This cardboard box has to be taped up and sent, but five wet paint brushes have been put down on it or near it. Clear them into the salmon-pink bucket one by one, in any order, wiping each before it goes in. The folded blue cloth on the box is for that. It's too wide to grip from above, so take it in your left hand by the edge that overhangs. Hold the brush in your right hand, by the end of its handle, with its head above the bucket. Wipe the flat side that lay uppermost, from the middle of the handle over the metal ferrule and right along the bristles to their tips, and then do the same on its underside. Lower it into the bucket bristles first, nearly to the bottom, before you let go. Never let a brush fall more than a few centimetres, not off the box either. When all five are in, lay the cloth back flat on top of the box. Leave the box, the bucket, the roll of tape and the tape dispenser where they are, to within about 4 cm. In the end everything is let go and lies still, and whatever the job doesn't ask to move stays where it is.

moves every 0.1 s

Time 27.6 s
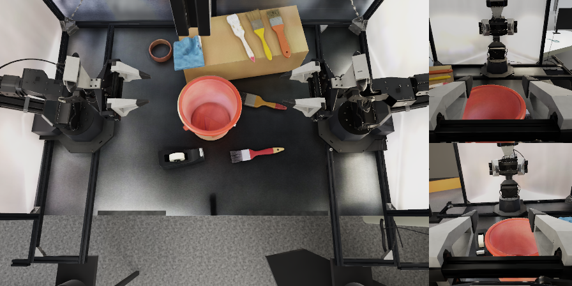C576 R535657324401490498498503600061 L454659326600493499499500400061

R498501502497501498490 L501500502502500500500
R496503505494501495490 L503501504503500501500
R492503508488502492494 L506501508507499501500
R489503511485504490500 L509501511511499501500
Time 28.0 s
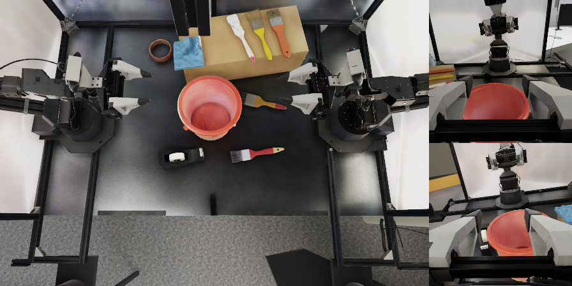C576 R534660326400497501500514599051 L454660328600494499499504400061

R488503512483505489500 L510501515514499500500
R488504513482505489500 L511501517517499500500
R490504513482506490500 L511503518518499501500
R491506513483506489500 L510505519518499501500
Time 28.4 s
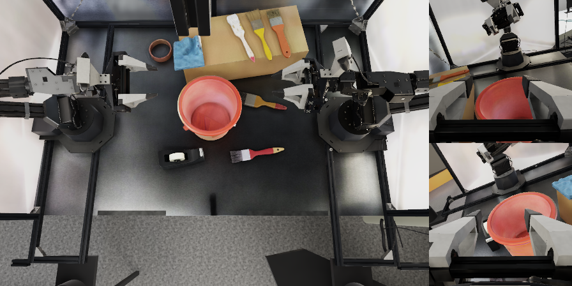C576 R531663330401512506510534593051 L457664334600497500501524403061

R492506513483507489500 L507507519518499500500
R493507513483508489500 L504509518518499500500
R494508513483509490500 L501513516517498501500
R495510513484509490500 L500517515517498502500
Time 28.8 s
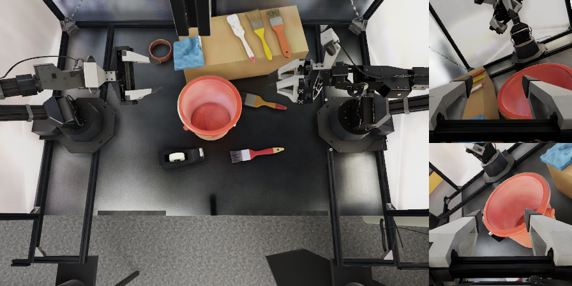C576 R529668335405529511525553581051 L459668340600498502503545411061

R496511512486509489500 L498520514516499502500
R498513512487509489500 L496520514516499501500
R500516516490510487500 L495521514516498501500
R502517520493511486500 L494521513516498501500
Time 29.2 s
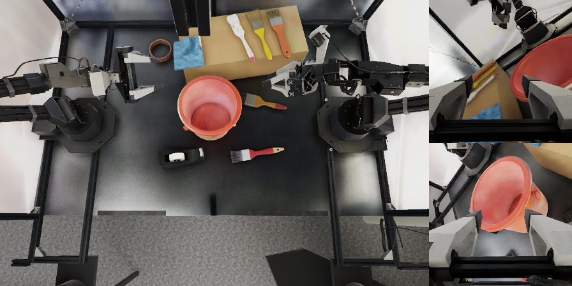C576 R529676339412546515543561566051 L457675345600499503503564423061

R505518526500511485500 L494521513515498502500
R507517531506510484500 L494521512515498502500
R508512535512508485500 L494521512515498501500
R509508536516507486500 L493521512515498501500
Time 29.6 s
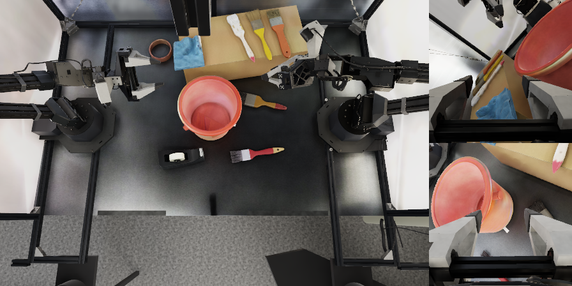C576 R533684350426561529563546562051 L456683349600501506503580440061

R509502536519506488500 L493521513515498501500
R509499537520505489500 L493520513515498501500
R510497538518507489500 L494521512515498501500
R512498539516509489500 L494520512515498501500
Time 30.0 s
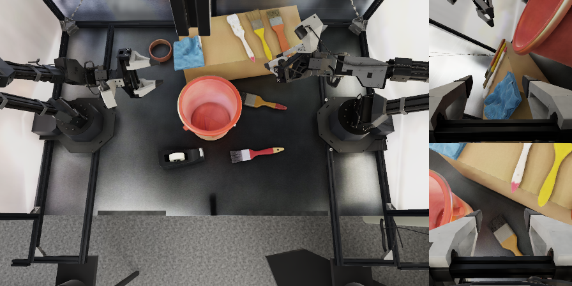C576 R537687362440565547574523563051 L454690354600501508502591458061

R516500538512513490500 L494520513515498501500
R519504537508516490500 L494520513515498501500
R520505533505518491500 L495518513514498501500
R519504529504518493500 L497515513513498500500
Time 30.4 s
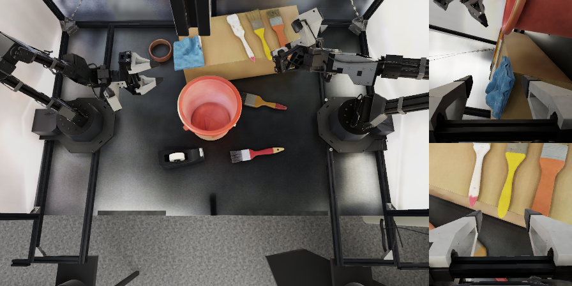C576 R545691374460568562587508548051 L452698359599502511501597477061

R513501520503513496500 L499510510510498500500
R511500516502511497500 L500507510509499499500
R510499513501510498500 L500505510508499499500
R510500512501510498500 L500504510508499499500
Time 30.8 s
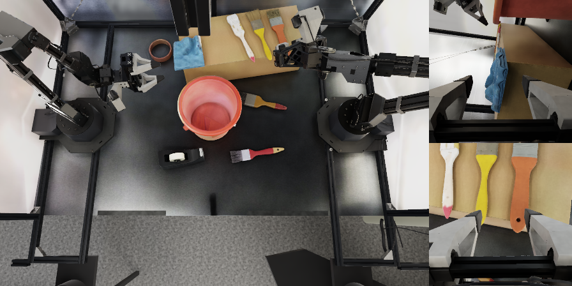C576 R550694379473570566594504535051 L452702362599501512500599488061

R508498510501508499500 L500503508507499500500
R506497509502507499500 L501502506506499500500
R503495506502504500500 L501500505503499499500
R502495506502504500500 L501500504503499499500
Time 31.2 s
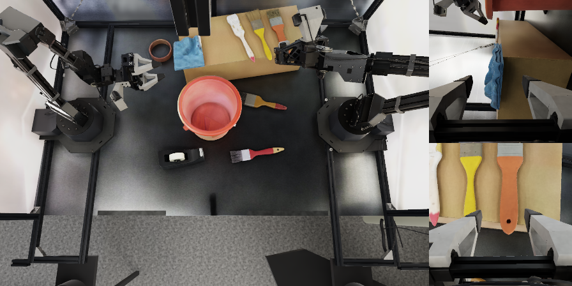C576 R552695381480570568596502527051 L452704364599501513500600494061

R503496506501504500500 L501500505504499499500
R505497507501505500500 L500501506505499499500
R505497507501506500500 L500500506505499499500
R502496505501504500500 L500499504
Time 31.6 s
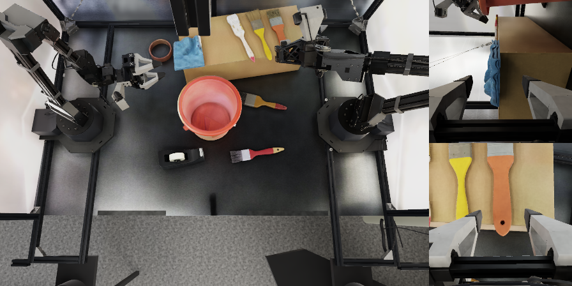C576 R554696382485571568598501521051 L452705365599501514499600499061

R500495503 L501497502
R498493503 L501496501
R498493503 L501497501
R498493502 L501497500
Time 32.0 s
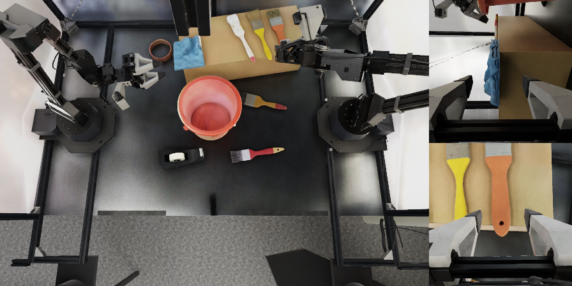C576 R555696382485571569598500521051 L452705366599501514499600499061

R498493502 L500496500
R498495502 L500497500
R499496501 L500497500
R500498501 L500498500
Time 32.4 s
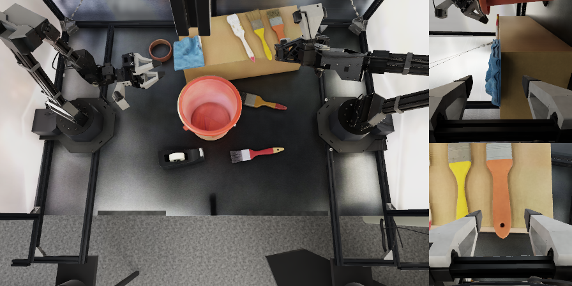C576 R554695383485571569598500520051 L452705366599500514500600500061

R500498500
hold
hold
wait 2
R499505498 L503500510499500500481
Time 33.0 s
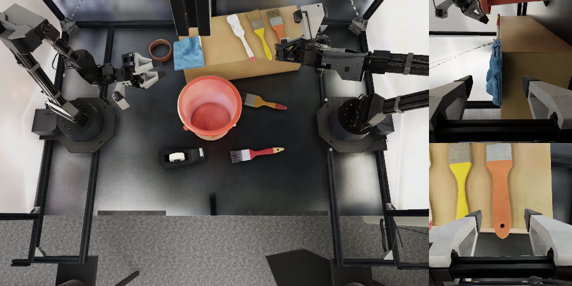C576 R554695383485570570598501520051 L452704366599500514500600500057

R500512496500499500500 L505500519499501500481
R500519496 L512500525500500500490
R500524495500497498500 L515501524
R500523495500497498500 L517501519
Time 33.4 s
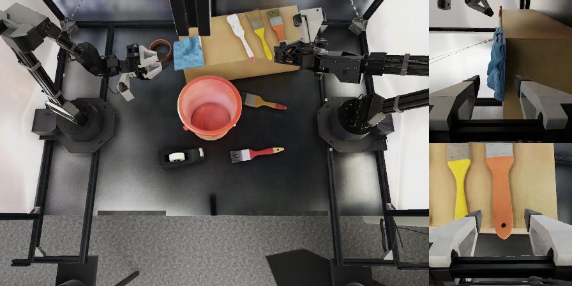C576 R554699383484569570598503520051 L456703374599499514501600500043

R501521495 L515501515
R501518495 L513502512
R502516495499498497500 L511502508
R502514496499498497500 L511501505
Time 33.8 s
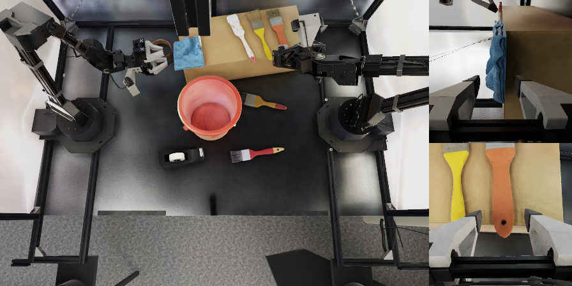C576 R554703382483569570598503521051 L460703378599499514501600500043

R502512496 L510502503
R502512497 L510502502
R502512497 L509502502
R503512497 L510501502
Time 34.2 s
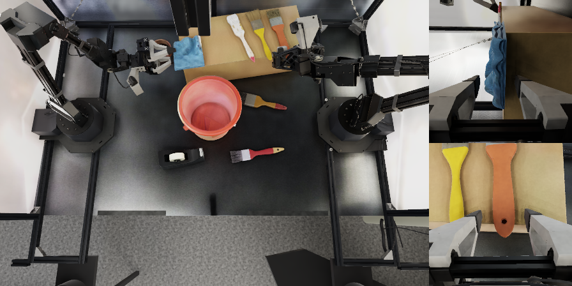C576 R553705382483569570598503521051 L463704378599499514501600500043

R503511497 L507502502
R503509496 L505501501
R503507497 L502501501
R504507496 L502501501
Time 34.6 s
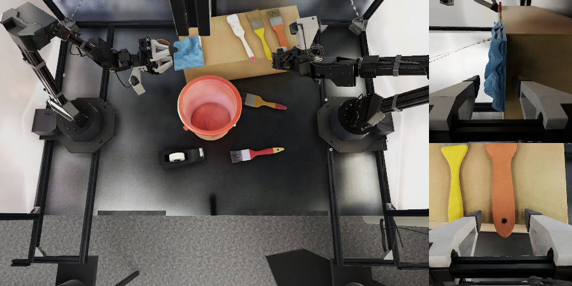C576 R553705382483569570598502521051 L464704379599499514501600500043

R503507497
R503507497
R503507497
R503505497499500499460 L500501500499500500460
R502504497499501500460 L500500500500500501460
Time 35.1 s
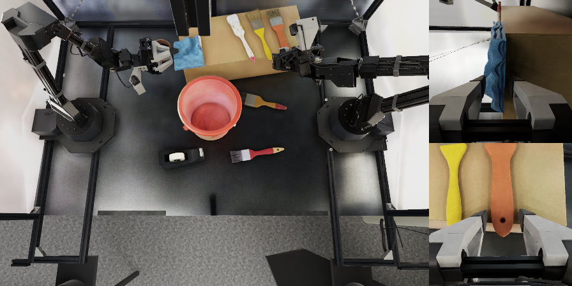C576 R554705382483569571598501522033 L464704379599500514501600500021

R501504498499500500462 L500500499500500501472
R499504497498500500473 L500499500500500500487
R500504498499500500473 L500499499500500500487
R500503498499500500473 L500499499500500500487
R499503498
R500503498
R499502498
R500502498
R500502498
R499502498
R500502498
R499502498
R499502498
R500502498
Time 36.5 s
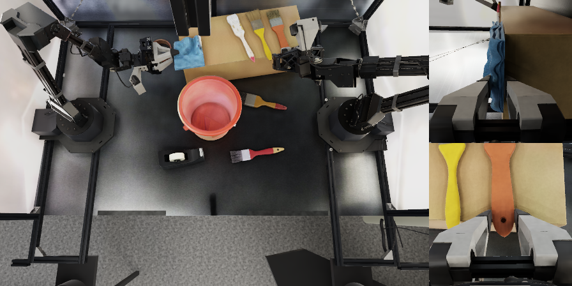C576 R554706382483569570598502522027 L465704379599500514500600500013

R500502498
R499502498
R500502498
R499502498
R500502498
R499502498
R499492498 L498495500
R498483496 L497488500
R496466493 L495473499
R492450492 L495461498
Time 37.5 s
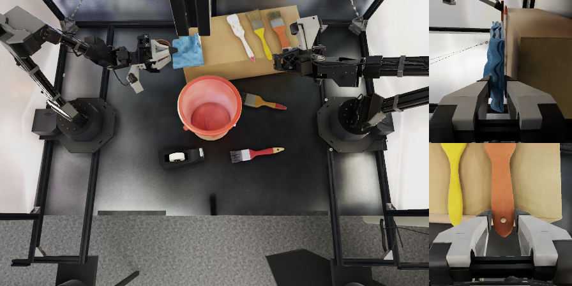C576 R554702379485571568598500522027 L464697378599499513501600499013

R486440487502498503490 L493450493502498501490
R483440483503497503490 L493444488503496501490
R479445477503497503490 L493444478504495501490
R475447473504497503490 L493447469504494502490
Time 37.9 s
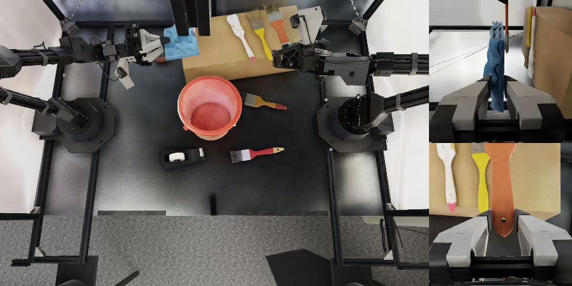C576 R549685372483571568597500525027 L461677372598499518500600502013

R477456473504497503490 L494458468504494502490
R479464476504497503490 L496468470503495501490
R481469478503498503490 L497474473502495501490
R486475488503499503490 L498484484500496501490
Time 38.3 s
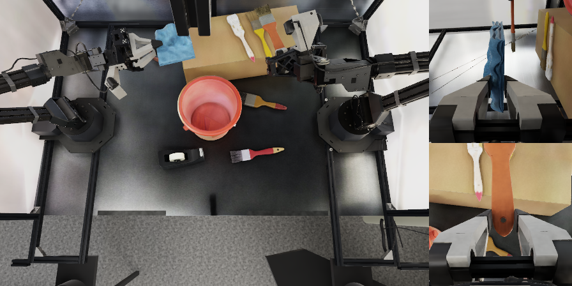C576 R542677362479570569596499530027 L459665360597498523500600507013

R484476485503499504490 L500488485500497501490
R481475480503499503490 L500489485501496502490
R479475477503499503490 L501488482501497502490
R478476475503499504490 L502492485
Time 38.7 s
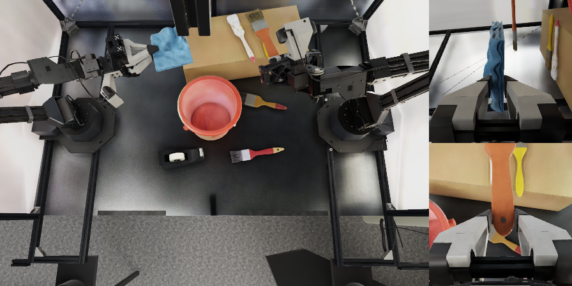C576 R536673354478569569595499531027 L458661353597499526499599510013

R477476474503498504490 L503493490
R479477476503498504490 L503493494499498500490
R478478475503498504490 L504492493
R477479474503498504490 L505493494498498500490
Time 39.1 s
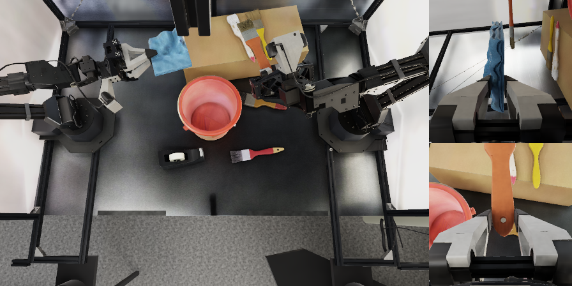C576 R529670343476568569594498534027 L457659350596499528498599511013

R479480475503499504490 L505494495
R478481475503499504490 L505492495
R477481473503499505490 L505490495499499499490
R478481475502498505490 L505490494
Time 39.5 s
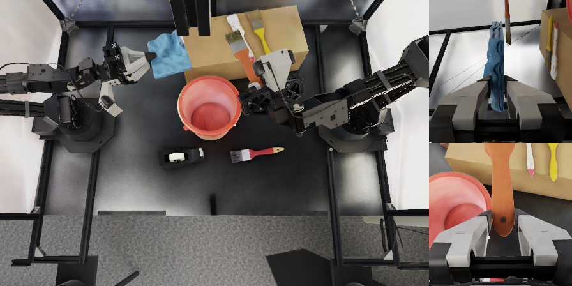C576 R521668333474567569593498537027 L457659348596500529497599511013

R478482474502498505490 L505489493499499499490
R477482473502499505490 L506488492
R478483475502499505490 L506489491498498499490
R478484474502499505490 L507487486
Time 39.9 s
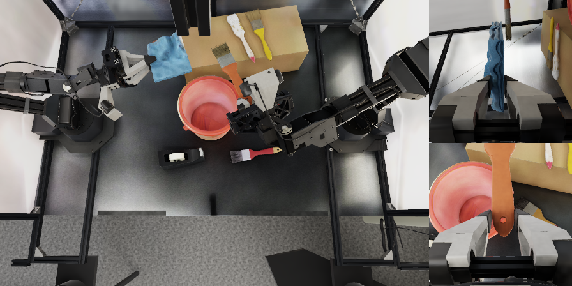C576 R513667322471566570592498540027 L457658345595500531496599513013

R477483473502499505490 L508486481499498499490
R479483475501499505490 L508486480
R480483477501500505490 L511487473500497500490
R480484478501500505490 L513487467501496500490
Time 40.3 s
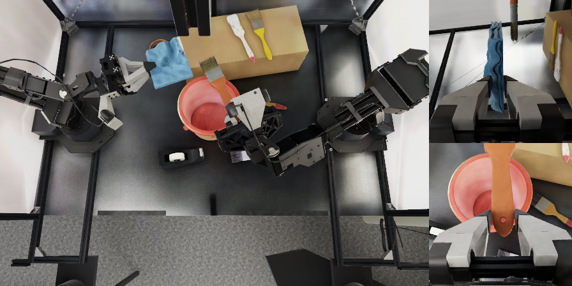C576 R506667312470565570591498542027 L459655337594499534497599512013

R482484480501500504490 L514487463502497500490
R488483488500501505490 L516489464503496500490
R494482496500501504490 L517489467503496500490
R496482502500501504490 L517490469503497500490
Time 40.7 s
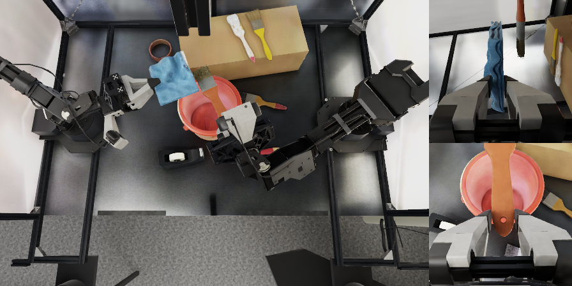C576 R502667306470565570591498542027 L462653326592500538495599513013

R497483503500500504490 L515490473503498500490
R498483503500500505490 L513491478503498499490
R499483505500501505490 L512492482
R499482505500501504490 L511492484
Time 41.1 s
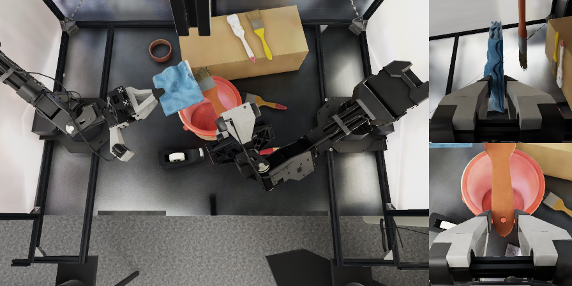C576 R502667306470565570591498542027 L465653320591499541494599515013

R499482505500501504490 L511492486501500499490
R499483505500501504490 L510492486
R500485505500501504490 L510493487
R500488504500501503490 L510493487501500499490
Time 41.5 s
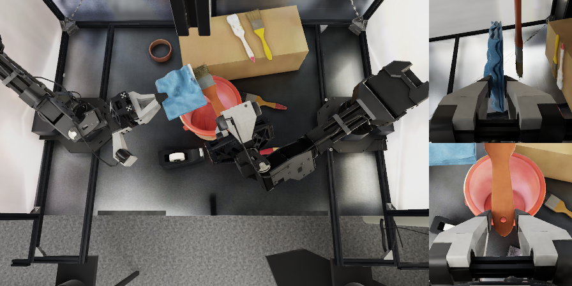C576 R501665306468564570591500541027 L467652317591500542493599516013

R501491503 L509493487
R501495503 L508492489
R501497502 L506493492
R500499501 L506492494
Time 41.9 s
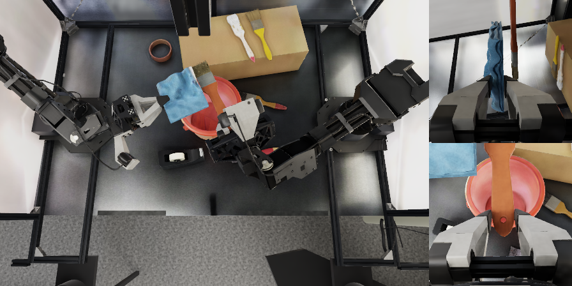C576 R502663307468563570591501541027 L468652316591500542493598516013

R500500501 L506493495
L505493494
L505493494
L504495495
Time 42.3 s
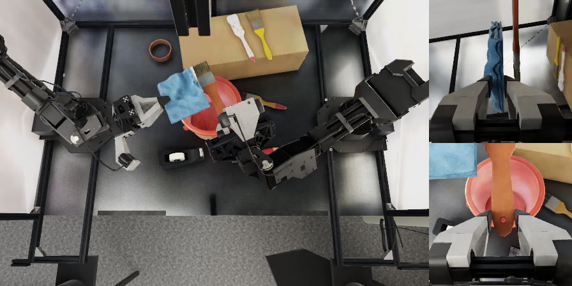C576 R502663307468563570591501541027 L469651315591499542494598516013

L503497497
L501497498
hold
hold
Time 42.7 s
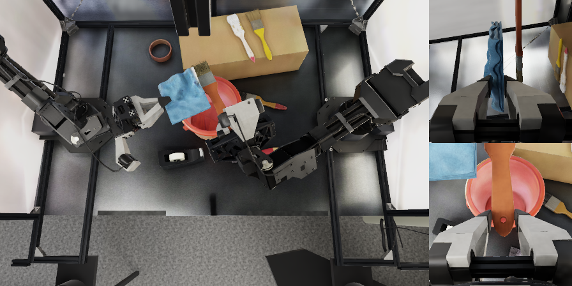C576 R502663307468563570591501541027 L469651314591498541494599516013

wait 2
L511498505504500501490
L521497510507500503490
L532501515510499505490
L537505515511498505490
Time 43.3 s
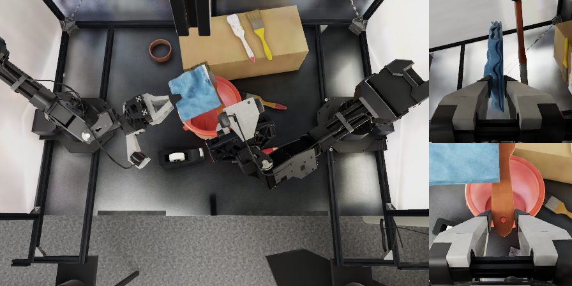C576 R502663307468563570591501541027 L477650316591498541491597525013

L534506512510499504490
L523513508507499503490
L513518505504500502490
L505517504
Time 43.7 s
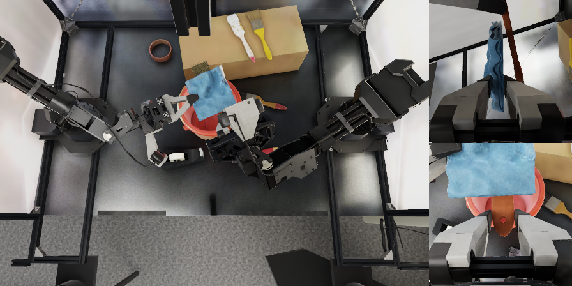C576 R502663307468563570591501541027 L485654317591497540489594532013

L500515507
L494511515
L490509523
L484510534500498502490
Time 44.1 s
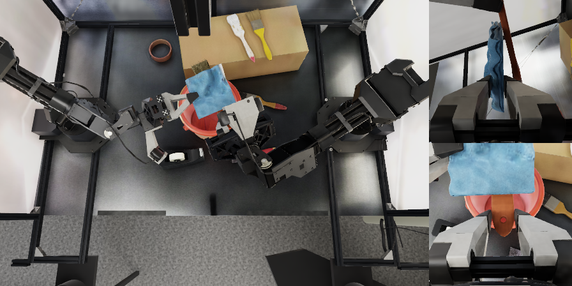C576 R502663307468564570592501540027 L484655320592496539491594532013

L481511541499497502490
L480512544497497501490
L480514544497498501490
L479517543497498501490
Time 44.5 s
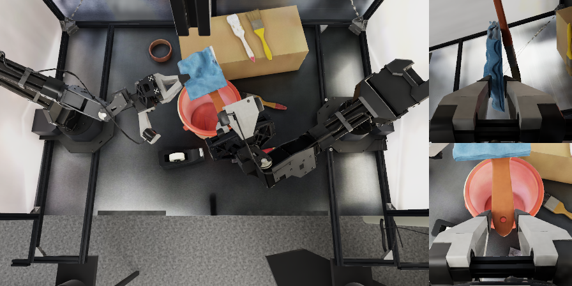C576 R502663307469564571592501540027 L478656333592496540492595529013

R500500498 L479518543496498501490
L480520541495498501490
L480521540495498501490
L480523538495499500490
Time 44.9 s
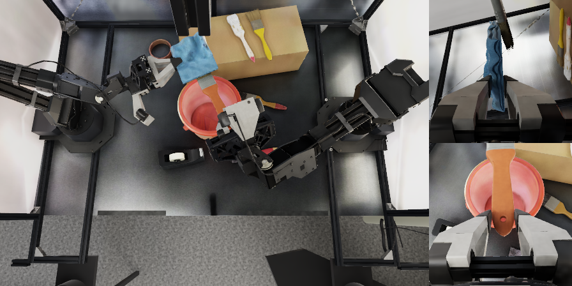C576 R502663307468563571591501541027 L473660347591496541495597522013

L480523537494499499490
L483527530491499498490
L486529522488499497490
L493530509485500495490
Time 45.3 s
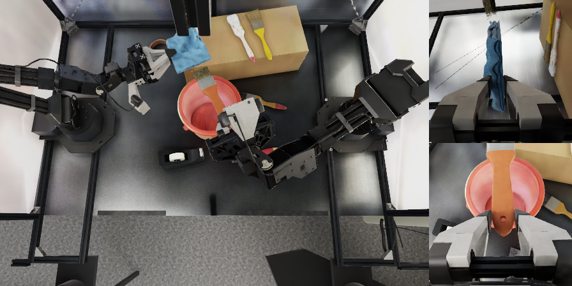C576 R501663307468563571591501541027 L468667356591497541500600508013

L496532502482500494490
L498531498481499492490
L499530495480499492490
L504525483480499492490
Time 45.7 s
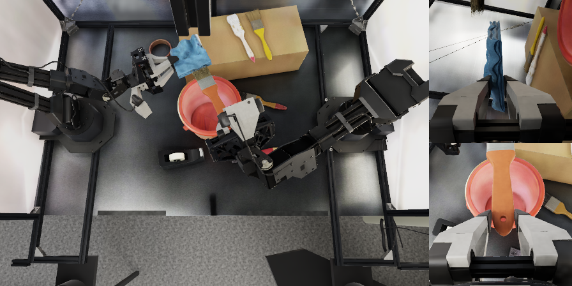C576 R501663307468563571591501541027 L470675354591496541511598484013

L509520473479499492490
L512513465482499493490
L513506465484498494490
L513501468487498494490
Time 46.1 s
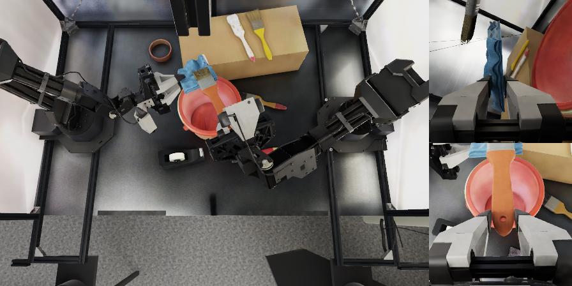C576 R502663307468563570591501541027 L475679342591498541518591464013

L514497469491498496490
L515495469494498498490
L515494467497498499490
L509495479498498499490
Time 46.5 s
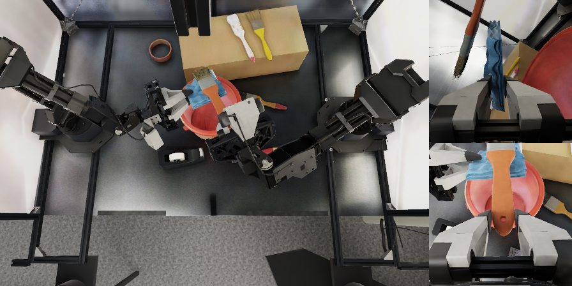C576 R502663307468563570591501541027 L480677329591498541521588458013

L509494479
L512492477
L514491469
L510484476
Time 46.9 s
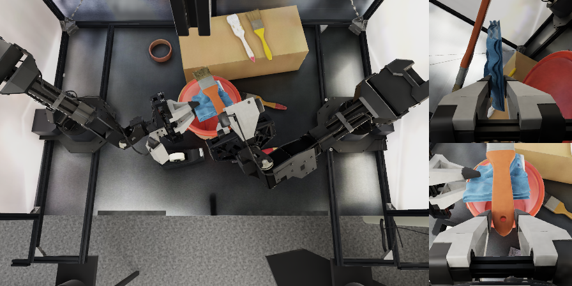C576 R502663307468563570591501541027 L485674319591498541522588458013

L505479486
L501480497
L498482502
L494485510
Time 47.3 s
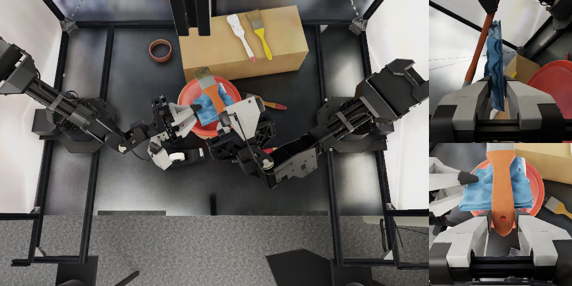C576 R502662307468563570591501541027 L486671317591499542520589458013

L491488516
R500502498 L486491528
R500504498 L481492538501498498490
R500504497 L478492545502497499490
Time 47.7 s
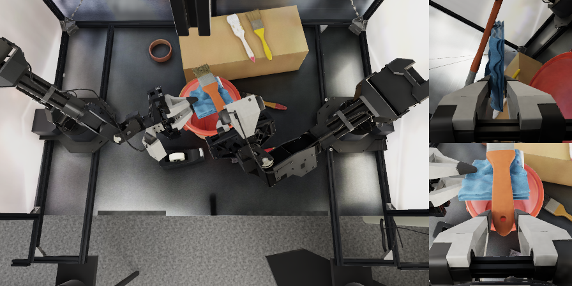C576 R502662308468563571592502540027 L483670323592500540518589459013

R500503496 L477491547502497499490
R500503496 L478489547503497499490
R500503497 L477490546504497500490
R500501497 L477491544504498501490
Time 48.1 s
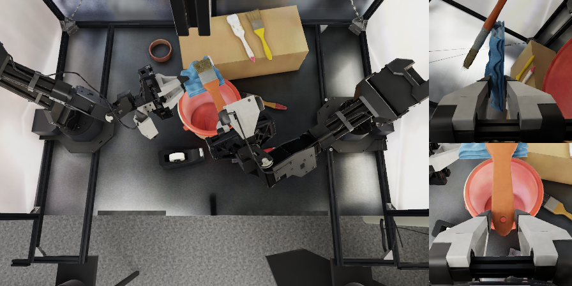C576 R502663308468563570592501540027 L477667337591498541519591463013

R500501498 L477492543505498501490
L478492542506498502490
R499499501 L479494537506498503490
R499498502 L485497525504499503490
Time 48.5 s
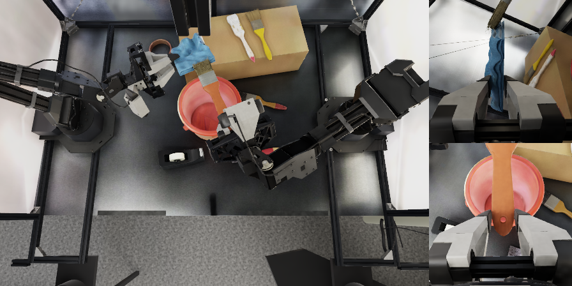C576 R502663306468564570591501541027 L471662350591496542518593469013

R499498503 L485493519504499504490
R499498502 L483486517505500504490
R499498502 L483481513505499504490
R499498502 L486478508504498503490
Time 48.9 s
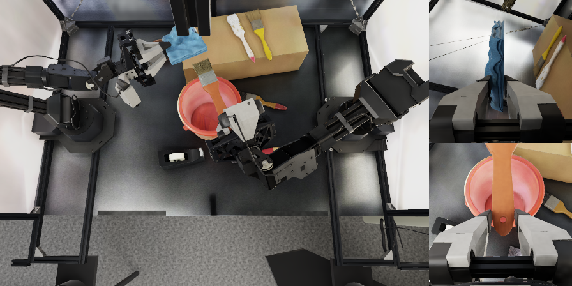C576 R502663307468564570591501541027 L466657355591498542513596476013

R499498502 L493485501
R500498502 L497493501
R500498502
hold
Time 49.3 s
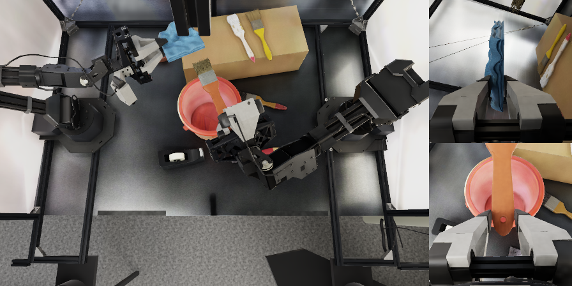C576 R502663307468563570591501541027 L465655355591498542513596477013

hold
hold
hold
hold
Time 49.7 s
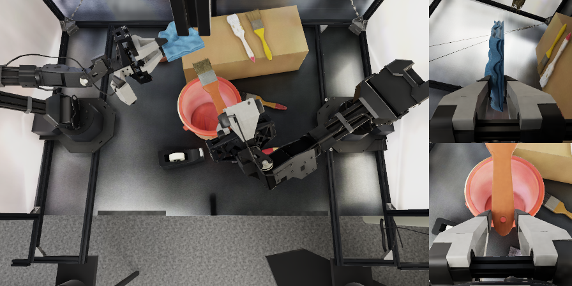C576 R502663307468563570591501541027 L465655355591498542513596476013

hold
R500500501496500498490 L492500494502500500490
R500501501492500496490 L485501488505500501490
R500501502487500494490 L476506479506500502490
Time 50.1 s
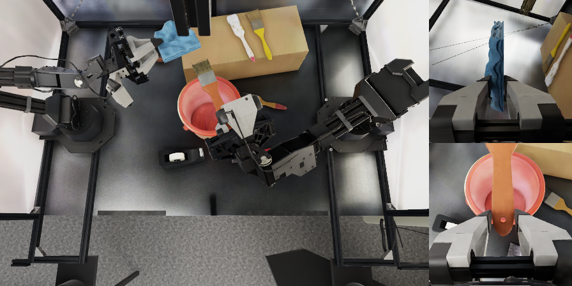C576 R501663307470568567591500541027 L462652353590495543514597482013

R501501501484500493490 L470513476507500503490
R502500501485500494490 L472515478505500503490
R502500500484500493490 L471515479506499504490
R502499500483500493490 L470516477507499505490
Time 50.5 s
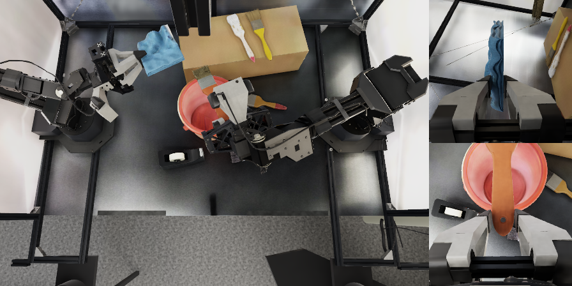C576 R501664307476581553591500541027 L451653345590493543512599492013

R502499501485500494490 L475516480506500504490
R502500500484500493490 L476515480506500504490
R502501498480499491490 L473514482508498504490
R501503502478499489490 L481511477507500504490
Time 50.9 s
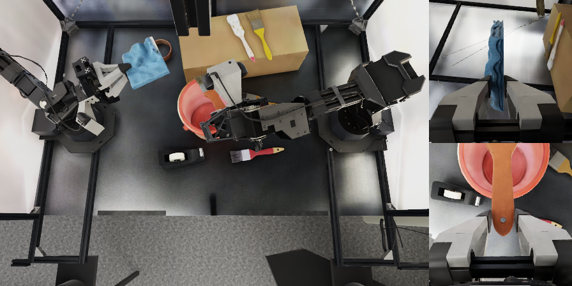C576 R502663308483592534591501541027 L442656337590492542509600498013

R499506506478500489490 L489509477507500504490
R499507508478500489490 L496506481506498503490
R499508508477500488490 L501502480506499502490
R499508508477499489490 L504499478505500501490
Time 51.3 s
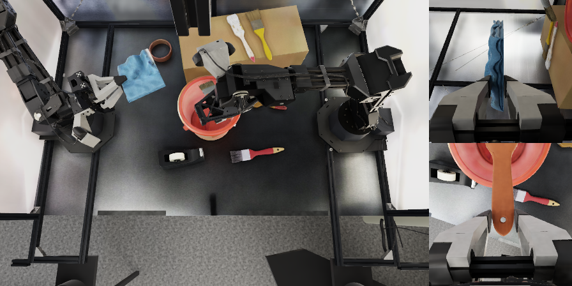C576 R501665312495599509591501541027 L440657330590493542506600503013

R500509509477499489490 L504498478504500500490
R502515507476499489490 L504497477504500500490
R504521506476499489490 L504497476504501500490
R506526506476499488490 L504497477504501500490
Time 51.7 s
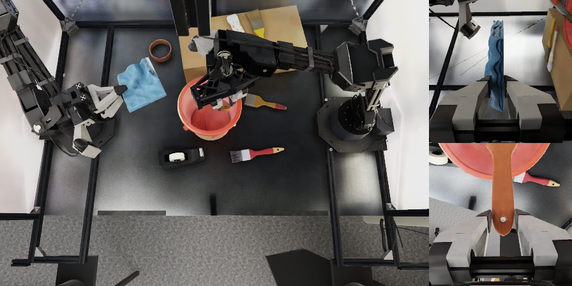C576 R502670317506598483591502540027 L441656323590493543505600507013

R506530505476499488490 L504497477504501500490
R504534508476499488490 L504497477504500500490
R501535511476499488490 L504498477503500500490
R501536507480499490490 L503498480503501499490
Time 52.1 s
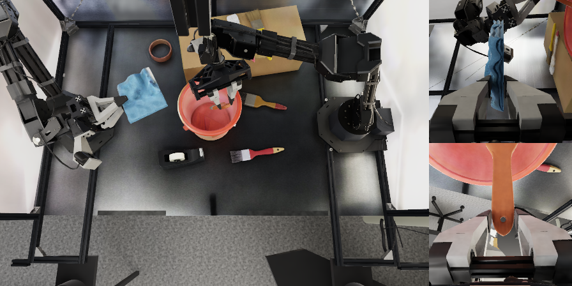C576 R502681322517589459591501541027 L442655316590492543504599510013

R502534501485500492490 L503498483
R502529496489499495490 L502498486502501499490
R502524493491499496490 L502498489
R502515495493500497490 L501499492
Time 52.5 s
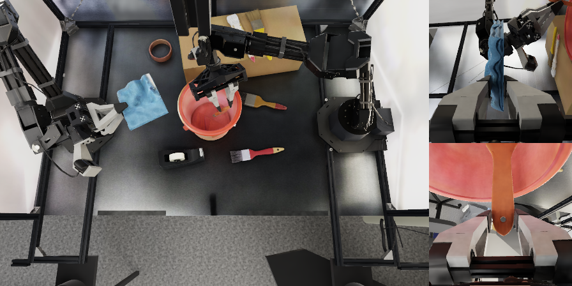C576 R502690323522584450591500541027 L443654312590492542503599512013

R502513494495500498490 L501500494
R502512494496499499490 L501500495502501499490
R502512493496499499490 L501499495
R503511493496500498490 L501499495
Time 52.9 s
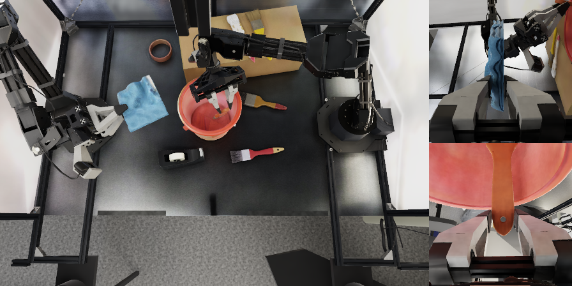C576 R502694323522583449591500541027 L443654311590492542503599512013

R503510493496500498490 L501499495
R502509493496499499490 L501499495
R502509494496499499490 L501499496
R502508493496500499490 L501499496
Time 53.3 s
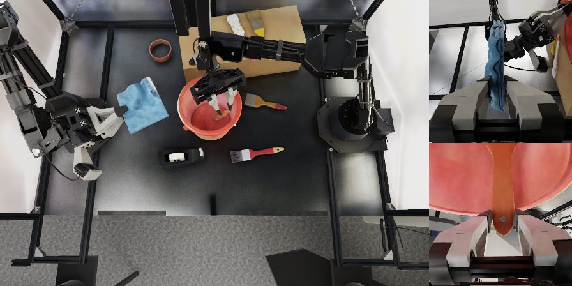C576 R502697323523582448591500541027 L443654310590492542503599513013

R502505493497500499514 L501499497
R502502494497500499514 L501500498
R502501494497500499512 L500500498
R502501495497500499500 L500499497
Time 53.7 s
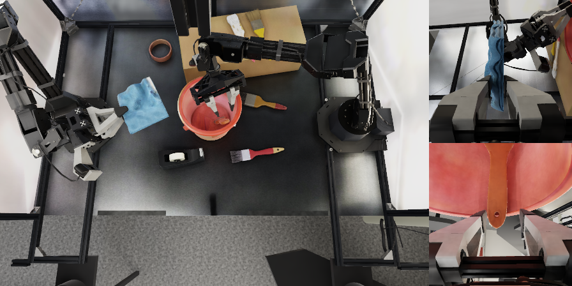C576 R502697323523582448591500541039 L443654310590491542504599513013

R502501494497499499500
R502501495
R501501497
hold
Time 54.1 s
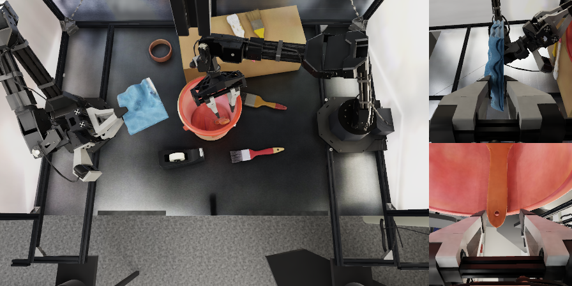C576 R503698322523581446591501541039 L443654309590490542504599513013

hold
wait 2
R501489503
R502478507
R504467516507502503500
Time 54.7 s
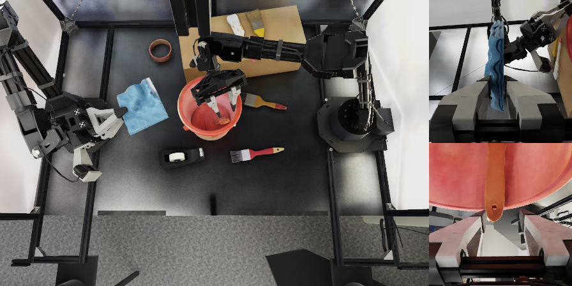C576 R504695322525581447591500542039 L443654309590490541505599513013

R506461524513503507500
R509460529518504510500
R512463532521504512500
R516470534522504512500
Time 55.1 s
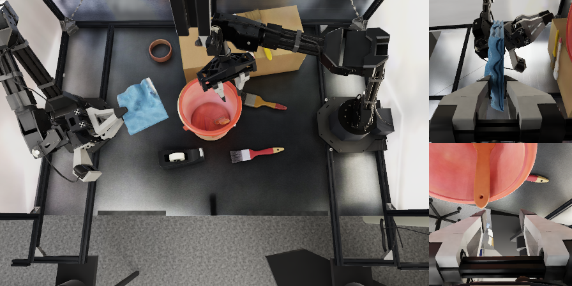C576 R508684331516592463592500540039 L443654309590490541505599513013

R518475535523504511500
R520480536523504511500
R521484537523504511500
R522487537523503511500
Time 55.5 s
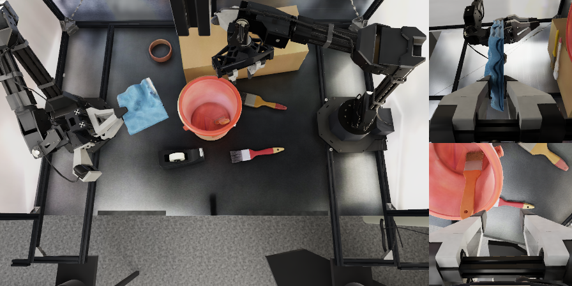C576 R515678342504599488593500536039 L443654309590490541505599513013

R522490538523503510500
R523494539524503510500
R523497539524503509500
R523500539524504509500
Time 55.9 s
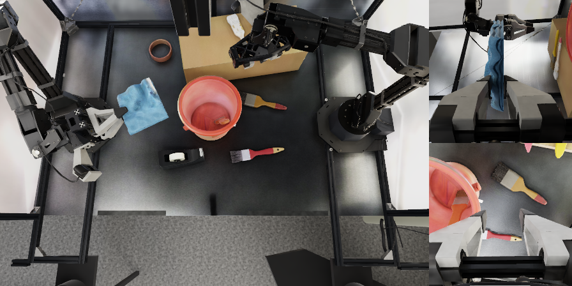C576 R523677354494599516594500534039 L443654309590490541505599513013

R522503539524504509500
R521508537524503509500
R521510536524503509500
R519514534524503509500
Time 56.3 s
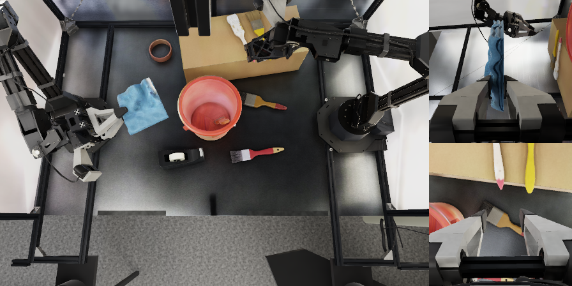C576 R531680366486590542596501529039 L443654309590490541505599513013

R518518532524503508500
R510512520516501505500
R506514515513499503500
R505516513513499503500
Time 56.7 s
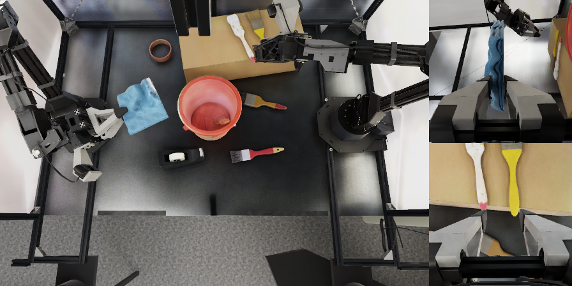C576 R537686373483579559596501526039 L443654309590490541504599513013

R504518513512499503500
R503515511511499502500
R501512509508499502500
R500510506505499501500
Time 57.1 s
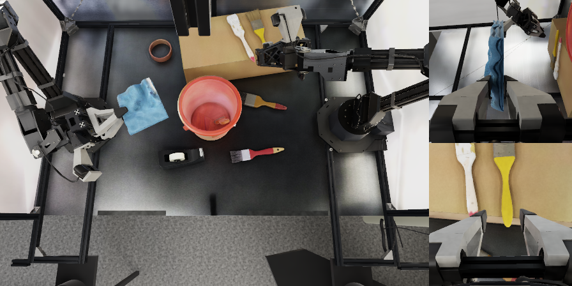C576 R538691376481572566597502526039 L443654309590490541504599513013

R499509505503499500500
R500509505
R500510505
R501510506503500499500
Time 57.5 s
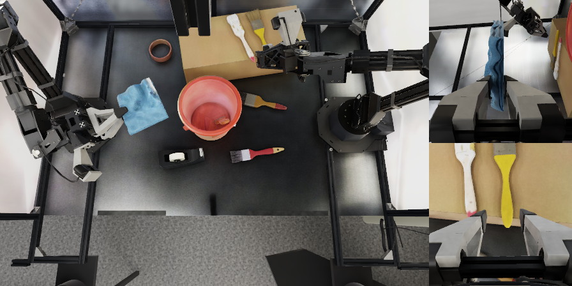C576 R539694376480571567596502527039 L443654309590490541504599513013

R501510506
R500507505
R499505504
R499503504
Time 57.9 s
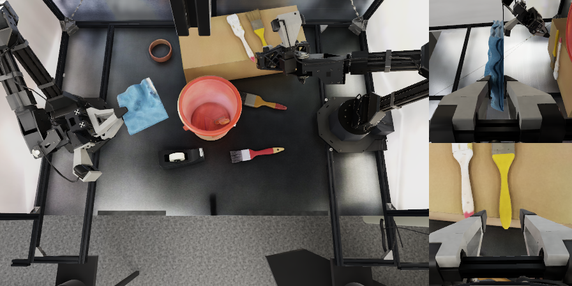C576 R539695377480571568596501527039 L443654309590490541504599513013

R499503504
R500503504
R500502504
R500501503
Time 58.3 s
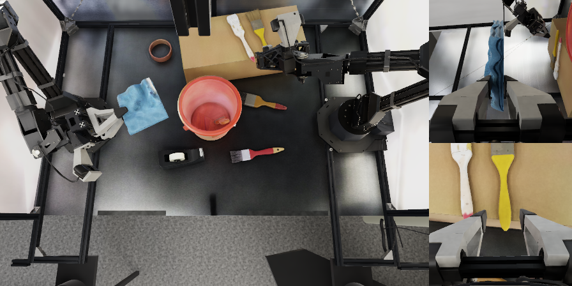C576 R539696377481570568596501527039 L443654309590490541504599513013

hold
hold
hold
hold
R500509501
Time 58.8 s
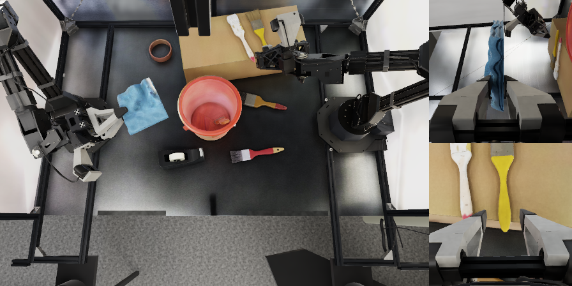C576 R539696378481570569596501527039 L443654309590490541504599513013

R500516502
R501518503500499500500
R501511502
R501508501
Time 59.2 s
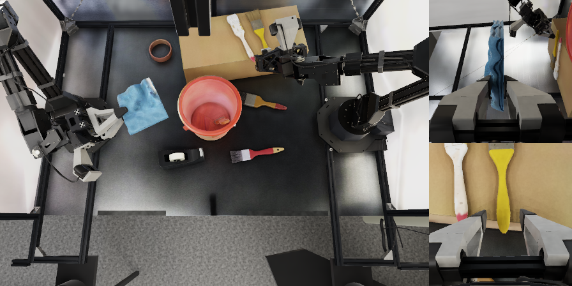C576 R539701379480570569596501527040 L443654309590490541504599513013

R501509500
R500510501
R500509500
R500508501
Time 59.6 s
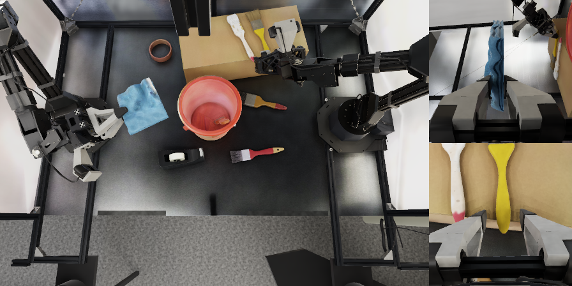C576 R539705379480570569596501527040 L443654309590490541504599513013

R501508500
R500507501
R501504500
R501503500
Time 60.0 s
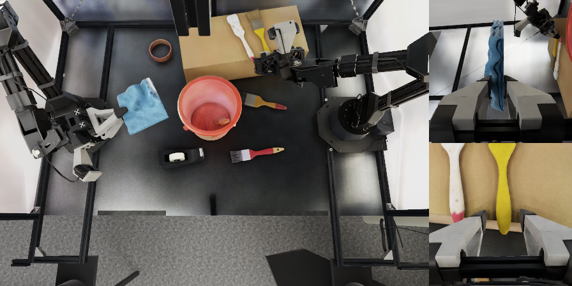C576 R539706379479569569596501528040 L443654309590490541504599513013

R502503499499500500460
R502503499499500500460
R501504498498500500474
R500504496498500500482
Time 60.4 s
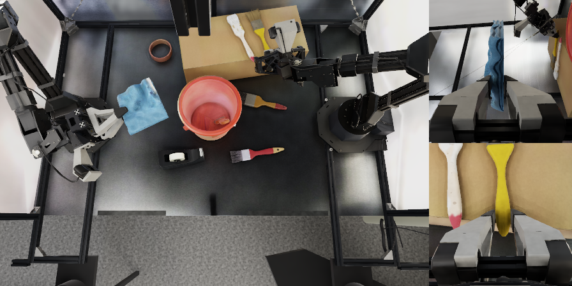C576 R539706380480569569596501527018 L443654309590490541504599513013

R500504496499499499482
R501503497499500500482
R500503497
R500502498
R500501498
R500502498
R500501498
R500501498
hold
hold
R500501498
R500501498
hold
R500501498
R500501498
R499501498
R500501498
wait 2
R499489498
R499478497
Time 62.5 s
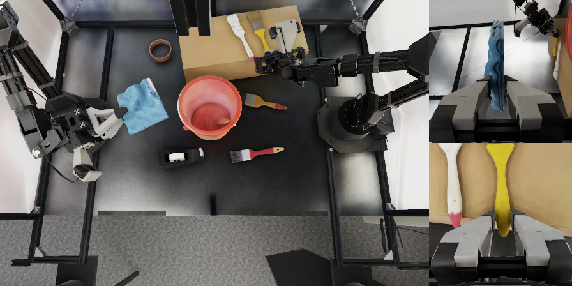C576 R540706379480571568596501527018 L443654309590490541505599513013

R496460492
R491440490502499501490
R485431482504498503490
R482431476504498504490
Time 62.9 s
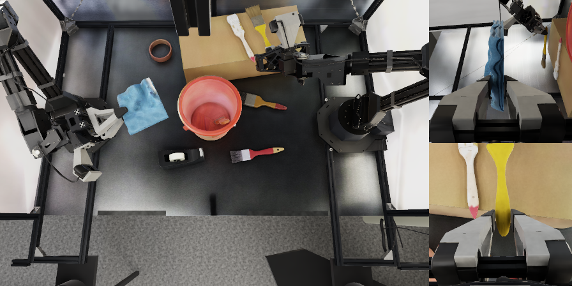C576 R537691373480571567596499529018 L443654309590490541505599513013

R479437468504497504490
R477442463504496504490
R479453464504497504490
R480462467504498503490
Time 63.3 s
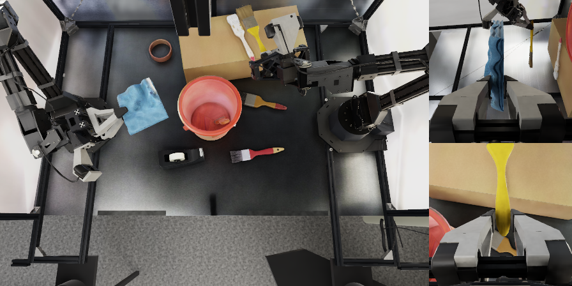C576 R530676358476570567594500534018 L443654309590490541505599513013

R481468471504499503490
R487475483503500503490
R486477482503500504490
R484477479504500504490
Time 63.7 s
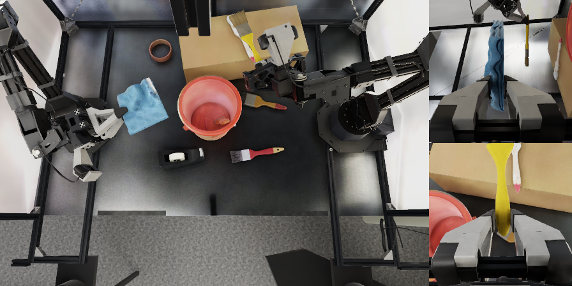C576 R525672349475569568594499535018 L443654309590490541505599513013

R480475470504499504490
R485478480503499504490
R485479480503499504490
R483480478503500504490
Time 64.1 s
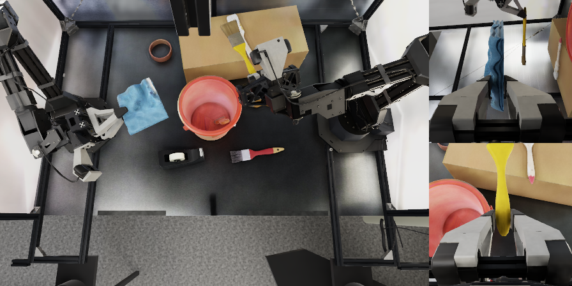C576 R520669339473568568593499538018 L443654309590490541505599513013

R479479470504499504490
R485481480503500505490
R486482480503500505490
R483481477503500505490
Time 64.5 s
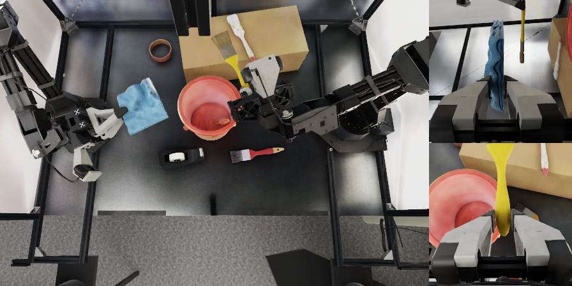C576 R514668329472567569592498539018 L443654309590490541505599513013

R480482469503499505490
R486483479502499505490
R486483482502500505490
R485482483502501505490
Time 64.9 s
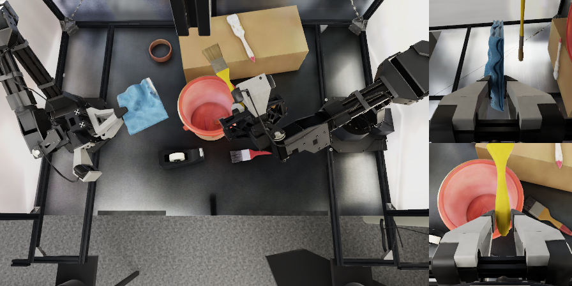C576 R509667319470566569591498542018 L443654309590490541505599513013

R485483480502501505490
R488484482501501505490
R489483487501501505490
R493483496501501505490
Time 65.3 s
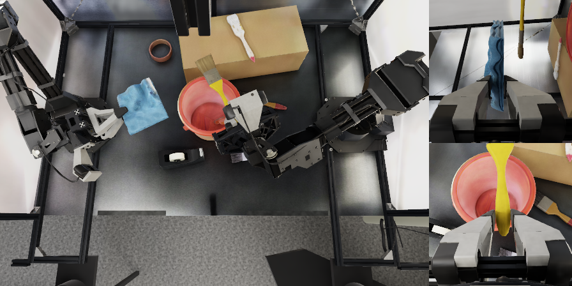C576 R505667311469565569590498542018 L443654309590490541505599513013

R494484498501501504490
R494484498501502504490
R494484497501502505490
R495483497501501505490
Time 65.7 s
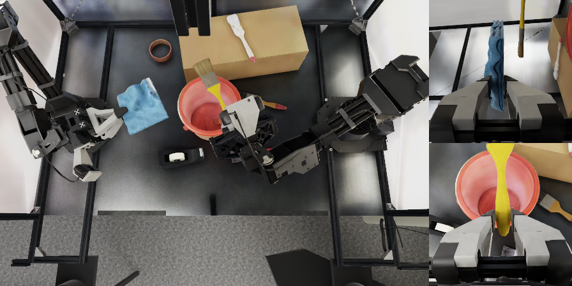C576 R504667309470565569591497542018 L443654309590490541505599513013

R495483498501501505490
R494483498501501505490
R494483499501501505490
R496483501500501505490
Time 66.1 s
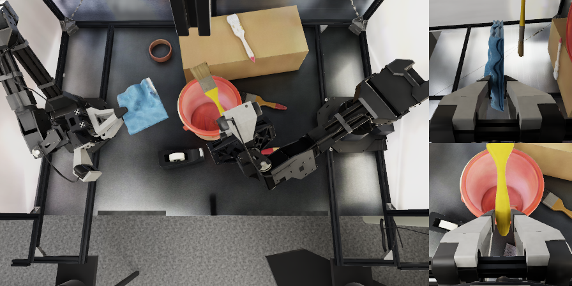C576 R502667306469565569590498543018 L443654309590490541505599513013

R498482504500502504490
R498483506501502504490
R499484506501501504490
R499484506501501504490
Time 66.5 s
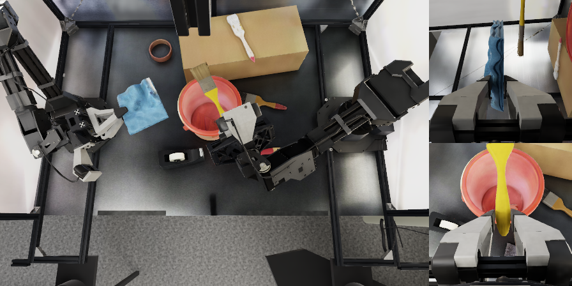C576 R502667306469565570591498542018 L443654309590490541505599513013

R499483507500501505490
R499485506500501504490
R500488505500501503490
R500491504
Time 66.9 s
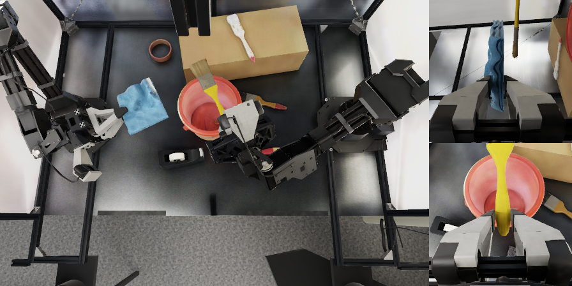C576 R502664306468564570591500541018 L443654309590490541504599513013

R500495503
R500499502
R500499502
hold
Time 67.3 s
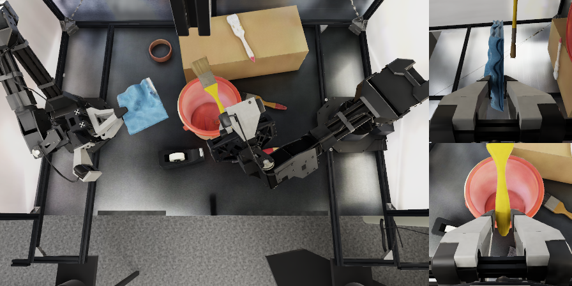C576 R502663307468563570591501541018 L443654309590490541504599513013

hold
hold
hold
L511499504502499502490
L523496507503499503490
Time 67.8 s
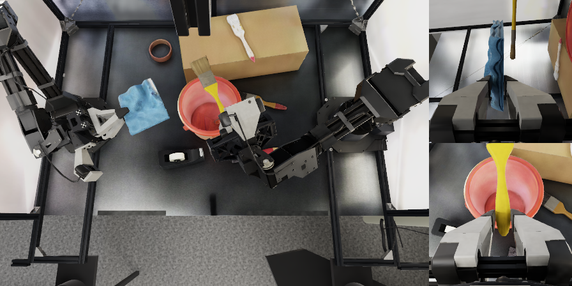C576 R502663307468563570591501541018 L445654309591491541503599515013

L533493512504499504490
L538491513504499504490
L540490512504500503490
L530491508502500502490
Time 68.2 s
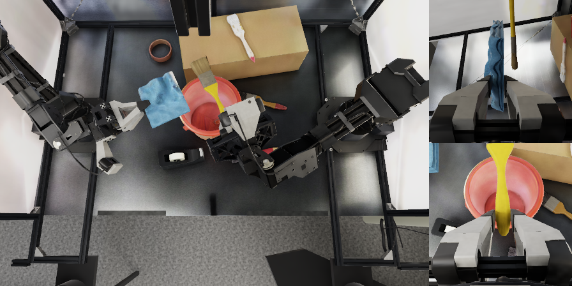C576 R502663307468563570591501541018 L458653314591494542497598521013

L530491508503500502490
L534491507504500503490
L539492511504499503490
L529492508502500502490
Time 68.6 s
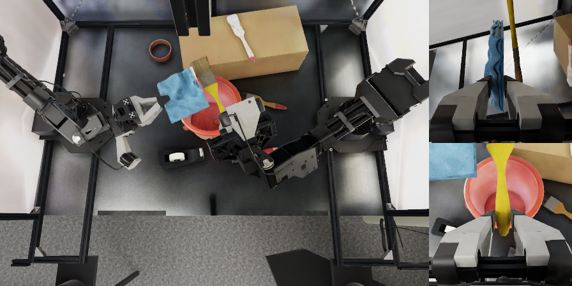C576 R502663307468563570591501541018 L469652317591496542492596526013

L530494507503500502490
L535495506504500502490
L540496509504499503490
L532504509503499502490
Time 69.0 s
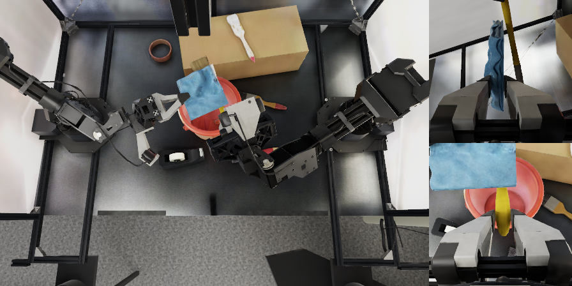C576 R502663307468563570591501541018 L481653318591498541488594531013

L522510506
L512511503
L505513503
L498510511
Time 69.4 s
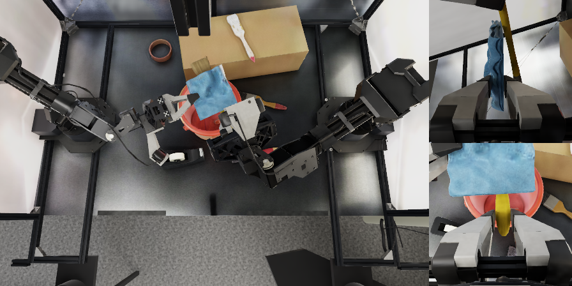C576 R502663307468564570591500541018 L485655319591495541491594532013

L493509519
L487509529499499503490
R500499498 L483509538498498502490
R501499497 L482511544497497502490
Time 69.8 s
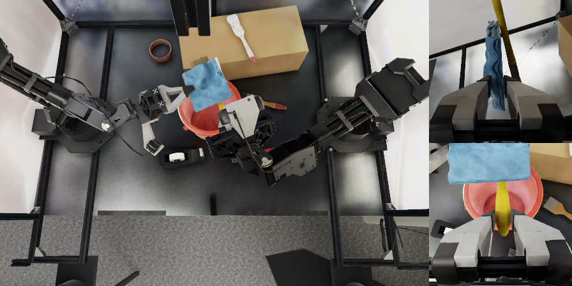C576 R502663308469563571592501540018 L481656326592496539491595531013

R501500497 L481512545497497501490
R501500497 L481512544496498500490
R501501497 L481511541496498499490
R501501498 L481511539495499499490
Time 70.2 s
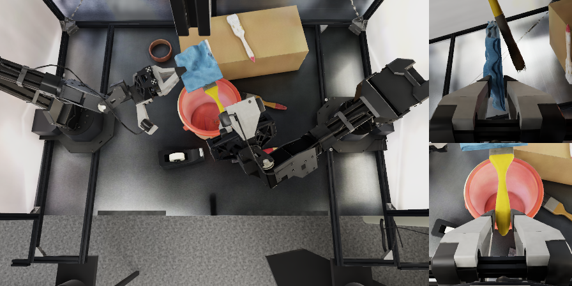C576 R502663307468563571591501541018 L476660340591497541491596526013

L481512537495499498490
L481514537494499498490
L482514536494499497490
L482516534494499497490
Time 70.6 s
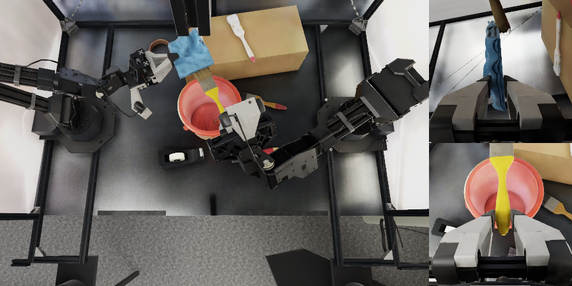C576 R502663307468563570591501541018 L470665353591498541495598517013

L483518532494499497490
L489520521490500495490
L494521511486500493490
L499522500483500492490
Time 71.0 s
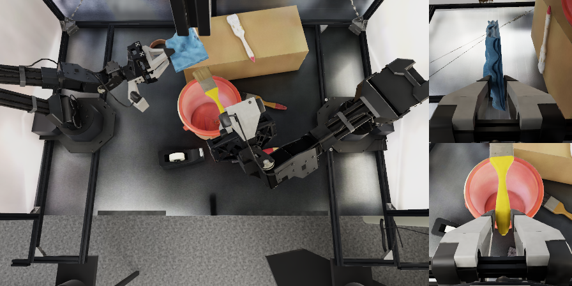C576 R502663307468563570591501541018 L467673359591498541501600502013

L501521497481499491490
L503520491480499490490
L505519488479499489490
L509511478481499490490
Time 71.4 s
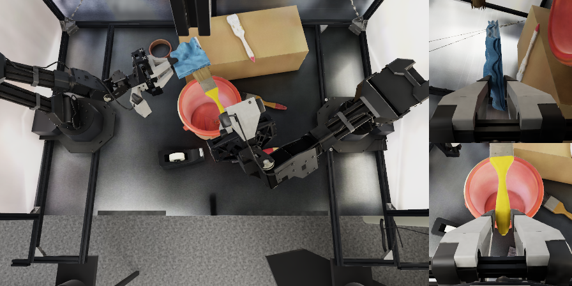C576 R502663307468563570591501541018 L469680356591498541512597478013

L513505470483499491490
L513501469485499492490
L515494469488498492490
L517491470490497493490
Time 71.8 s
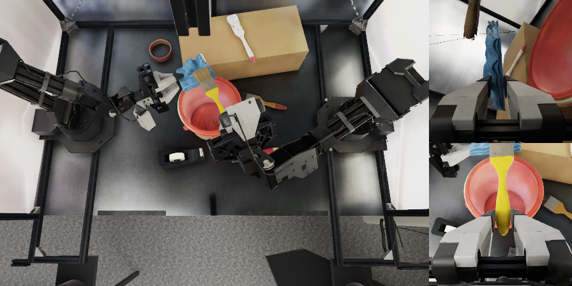C576 R502663307468563570591501541018 L473682344591499542518591462013

L518490466491498494490
L518488465494498496490
L518486466497498497490
L518485465498499497490
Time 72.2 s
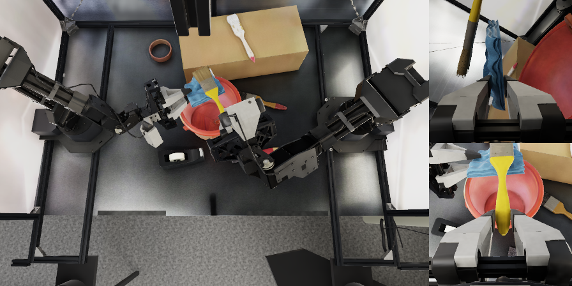C576 R502663307468563570591501541018 L479680331591499542521588458013

L513488476498499498490
L513487476
L515483473499498498490
L514482471
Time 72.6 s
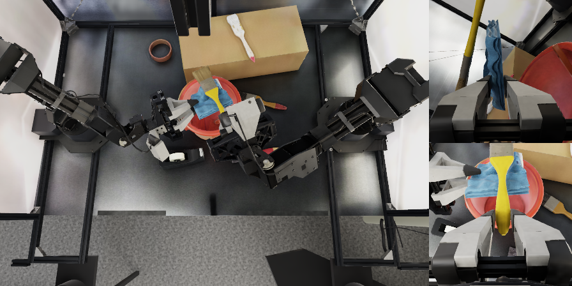C576 R502663307468563570591501541018 L484677322591499542521588458013

L509478481
L504472492498499498490
L501476501498499498490
L498479504498499497490
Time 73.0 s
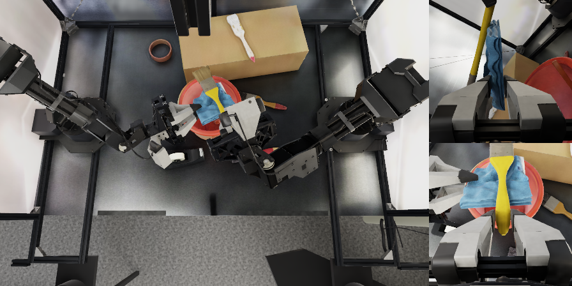C576 R502663307468563570591501541018 L486672318591500542520589458013

L494484512498499497490
L490486520498499497490
R500502499 L485488532500499497490
R500503498 L482490540
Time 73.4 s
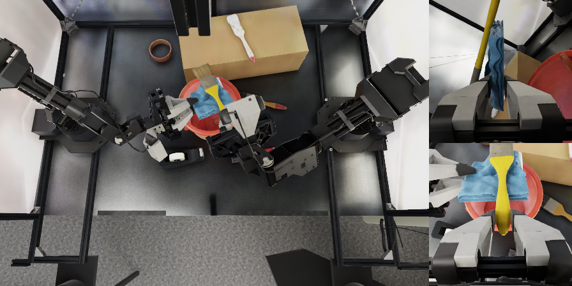C576 R502662308468563571592501540018 L483671323591500541519589458013

R500502496 L480489544501498498490
R501503496 L479487544501497498490
R501502496 L479485545502497498490
R500502496 L479486545503497499490
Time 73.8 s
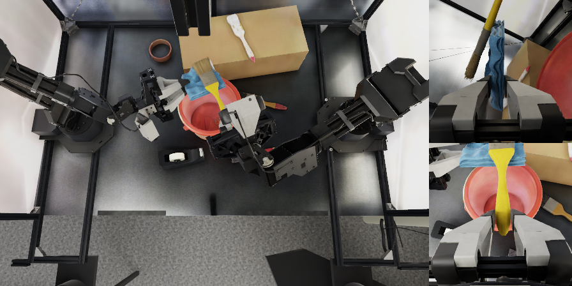C576 R502662308468563571592501540018 L477670336591500541518591462013

R500502497 L479485543504498500490
R499501498 L480485541505498500490
L480484539506499500490
L481486537506499501490
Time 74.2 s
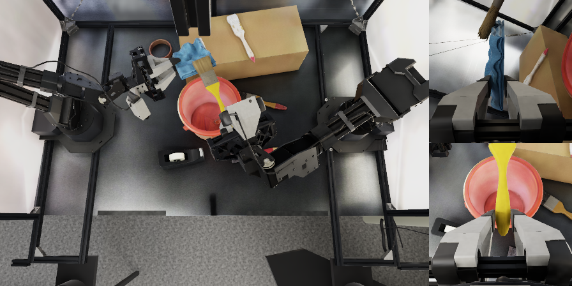C576 R502663307468564570591501541018 L471666350591498541516593468013

L486489527504498501490
L486485521503499501490
R499499501 L485478517503500501490
R500499502 L484472515503499500490
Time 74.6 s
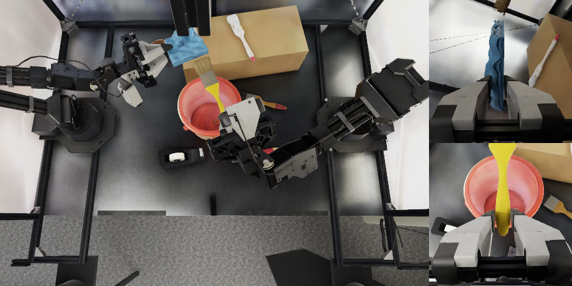C576 R502663307468564570591501541018 L466662357591500542513595473013

R500498502 L487468507504499500490
R500499502 L493475501
L497484501
L499489502499499497490
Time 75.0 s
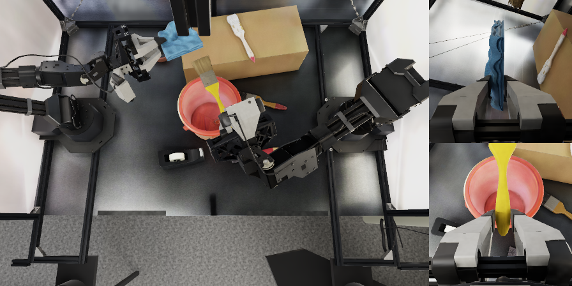C576 R502663307468564570591501541018 L464657358591500541511596476013

L500490503499499497490
L500490503499499497490
L500490502499499497490
L500494502
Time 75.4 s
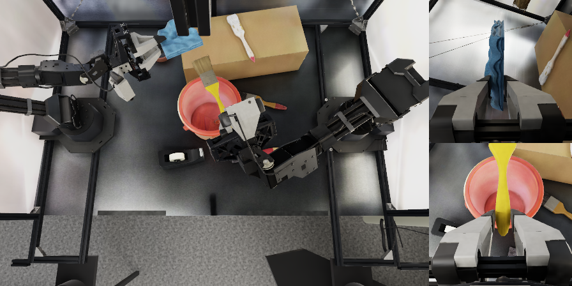C576 R502663307468563570591501541018 L464656358591498542513596475013

L500496501
L500498501
hold
hold
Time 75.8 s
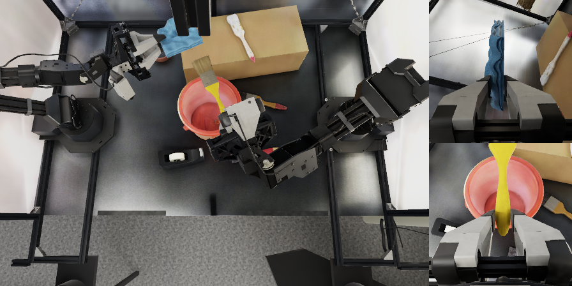C576 R502663307468563570591501541018 L464655358591498542514596475013

hold
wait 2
R500500500496500499490 L494501495502500501490
R500500499493500497490 L489501490504500501490
R500499498487500494490 L479505482505500502490
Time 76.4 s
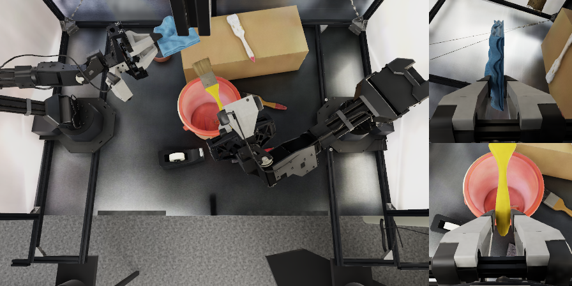C576 R502664307469568567591500541018 L461653357590495543514597481013

R500497498482501493490 L473512476507500503490
R500498498479501492490 L469514473506501504490
R500499498479501491490 L468515473506500504490
R500499497486501494490 L479515482502500503490
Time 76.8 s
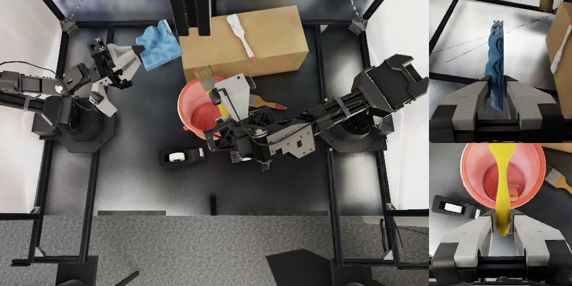C576 R502663307477583550592501540018 L451653348590492543512599491013

R499500496486500494490 L480516482503501503490
R499501493483499492490 L475515482506499504490
R498501496480500491490 L475514477507501505490
R496501499479502491490 L478514476507502505490
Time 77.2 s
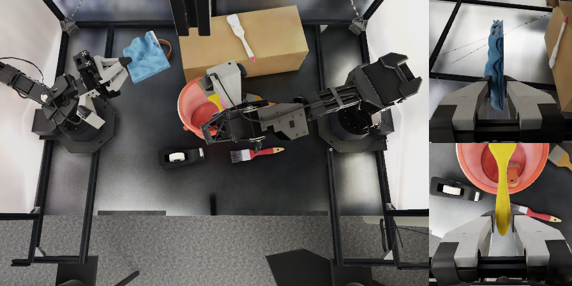C576 R502663306485593533592501540018 L442655342590492543510599498013

R492503503478502491490 L485511479506500504490
R490503504478502491490 L492509479506500503490
R488503505478502491490 L499505477506500503490
R487502506478503491490 L502502477506500502490
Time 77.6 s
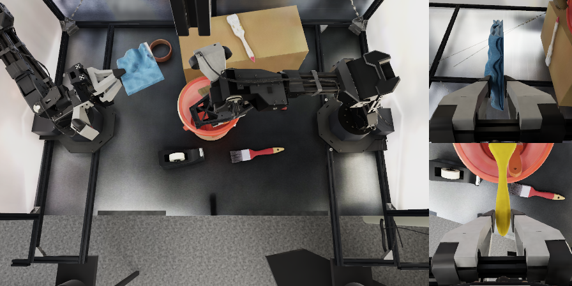C576 R499664309496600509593501536018 L439657335590493543506600502013

R487505504478503492490 L504499475505500501490
R488508503478502492490 L505498474504501500490
R487513501478503493490 L505497473504501500490
R487517500478504493490 L505497473505501500490
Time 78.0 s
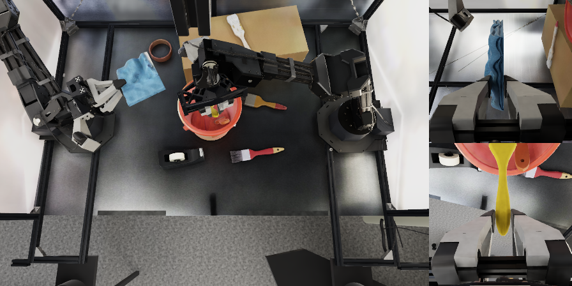C576 R494668311505599484595500532018 L440657327590493543505600506013

R487521501477504493490 L505496473504501500490
R488522503477503494490 L505496473504501500490
R489525507477502494490 L505496473503501500490
R491528510477500493490 L505497473504502500490
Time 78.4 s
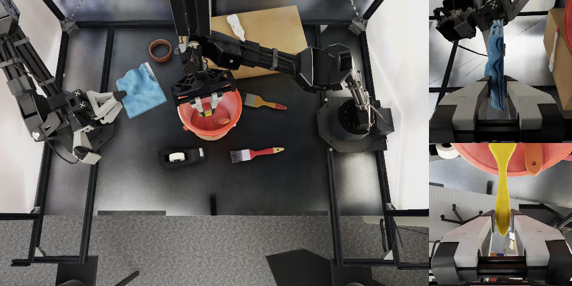C576 R490677315512591459596500528018 L442655319590493543504599510013

R494530508481500495490 L504498476503502500490
R498529502486499497490 L503498481503501499490
R499524496491499498490 L503498484
R500518493493499499490 L502498487
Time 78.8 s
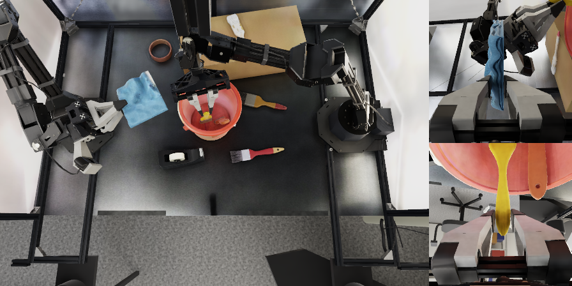C576 R489687318515584448596500527018 L442655314590492543503599512013

R501512494494499499490 L501499490
R501509495495499500490 L501499492
R501507495496500500490 L501499493
R501507495496500500490 L501499493501502499490
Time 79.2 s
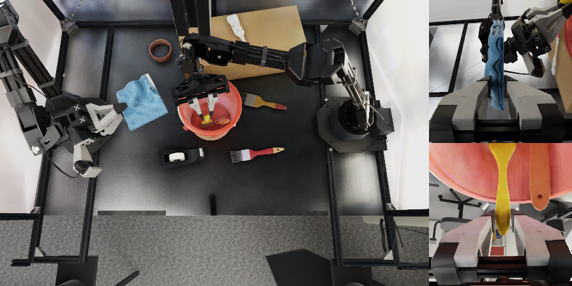C576 R489692317516582446596499527018 L443654312590492543503599512013

R501505494496499500490 L501500493
R500503495496499501490 L501499493
R500504495497500501490 L501499493
R500504495497500501490 L501499494
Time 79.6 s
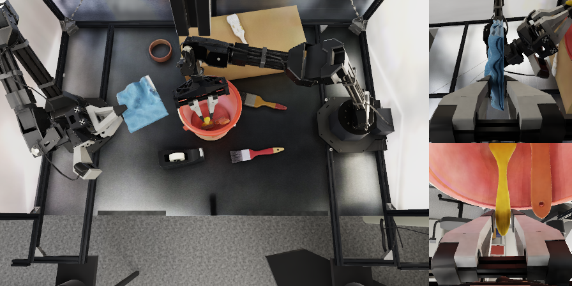C576 R489695317516582445596499528018 L443654311590492543503599513013

R501500495497500500515 L501499495
R500497496497499501515 L501499496
R500495496497499501512 L501500497
R500496495 L500500497
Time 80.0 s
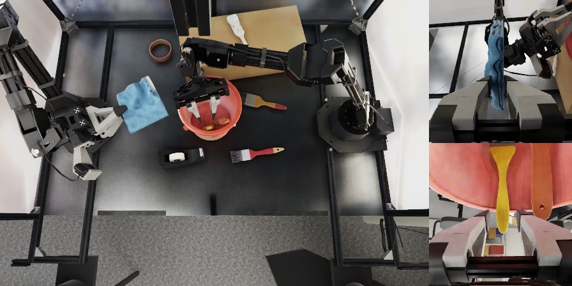C576 R489696317516582445596500528031 L443654310590492543503599513013

R500496496 L500500497
R500496497 L500500497
R500497497
R500497498
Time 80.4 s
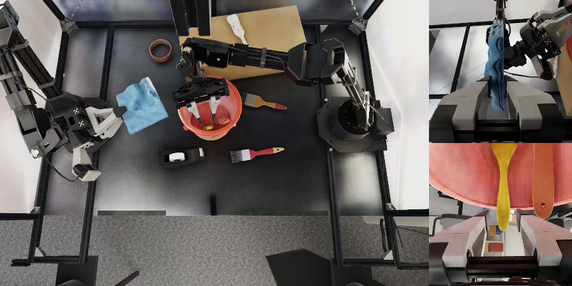C576 R489695316516580443596500528032 L443654310590491542504599513013

R500498498
hold
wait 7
R501489505
R502478509501500501500
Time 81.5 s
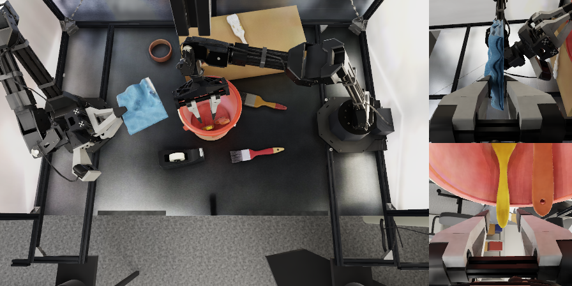C576 R489693316517580443596501529032 L443654309590491542504599513013

R505469518507500502500
R508463525513501504500
R513464529518500506500
R515468531521500508500
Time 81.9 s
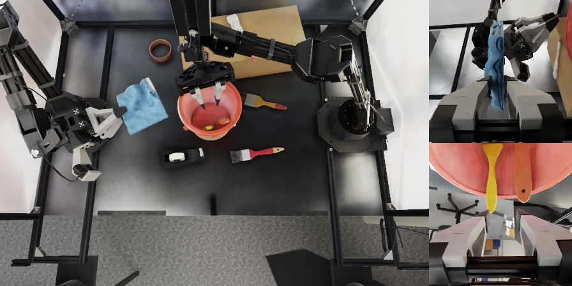C576 R492683324514589456596500530032 L443654309590491542504599513013

R517474533523499509500
R520480535523499508500
R521486536523499508500
R522490536523499507500
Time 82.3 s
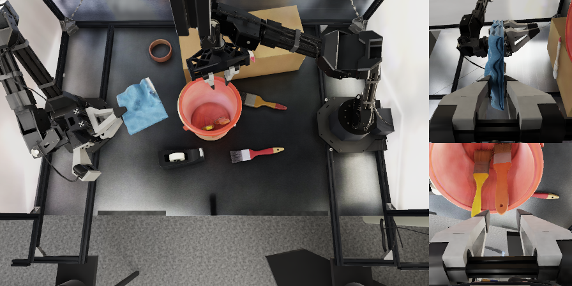C576 R499676337504598481595502531032 L443654309590491542504599513013

R523493537524499508500
R523496537524499508500
R523500537524498508500
R522503536524498507500
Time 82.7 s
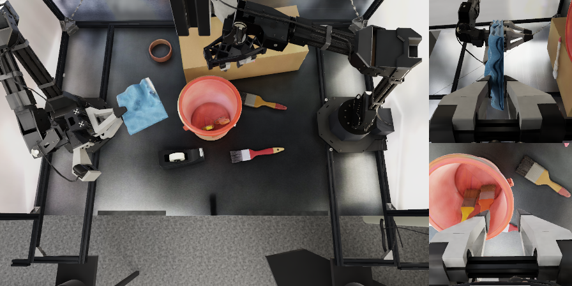C576 R507675350495599509595502532032 L443654309590491542504599513013

R522507536523498507509
R522510535524498507509
R521514535524498508505
R520517534524498508500
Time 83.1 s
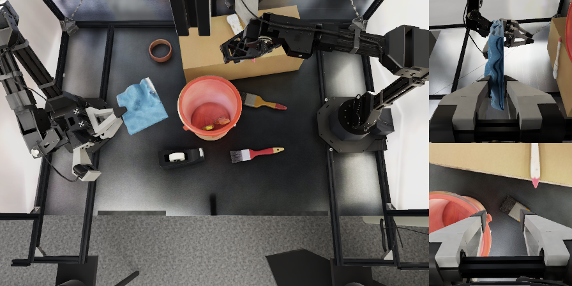C576 R516677362485592536594502534040 L443654309590491542504599513013

R518521532523498508500
R517524530523497508500
R510518519516497504500
R507520514513497503500
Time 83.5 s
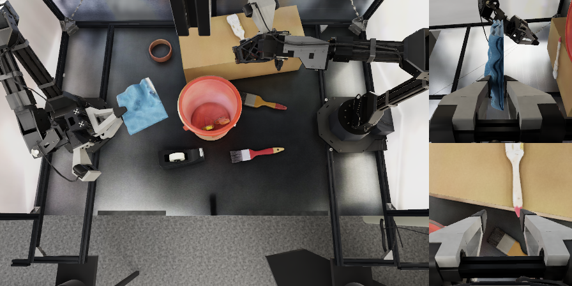C576 R521683371477580555594503535040 L443654309590491542504599513013

R507522513512498502500
R506523513511498502500
R505521510510498502500
R503515506507498500500
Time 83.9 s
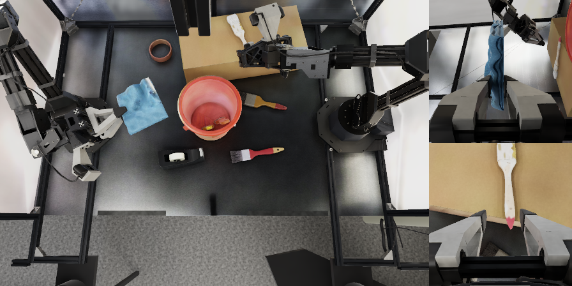C576 R523689374474573563593503535040 L443654309590491542504599513013

R502513504504498499500
R501513504503499499500
R501513504
R502514504
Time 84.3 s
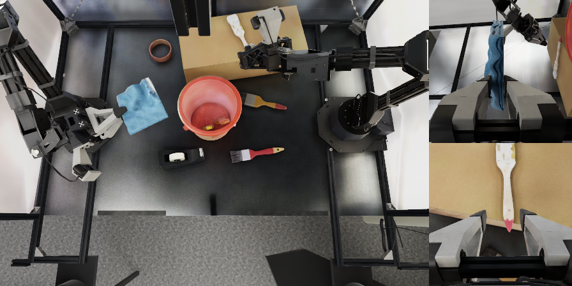C576 R524691375472571565593503536040 L443654309590491542504599513013

R502515504
R502516505502499498500
R502517505502499498500
R502514503502500497500
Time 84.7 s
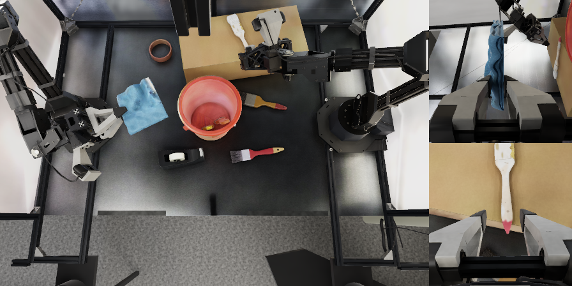C576 R524693376471570565593504537040 L443654309590491542504599513013

R501511503501500497500
R501510502
R501510502501499497500
R501510502
R501509502
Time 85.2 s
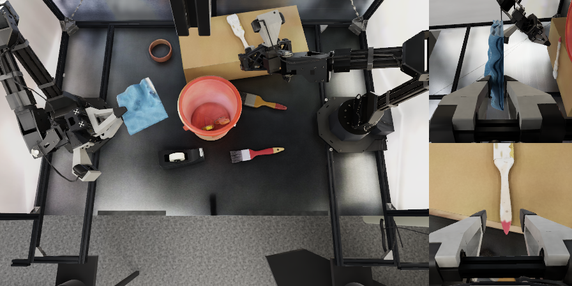C576 R524695376472570566593502537040 L443654309590491542504599513013

R501506502
R501505501
R500503500
hold
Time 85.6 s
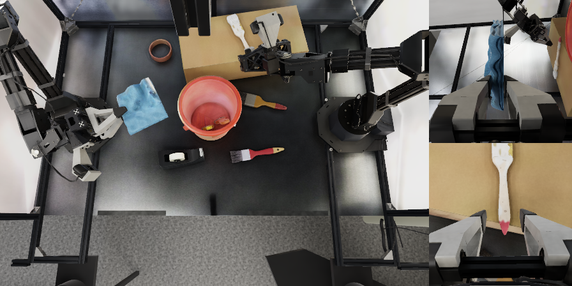C576 R525696377473570566593501537040 L443654309590491542504599513013

hold
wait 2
R500508500
R501515500
R502517501
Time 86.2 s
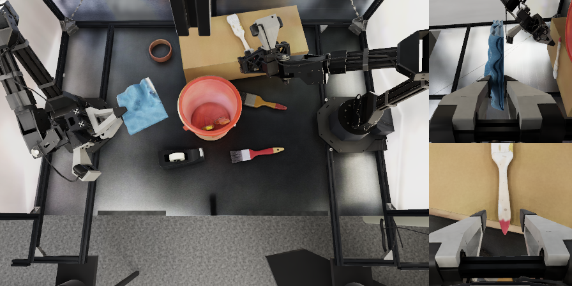C576 R525699377472570566593501537040 L443654309590491542504599513013

R501511501
R501509501
R501510500
R501510500
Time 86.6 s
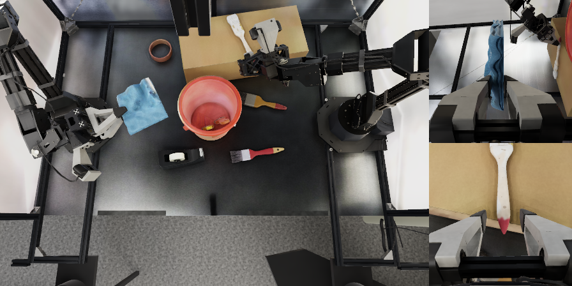C576 R525703377473570566593501537040 L443654309590491542504599513013

R501509501
R501509501
R501509501
R501507500
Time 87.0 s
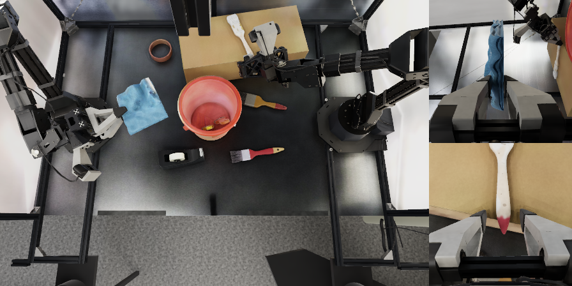C576 R524705377472570566593501537040 L443654309590491542504599513013

R502505501
R502504500
R501502500500500499460
R502503499500500499460
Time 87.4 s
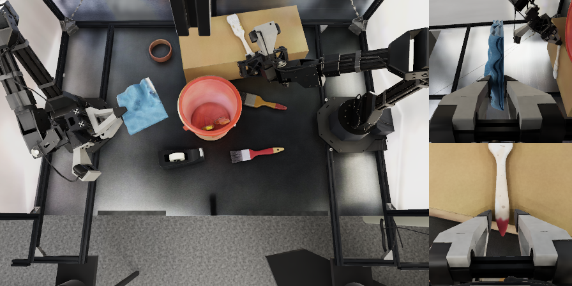C576 R525706378472569567593501537020 L443654309590491542504599513013

R501503499499500500473
R500503497499500500486
R500503497499500500487
R501503497499500499487
R500502497
R500502497
R500502498
R501502498
R500502498
R500502498
R501502498
R501502498
R501502498
R500501498
R500501498
R500502498
R501502498
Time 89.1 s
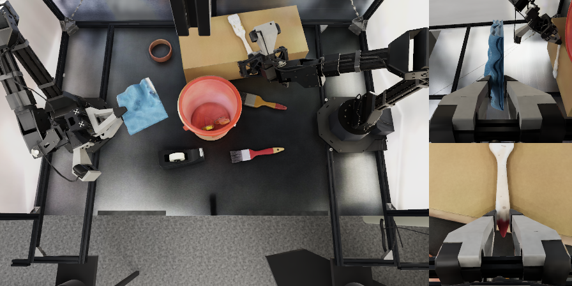C576 R525706378473569567593501537014 L443654309590491542504599513013

R500501498
hold
R501502498
R500489497
R499477496
R496456491
R493436489502500503490
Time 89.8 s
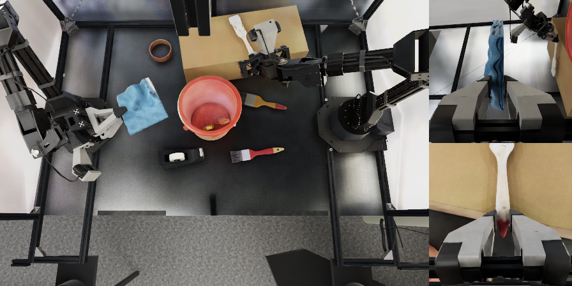C576 R525700374475572565593498537014 L443654309590491542504599513013

R489425480503500505490
R487426473504499505490
R484434462504499505490
R482440457504499505490
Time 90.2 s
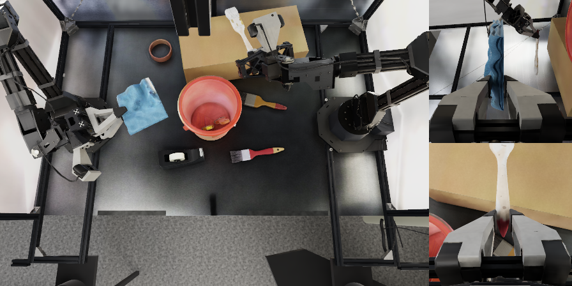C576 R521680362473570566592499539014 L443654309590491542504599513013

R483452459504499504490
R485463464504500504490
R487470468503501504490
R490474479503500504490
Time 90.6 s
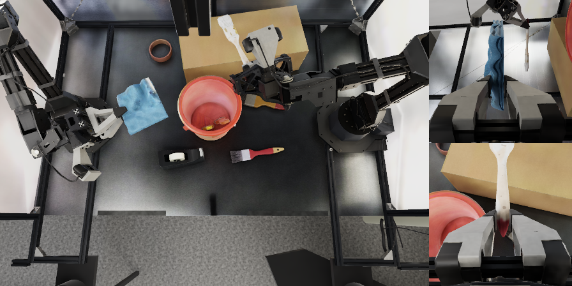C576 R517672348472569567592499540014 L443654309590491542504599513013

R489477479503500504490
R488478475503501504490
R486477469504501504490
R489479477503500504490
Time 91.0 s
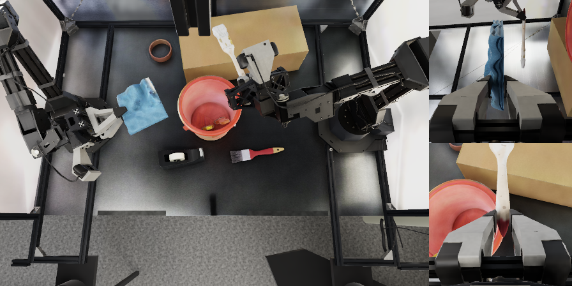C576 R513669337471568567591498541014 L443654309590491542504599513013

R488481477503500504490
R487482475503501505490
R485482467503501505490
R489483476503500505490
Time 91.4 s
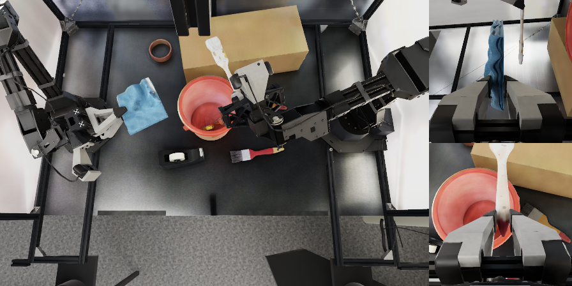C576 R509667325470567568591498542014 L443654309590491542504599513013

R489483476502500505490
R488484478502501505490
R488485476502501504490
R490485480502501504490
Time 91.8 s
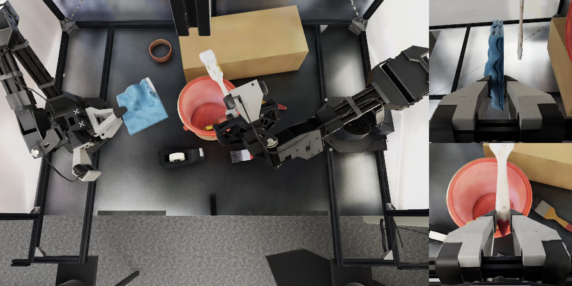C576 R506667315469566569591498542014 L443654309590491542504599513013

R491484485502501505490
R493484490501502505490
R493485494501502505490
R495485496501502505490
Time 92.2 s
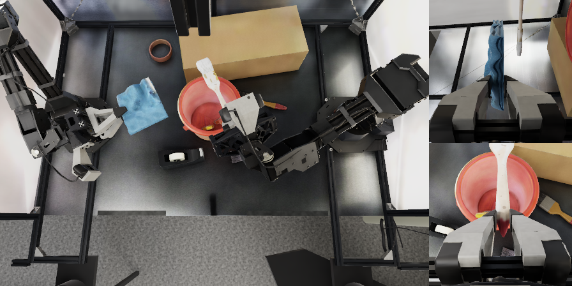C576 R504667310470565569591497542014 L443654309590491542504599513013

R495485497501501505490
R495485497500501504490
R495484498500501505490
R495485498501501504490
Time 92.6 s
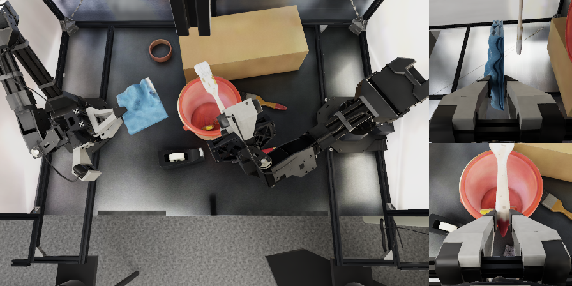C576 R503666307469565569591498542014 L443654309590491542504599513013

R496485500501501504490
R497485502501501504490
R498485505500501504490
R498485506500501504490
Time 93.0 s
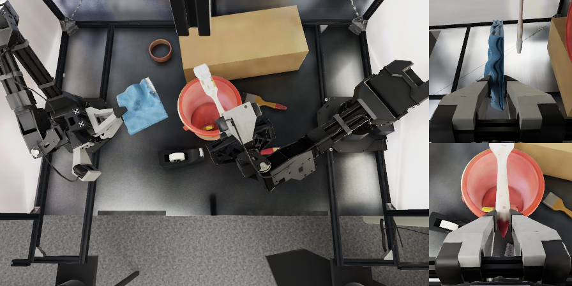C576 R502667306469565570591498542014 L443654309590491542504599513013

R498485506500501505490
R498485506500501505490
R499487506500501504490
R500489505500501503490
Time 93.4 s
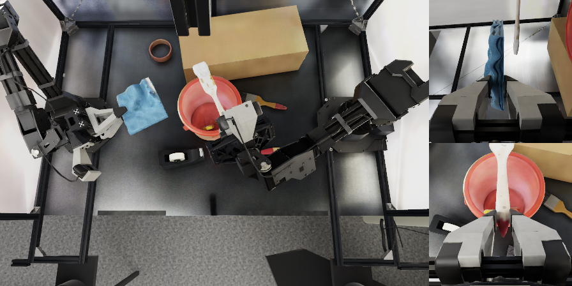C576 R502665306468564570591499542014 L443654309590491542504599513013

R501491504
R500494503
R500498502
hold
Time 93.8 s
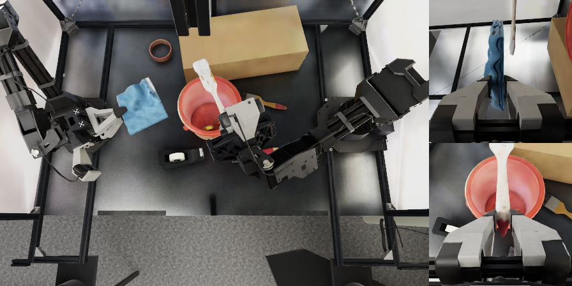C576 R502663307467563570591501542014 L443654309590491542504599513013

hold
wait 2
L512498504502500502490
L523496507504500503490
L533493511505499504490
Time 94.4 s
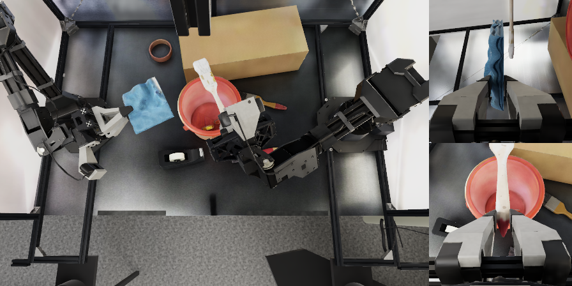C576 R502663307467563570591501542014 L448654311591492541501599517013

L538489512504499503490
L540488511504500503490
L529491506503500502490
L530491506503500503490
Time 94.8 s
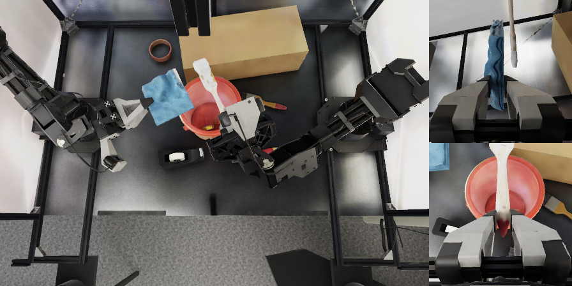C576 R502663307467563570591501542014 L459653315591494542496597522013

L535491506504501503490
L540490510504500503490
L529491508503500502490
L530493506503500502490
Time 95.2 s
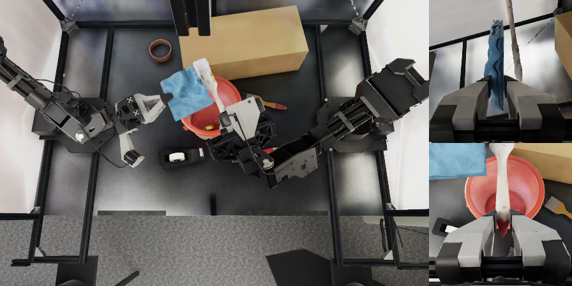C576 R502663307467563570591501542014 L471652317591497541491596528013

L535495506504500503490
L540496509504500503490
L532503507503500502490
L524510504
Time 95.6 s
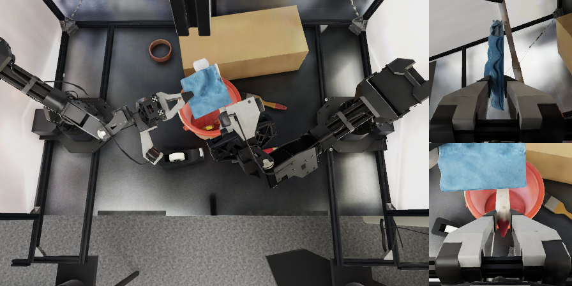C576 R502663307468564570591501541014 L482654319591498541487594533013

L513511503
L505512503
R499498500 L498509510
R499497500 L494508517
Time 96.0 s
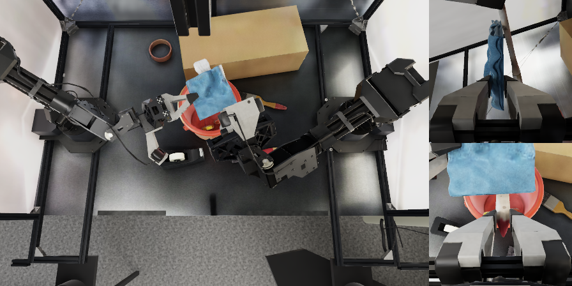C576 R502663307468564570591500541014 L484655319592495540491594533013

R499498500 L488507528
R500498498 L484508537499498502490
R500498497 L482510543498497502490
R500499496 L482512545497497502490
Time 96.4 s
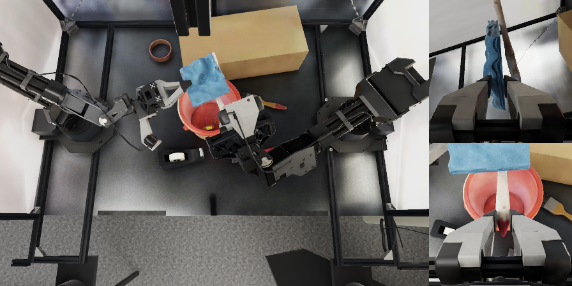C576 R502663308468563571591500541014 L480656329592496539491594532014

R500500497 L481514545496497501490
R501500496 L481514543496498500490
R500500496 L481514541495498499490
L482514539495499499490
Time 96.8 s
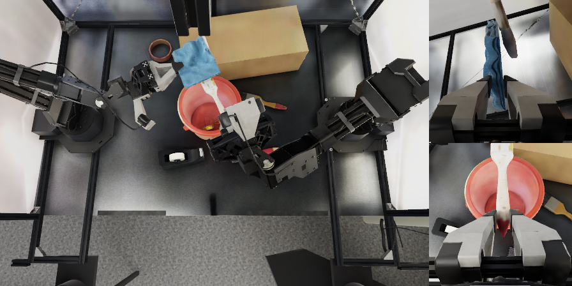C576 R502663307467563570591501542014 L474660343591497541492596525014

L482515537494499499490
R500501502 L482516536494499498490
R500501502 L482518534494499498490
R500502502 L484519531494500498490
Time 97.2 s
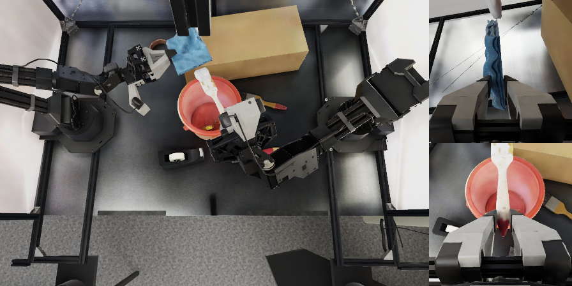C576 R502663307467563570591501542014 L468666356591498541496599516014

R500501503 L489521521490500496490
R500501503 L494523510487500494490
L500522499484500492490
L501522497481500490490
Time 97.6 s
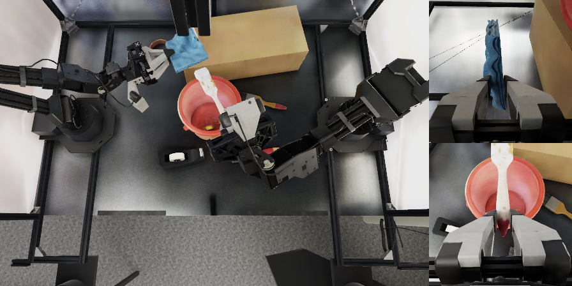C576 R502663307467563570591501542014 L466674359591498541503600498014

L503520491480500489490
L505519487480499490490
L510512476481499491490
L514506468482499491490
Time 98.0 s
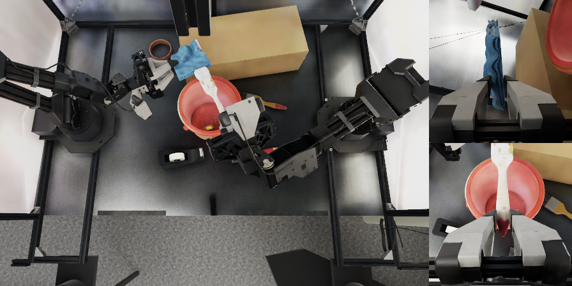C576 R502663307467563570591501541014 L469680353591499542513596474014

L514502469485499492490
L516495469488499493490
L517493469490498494490
L518491465491499494490
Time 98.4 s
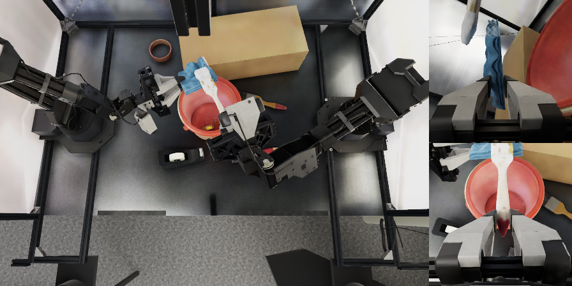C576 R502663307467563570591501541014 L474681341591499542519590461014

L519488464494499495490
L519486464497498497490
L518486464499498498490
L513488474
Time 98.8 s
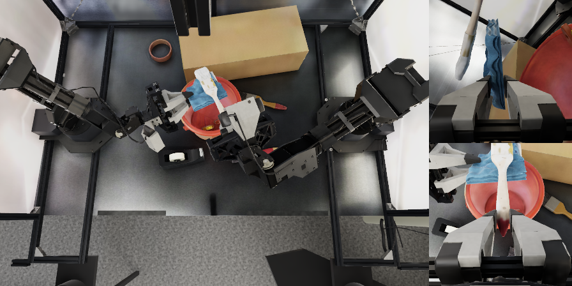C576 R502663307467563570591501542014 L480678328591499542520589459014

L513486475
L515483473
L514483472
L509478480
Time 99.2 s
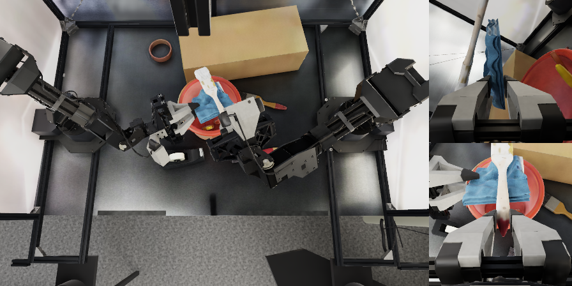C576 R502663307467563570591501542014 L485675319591499542520589459014

L505473491
L502475499498499498490
L499479503498500497490
L495482511498500496490
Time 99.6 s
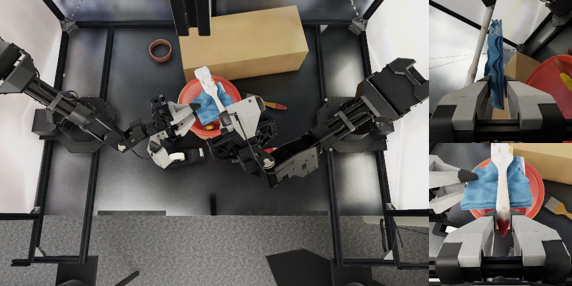C576 R502662307467563570591501541014 L485672318591500542519589459014

L490485520499500496490
R500502498 L485487531
R500503497 L482488539500499498490
R501503495 L480486543501498498490
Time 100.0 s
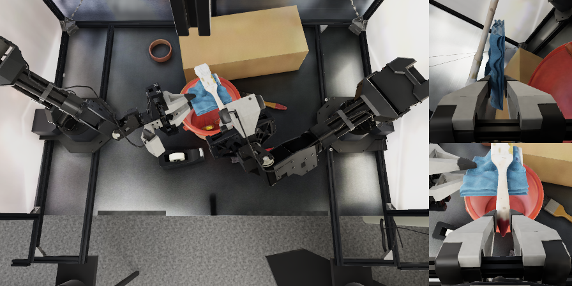C576 R502662309467562571591502541014 L481671326591501540517590460014

R501504496 L479485544502497498490
R501503495 L479483545503497498490
R501502496 L480482544503498498490
R500503496 L479483544504498499490
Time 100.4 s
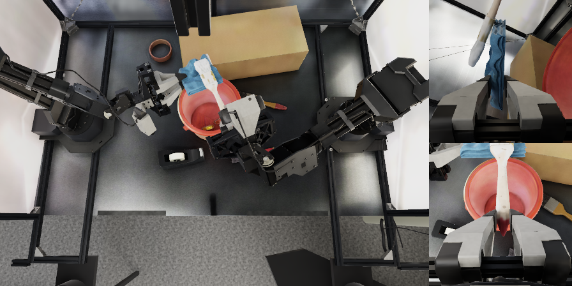C576 R502662308468563570591501541014 L475669340591500541516592464014

R500502497 L479484541505498500490
R499500499 L480483539506498500490
L482483536506499500490
R499499502 L487488525504499500490
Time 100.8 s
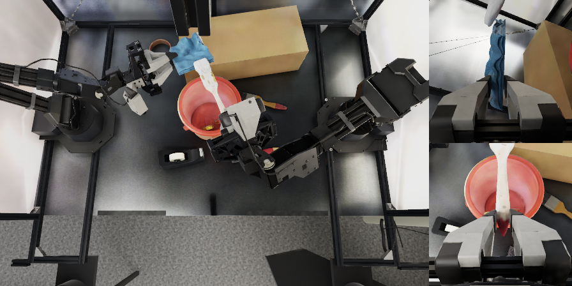C576 R502663307468564570591501542014 L469664353591498542515594471014

R499499502 L486482521503499500490
R499498503 L485477518503500501490
R499498503 L485472513504499501490
R499498503 L488469507504499501490
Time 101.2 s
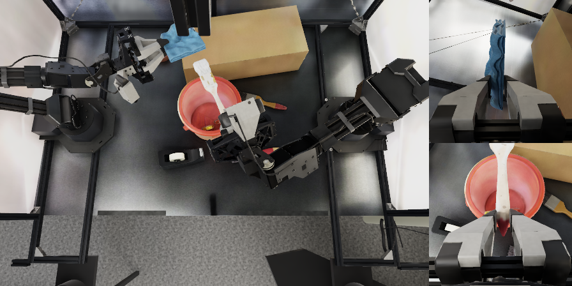C576 R502663307467564570591501542014 L464659358591499542512596476014

R500497503 L495475499
R499498502 L498484500
R500499503 L500489502499499497490
R500499502 L500490502
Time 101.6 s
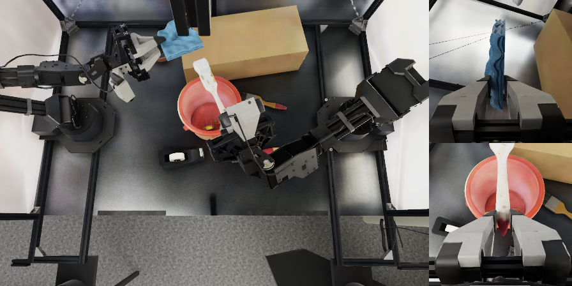C576 R502663307467564570591501542014 L463656357591500542511597477014

L500491502
L500491502
L501493501
L500495501
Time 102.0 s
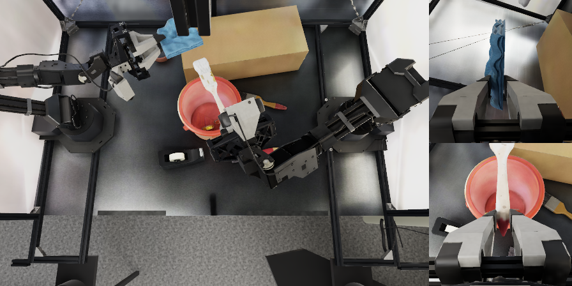C576 R502663307467563570591501542014 L463654358591498542513596477014

L500497501
hold
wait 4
R500500499496500498490 L494501495502500501490
R501499499493500497490 L488502490504500501490
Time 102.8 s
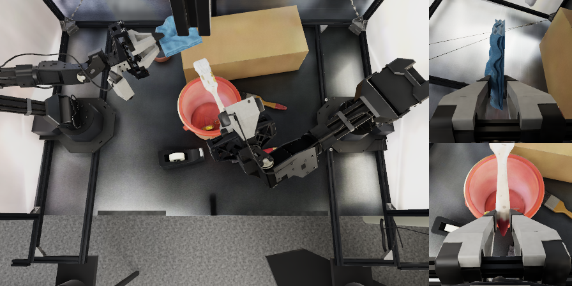C576 R502663307468565569591501541014 L462653358590497543514597479014

R500498499487500494490 L478505481506500501490
R500498498482500492490 L472512475506501503490
R500497498486500495490 L480512482503501503490
R500498498486500495490 L480513482502501503490
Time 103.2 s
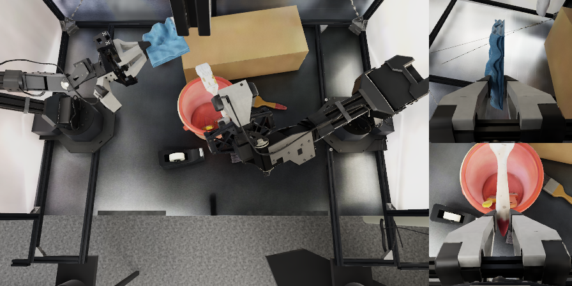C576 R502664307475578557592500540014 L454652351590494543513598488014

R501498495483499493490 L474515480505499504490
R500498495486499494490 L480514480504501503490
R499499497485500494490 L480515480504501504490
R499500495483499492490 L475515482506499505490
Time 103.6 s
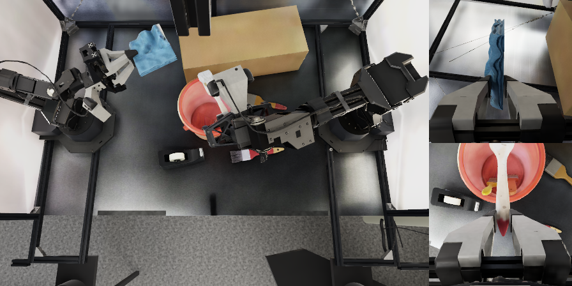C576 R503662307480588542592501540014 L446654346589492544511599495013

R497502497480499490490 L475515476507501505490
R497503500479499490490 L478514475507502504490
R494504504478499490490 L487511477506501504490
R493505505478499490490 L494507477506500503490
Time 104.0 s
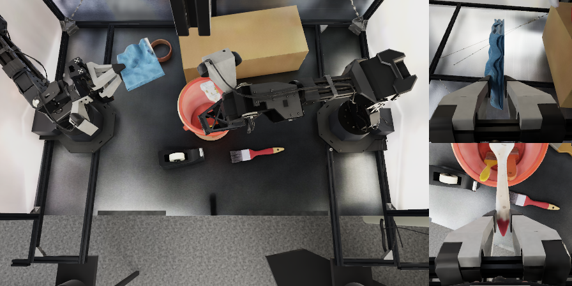C576 R502663308491598519592500540014 L439656337590493542508600500013

R492504507478499490490 L501505476507499502490
R492504508478499490490 L504501473506500501490
R491509508478499490490 L505498471505500501490
R491513509477499491490 L506497470505501501490
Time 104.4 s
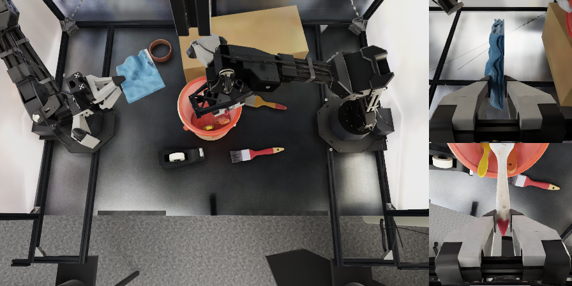C576 R500665313503600494592499539014 L440656329590493543505600505013

R490519511477498491490 L506497470504501500490
R489522512477498491490 L506497471504501500490
R489527513479498492490 L505497473504501500490
R488531514480499493490 L504497474504502500490
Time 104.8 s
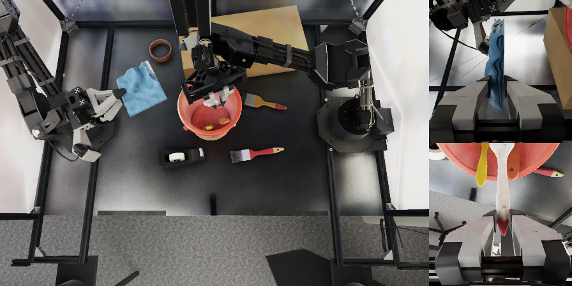C576 R497673319513595471592500540014 L441655321590493543504600509013

R490528511484499494490 L504498479503502500490
R493531505487499495490 L504498480503502499490
R496531500490498496490 L503499483
R497529497491498498490 L502499484
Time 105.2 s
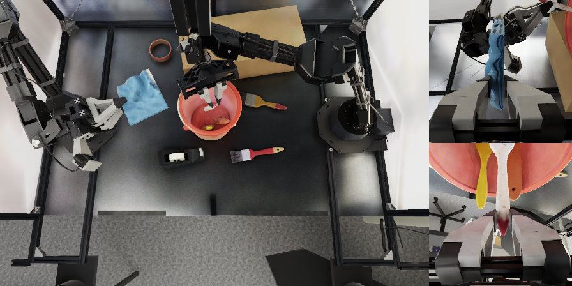C576 R495684323518589459592499540014 L442655315590492543504599511013

R497524497492498499490 L502499486502501499490
R498519497494499499490 L502499488
R498515497495500499490 L502499490
R499513495496499499490 L502499492
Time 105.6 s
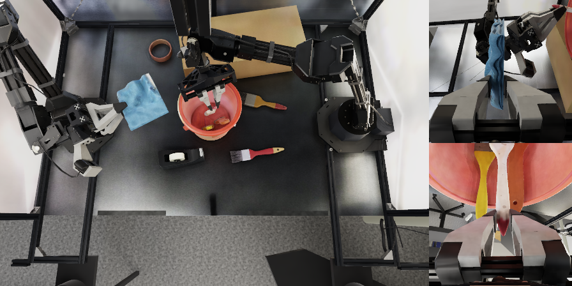C576 R494690324520587456592499540014 L443654312590492543503599512013

R500511494496499500490 L501499493501502500490
R500510494496499500490 L501499493
R500509494496499500490 L501499493
R499508494497499500490 L501499493
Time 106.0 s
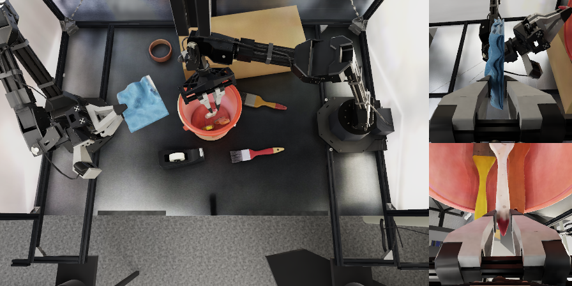C576 R495694323521587454592499540014 L443654311590492543503599512013

R499508494497499500490 L501500493502502499490
R499505494497499501518 L501500495
R499503494497499501518 L500499496
R500501496497499500514 L500499496
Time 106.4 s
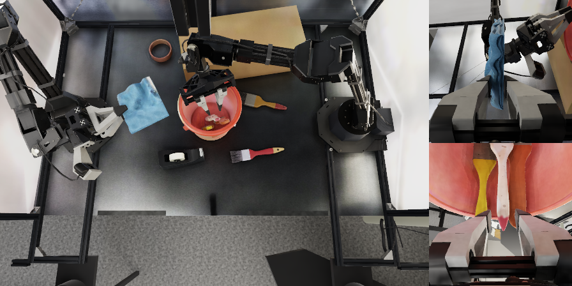C576 R494696323521586454592499540029 L443654310590492543503599512013

R500500495 L500499496
R500500495 L500499497
R499499495 L500500498
R500500496
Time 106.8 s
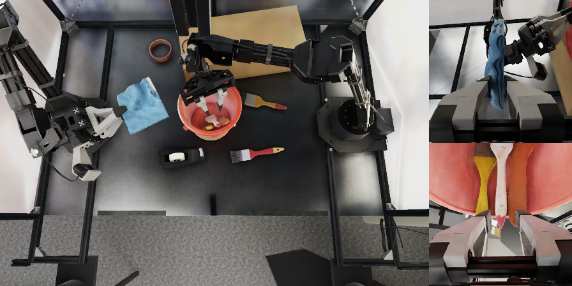C576 R494695322521586453591500540030 L443654310590491542504599513013

R500501497
hold
hold
hold
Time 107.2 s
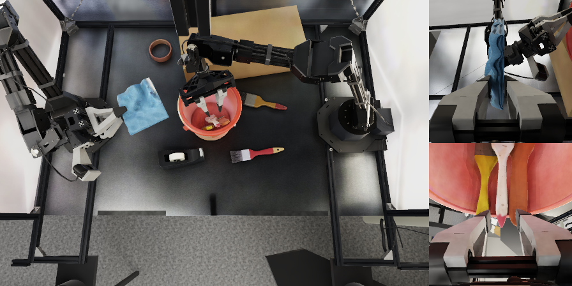C576 R494696322521585452591501541030 L443654309590491542504599513013

hold
hold
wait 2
R501490502
R503480505
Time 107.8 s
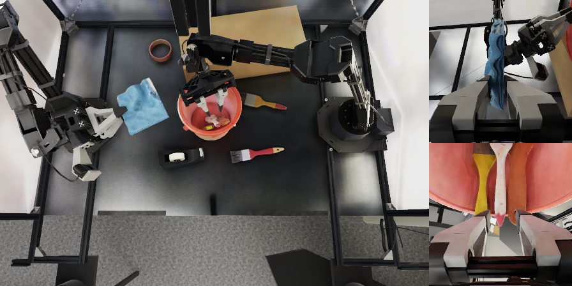C576 R495695322522585452591500542030 L443654310590491542504599513013

R511466511504497503500
R518457516507494505500
R526456519510491508500
R531463519512489510500
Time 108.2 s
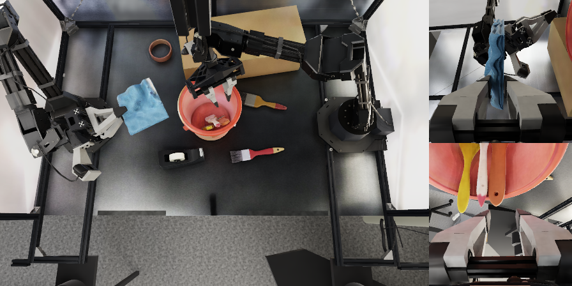C576 R502684327523589461587500550030 L443654310590491542504599513013

R526475515510492508500
R528484515510492508500
R533491516511490509500
R528492514510491508500
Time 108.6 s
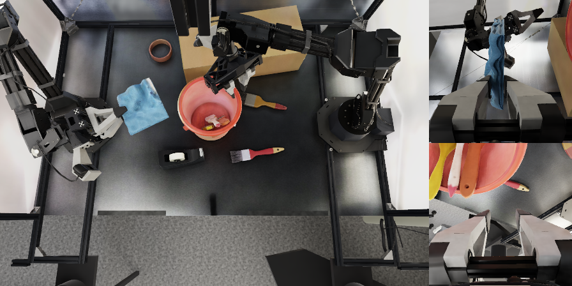C576 R512680331519595474580501560030 L443654310590491542504599513013

R529497513510491508500
R533503514510490509500
R527503510509491508500
R527508511509491509500
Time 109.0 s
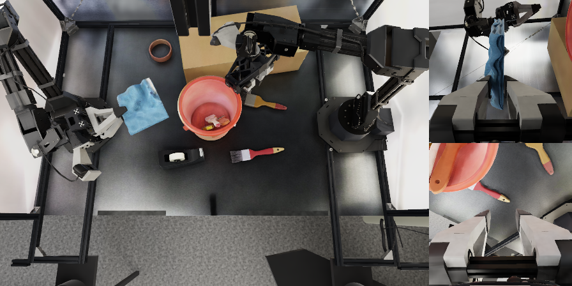C576 R523681335513598485573501569030 L443654310590491542504599513013

R529515512510489510500
R524512510508491509500
R522517509508490509500
R524523510509489510500
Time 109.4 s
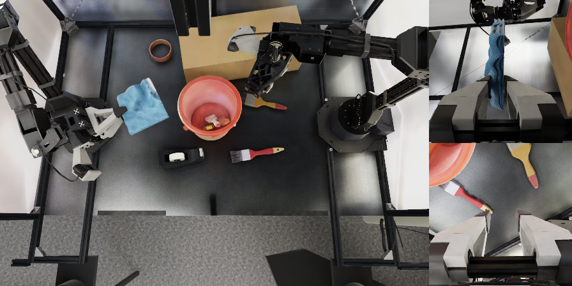C576 R532687338503600496563501577030 L443654310590491542504599513013

R519520509507491509500
R517523509507491509510
R518528510508489511510
R514525509507491509506
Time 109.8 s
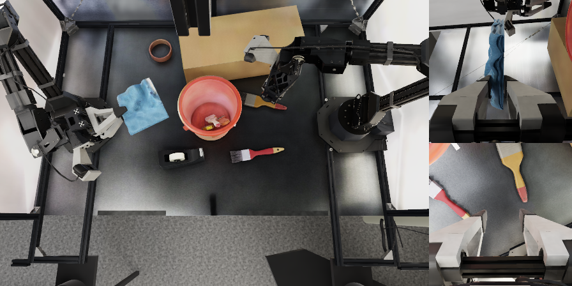C576 R539695340492600504552501585039 L443654310590491542504599513013

R513528508506491510500
R513533508506490511500
R510528508505492509500
R509530507505491510500
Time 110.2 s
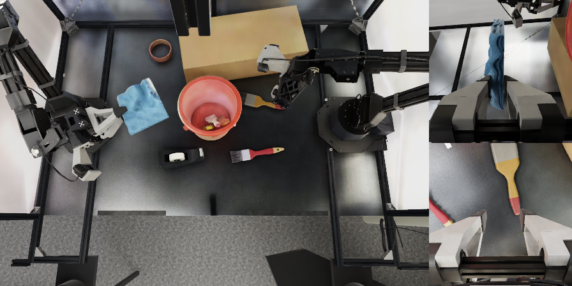C576 R544705342479597508542501591040 L443654310590491542504599513013

R509535507505490511500
R506530506505492510500
R505529505503494508500
R504529504503494506500
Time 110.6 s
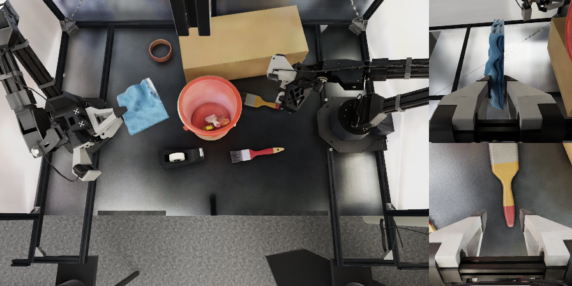C576 R546715344467594511531500595040 L443654310590491542504599513013

R503528504502495505500
R502524503501496504500
R502519502501498503500
R502516502
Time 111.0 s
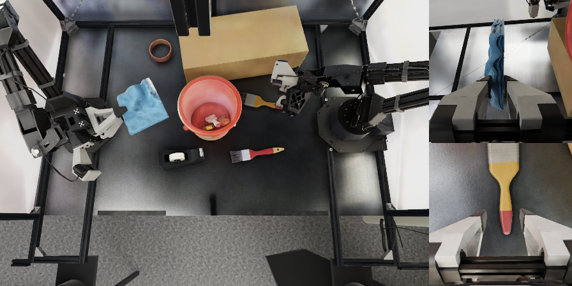C576 R547722345461591511527500596040 L443654310590491542504599513013

R502515501
R501514501
R501513501
R502513502500499499500
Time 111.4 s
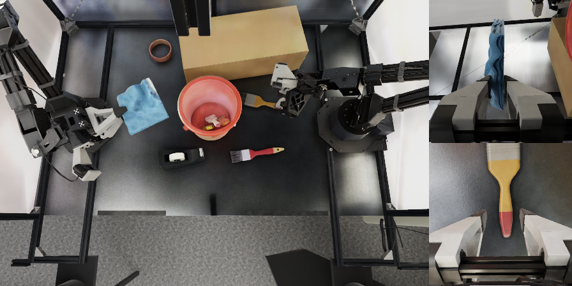C576 R548726345460591511526500596040 L443654310590491542504599513013

R502512502
R502512502
R501508501
R501507501
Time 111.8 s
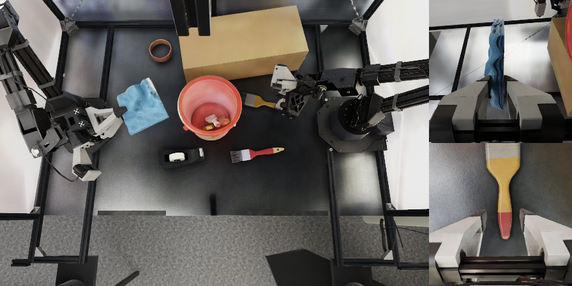C576 R548728345460591511526500597040 L443654310590491542504599513013

R501505500
R500504501
R501504501
R501504501
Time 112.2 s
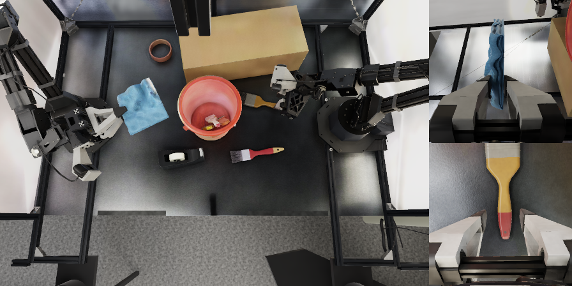C576 R548728345461591511526500597040 L443654310590491542504599513013

R500502501
hold
hold
hold
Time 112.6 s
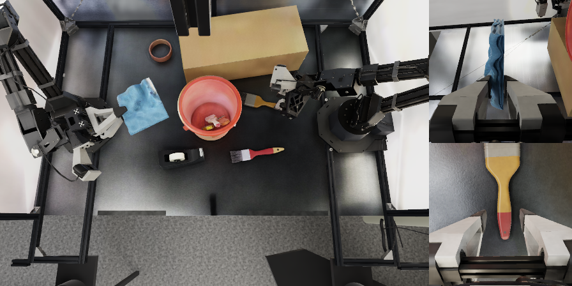C576 R548729345461591511526500597040 L443654310590491542504599513013

hold
R508507498
R515512498
R517513498
R511512499
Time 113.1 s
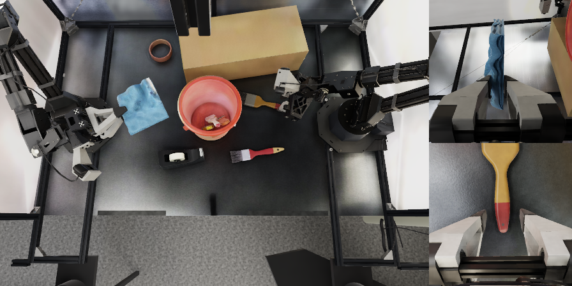C576 R552733345462592511526499597040 L443654310590491542504599513013

R506511499
R503511499
R503510499
R503510499
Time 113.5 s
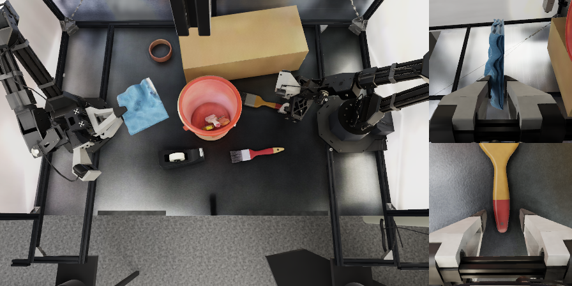C576 R553736344461591511526499597040 L443654310590491542504599513013

R503509499
R503509499
R503508499
R502505499
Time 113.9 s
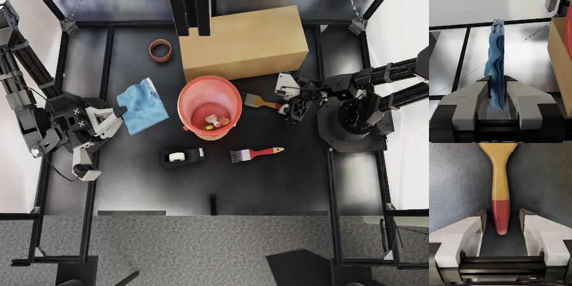C576 R553738345460591512526499597040 L443654310590491542504599513013

R503503499
R504504498499499499460
R503503498499499499460
R505504499499501499473
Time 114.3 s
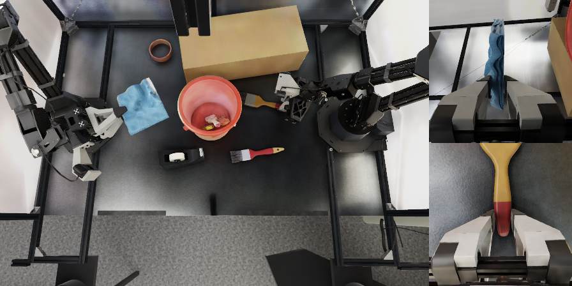C576 R552738345459591511525499597018 L443654310590491542504599513013

R505503499499501499482
R505503499499500498482
R504503499499500498482
R504503499
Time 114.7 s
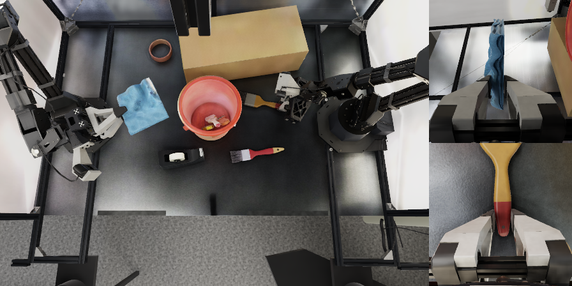C576 R552738345459590511525499597018 L443654310590491542504599513013

R505503499
R505503499
R505503499
R505503499
R505503499
R505504499
R505503499
R505503499
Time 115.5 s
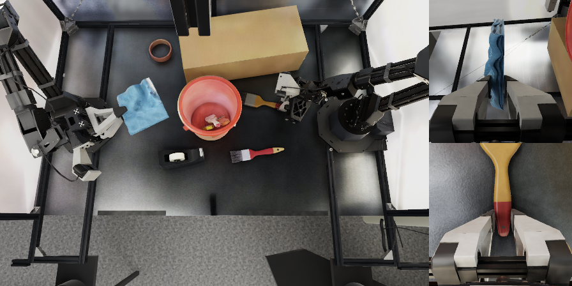C576 R552738345459590511525499597018 L443654310590491542504599513013

R505503499
R505503499
R505503499
R505503499
R504492499
R504481498
R500459498500502500490
R495442499501503502490
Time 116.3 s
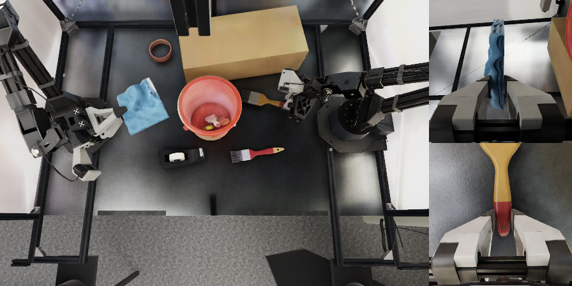C576 R555731344462592510529501596018 L443654310590491542504599513013

R490432498502507503490
R489430496502511503490
R485430492503513503490
R483430491503514503490
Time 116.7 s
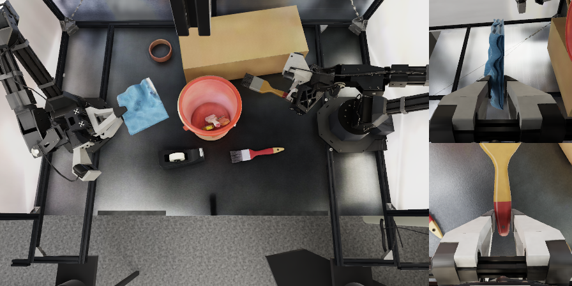C576 R553708342463591517544501590018 L443654310590491542504599513013

R479431488503514503490
R477432486503515503490
R472435482503515503490
R468437479503514503490
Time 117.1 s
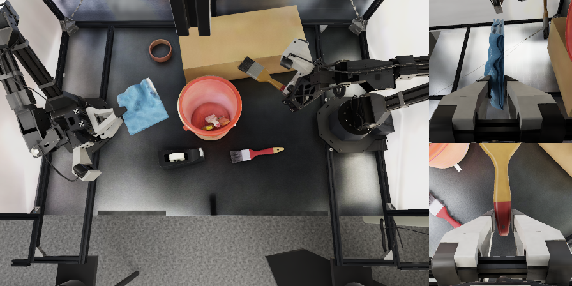C576 R545687337466591526562501578018 L443654310590491542504599513013

R464443475503515503490
R461447473503515503490
R462458473503513503490
R465467475502511503490
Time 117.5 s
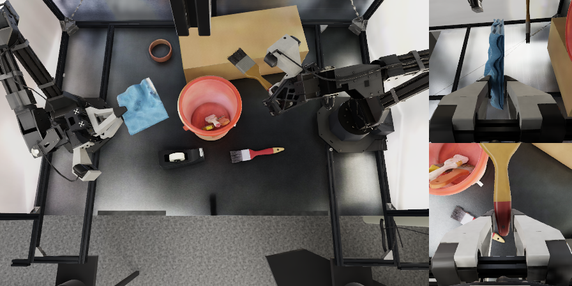C576 R533673328471590533576500565018 L443654310590491542504599513013

R467473476502510503490
R477479483501507503490
R477482482502507503490
R472482480502509503490
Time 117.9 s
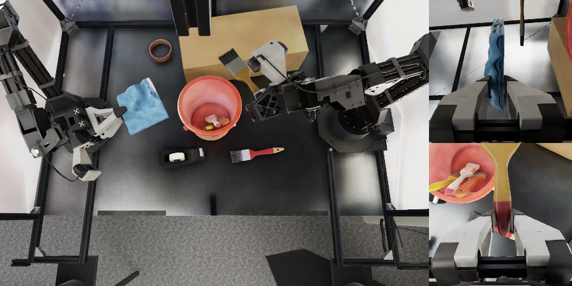C576 R523668322475589538583499556018 L443654310590491542504599513013

R468482476502509503490
R477484482501506503490
R478486483501506503490
R477487482501507504490
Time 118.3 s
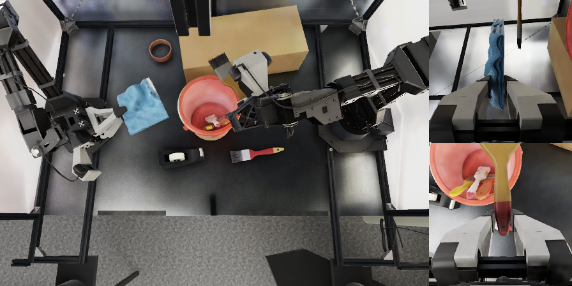C576 R514666316479589541588498548018 L443654310590491542504599513013

R476487481501506504490
R481487483501505504490
R485488486501504503490
R488488489501503503490
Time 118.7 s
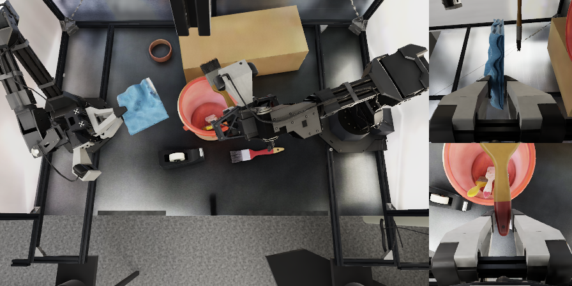C576 R507666311482589543590498543018 L443654310590491542504599513013

R490488491500501504490
R492487492500501504490
R493488492500501504490
R494488493500501504490
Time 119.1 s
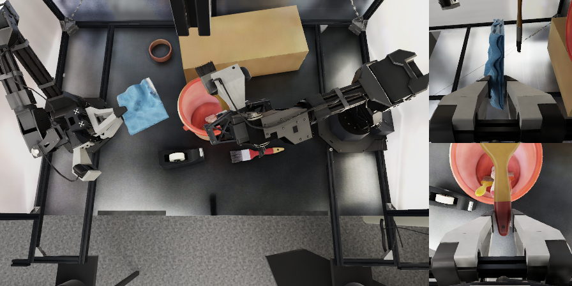C576 R504666309482588543591498541018 L443654310590491542504599513013

R495488493500500504490
R495487493500500504490
R497487495501500503490
R500487497500500503490
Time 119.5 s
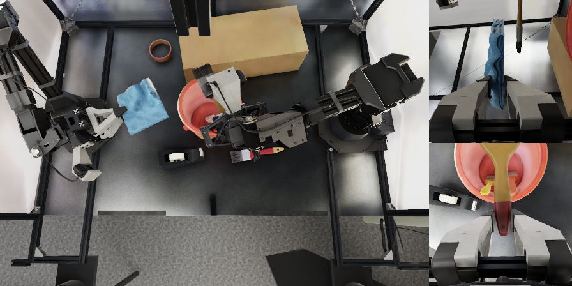C576 R502666307482588543591498541018 L443654310590491542504599513013

R501488498500500504490
R502487498500500504490
R502487498500500504490
R502488499500500503490
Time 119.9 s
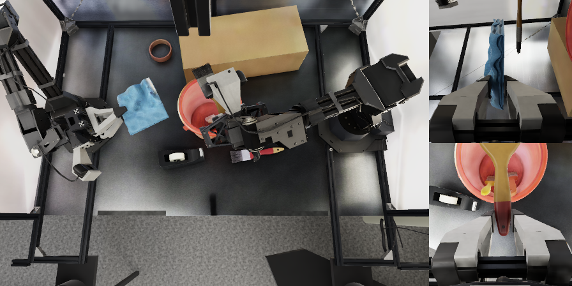C576 R502666307482588544591498541018 L443654310590491542504599513013

R501488498500500503490
R501490499
R502493500
R501495500
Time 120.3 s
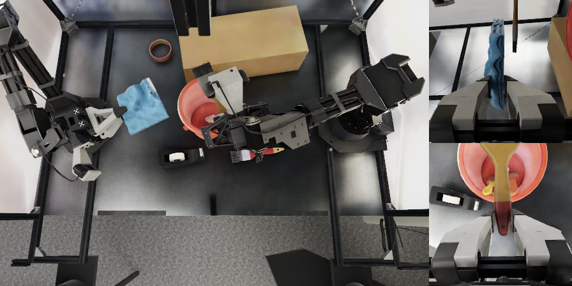C576 R502664307480588544591500541018 L443654310590491542504599513013

R501498501
hold
hold
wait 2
L512497503502500501490
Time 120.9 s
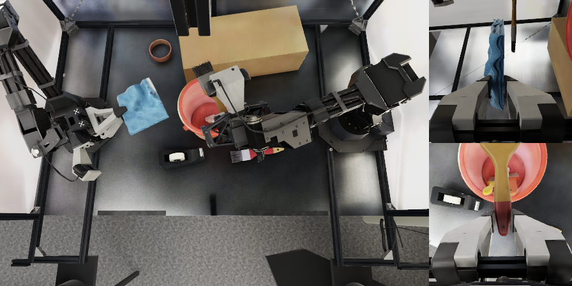C576 R502663307480588544591500541018 L443654309591491541504599514013

L523495506503500503490
L533494512504498504490
L538491513504499504490
L540490512504499503490
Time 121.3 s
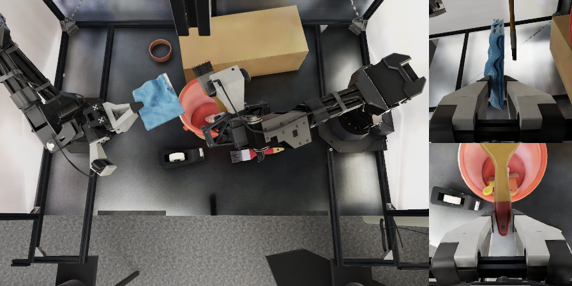C576 R502663307480588544591500541018 L454653313591493541498598520013

L529491508502500502490
L529492507503500502490
L534492507503500503490
L540492511504499504490
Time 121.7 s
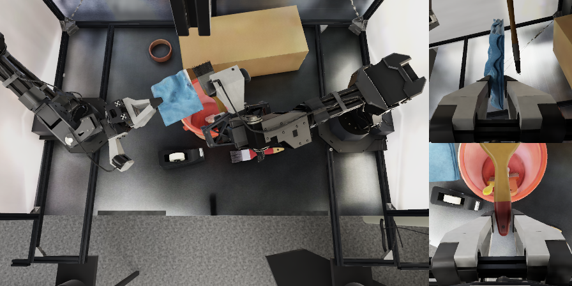C576 R502663307480588544591500541018 L466652315591495541494597525013

L529492510502499502490
L529494507503500502490
L534496506503500502490
L539497510504499503490
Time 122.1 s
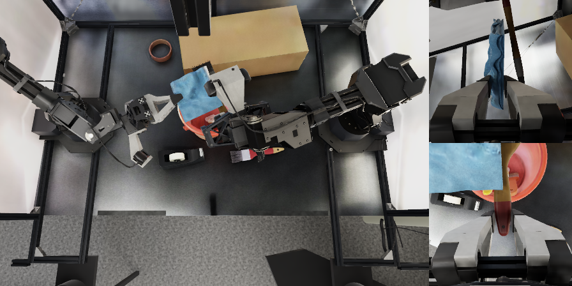C576 R502663307480588544591500541018 L477653318591498541489595530013

L532504509503499502490
L523511506502500501490
L512514503
L505514503
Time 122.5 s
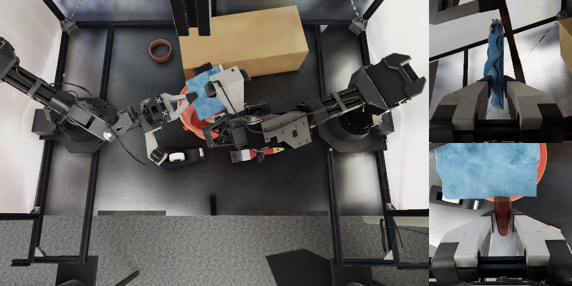C576 R502664307481588544591500541018 L484654319591496540490594532013

R499497501 L498512511
R499498501 L493510518
R498498501 L488510530499498503490
R499499501 L484511539498497502490
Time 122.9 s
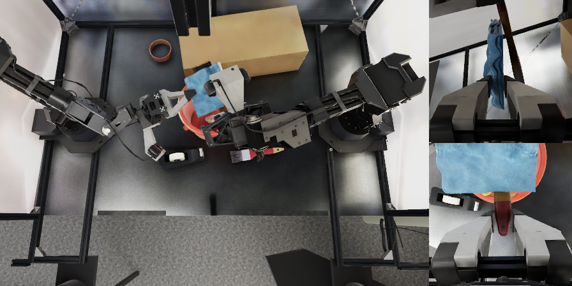C576 R502663307480588544591500541018 L483655322592495538492594532014

L481513545497497502490
R500499498 L480514546497497502490
R500499498 L480512544496498500490
R500500498 L481512541495498499490
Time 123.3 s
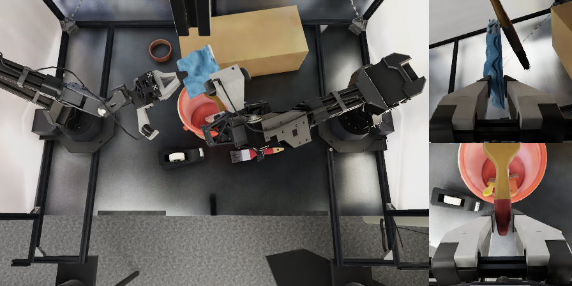C576 R502663307480587544591501541018 L477659337591497540491596528014

L481513539495498499490
L481513538495499498490
L481514537494500498490
R500502501 L481514536494499497490
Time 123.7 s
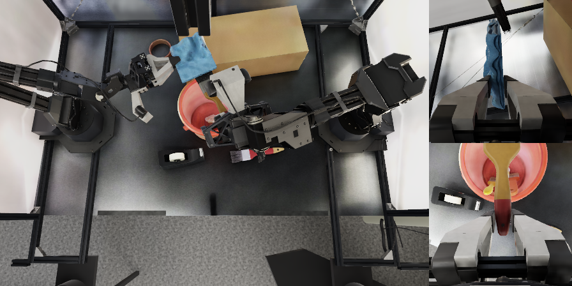C576 R502663307480587544591501541018 L471664350591498541493598520014

L484518530491499496490
R500502501 L487520524489499495490
L493523512486500493490
L497524503483499492490
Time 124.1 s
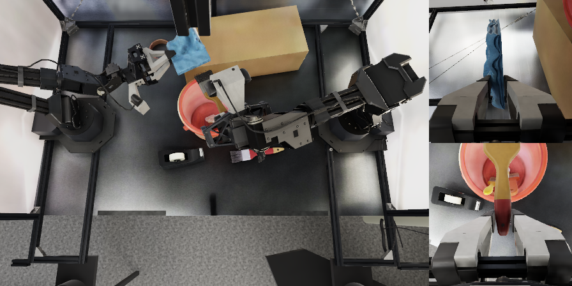C576 R502663307480587544591501541018 L467671357591498541500600504014

L500523497481500490490
L501524495480500490490
L505520486480499490490
L510516476480499490490
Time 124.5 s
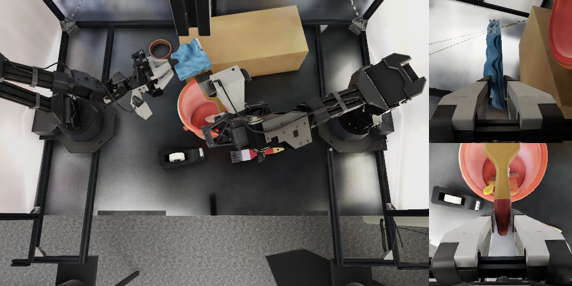C576 R502663307480588544591501541018 L469679353591498541511597479014

L514508467482499491490
L515502466484499492490
L516496467485498492490
L517492468489498493490
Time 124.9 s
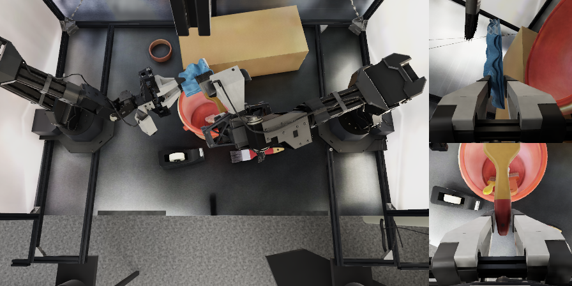C576 R502663307480588544591500541018 L474682341591499541518591462014

L517489467492498495490
L518487465495498496490
L512490477497498497490
L512489477498498497490
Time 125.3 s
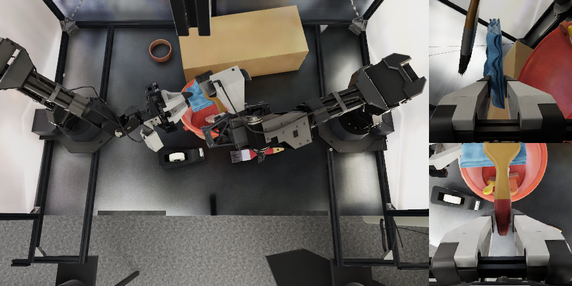C576 R502663307480588544591500541018 L480680329591499541520588458014

L514487475498498498490
L517484466
L511487476
L507482485
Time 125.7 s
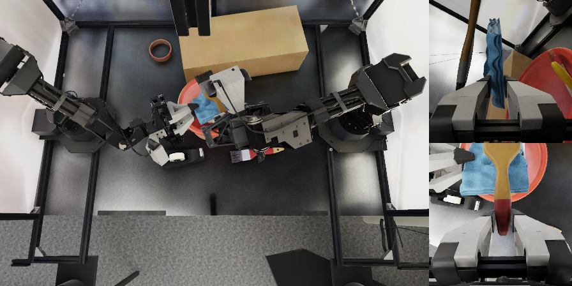C576 R502663307480588544591500541018 L484677320591499541520588458014

L506476490
L504474494498498498490
L501474497498499497490
L496481506498499498490
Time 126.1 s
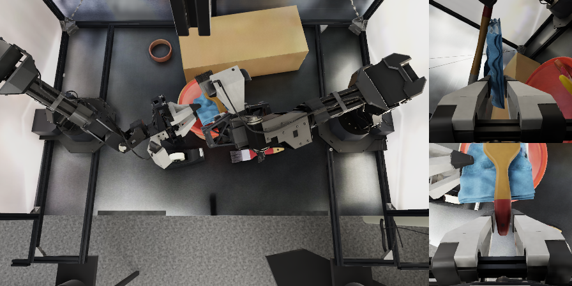C576 R502663307480588544591500541018 L486672318591499543520589459014

L493487514498500498490
L488489524499499497490
L483490535499498497490
R501500497 L481490542500498498490
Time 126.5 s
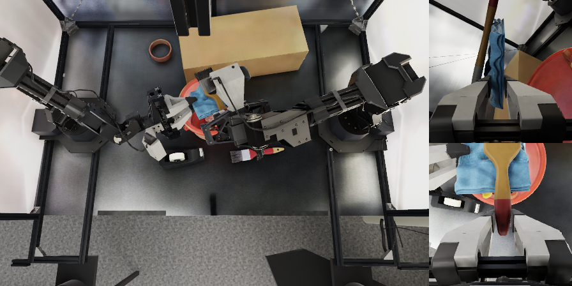C576 R502663308480587545592501540018 L482671324591500541519589459014

R501501495 L480489544501498498490
R501502496 L479488546502497498490
R501502495 L478485546502497498490
R501502496 L478485546503497499490
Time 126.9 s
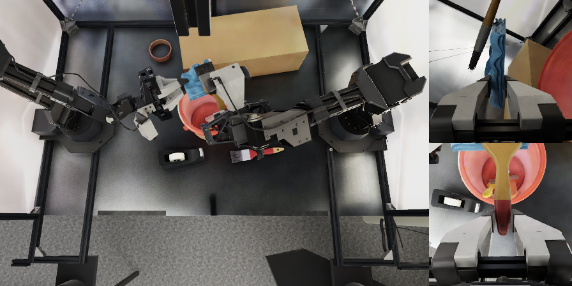C576 R502663308480587544592501540018 L477670337591499541517591463014

R500501496 L479486545504497500490
L479486541505498501490
L480486538505498501490
R498501502 L486490525503499500490
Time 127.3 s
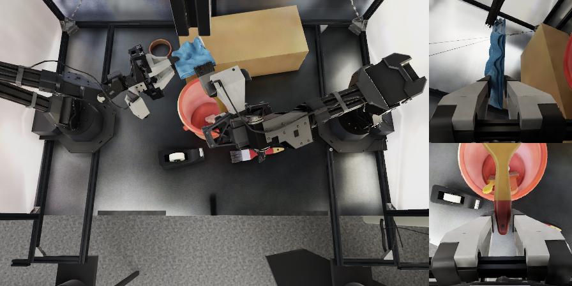C576 R502663306480588543591500541018 L471665350591498542516594469014

R499500503 L486484520504499500490
R499500503 L484478518505500502490
R499500502 L484475513504499502490
R499499503 L487471507504498501490
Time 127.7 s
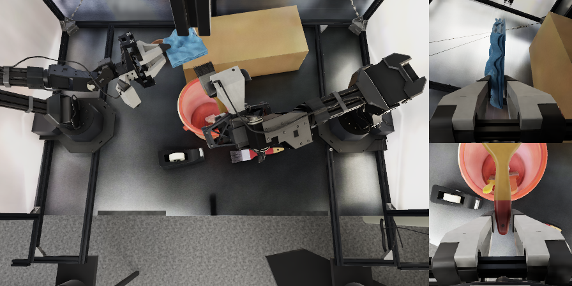C576 R502663306480588543591500541018 L465660356591499542512596476014

R499499502 L494477500
R499499502 L498485500
L500491500
L500491500
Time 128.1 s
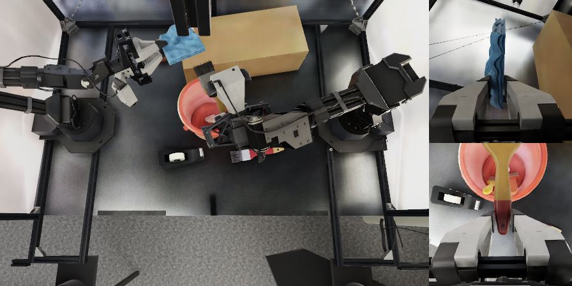C576 R502663306480588544591500541018 L464658356591499542512597477014

L501491500
L501492500
L500493501
L500496501
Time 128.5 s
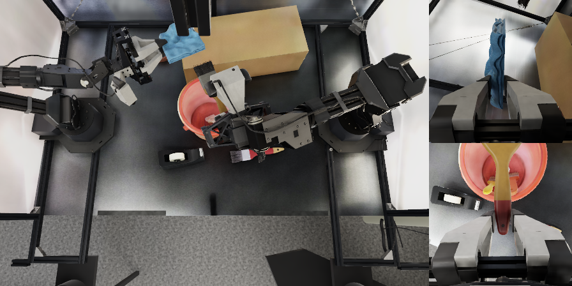C576 R502663307480588544591501541018 L464656355591498542513596476014

hold
hold
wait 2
R500501500496500499490 L493501494502500501490
R500502500492500497490 L486502488504500501490
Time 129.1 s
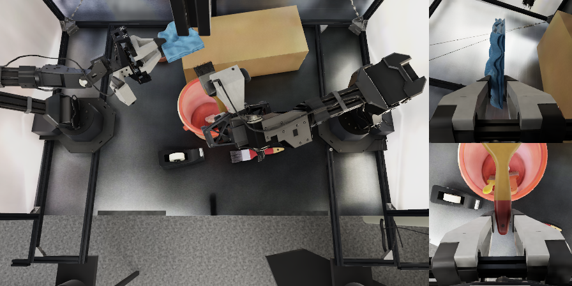C576 R502663307481589542591501541018 L463654355590497543514597478014

R499504501487500494490 L476506479506501502490
R499503501484500493490 L470512475508500504490
R500503501486500493490 L474512478506500503490
R500503499485499493490 L473514478505500504490
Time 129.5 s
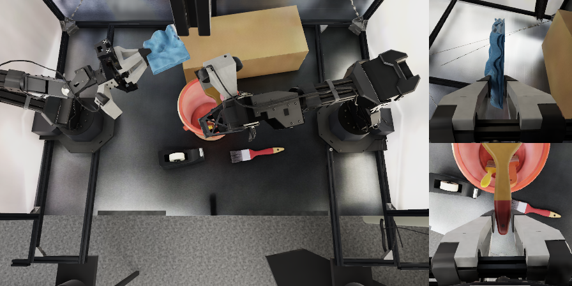C576 R502665308488596527592500540018 L454654347590493543513598488013

R500503498483499493490 L470515478507499505490
R500502497485499494490 L475515479506500504490
R500503500483500493490 L476514479506501504490
R500504499481499491490 L474514481508499504490
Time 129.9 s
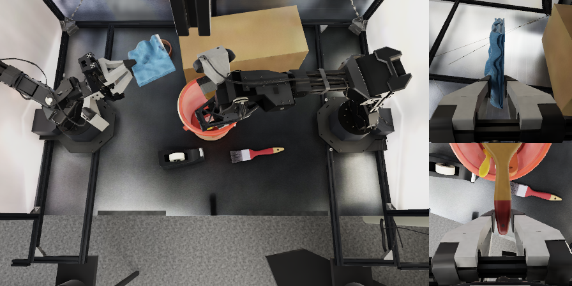C576 R502666308496600508591500541018 L445656340590493543510599496013

R500506502478499490490 L479510476508500504490
R500506506477500490490 L486507474508500504490
R500507507477500490490 L494504474508499503490
R501508508477499490490 L500500473508499502490
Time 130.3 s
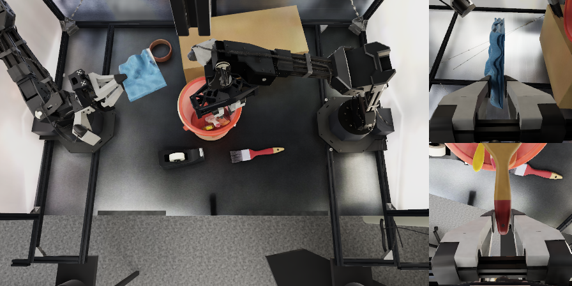C576 R502670312508598482592500540018 L440658331590493542506600503013

R501515511477499491490 L504496470506500501490
R501522514477499491490 L505495470505500501490
R502530515479499491490 L505495471505501501490
R501534514481499492490 L504495473505501500490
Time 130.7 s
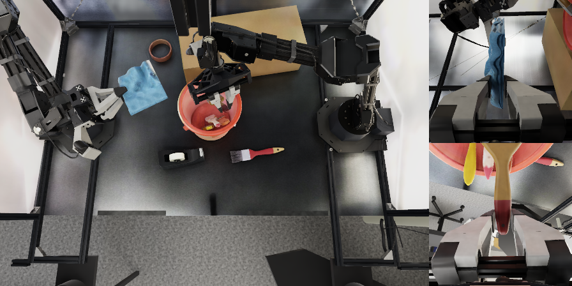C576 R502678318518590460591500540018 L441656322590493543504600508013

R501529511484500493490 L503496478504501500490
R501531506487500495490 L503496479503501500490
R501531502490499496490 L503496481503501500490
R500528501492499497490 L502497483503501499490
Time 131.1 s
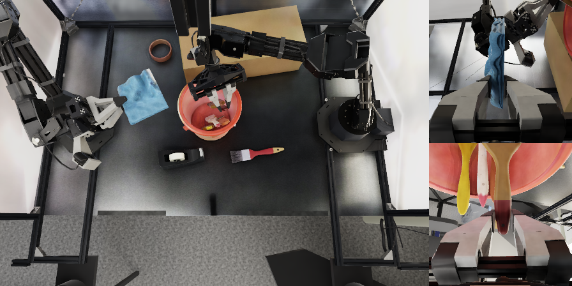C576 R502690323523583449592500540018 L442655316590492543503599511013

R500523500493499498490 L502497486
R501517499494500498490 L502498489
R500514498495500499490 L502498491
R501511497495500499490 L501498492502501500490
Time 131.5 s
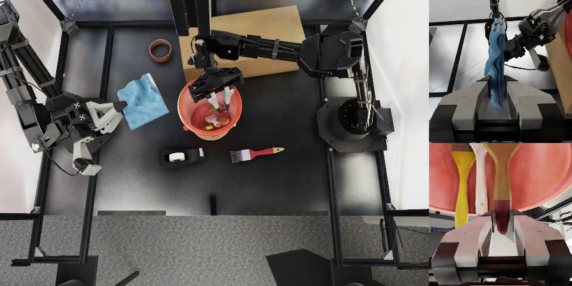C576 R501697324524580446591499540018 L443655313590492543503599512013

R501508496496500500490 L501499493
R501507495496500500490 L501499493
R501506495496499500490 L501499494
R500506495496499499490 L500498494
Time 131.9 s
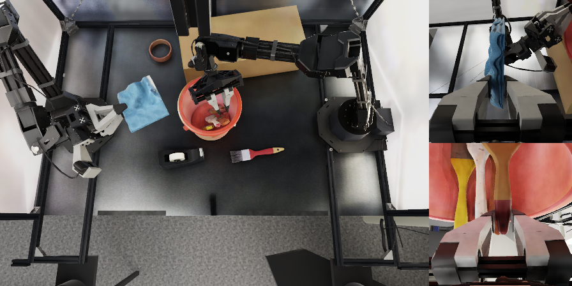C576 R501700324525579445591500541018 L443654311590492543503599512013

R501506496496500499490 L501498494
R501504496497500500490 L501499494
R501500496497500500514 L501500496
R501498496497500500514 L500499497
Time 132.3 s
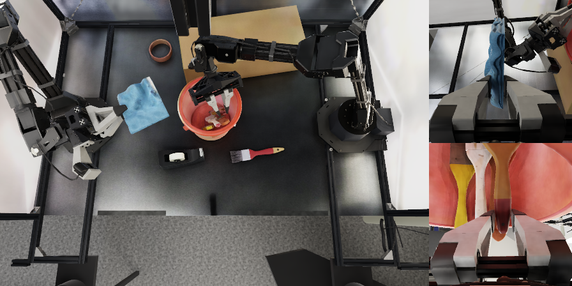C576 R501702324525579444591500540024 L443654311590492543503599512013

R501498496497499500511 L500499498
R500498496 L500499498
R501497495 L500499498
R501498496 L500499498
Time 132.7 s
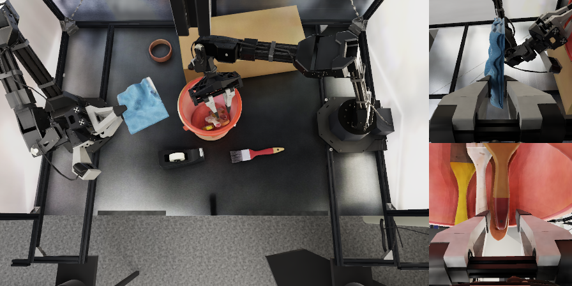C576 R501702323525578443591500541030 L443654310590492542503599512013

R501498498
hold
hold
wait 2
R501489501
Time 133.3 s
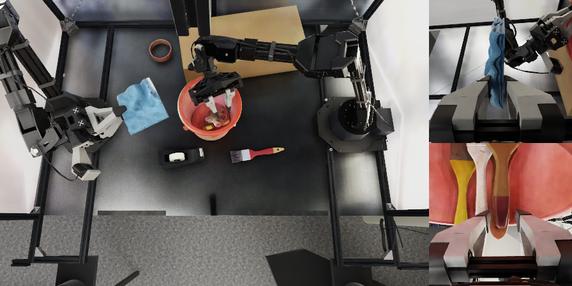C576 R502702323526577442591501541030 L443654310590491542504599513013

R503477502
R507464500504496503500
R510455499508492506500
R516456496511487509500
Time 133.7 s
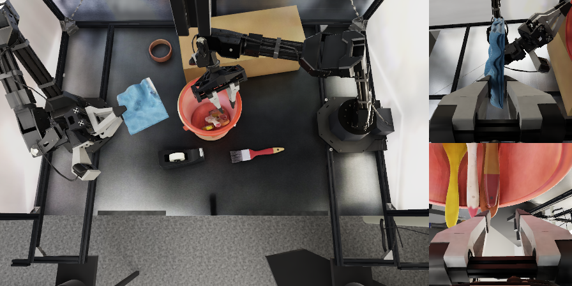C576 R505693324528580447589499547030 L443654310590491542504599513013

R521462490513483510500
R525471486513481511500
R528479485513482511500
R530486485513482511500
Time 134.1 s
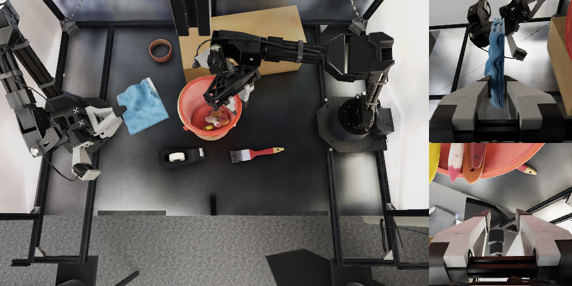C576 R514684319528590466576501565030 L443654310590491542504599513013

R531492485512482512500
R531499485511483512500
R531504485511483513500
R529511487510482513500
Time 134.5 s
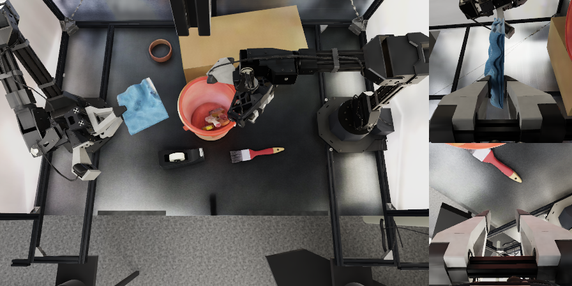C576 R525684314520596483561501580030 L443654310590491542504599513013

R526515487510482514500
R523521488509482514500
R521523488508482515500
R519527490507482515500
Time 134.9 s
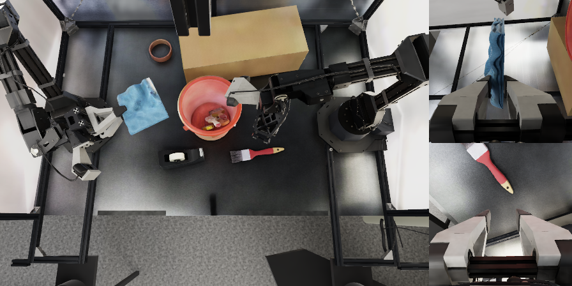C576 R534691309506600496542501591030 L443654310590491542504599513013

R516529491506482515500
R513531492506482515509
R512532492505482515509
R510534493504482515506
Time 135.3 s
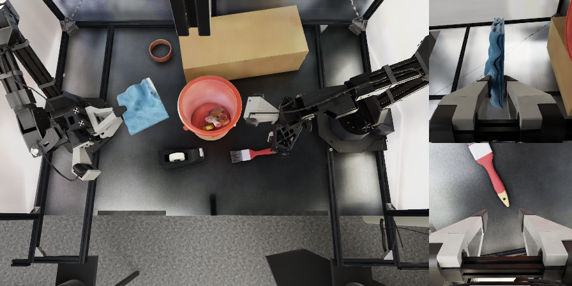C576 R539701306489599501521501598038 L443654310590491542504599513013

R508534493503481516500
R506535494502481516500
R505536494501481516500
R503535495501484514500
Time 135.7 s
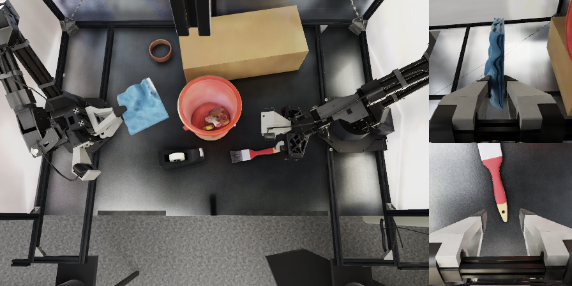C576 R542713304470595498500502600039 L443654310590491542504599513013

R502531496500487510500
R502526497500490508500
R501522497500492506500
R501519497501495504500
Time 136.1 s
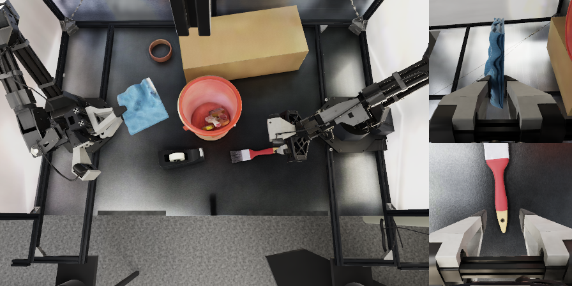C576 R543721304461592495489501599039 L443654310590491542504599513013

R501516497501496501500
R501515497
R500514498
R501513498
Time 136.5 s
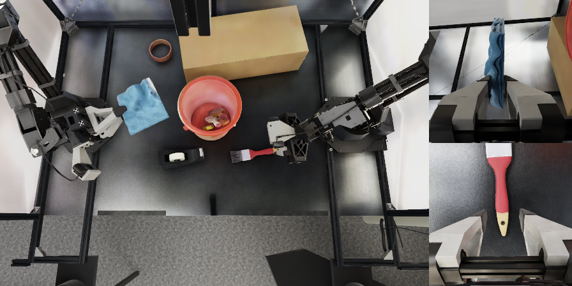C576 R543725303460591494487501599039 L443654310590491542504599513013

R501513498501499500500
R501513498
R500509498
R501507498
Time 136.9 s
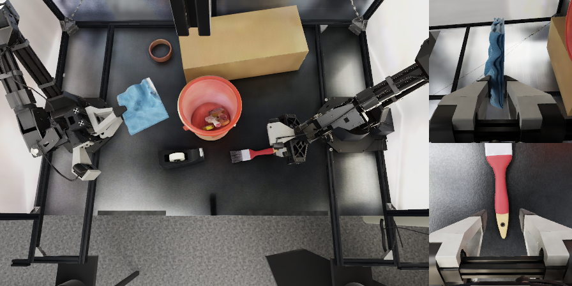C576 R543727303459591494487501599039 L443654310590491542504599513013

R501505498
R501505499
R501505498
R501505498
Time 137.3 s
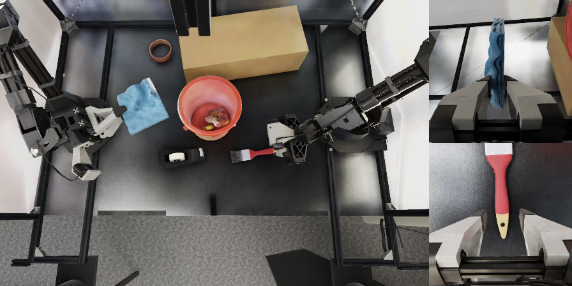C576 R543727303460591494487500599039 L443654310590491542504599513013

R501504498
hold
hold
hold
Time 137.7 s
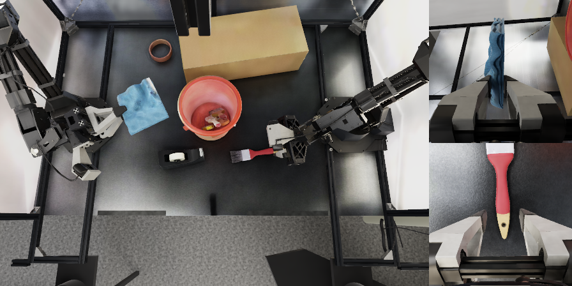C576 R543728303460592494486500599039 L443654310590491542504599513013

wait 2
R507506502500499501500
R514512503
R516514503
R511509502
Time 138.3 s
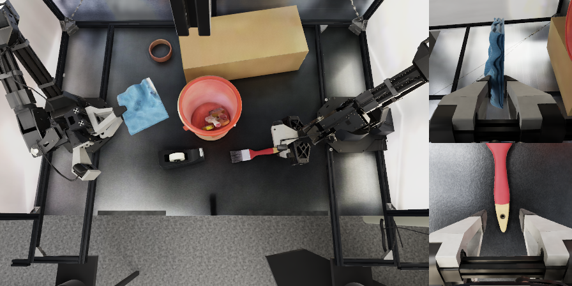C576 R547732304460591494486500599039 L443654310590491542504599513013

R506509501
R503510501
R502511500
R502510501500498499500
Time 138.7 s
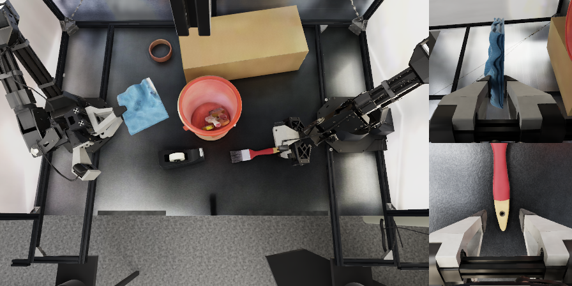C576 R548736304459591494486500599039 L443654310590491542504599513013

R502509500
R502509501
R501508502
R500506503
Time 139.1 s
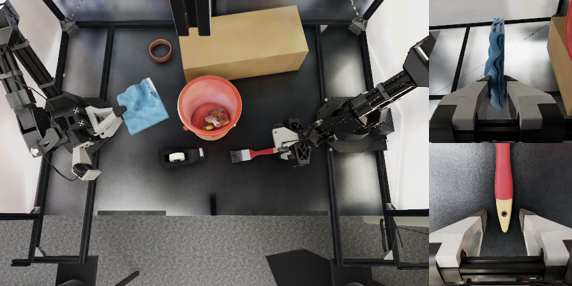C576 R549738303460591493484501599039 L443654310590491542504599513013

R500504503
R502503503
R502502503501501499460
R503503504501501499460
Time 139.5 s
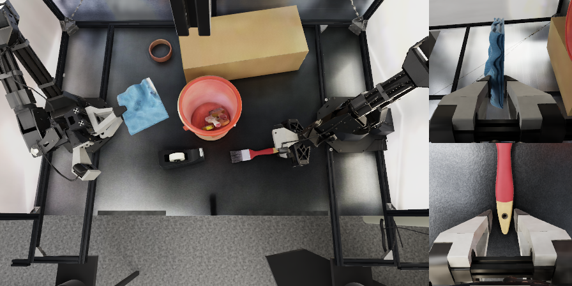C576 R548738303459591493483500599019 L443654310590491542504599513013

R503503503501502499474
R500500500500500500489
R500500500500500500489
R501501501500500500489
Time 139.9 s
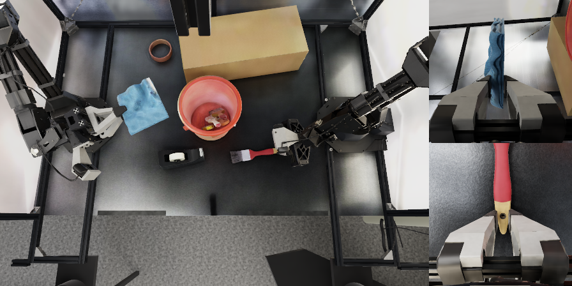C576 R548738303459591493484501599012 L443654310590491542504599513013

hold
hold
hold
hold
R502492499
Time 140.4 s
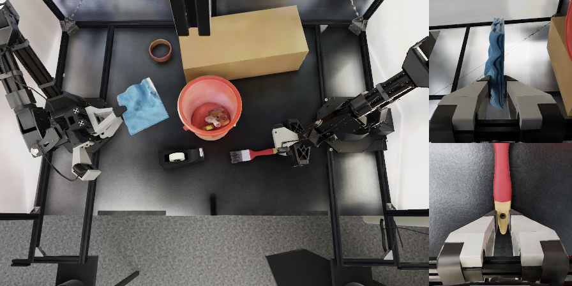C576 R548738303459591493484501599012 L443654310590491542504599513013

R503483496
R505462492
R504446487
R502435484498502502490
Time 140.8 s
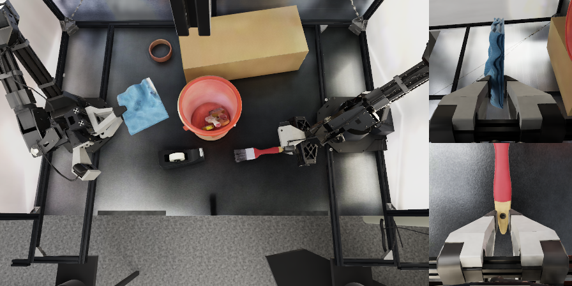C576 R551726302460591494486500599012 L443654310590491542504599513013

R503432484498504501490
R502434486499510502490
R501436488499516503490
R499438490500518503490
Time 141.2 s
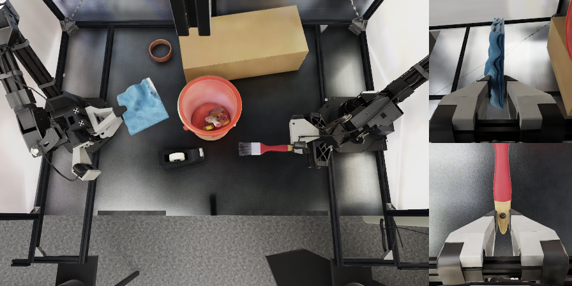C576 R554706298460592499501501600012 L443654310590491542504599513013

R497439492501520504490
R495439494501521504490
R493439495501521504490
R488441498501521503490
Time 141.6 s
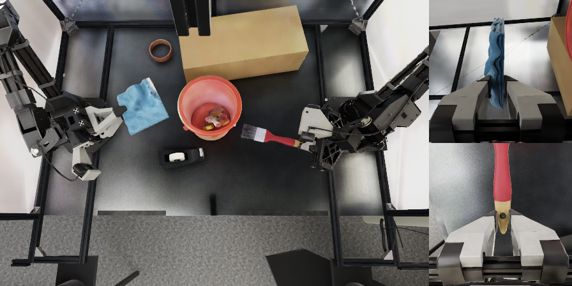C576 R553687296460591511528500596012 L443654310590491542504599513013

R484443500501521503490
R476447503501522503490
R469451506501523503490
R462460510501522504490
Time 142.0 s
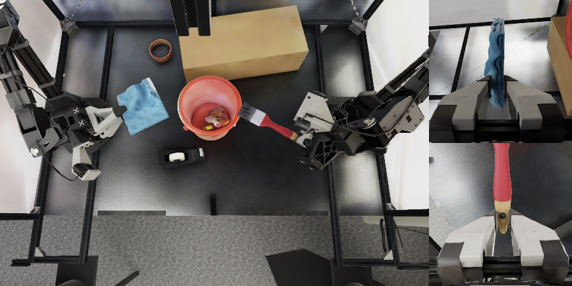C576 R545671297463590523552499586012 L443654310590491542504599513013

R460469512501520504490
R466478510500516503490
R465482510500516503490
R462484511501517504490
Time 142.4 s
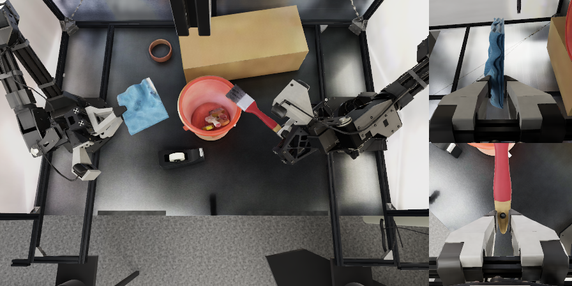C576 R533666300468590531568499573012 L443654310590491542504599513013

R466487511501515503490
R465488511501516503490
R461488511501517504490
R465490511501515504490
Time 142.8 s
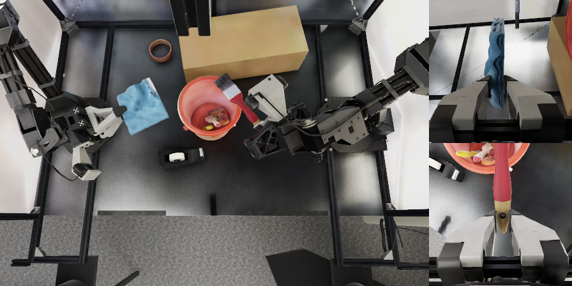C576 R521665303474589538581499559012 L443654310590491542504599513013

R467490511501514503490
R470489510501512503490
R472490509501511503490
R476489508500509504490
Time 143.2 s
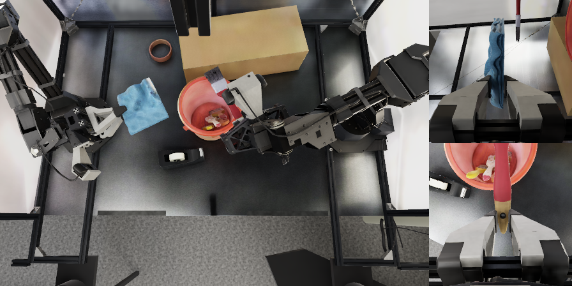C576 R511666305479588542588498548012 L443654310590491542504599513013

R483489507500507504490
R487488505500505504490
R489488505500503503490
R489487506500503503490
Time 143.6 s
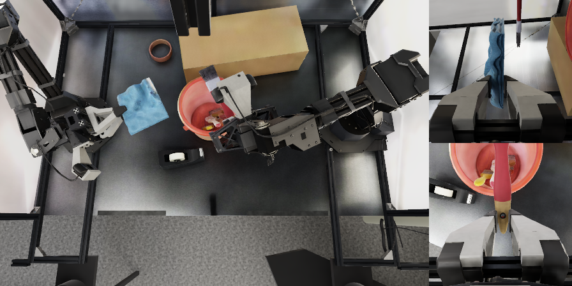C576 R506666305481588543590498543012 L443654310590491542504599513013

R491487506500502503490
R491487506500502503490
R491487505500502503490
R492488506500502503490
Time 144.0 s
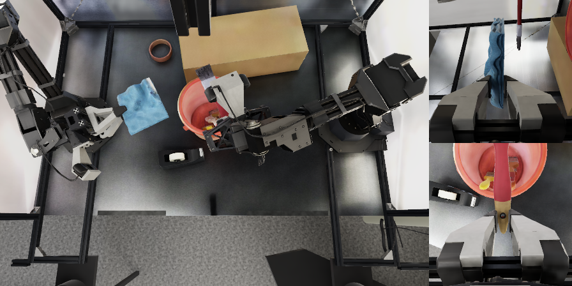C576 R503666305482588543591498541012 L443654310590491542504599513013

R495487507500501504490
R497487506500500503490
R499487505500500503490
R500487504500500503490
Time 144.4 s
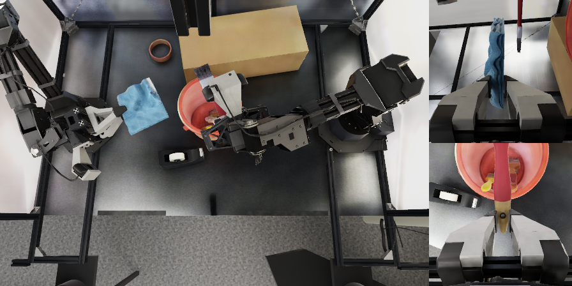C576 R502666306482588543591498541012 L443654310590491542504599513013

R500488504500501503490
R500487504500501503490
R500489504
R500491503
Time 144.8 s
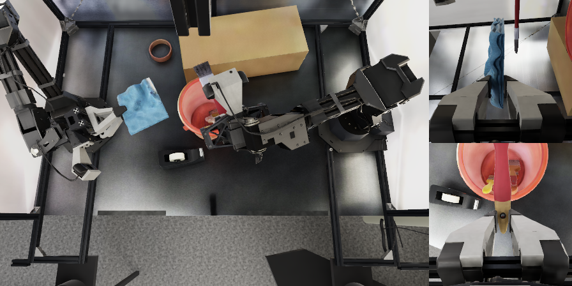C576 R502665306481588544591499541012 L443654310590491542504599513013

R501494502
R501496501
R501497501
R501498500
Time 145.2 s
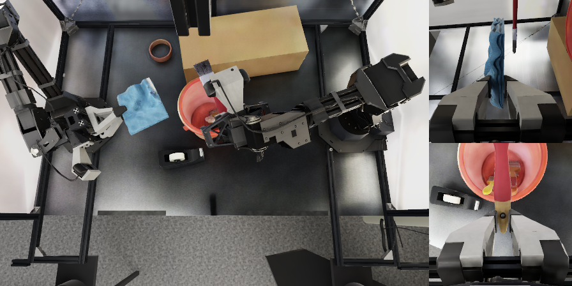C576 R502664307481588543591500541012 L443654310590491542504599513013

hold
hold
hold
L511498504502500501490
L523496507503500502490
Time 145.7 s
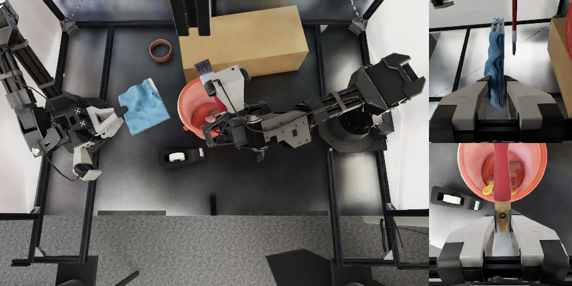C576 R502663307480588544591500541012 L445654310591491541503599515013

L533495511505499504490
L538492513504499504490
L540491511504500504490
L530492507503500502490
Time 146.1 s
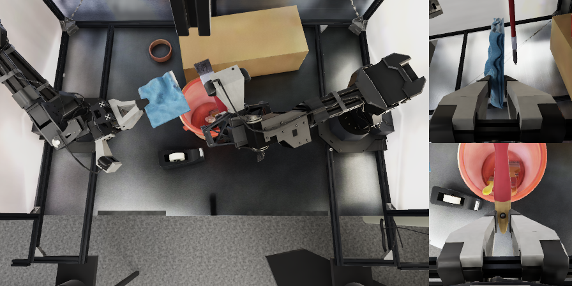C576 R502663307480588544591500540012 L457653315591494542497598520013

L530493507503500502490
L534493507503501503490
L540492511504500504490
L530492508503499502490
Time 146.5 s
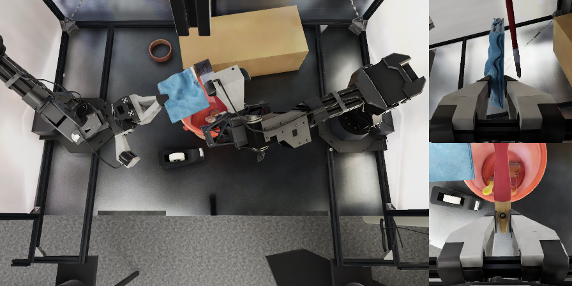C576 R502663307480588544591500540012 L469653317591496542492596525013

L530495507503500502490
L534497505503500502490
L539498509503500503490
L531504507502499502490
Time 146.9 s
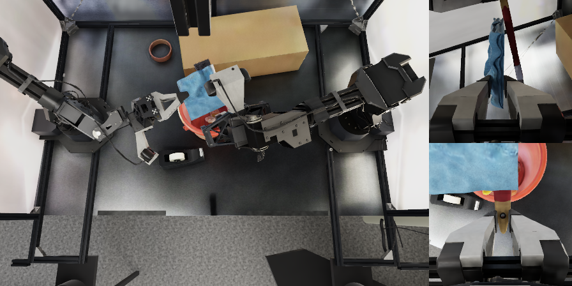C576 R502663307480588543591500540012 L480653319591498541489595530013

L522513504
L511515503
L504515504
R499500502 L497513512
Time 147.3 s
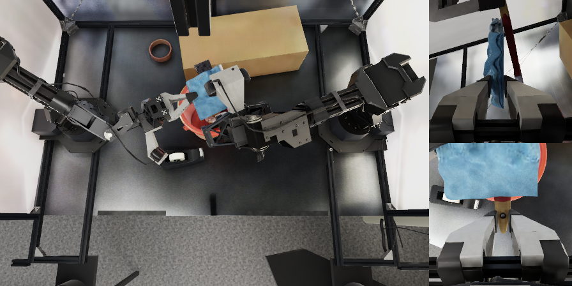C576 R502663307481588543591500540012 L484655319591495541492595530013

R499500502 L493512519501499503490
L488512530500499503490
R500500498 L484514538499498503490
R501500497 L481515544497497503490
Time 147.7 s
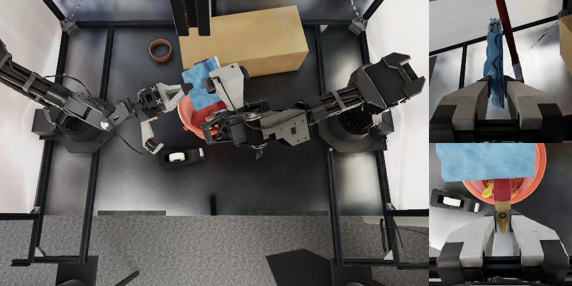C576 R502663308481588544592500540012 L481656327592495539493595530014

R501500496 L480516546497497503490
R501500496 L480514542496498501490
R501501497 L481514540496499500490
L482514538495499499490
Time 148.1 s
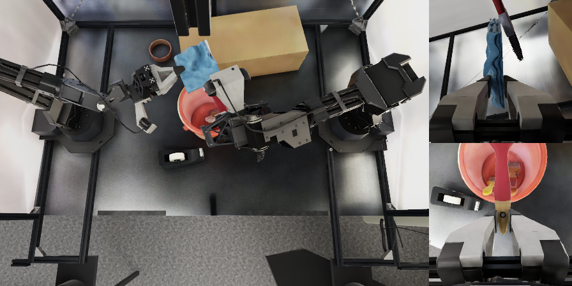C576 R502663307480588544591500541012 L475661341591497541492597525014

L481515537495499498490
L482516536494499497490
L482515535494500497490
L484518530492500497490
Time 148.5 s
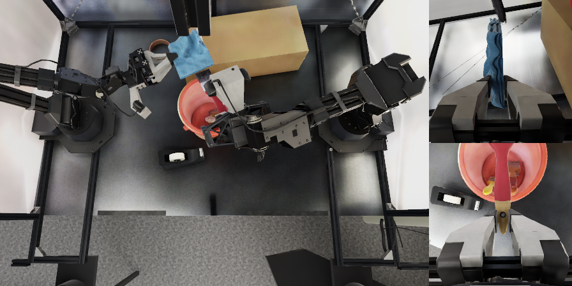C576 R502663307480588544591500541012 L469666354591497541496599515014

L486522525490499496490
L493523512486499493490
L498524502483500492490
L501524495481500490490
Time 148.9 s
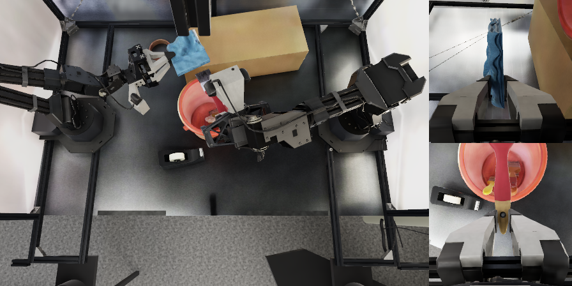C576 R502663307480588544591500541012 L467675358591498542504600496014

L502524494480500490490
L507520483479499490490
L510515476479499490490
L514508466482499491490
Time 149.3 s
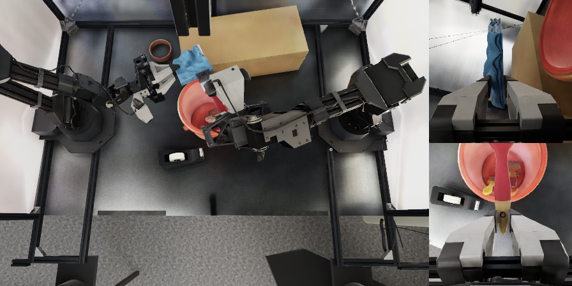C576 R502663307480588544591500541012 L470682351591499541514595472014

L515501465484499491490
L517496466486498491490
L517491467490498493490
L518489466493498496490
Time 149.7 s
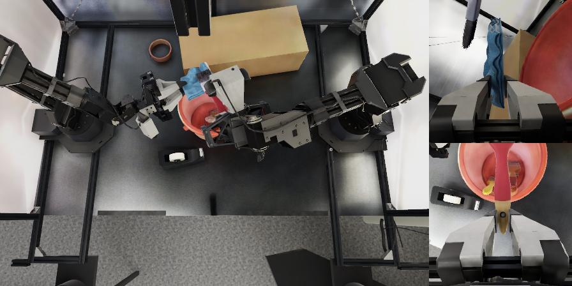C576 R502663307480588544591500541012 L475682338591499542520589459014

L518487465495498497490
L512490476497499497490
L512488476498499498490
L514486474499498498490
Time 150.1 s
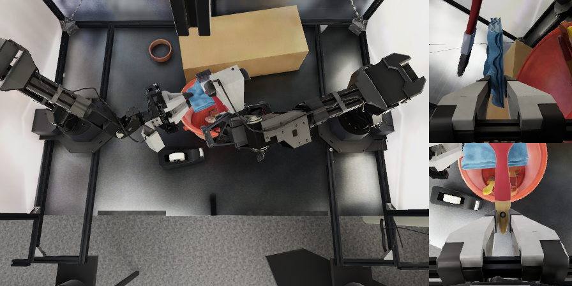C576 R502663307480588544591500541012 L480680328591499542521588457014

L517484465
L512487475
L508482484
L506476489
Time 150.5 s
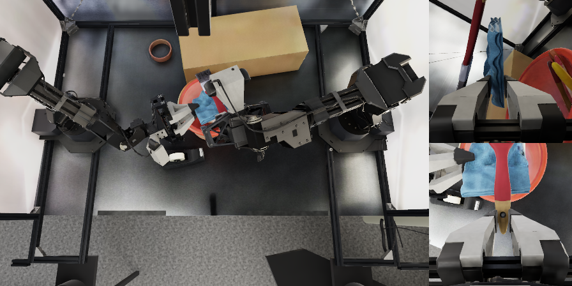C576 R502663307480588544591500541012 L485677320591499542521588458014

L504474492498499498490
L502474495497500498490
L497481507498499498490
L493485514498499497490
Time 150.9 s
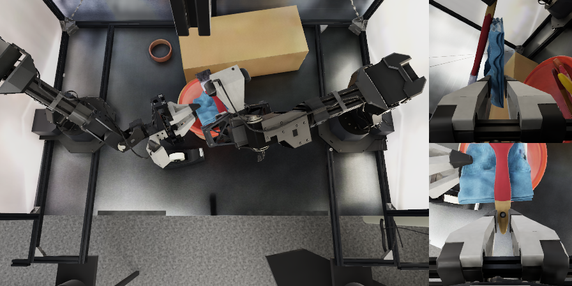C576 R502663307480588544591501541012 L485673318591500542520588457014

L488488525499499497490
R500501498 L483491534
R500501497 L481490541500498498490
R501502496 L480488543501498498490
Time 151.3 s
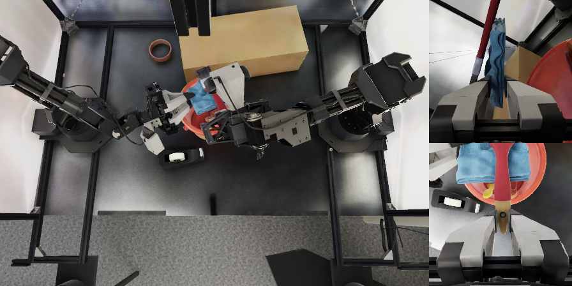C576 R502663308480587544592501540012 L481673328591500541518589459014

R500501497 L479487544502498498490
R500502497 L479486544502498498490
R500501497 L479486543504498499490
R500501497 L479486542504498500490
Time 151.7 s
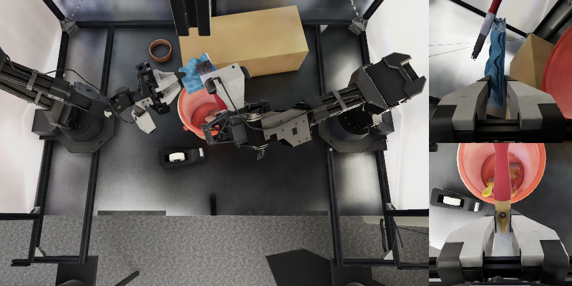C576 R502663308480588544592501540012 L475670342591499541518591463014

R499500498 L479485540505498500490
L481487537505499501490
R498500502 L487490525504499500490
R499500502 L486484521504499500490
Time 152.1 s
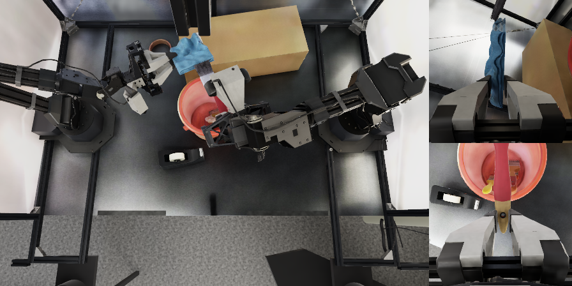C576 R502663307481588543591500541012 L469666353591498542517594469014

R499500502 L484478519504500502490
R499499502 L483474514504499502490
R499499502 L486470507504498501490
R499499502 L494476500
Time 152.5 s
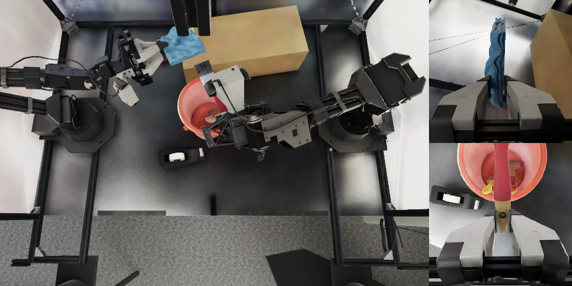C576 R502663307481588543591500541012 L464660357591499542512596475013

R499499502 L499484499
L501491500
L501491500
L501492501
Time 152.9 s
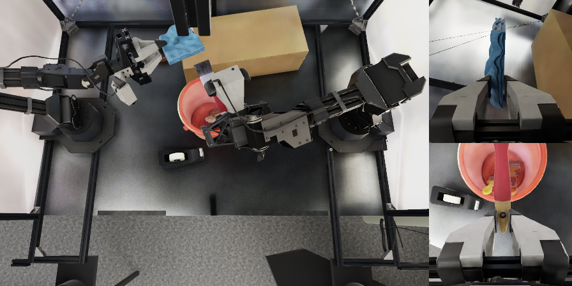C576 R502663307480588543591500541012 L464659357591499542512596475013

L500492501
L500494500
L500496500
L501497500
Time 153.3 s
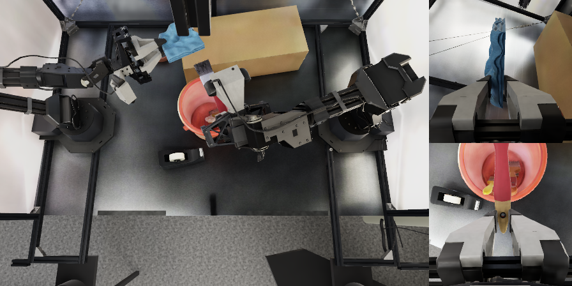C576 R502663307480588543591500541012 L464657357590498543514596474013

hold
hold
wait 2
R500501500496500499490 L492501497502501499490
R499502500492500497490 L483500494504502497490
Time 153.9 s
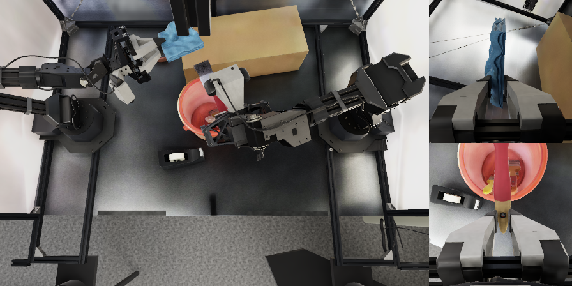C576 R502663307481589541591501541012 L463655356591495542516596476013

R499503501486500494490 L474506495506502496490
R499504501481501491490 L469512497507502497490
R499505501478501490490 L474515504506501499490
R499505499477501490490 L481516508505500500490
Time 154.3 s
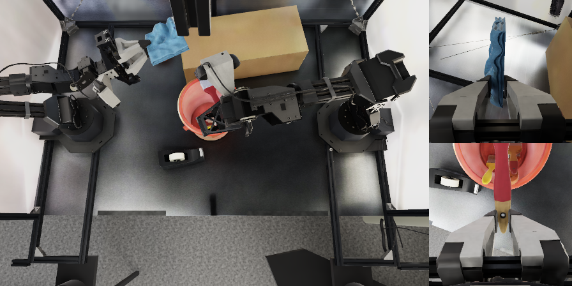C576 R501665308490597521592501540012 L454655355591486538522596481013

R498505499477501490490 L488518510505500501490
R497505498477501490490 L492518511504501501490
R494505500477502490490 L495521516504502502490
R491506502477502490490 L496523520505502502490
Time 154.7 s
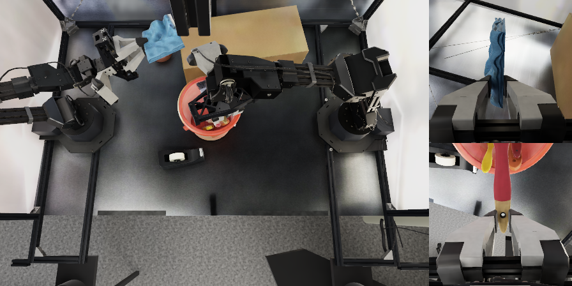C576 R499667309501600494593501538012 L452658359592482535524596486013

R489506503477503491490 L500529526505502502490
R488506504477503491490 L503532528505504502490
R486512504478504492490 L505535530504505503490
R485519504479505493490 L507533530504506504490
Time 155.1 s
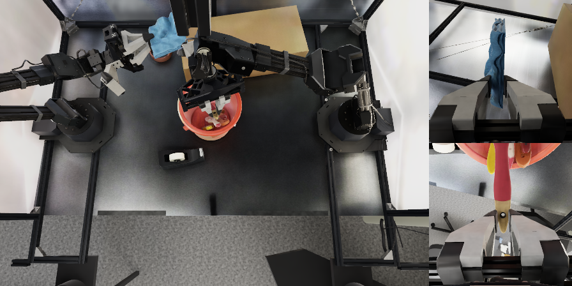C576 R494671312510595469594500533012 L454668369594482529521598493013

R487515502483504495490 L506523524503505503490
R488519503485504495490 L506523521502504504490
R487525504485503495490 L508526521502504505490
R488526504486503496490 L507525520502504506490
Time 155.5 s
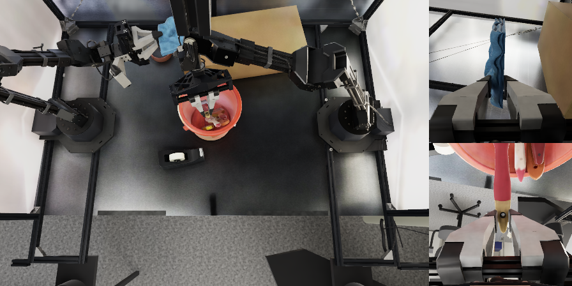C576 R489680315514587453596500529012 L457676376597487522515599495013

R492530504487501497490 L506525518502503506490
R496530503489500497490 L505524513502503506490
R498528501491500497490 L504522511502502506490
R499524499493500498490 L502518509501502505490
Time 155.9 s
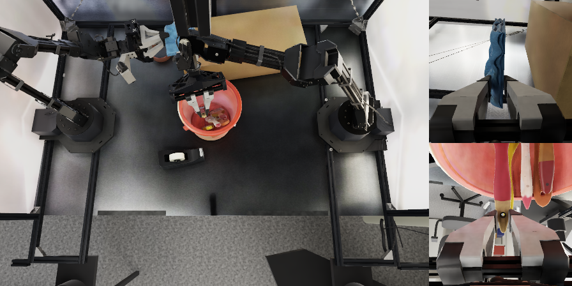C576 R487691318515582445596500527012 L460684381598493517507600498013

R500517498494500498490 L501514507501501504490
R501513496495500499490 L499512505501500503490
R501510496495500499490 L499510504500500503490
R501508496496500499490 L498508503
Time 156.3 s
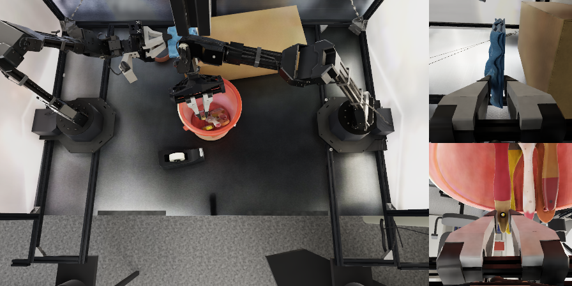C576 R486696318516580442596501528012 L461688382599497514504600499013

R502507496496500499490 L498508503500499502490
R502506496496500499490 L498508503500499502490
R502506496496500499490 L498507503500500502490
R502506496496500500490 L498507503500500502490
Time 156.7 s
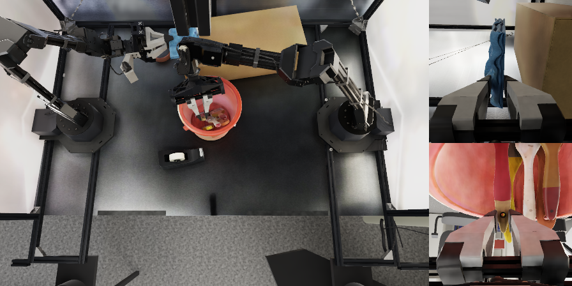C576 R486700319517579441596500528012 L462690382599499513501600500013

R502504496497500500490 L497505503
R502500495497500500519 L496503501
R502498495498500499519 L496502501
R502497495498500499514 L496501502
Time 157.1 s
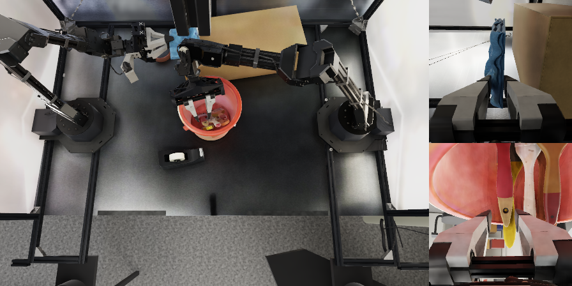C576 R486701319517579440596501528028 L462691383599499512501600501013

R502497495 L496501501
R501496496 L497500501
R502496497 L497501501
R501497498 L497500500
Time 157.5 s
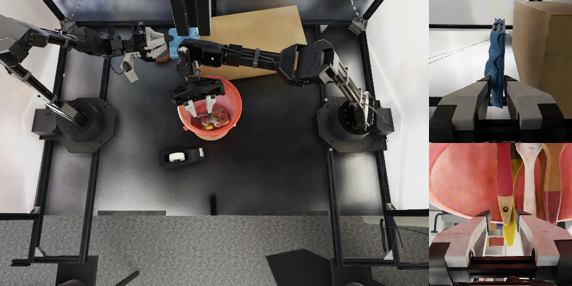C576 R486701318517578439596501528029 L462691383599499513501600500013

R500498498 L498500499
R501498499 L499501498
R500498499
hold
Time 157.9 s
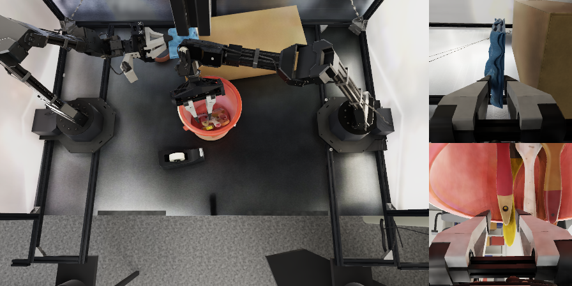C576 R486701318517577439596500527029 L461691383599499514501600500013

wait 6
R502489502502499501500 L501503500
R503477504504499502500 L502508500
R504465507509499505500 L503514500
R505457509513500506500 L504518499
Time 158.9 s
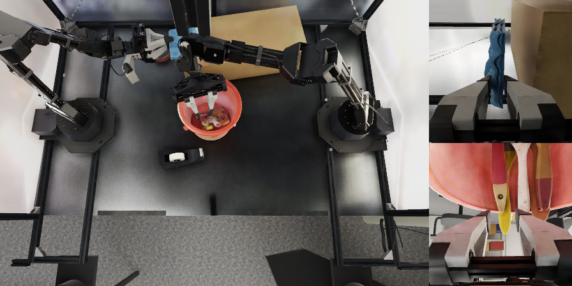C576 R488694320516581444596500527029 L462694384599499514501600501013

R505462507513500506500 L504517499
R505466506513499506500 L504515499
R505470505512499505500 L504514499
R505473505511499505500 L503512500
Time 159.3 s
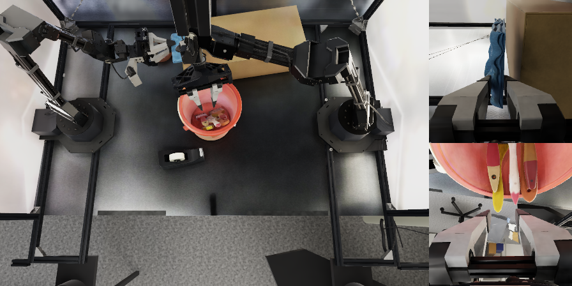C576 R490683322513589456596500528029 L462699384599500515500600501013

R504477504510500504500 L503510499
R503481504508500504500 L502508500
R502485503507500503500 L503507499
R502487503506500503500 L502506500
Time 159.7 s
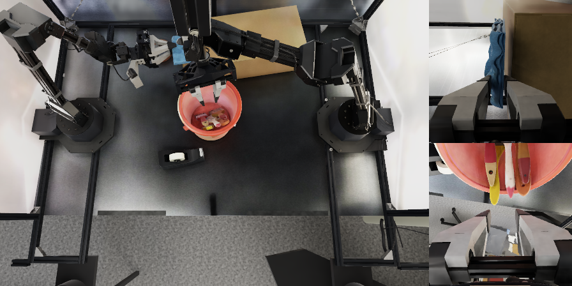C576 R491678323510593464596500528029 L463701384599500515500600500013

R502488502505500503500 L503504499
R501488501505500503500 L502504500
R501489502504500502500 L503504500
R501489502504500503500 L502504500
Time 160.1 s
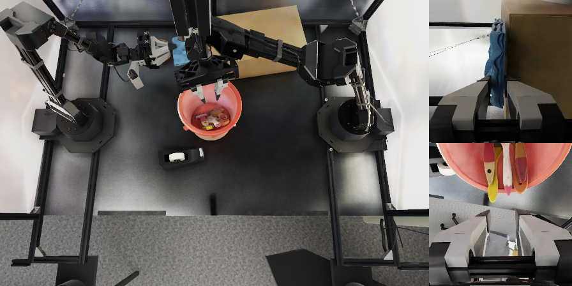C576 R492675324509594468596500528029 L463703383599500515500600500013

R501492501503500502500 L502503501
R500495501 L502501500
R499497500 L502500500500501500525
R499497500 L502500500500501500525
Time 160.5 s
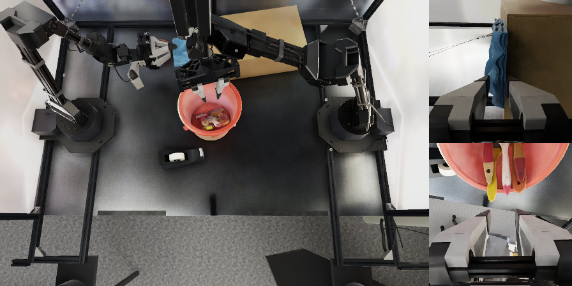C576 R493674324508595470596500528029 L463703383599500515500600500026

R499497500 L502500501500500500520
L502500501
hold
hold
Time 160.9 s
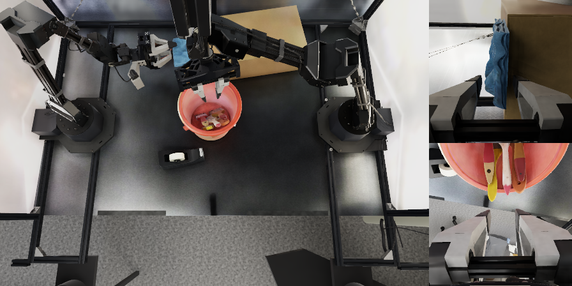C576 R492673324508595470596501528029 L463703383599500514500600500038

hold
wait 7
L487497498
L474493496
L461476494500500500523
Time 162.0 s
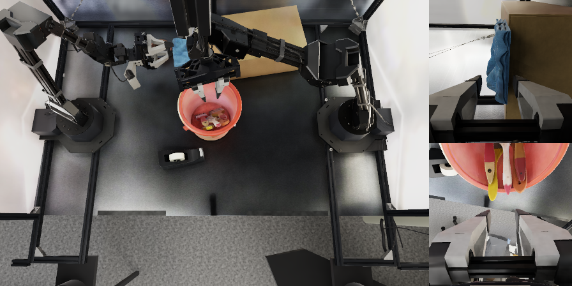C576 R492673324507595471596501528029 L459701383599500513500600500043

L455460493500499500523
L467456493501500500513
L480461494
L492479494
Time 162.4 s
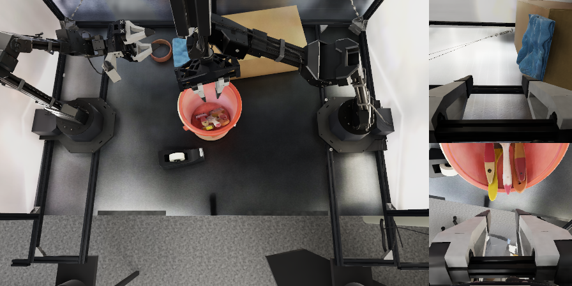C576 R492673324507595471596501528029 L449687381599499513501600500060

L496493497
L497501500
L497502501
L497502501
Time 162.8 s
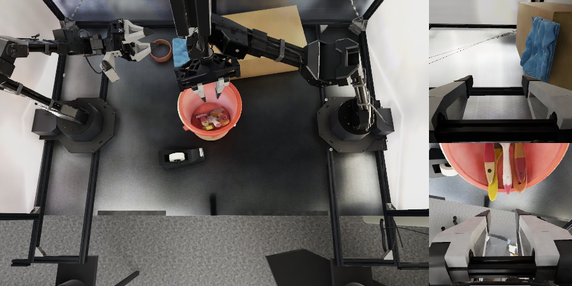C576 R492673324507595471596501528029 L449686381599499513501600500060

L497501501
L498501500
hold
hold
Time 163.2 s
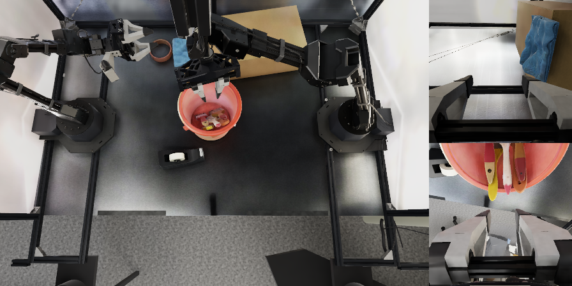C576 R492673324507595471596501528029 L448686381599500513500600500060

hold
hold
hold
hold
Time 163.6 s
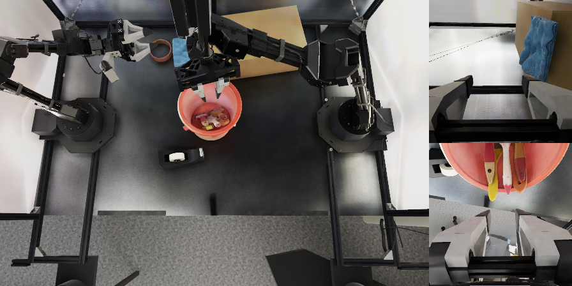C576 R492673324507595471596501528029 L448686381599500513500600500060

hold
hold
hold
hold
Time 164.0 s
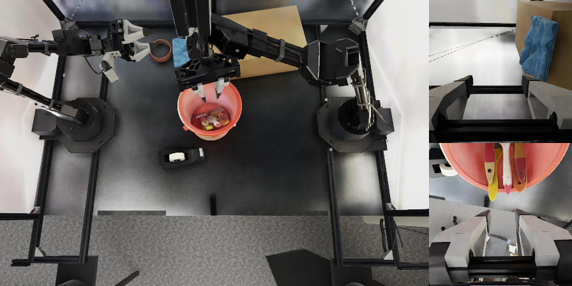C576 R492673324507595471596501528029 L448686381599500513500600500060

hold
hold
hold
hold
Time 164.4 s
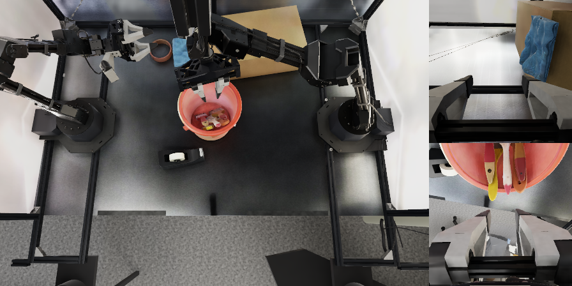C576 R492673324507595471596501528029 L448686381599500513500600500060

done
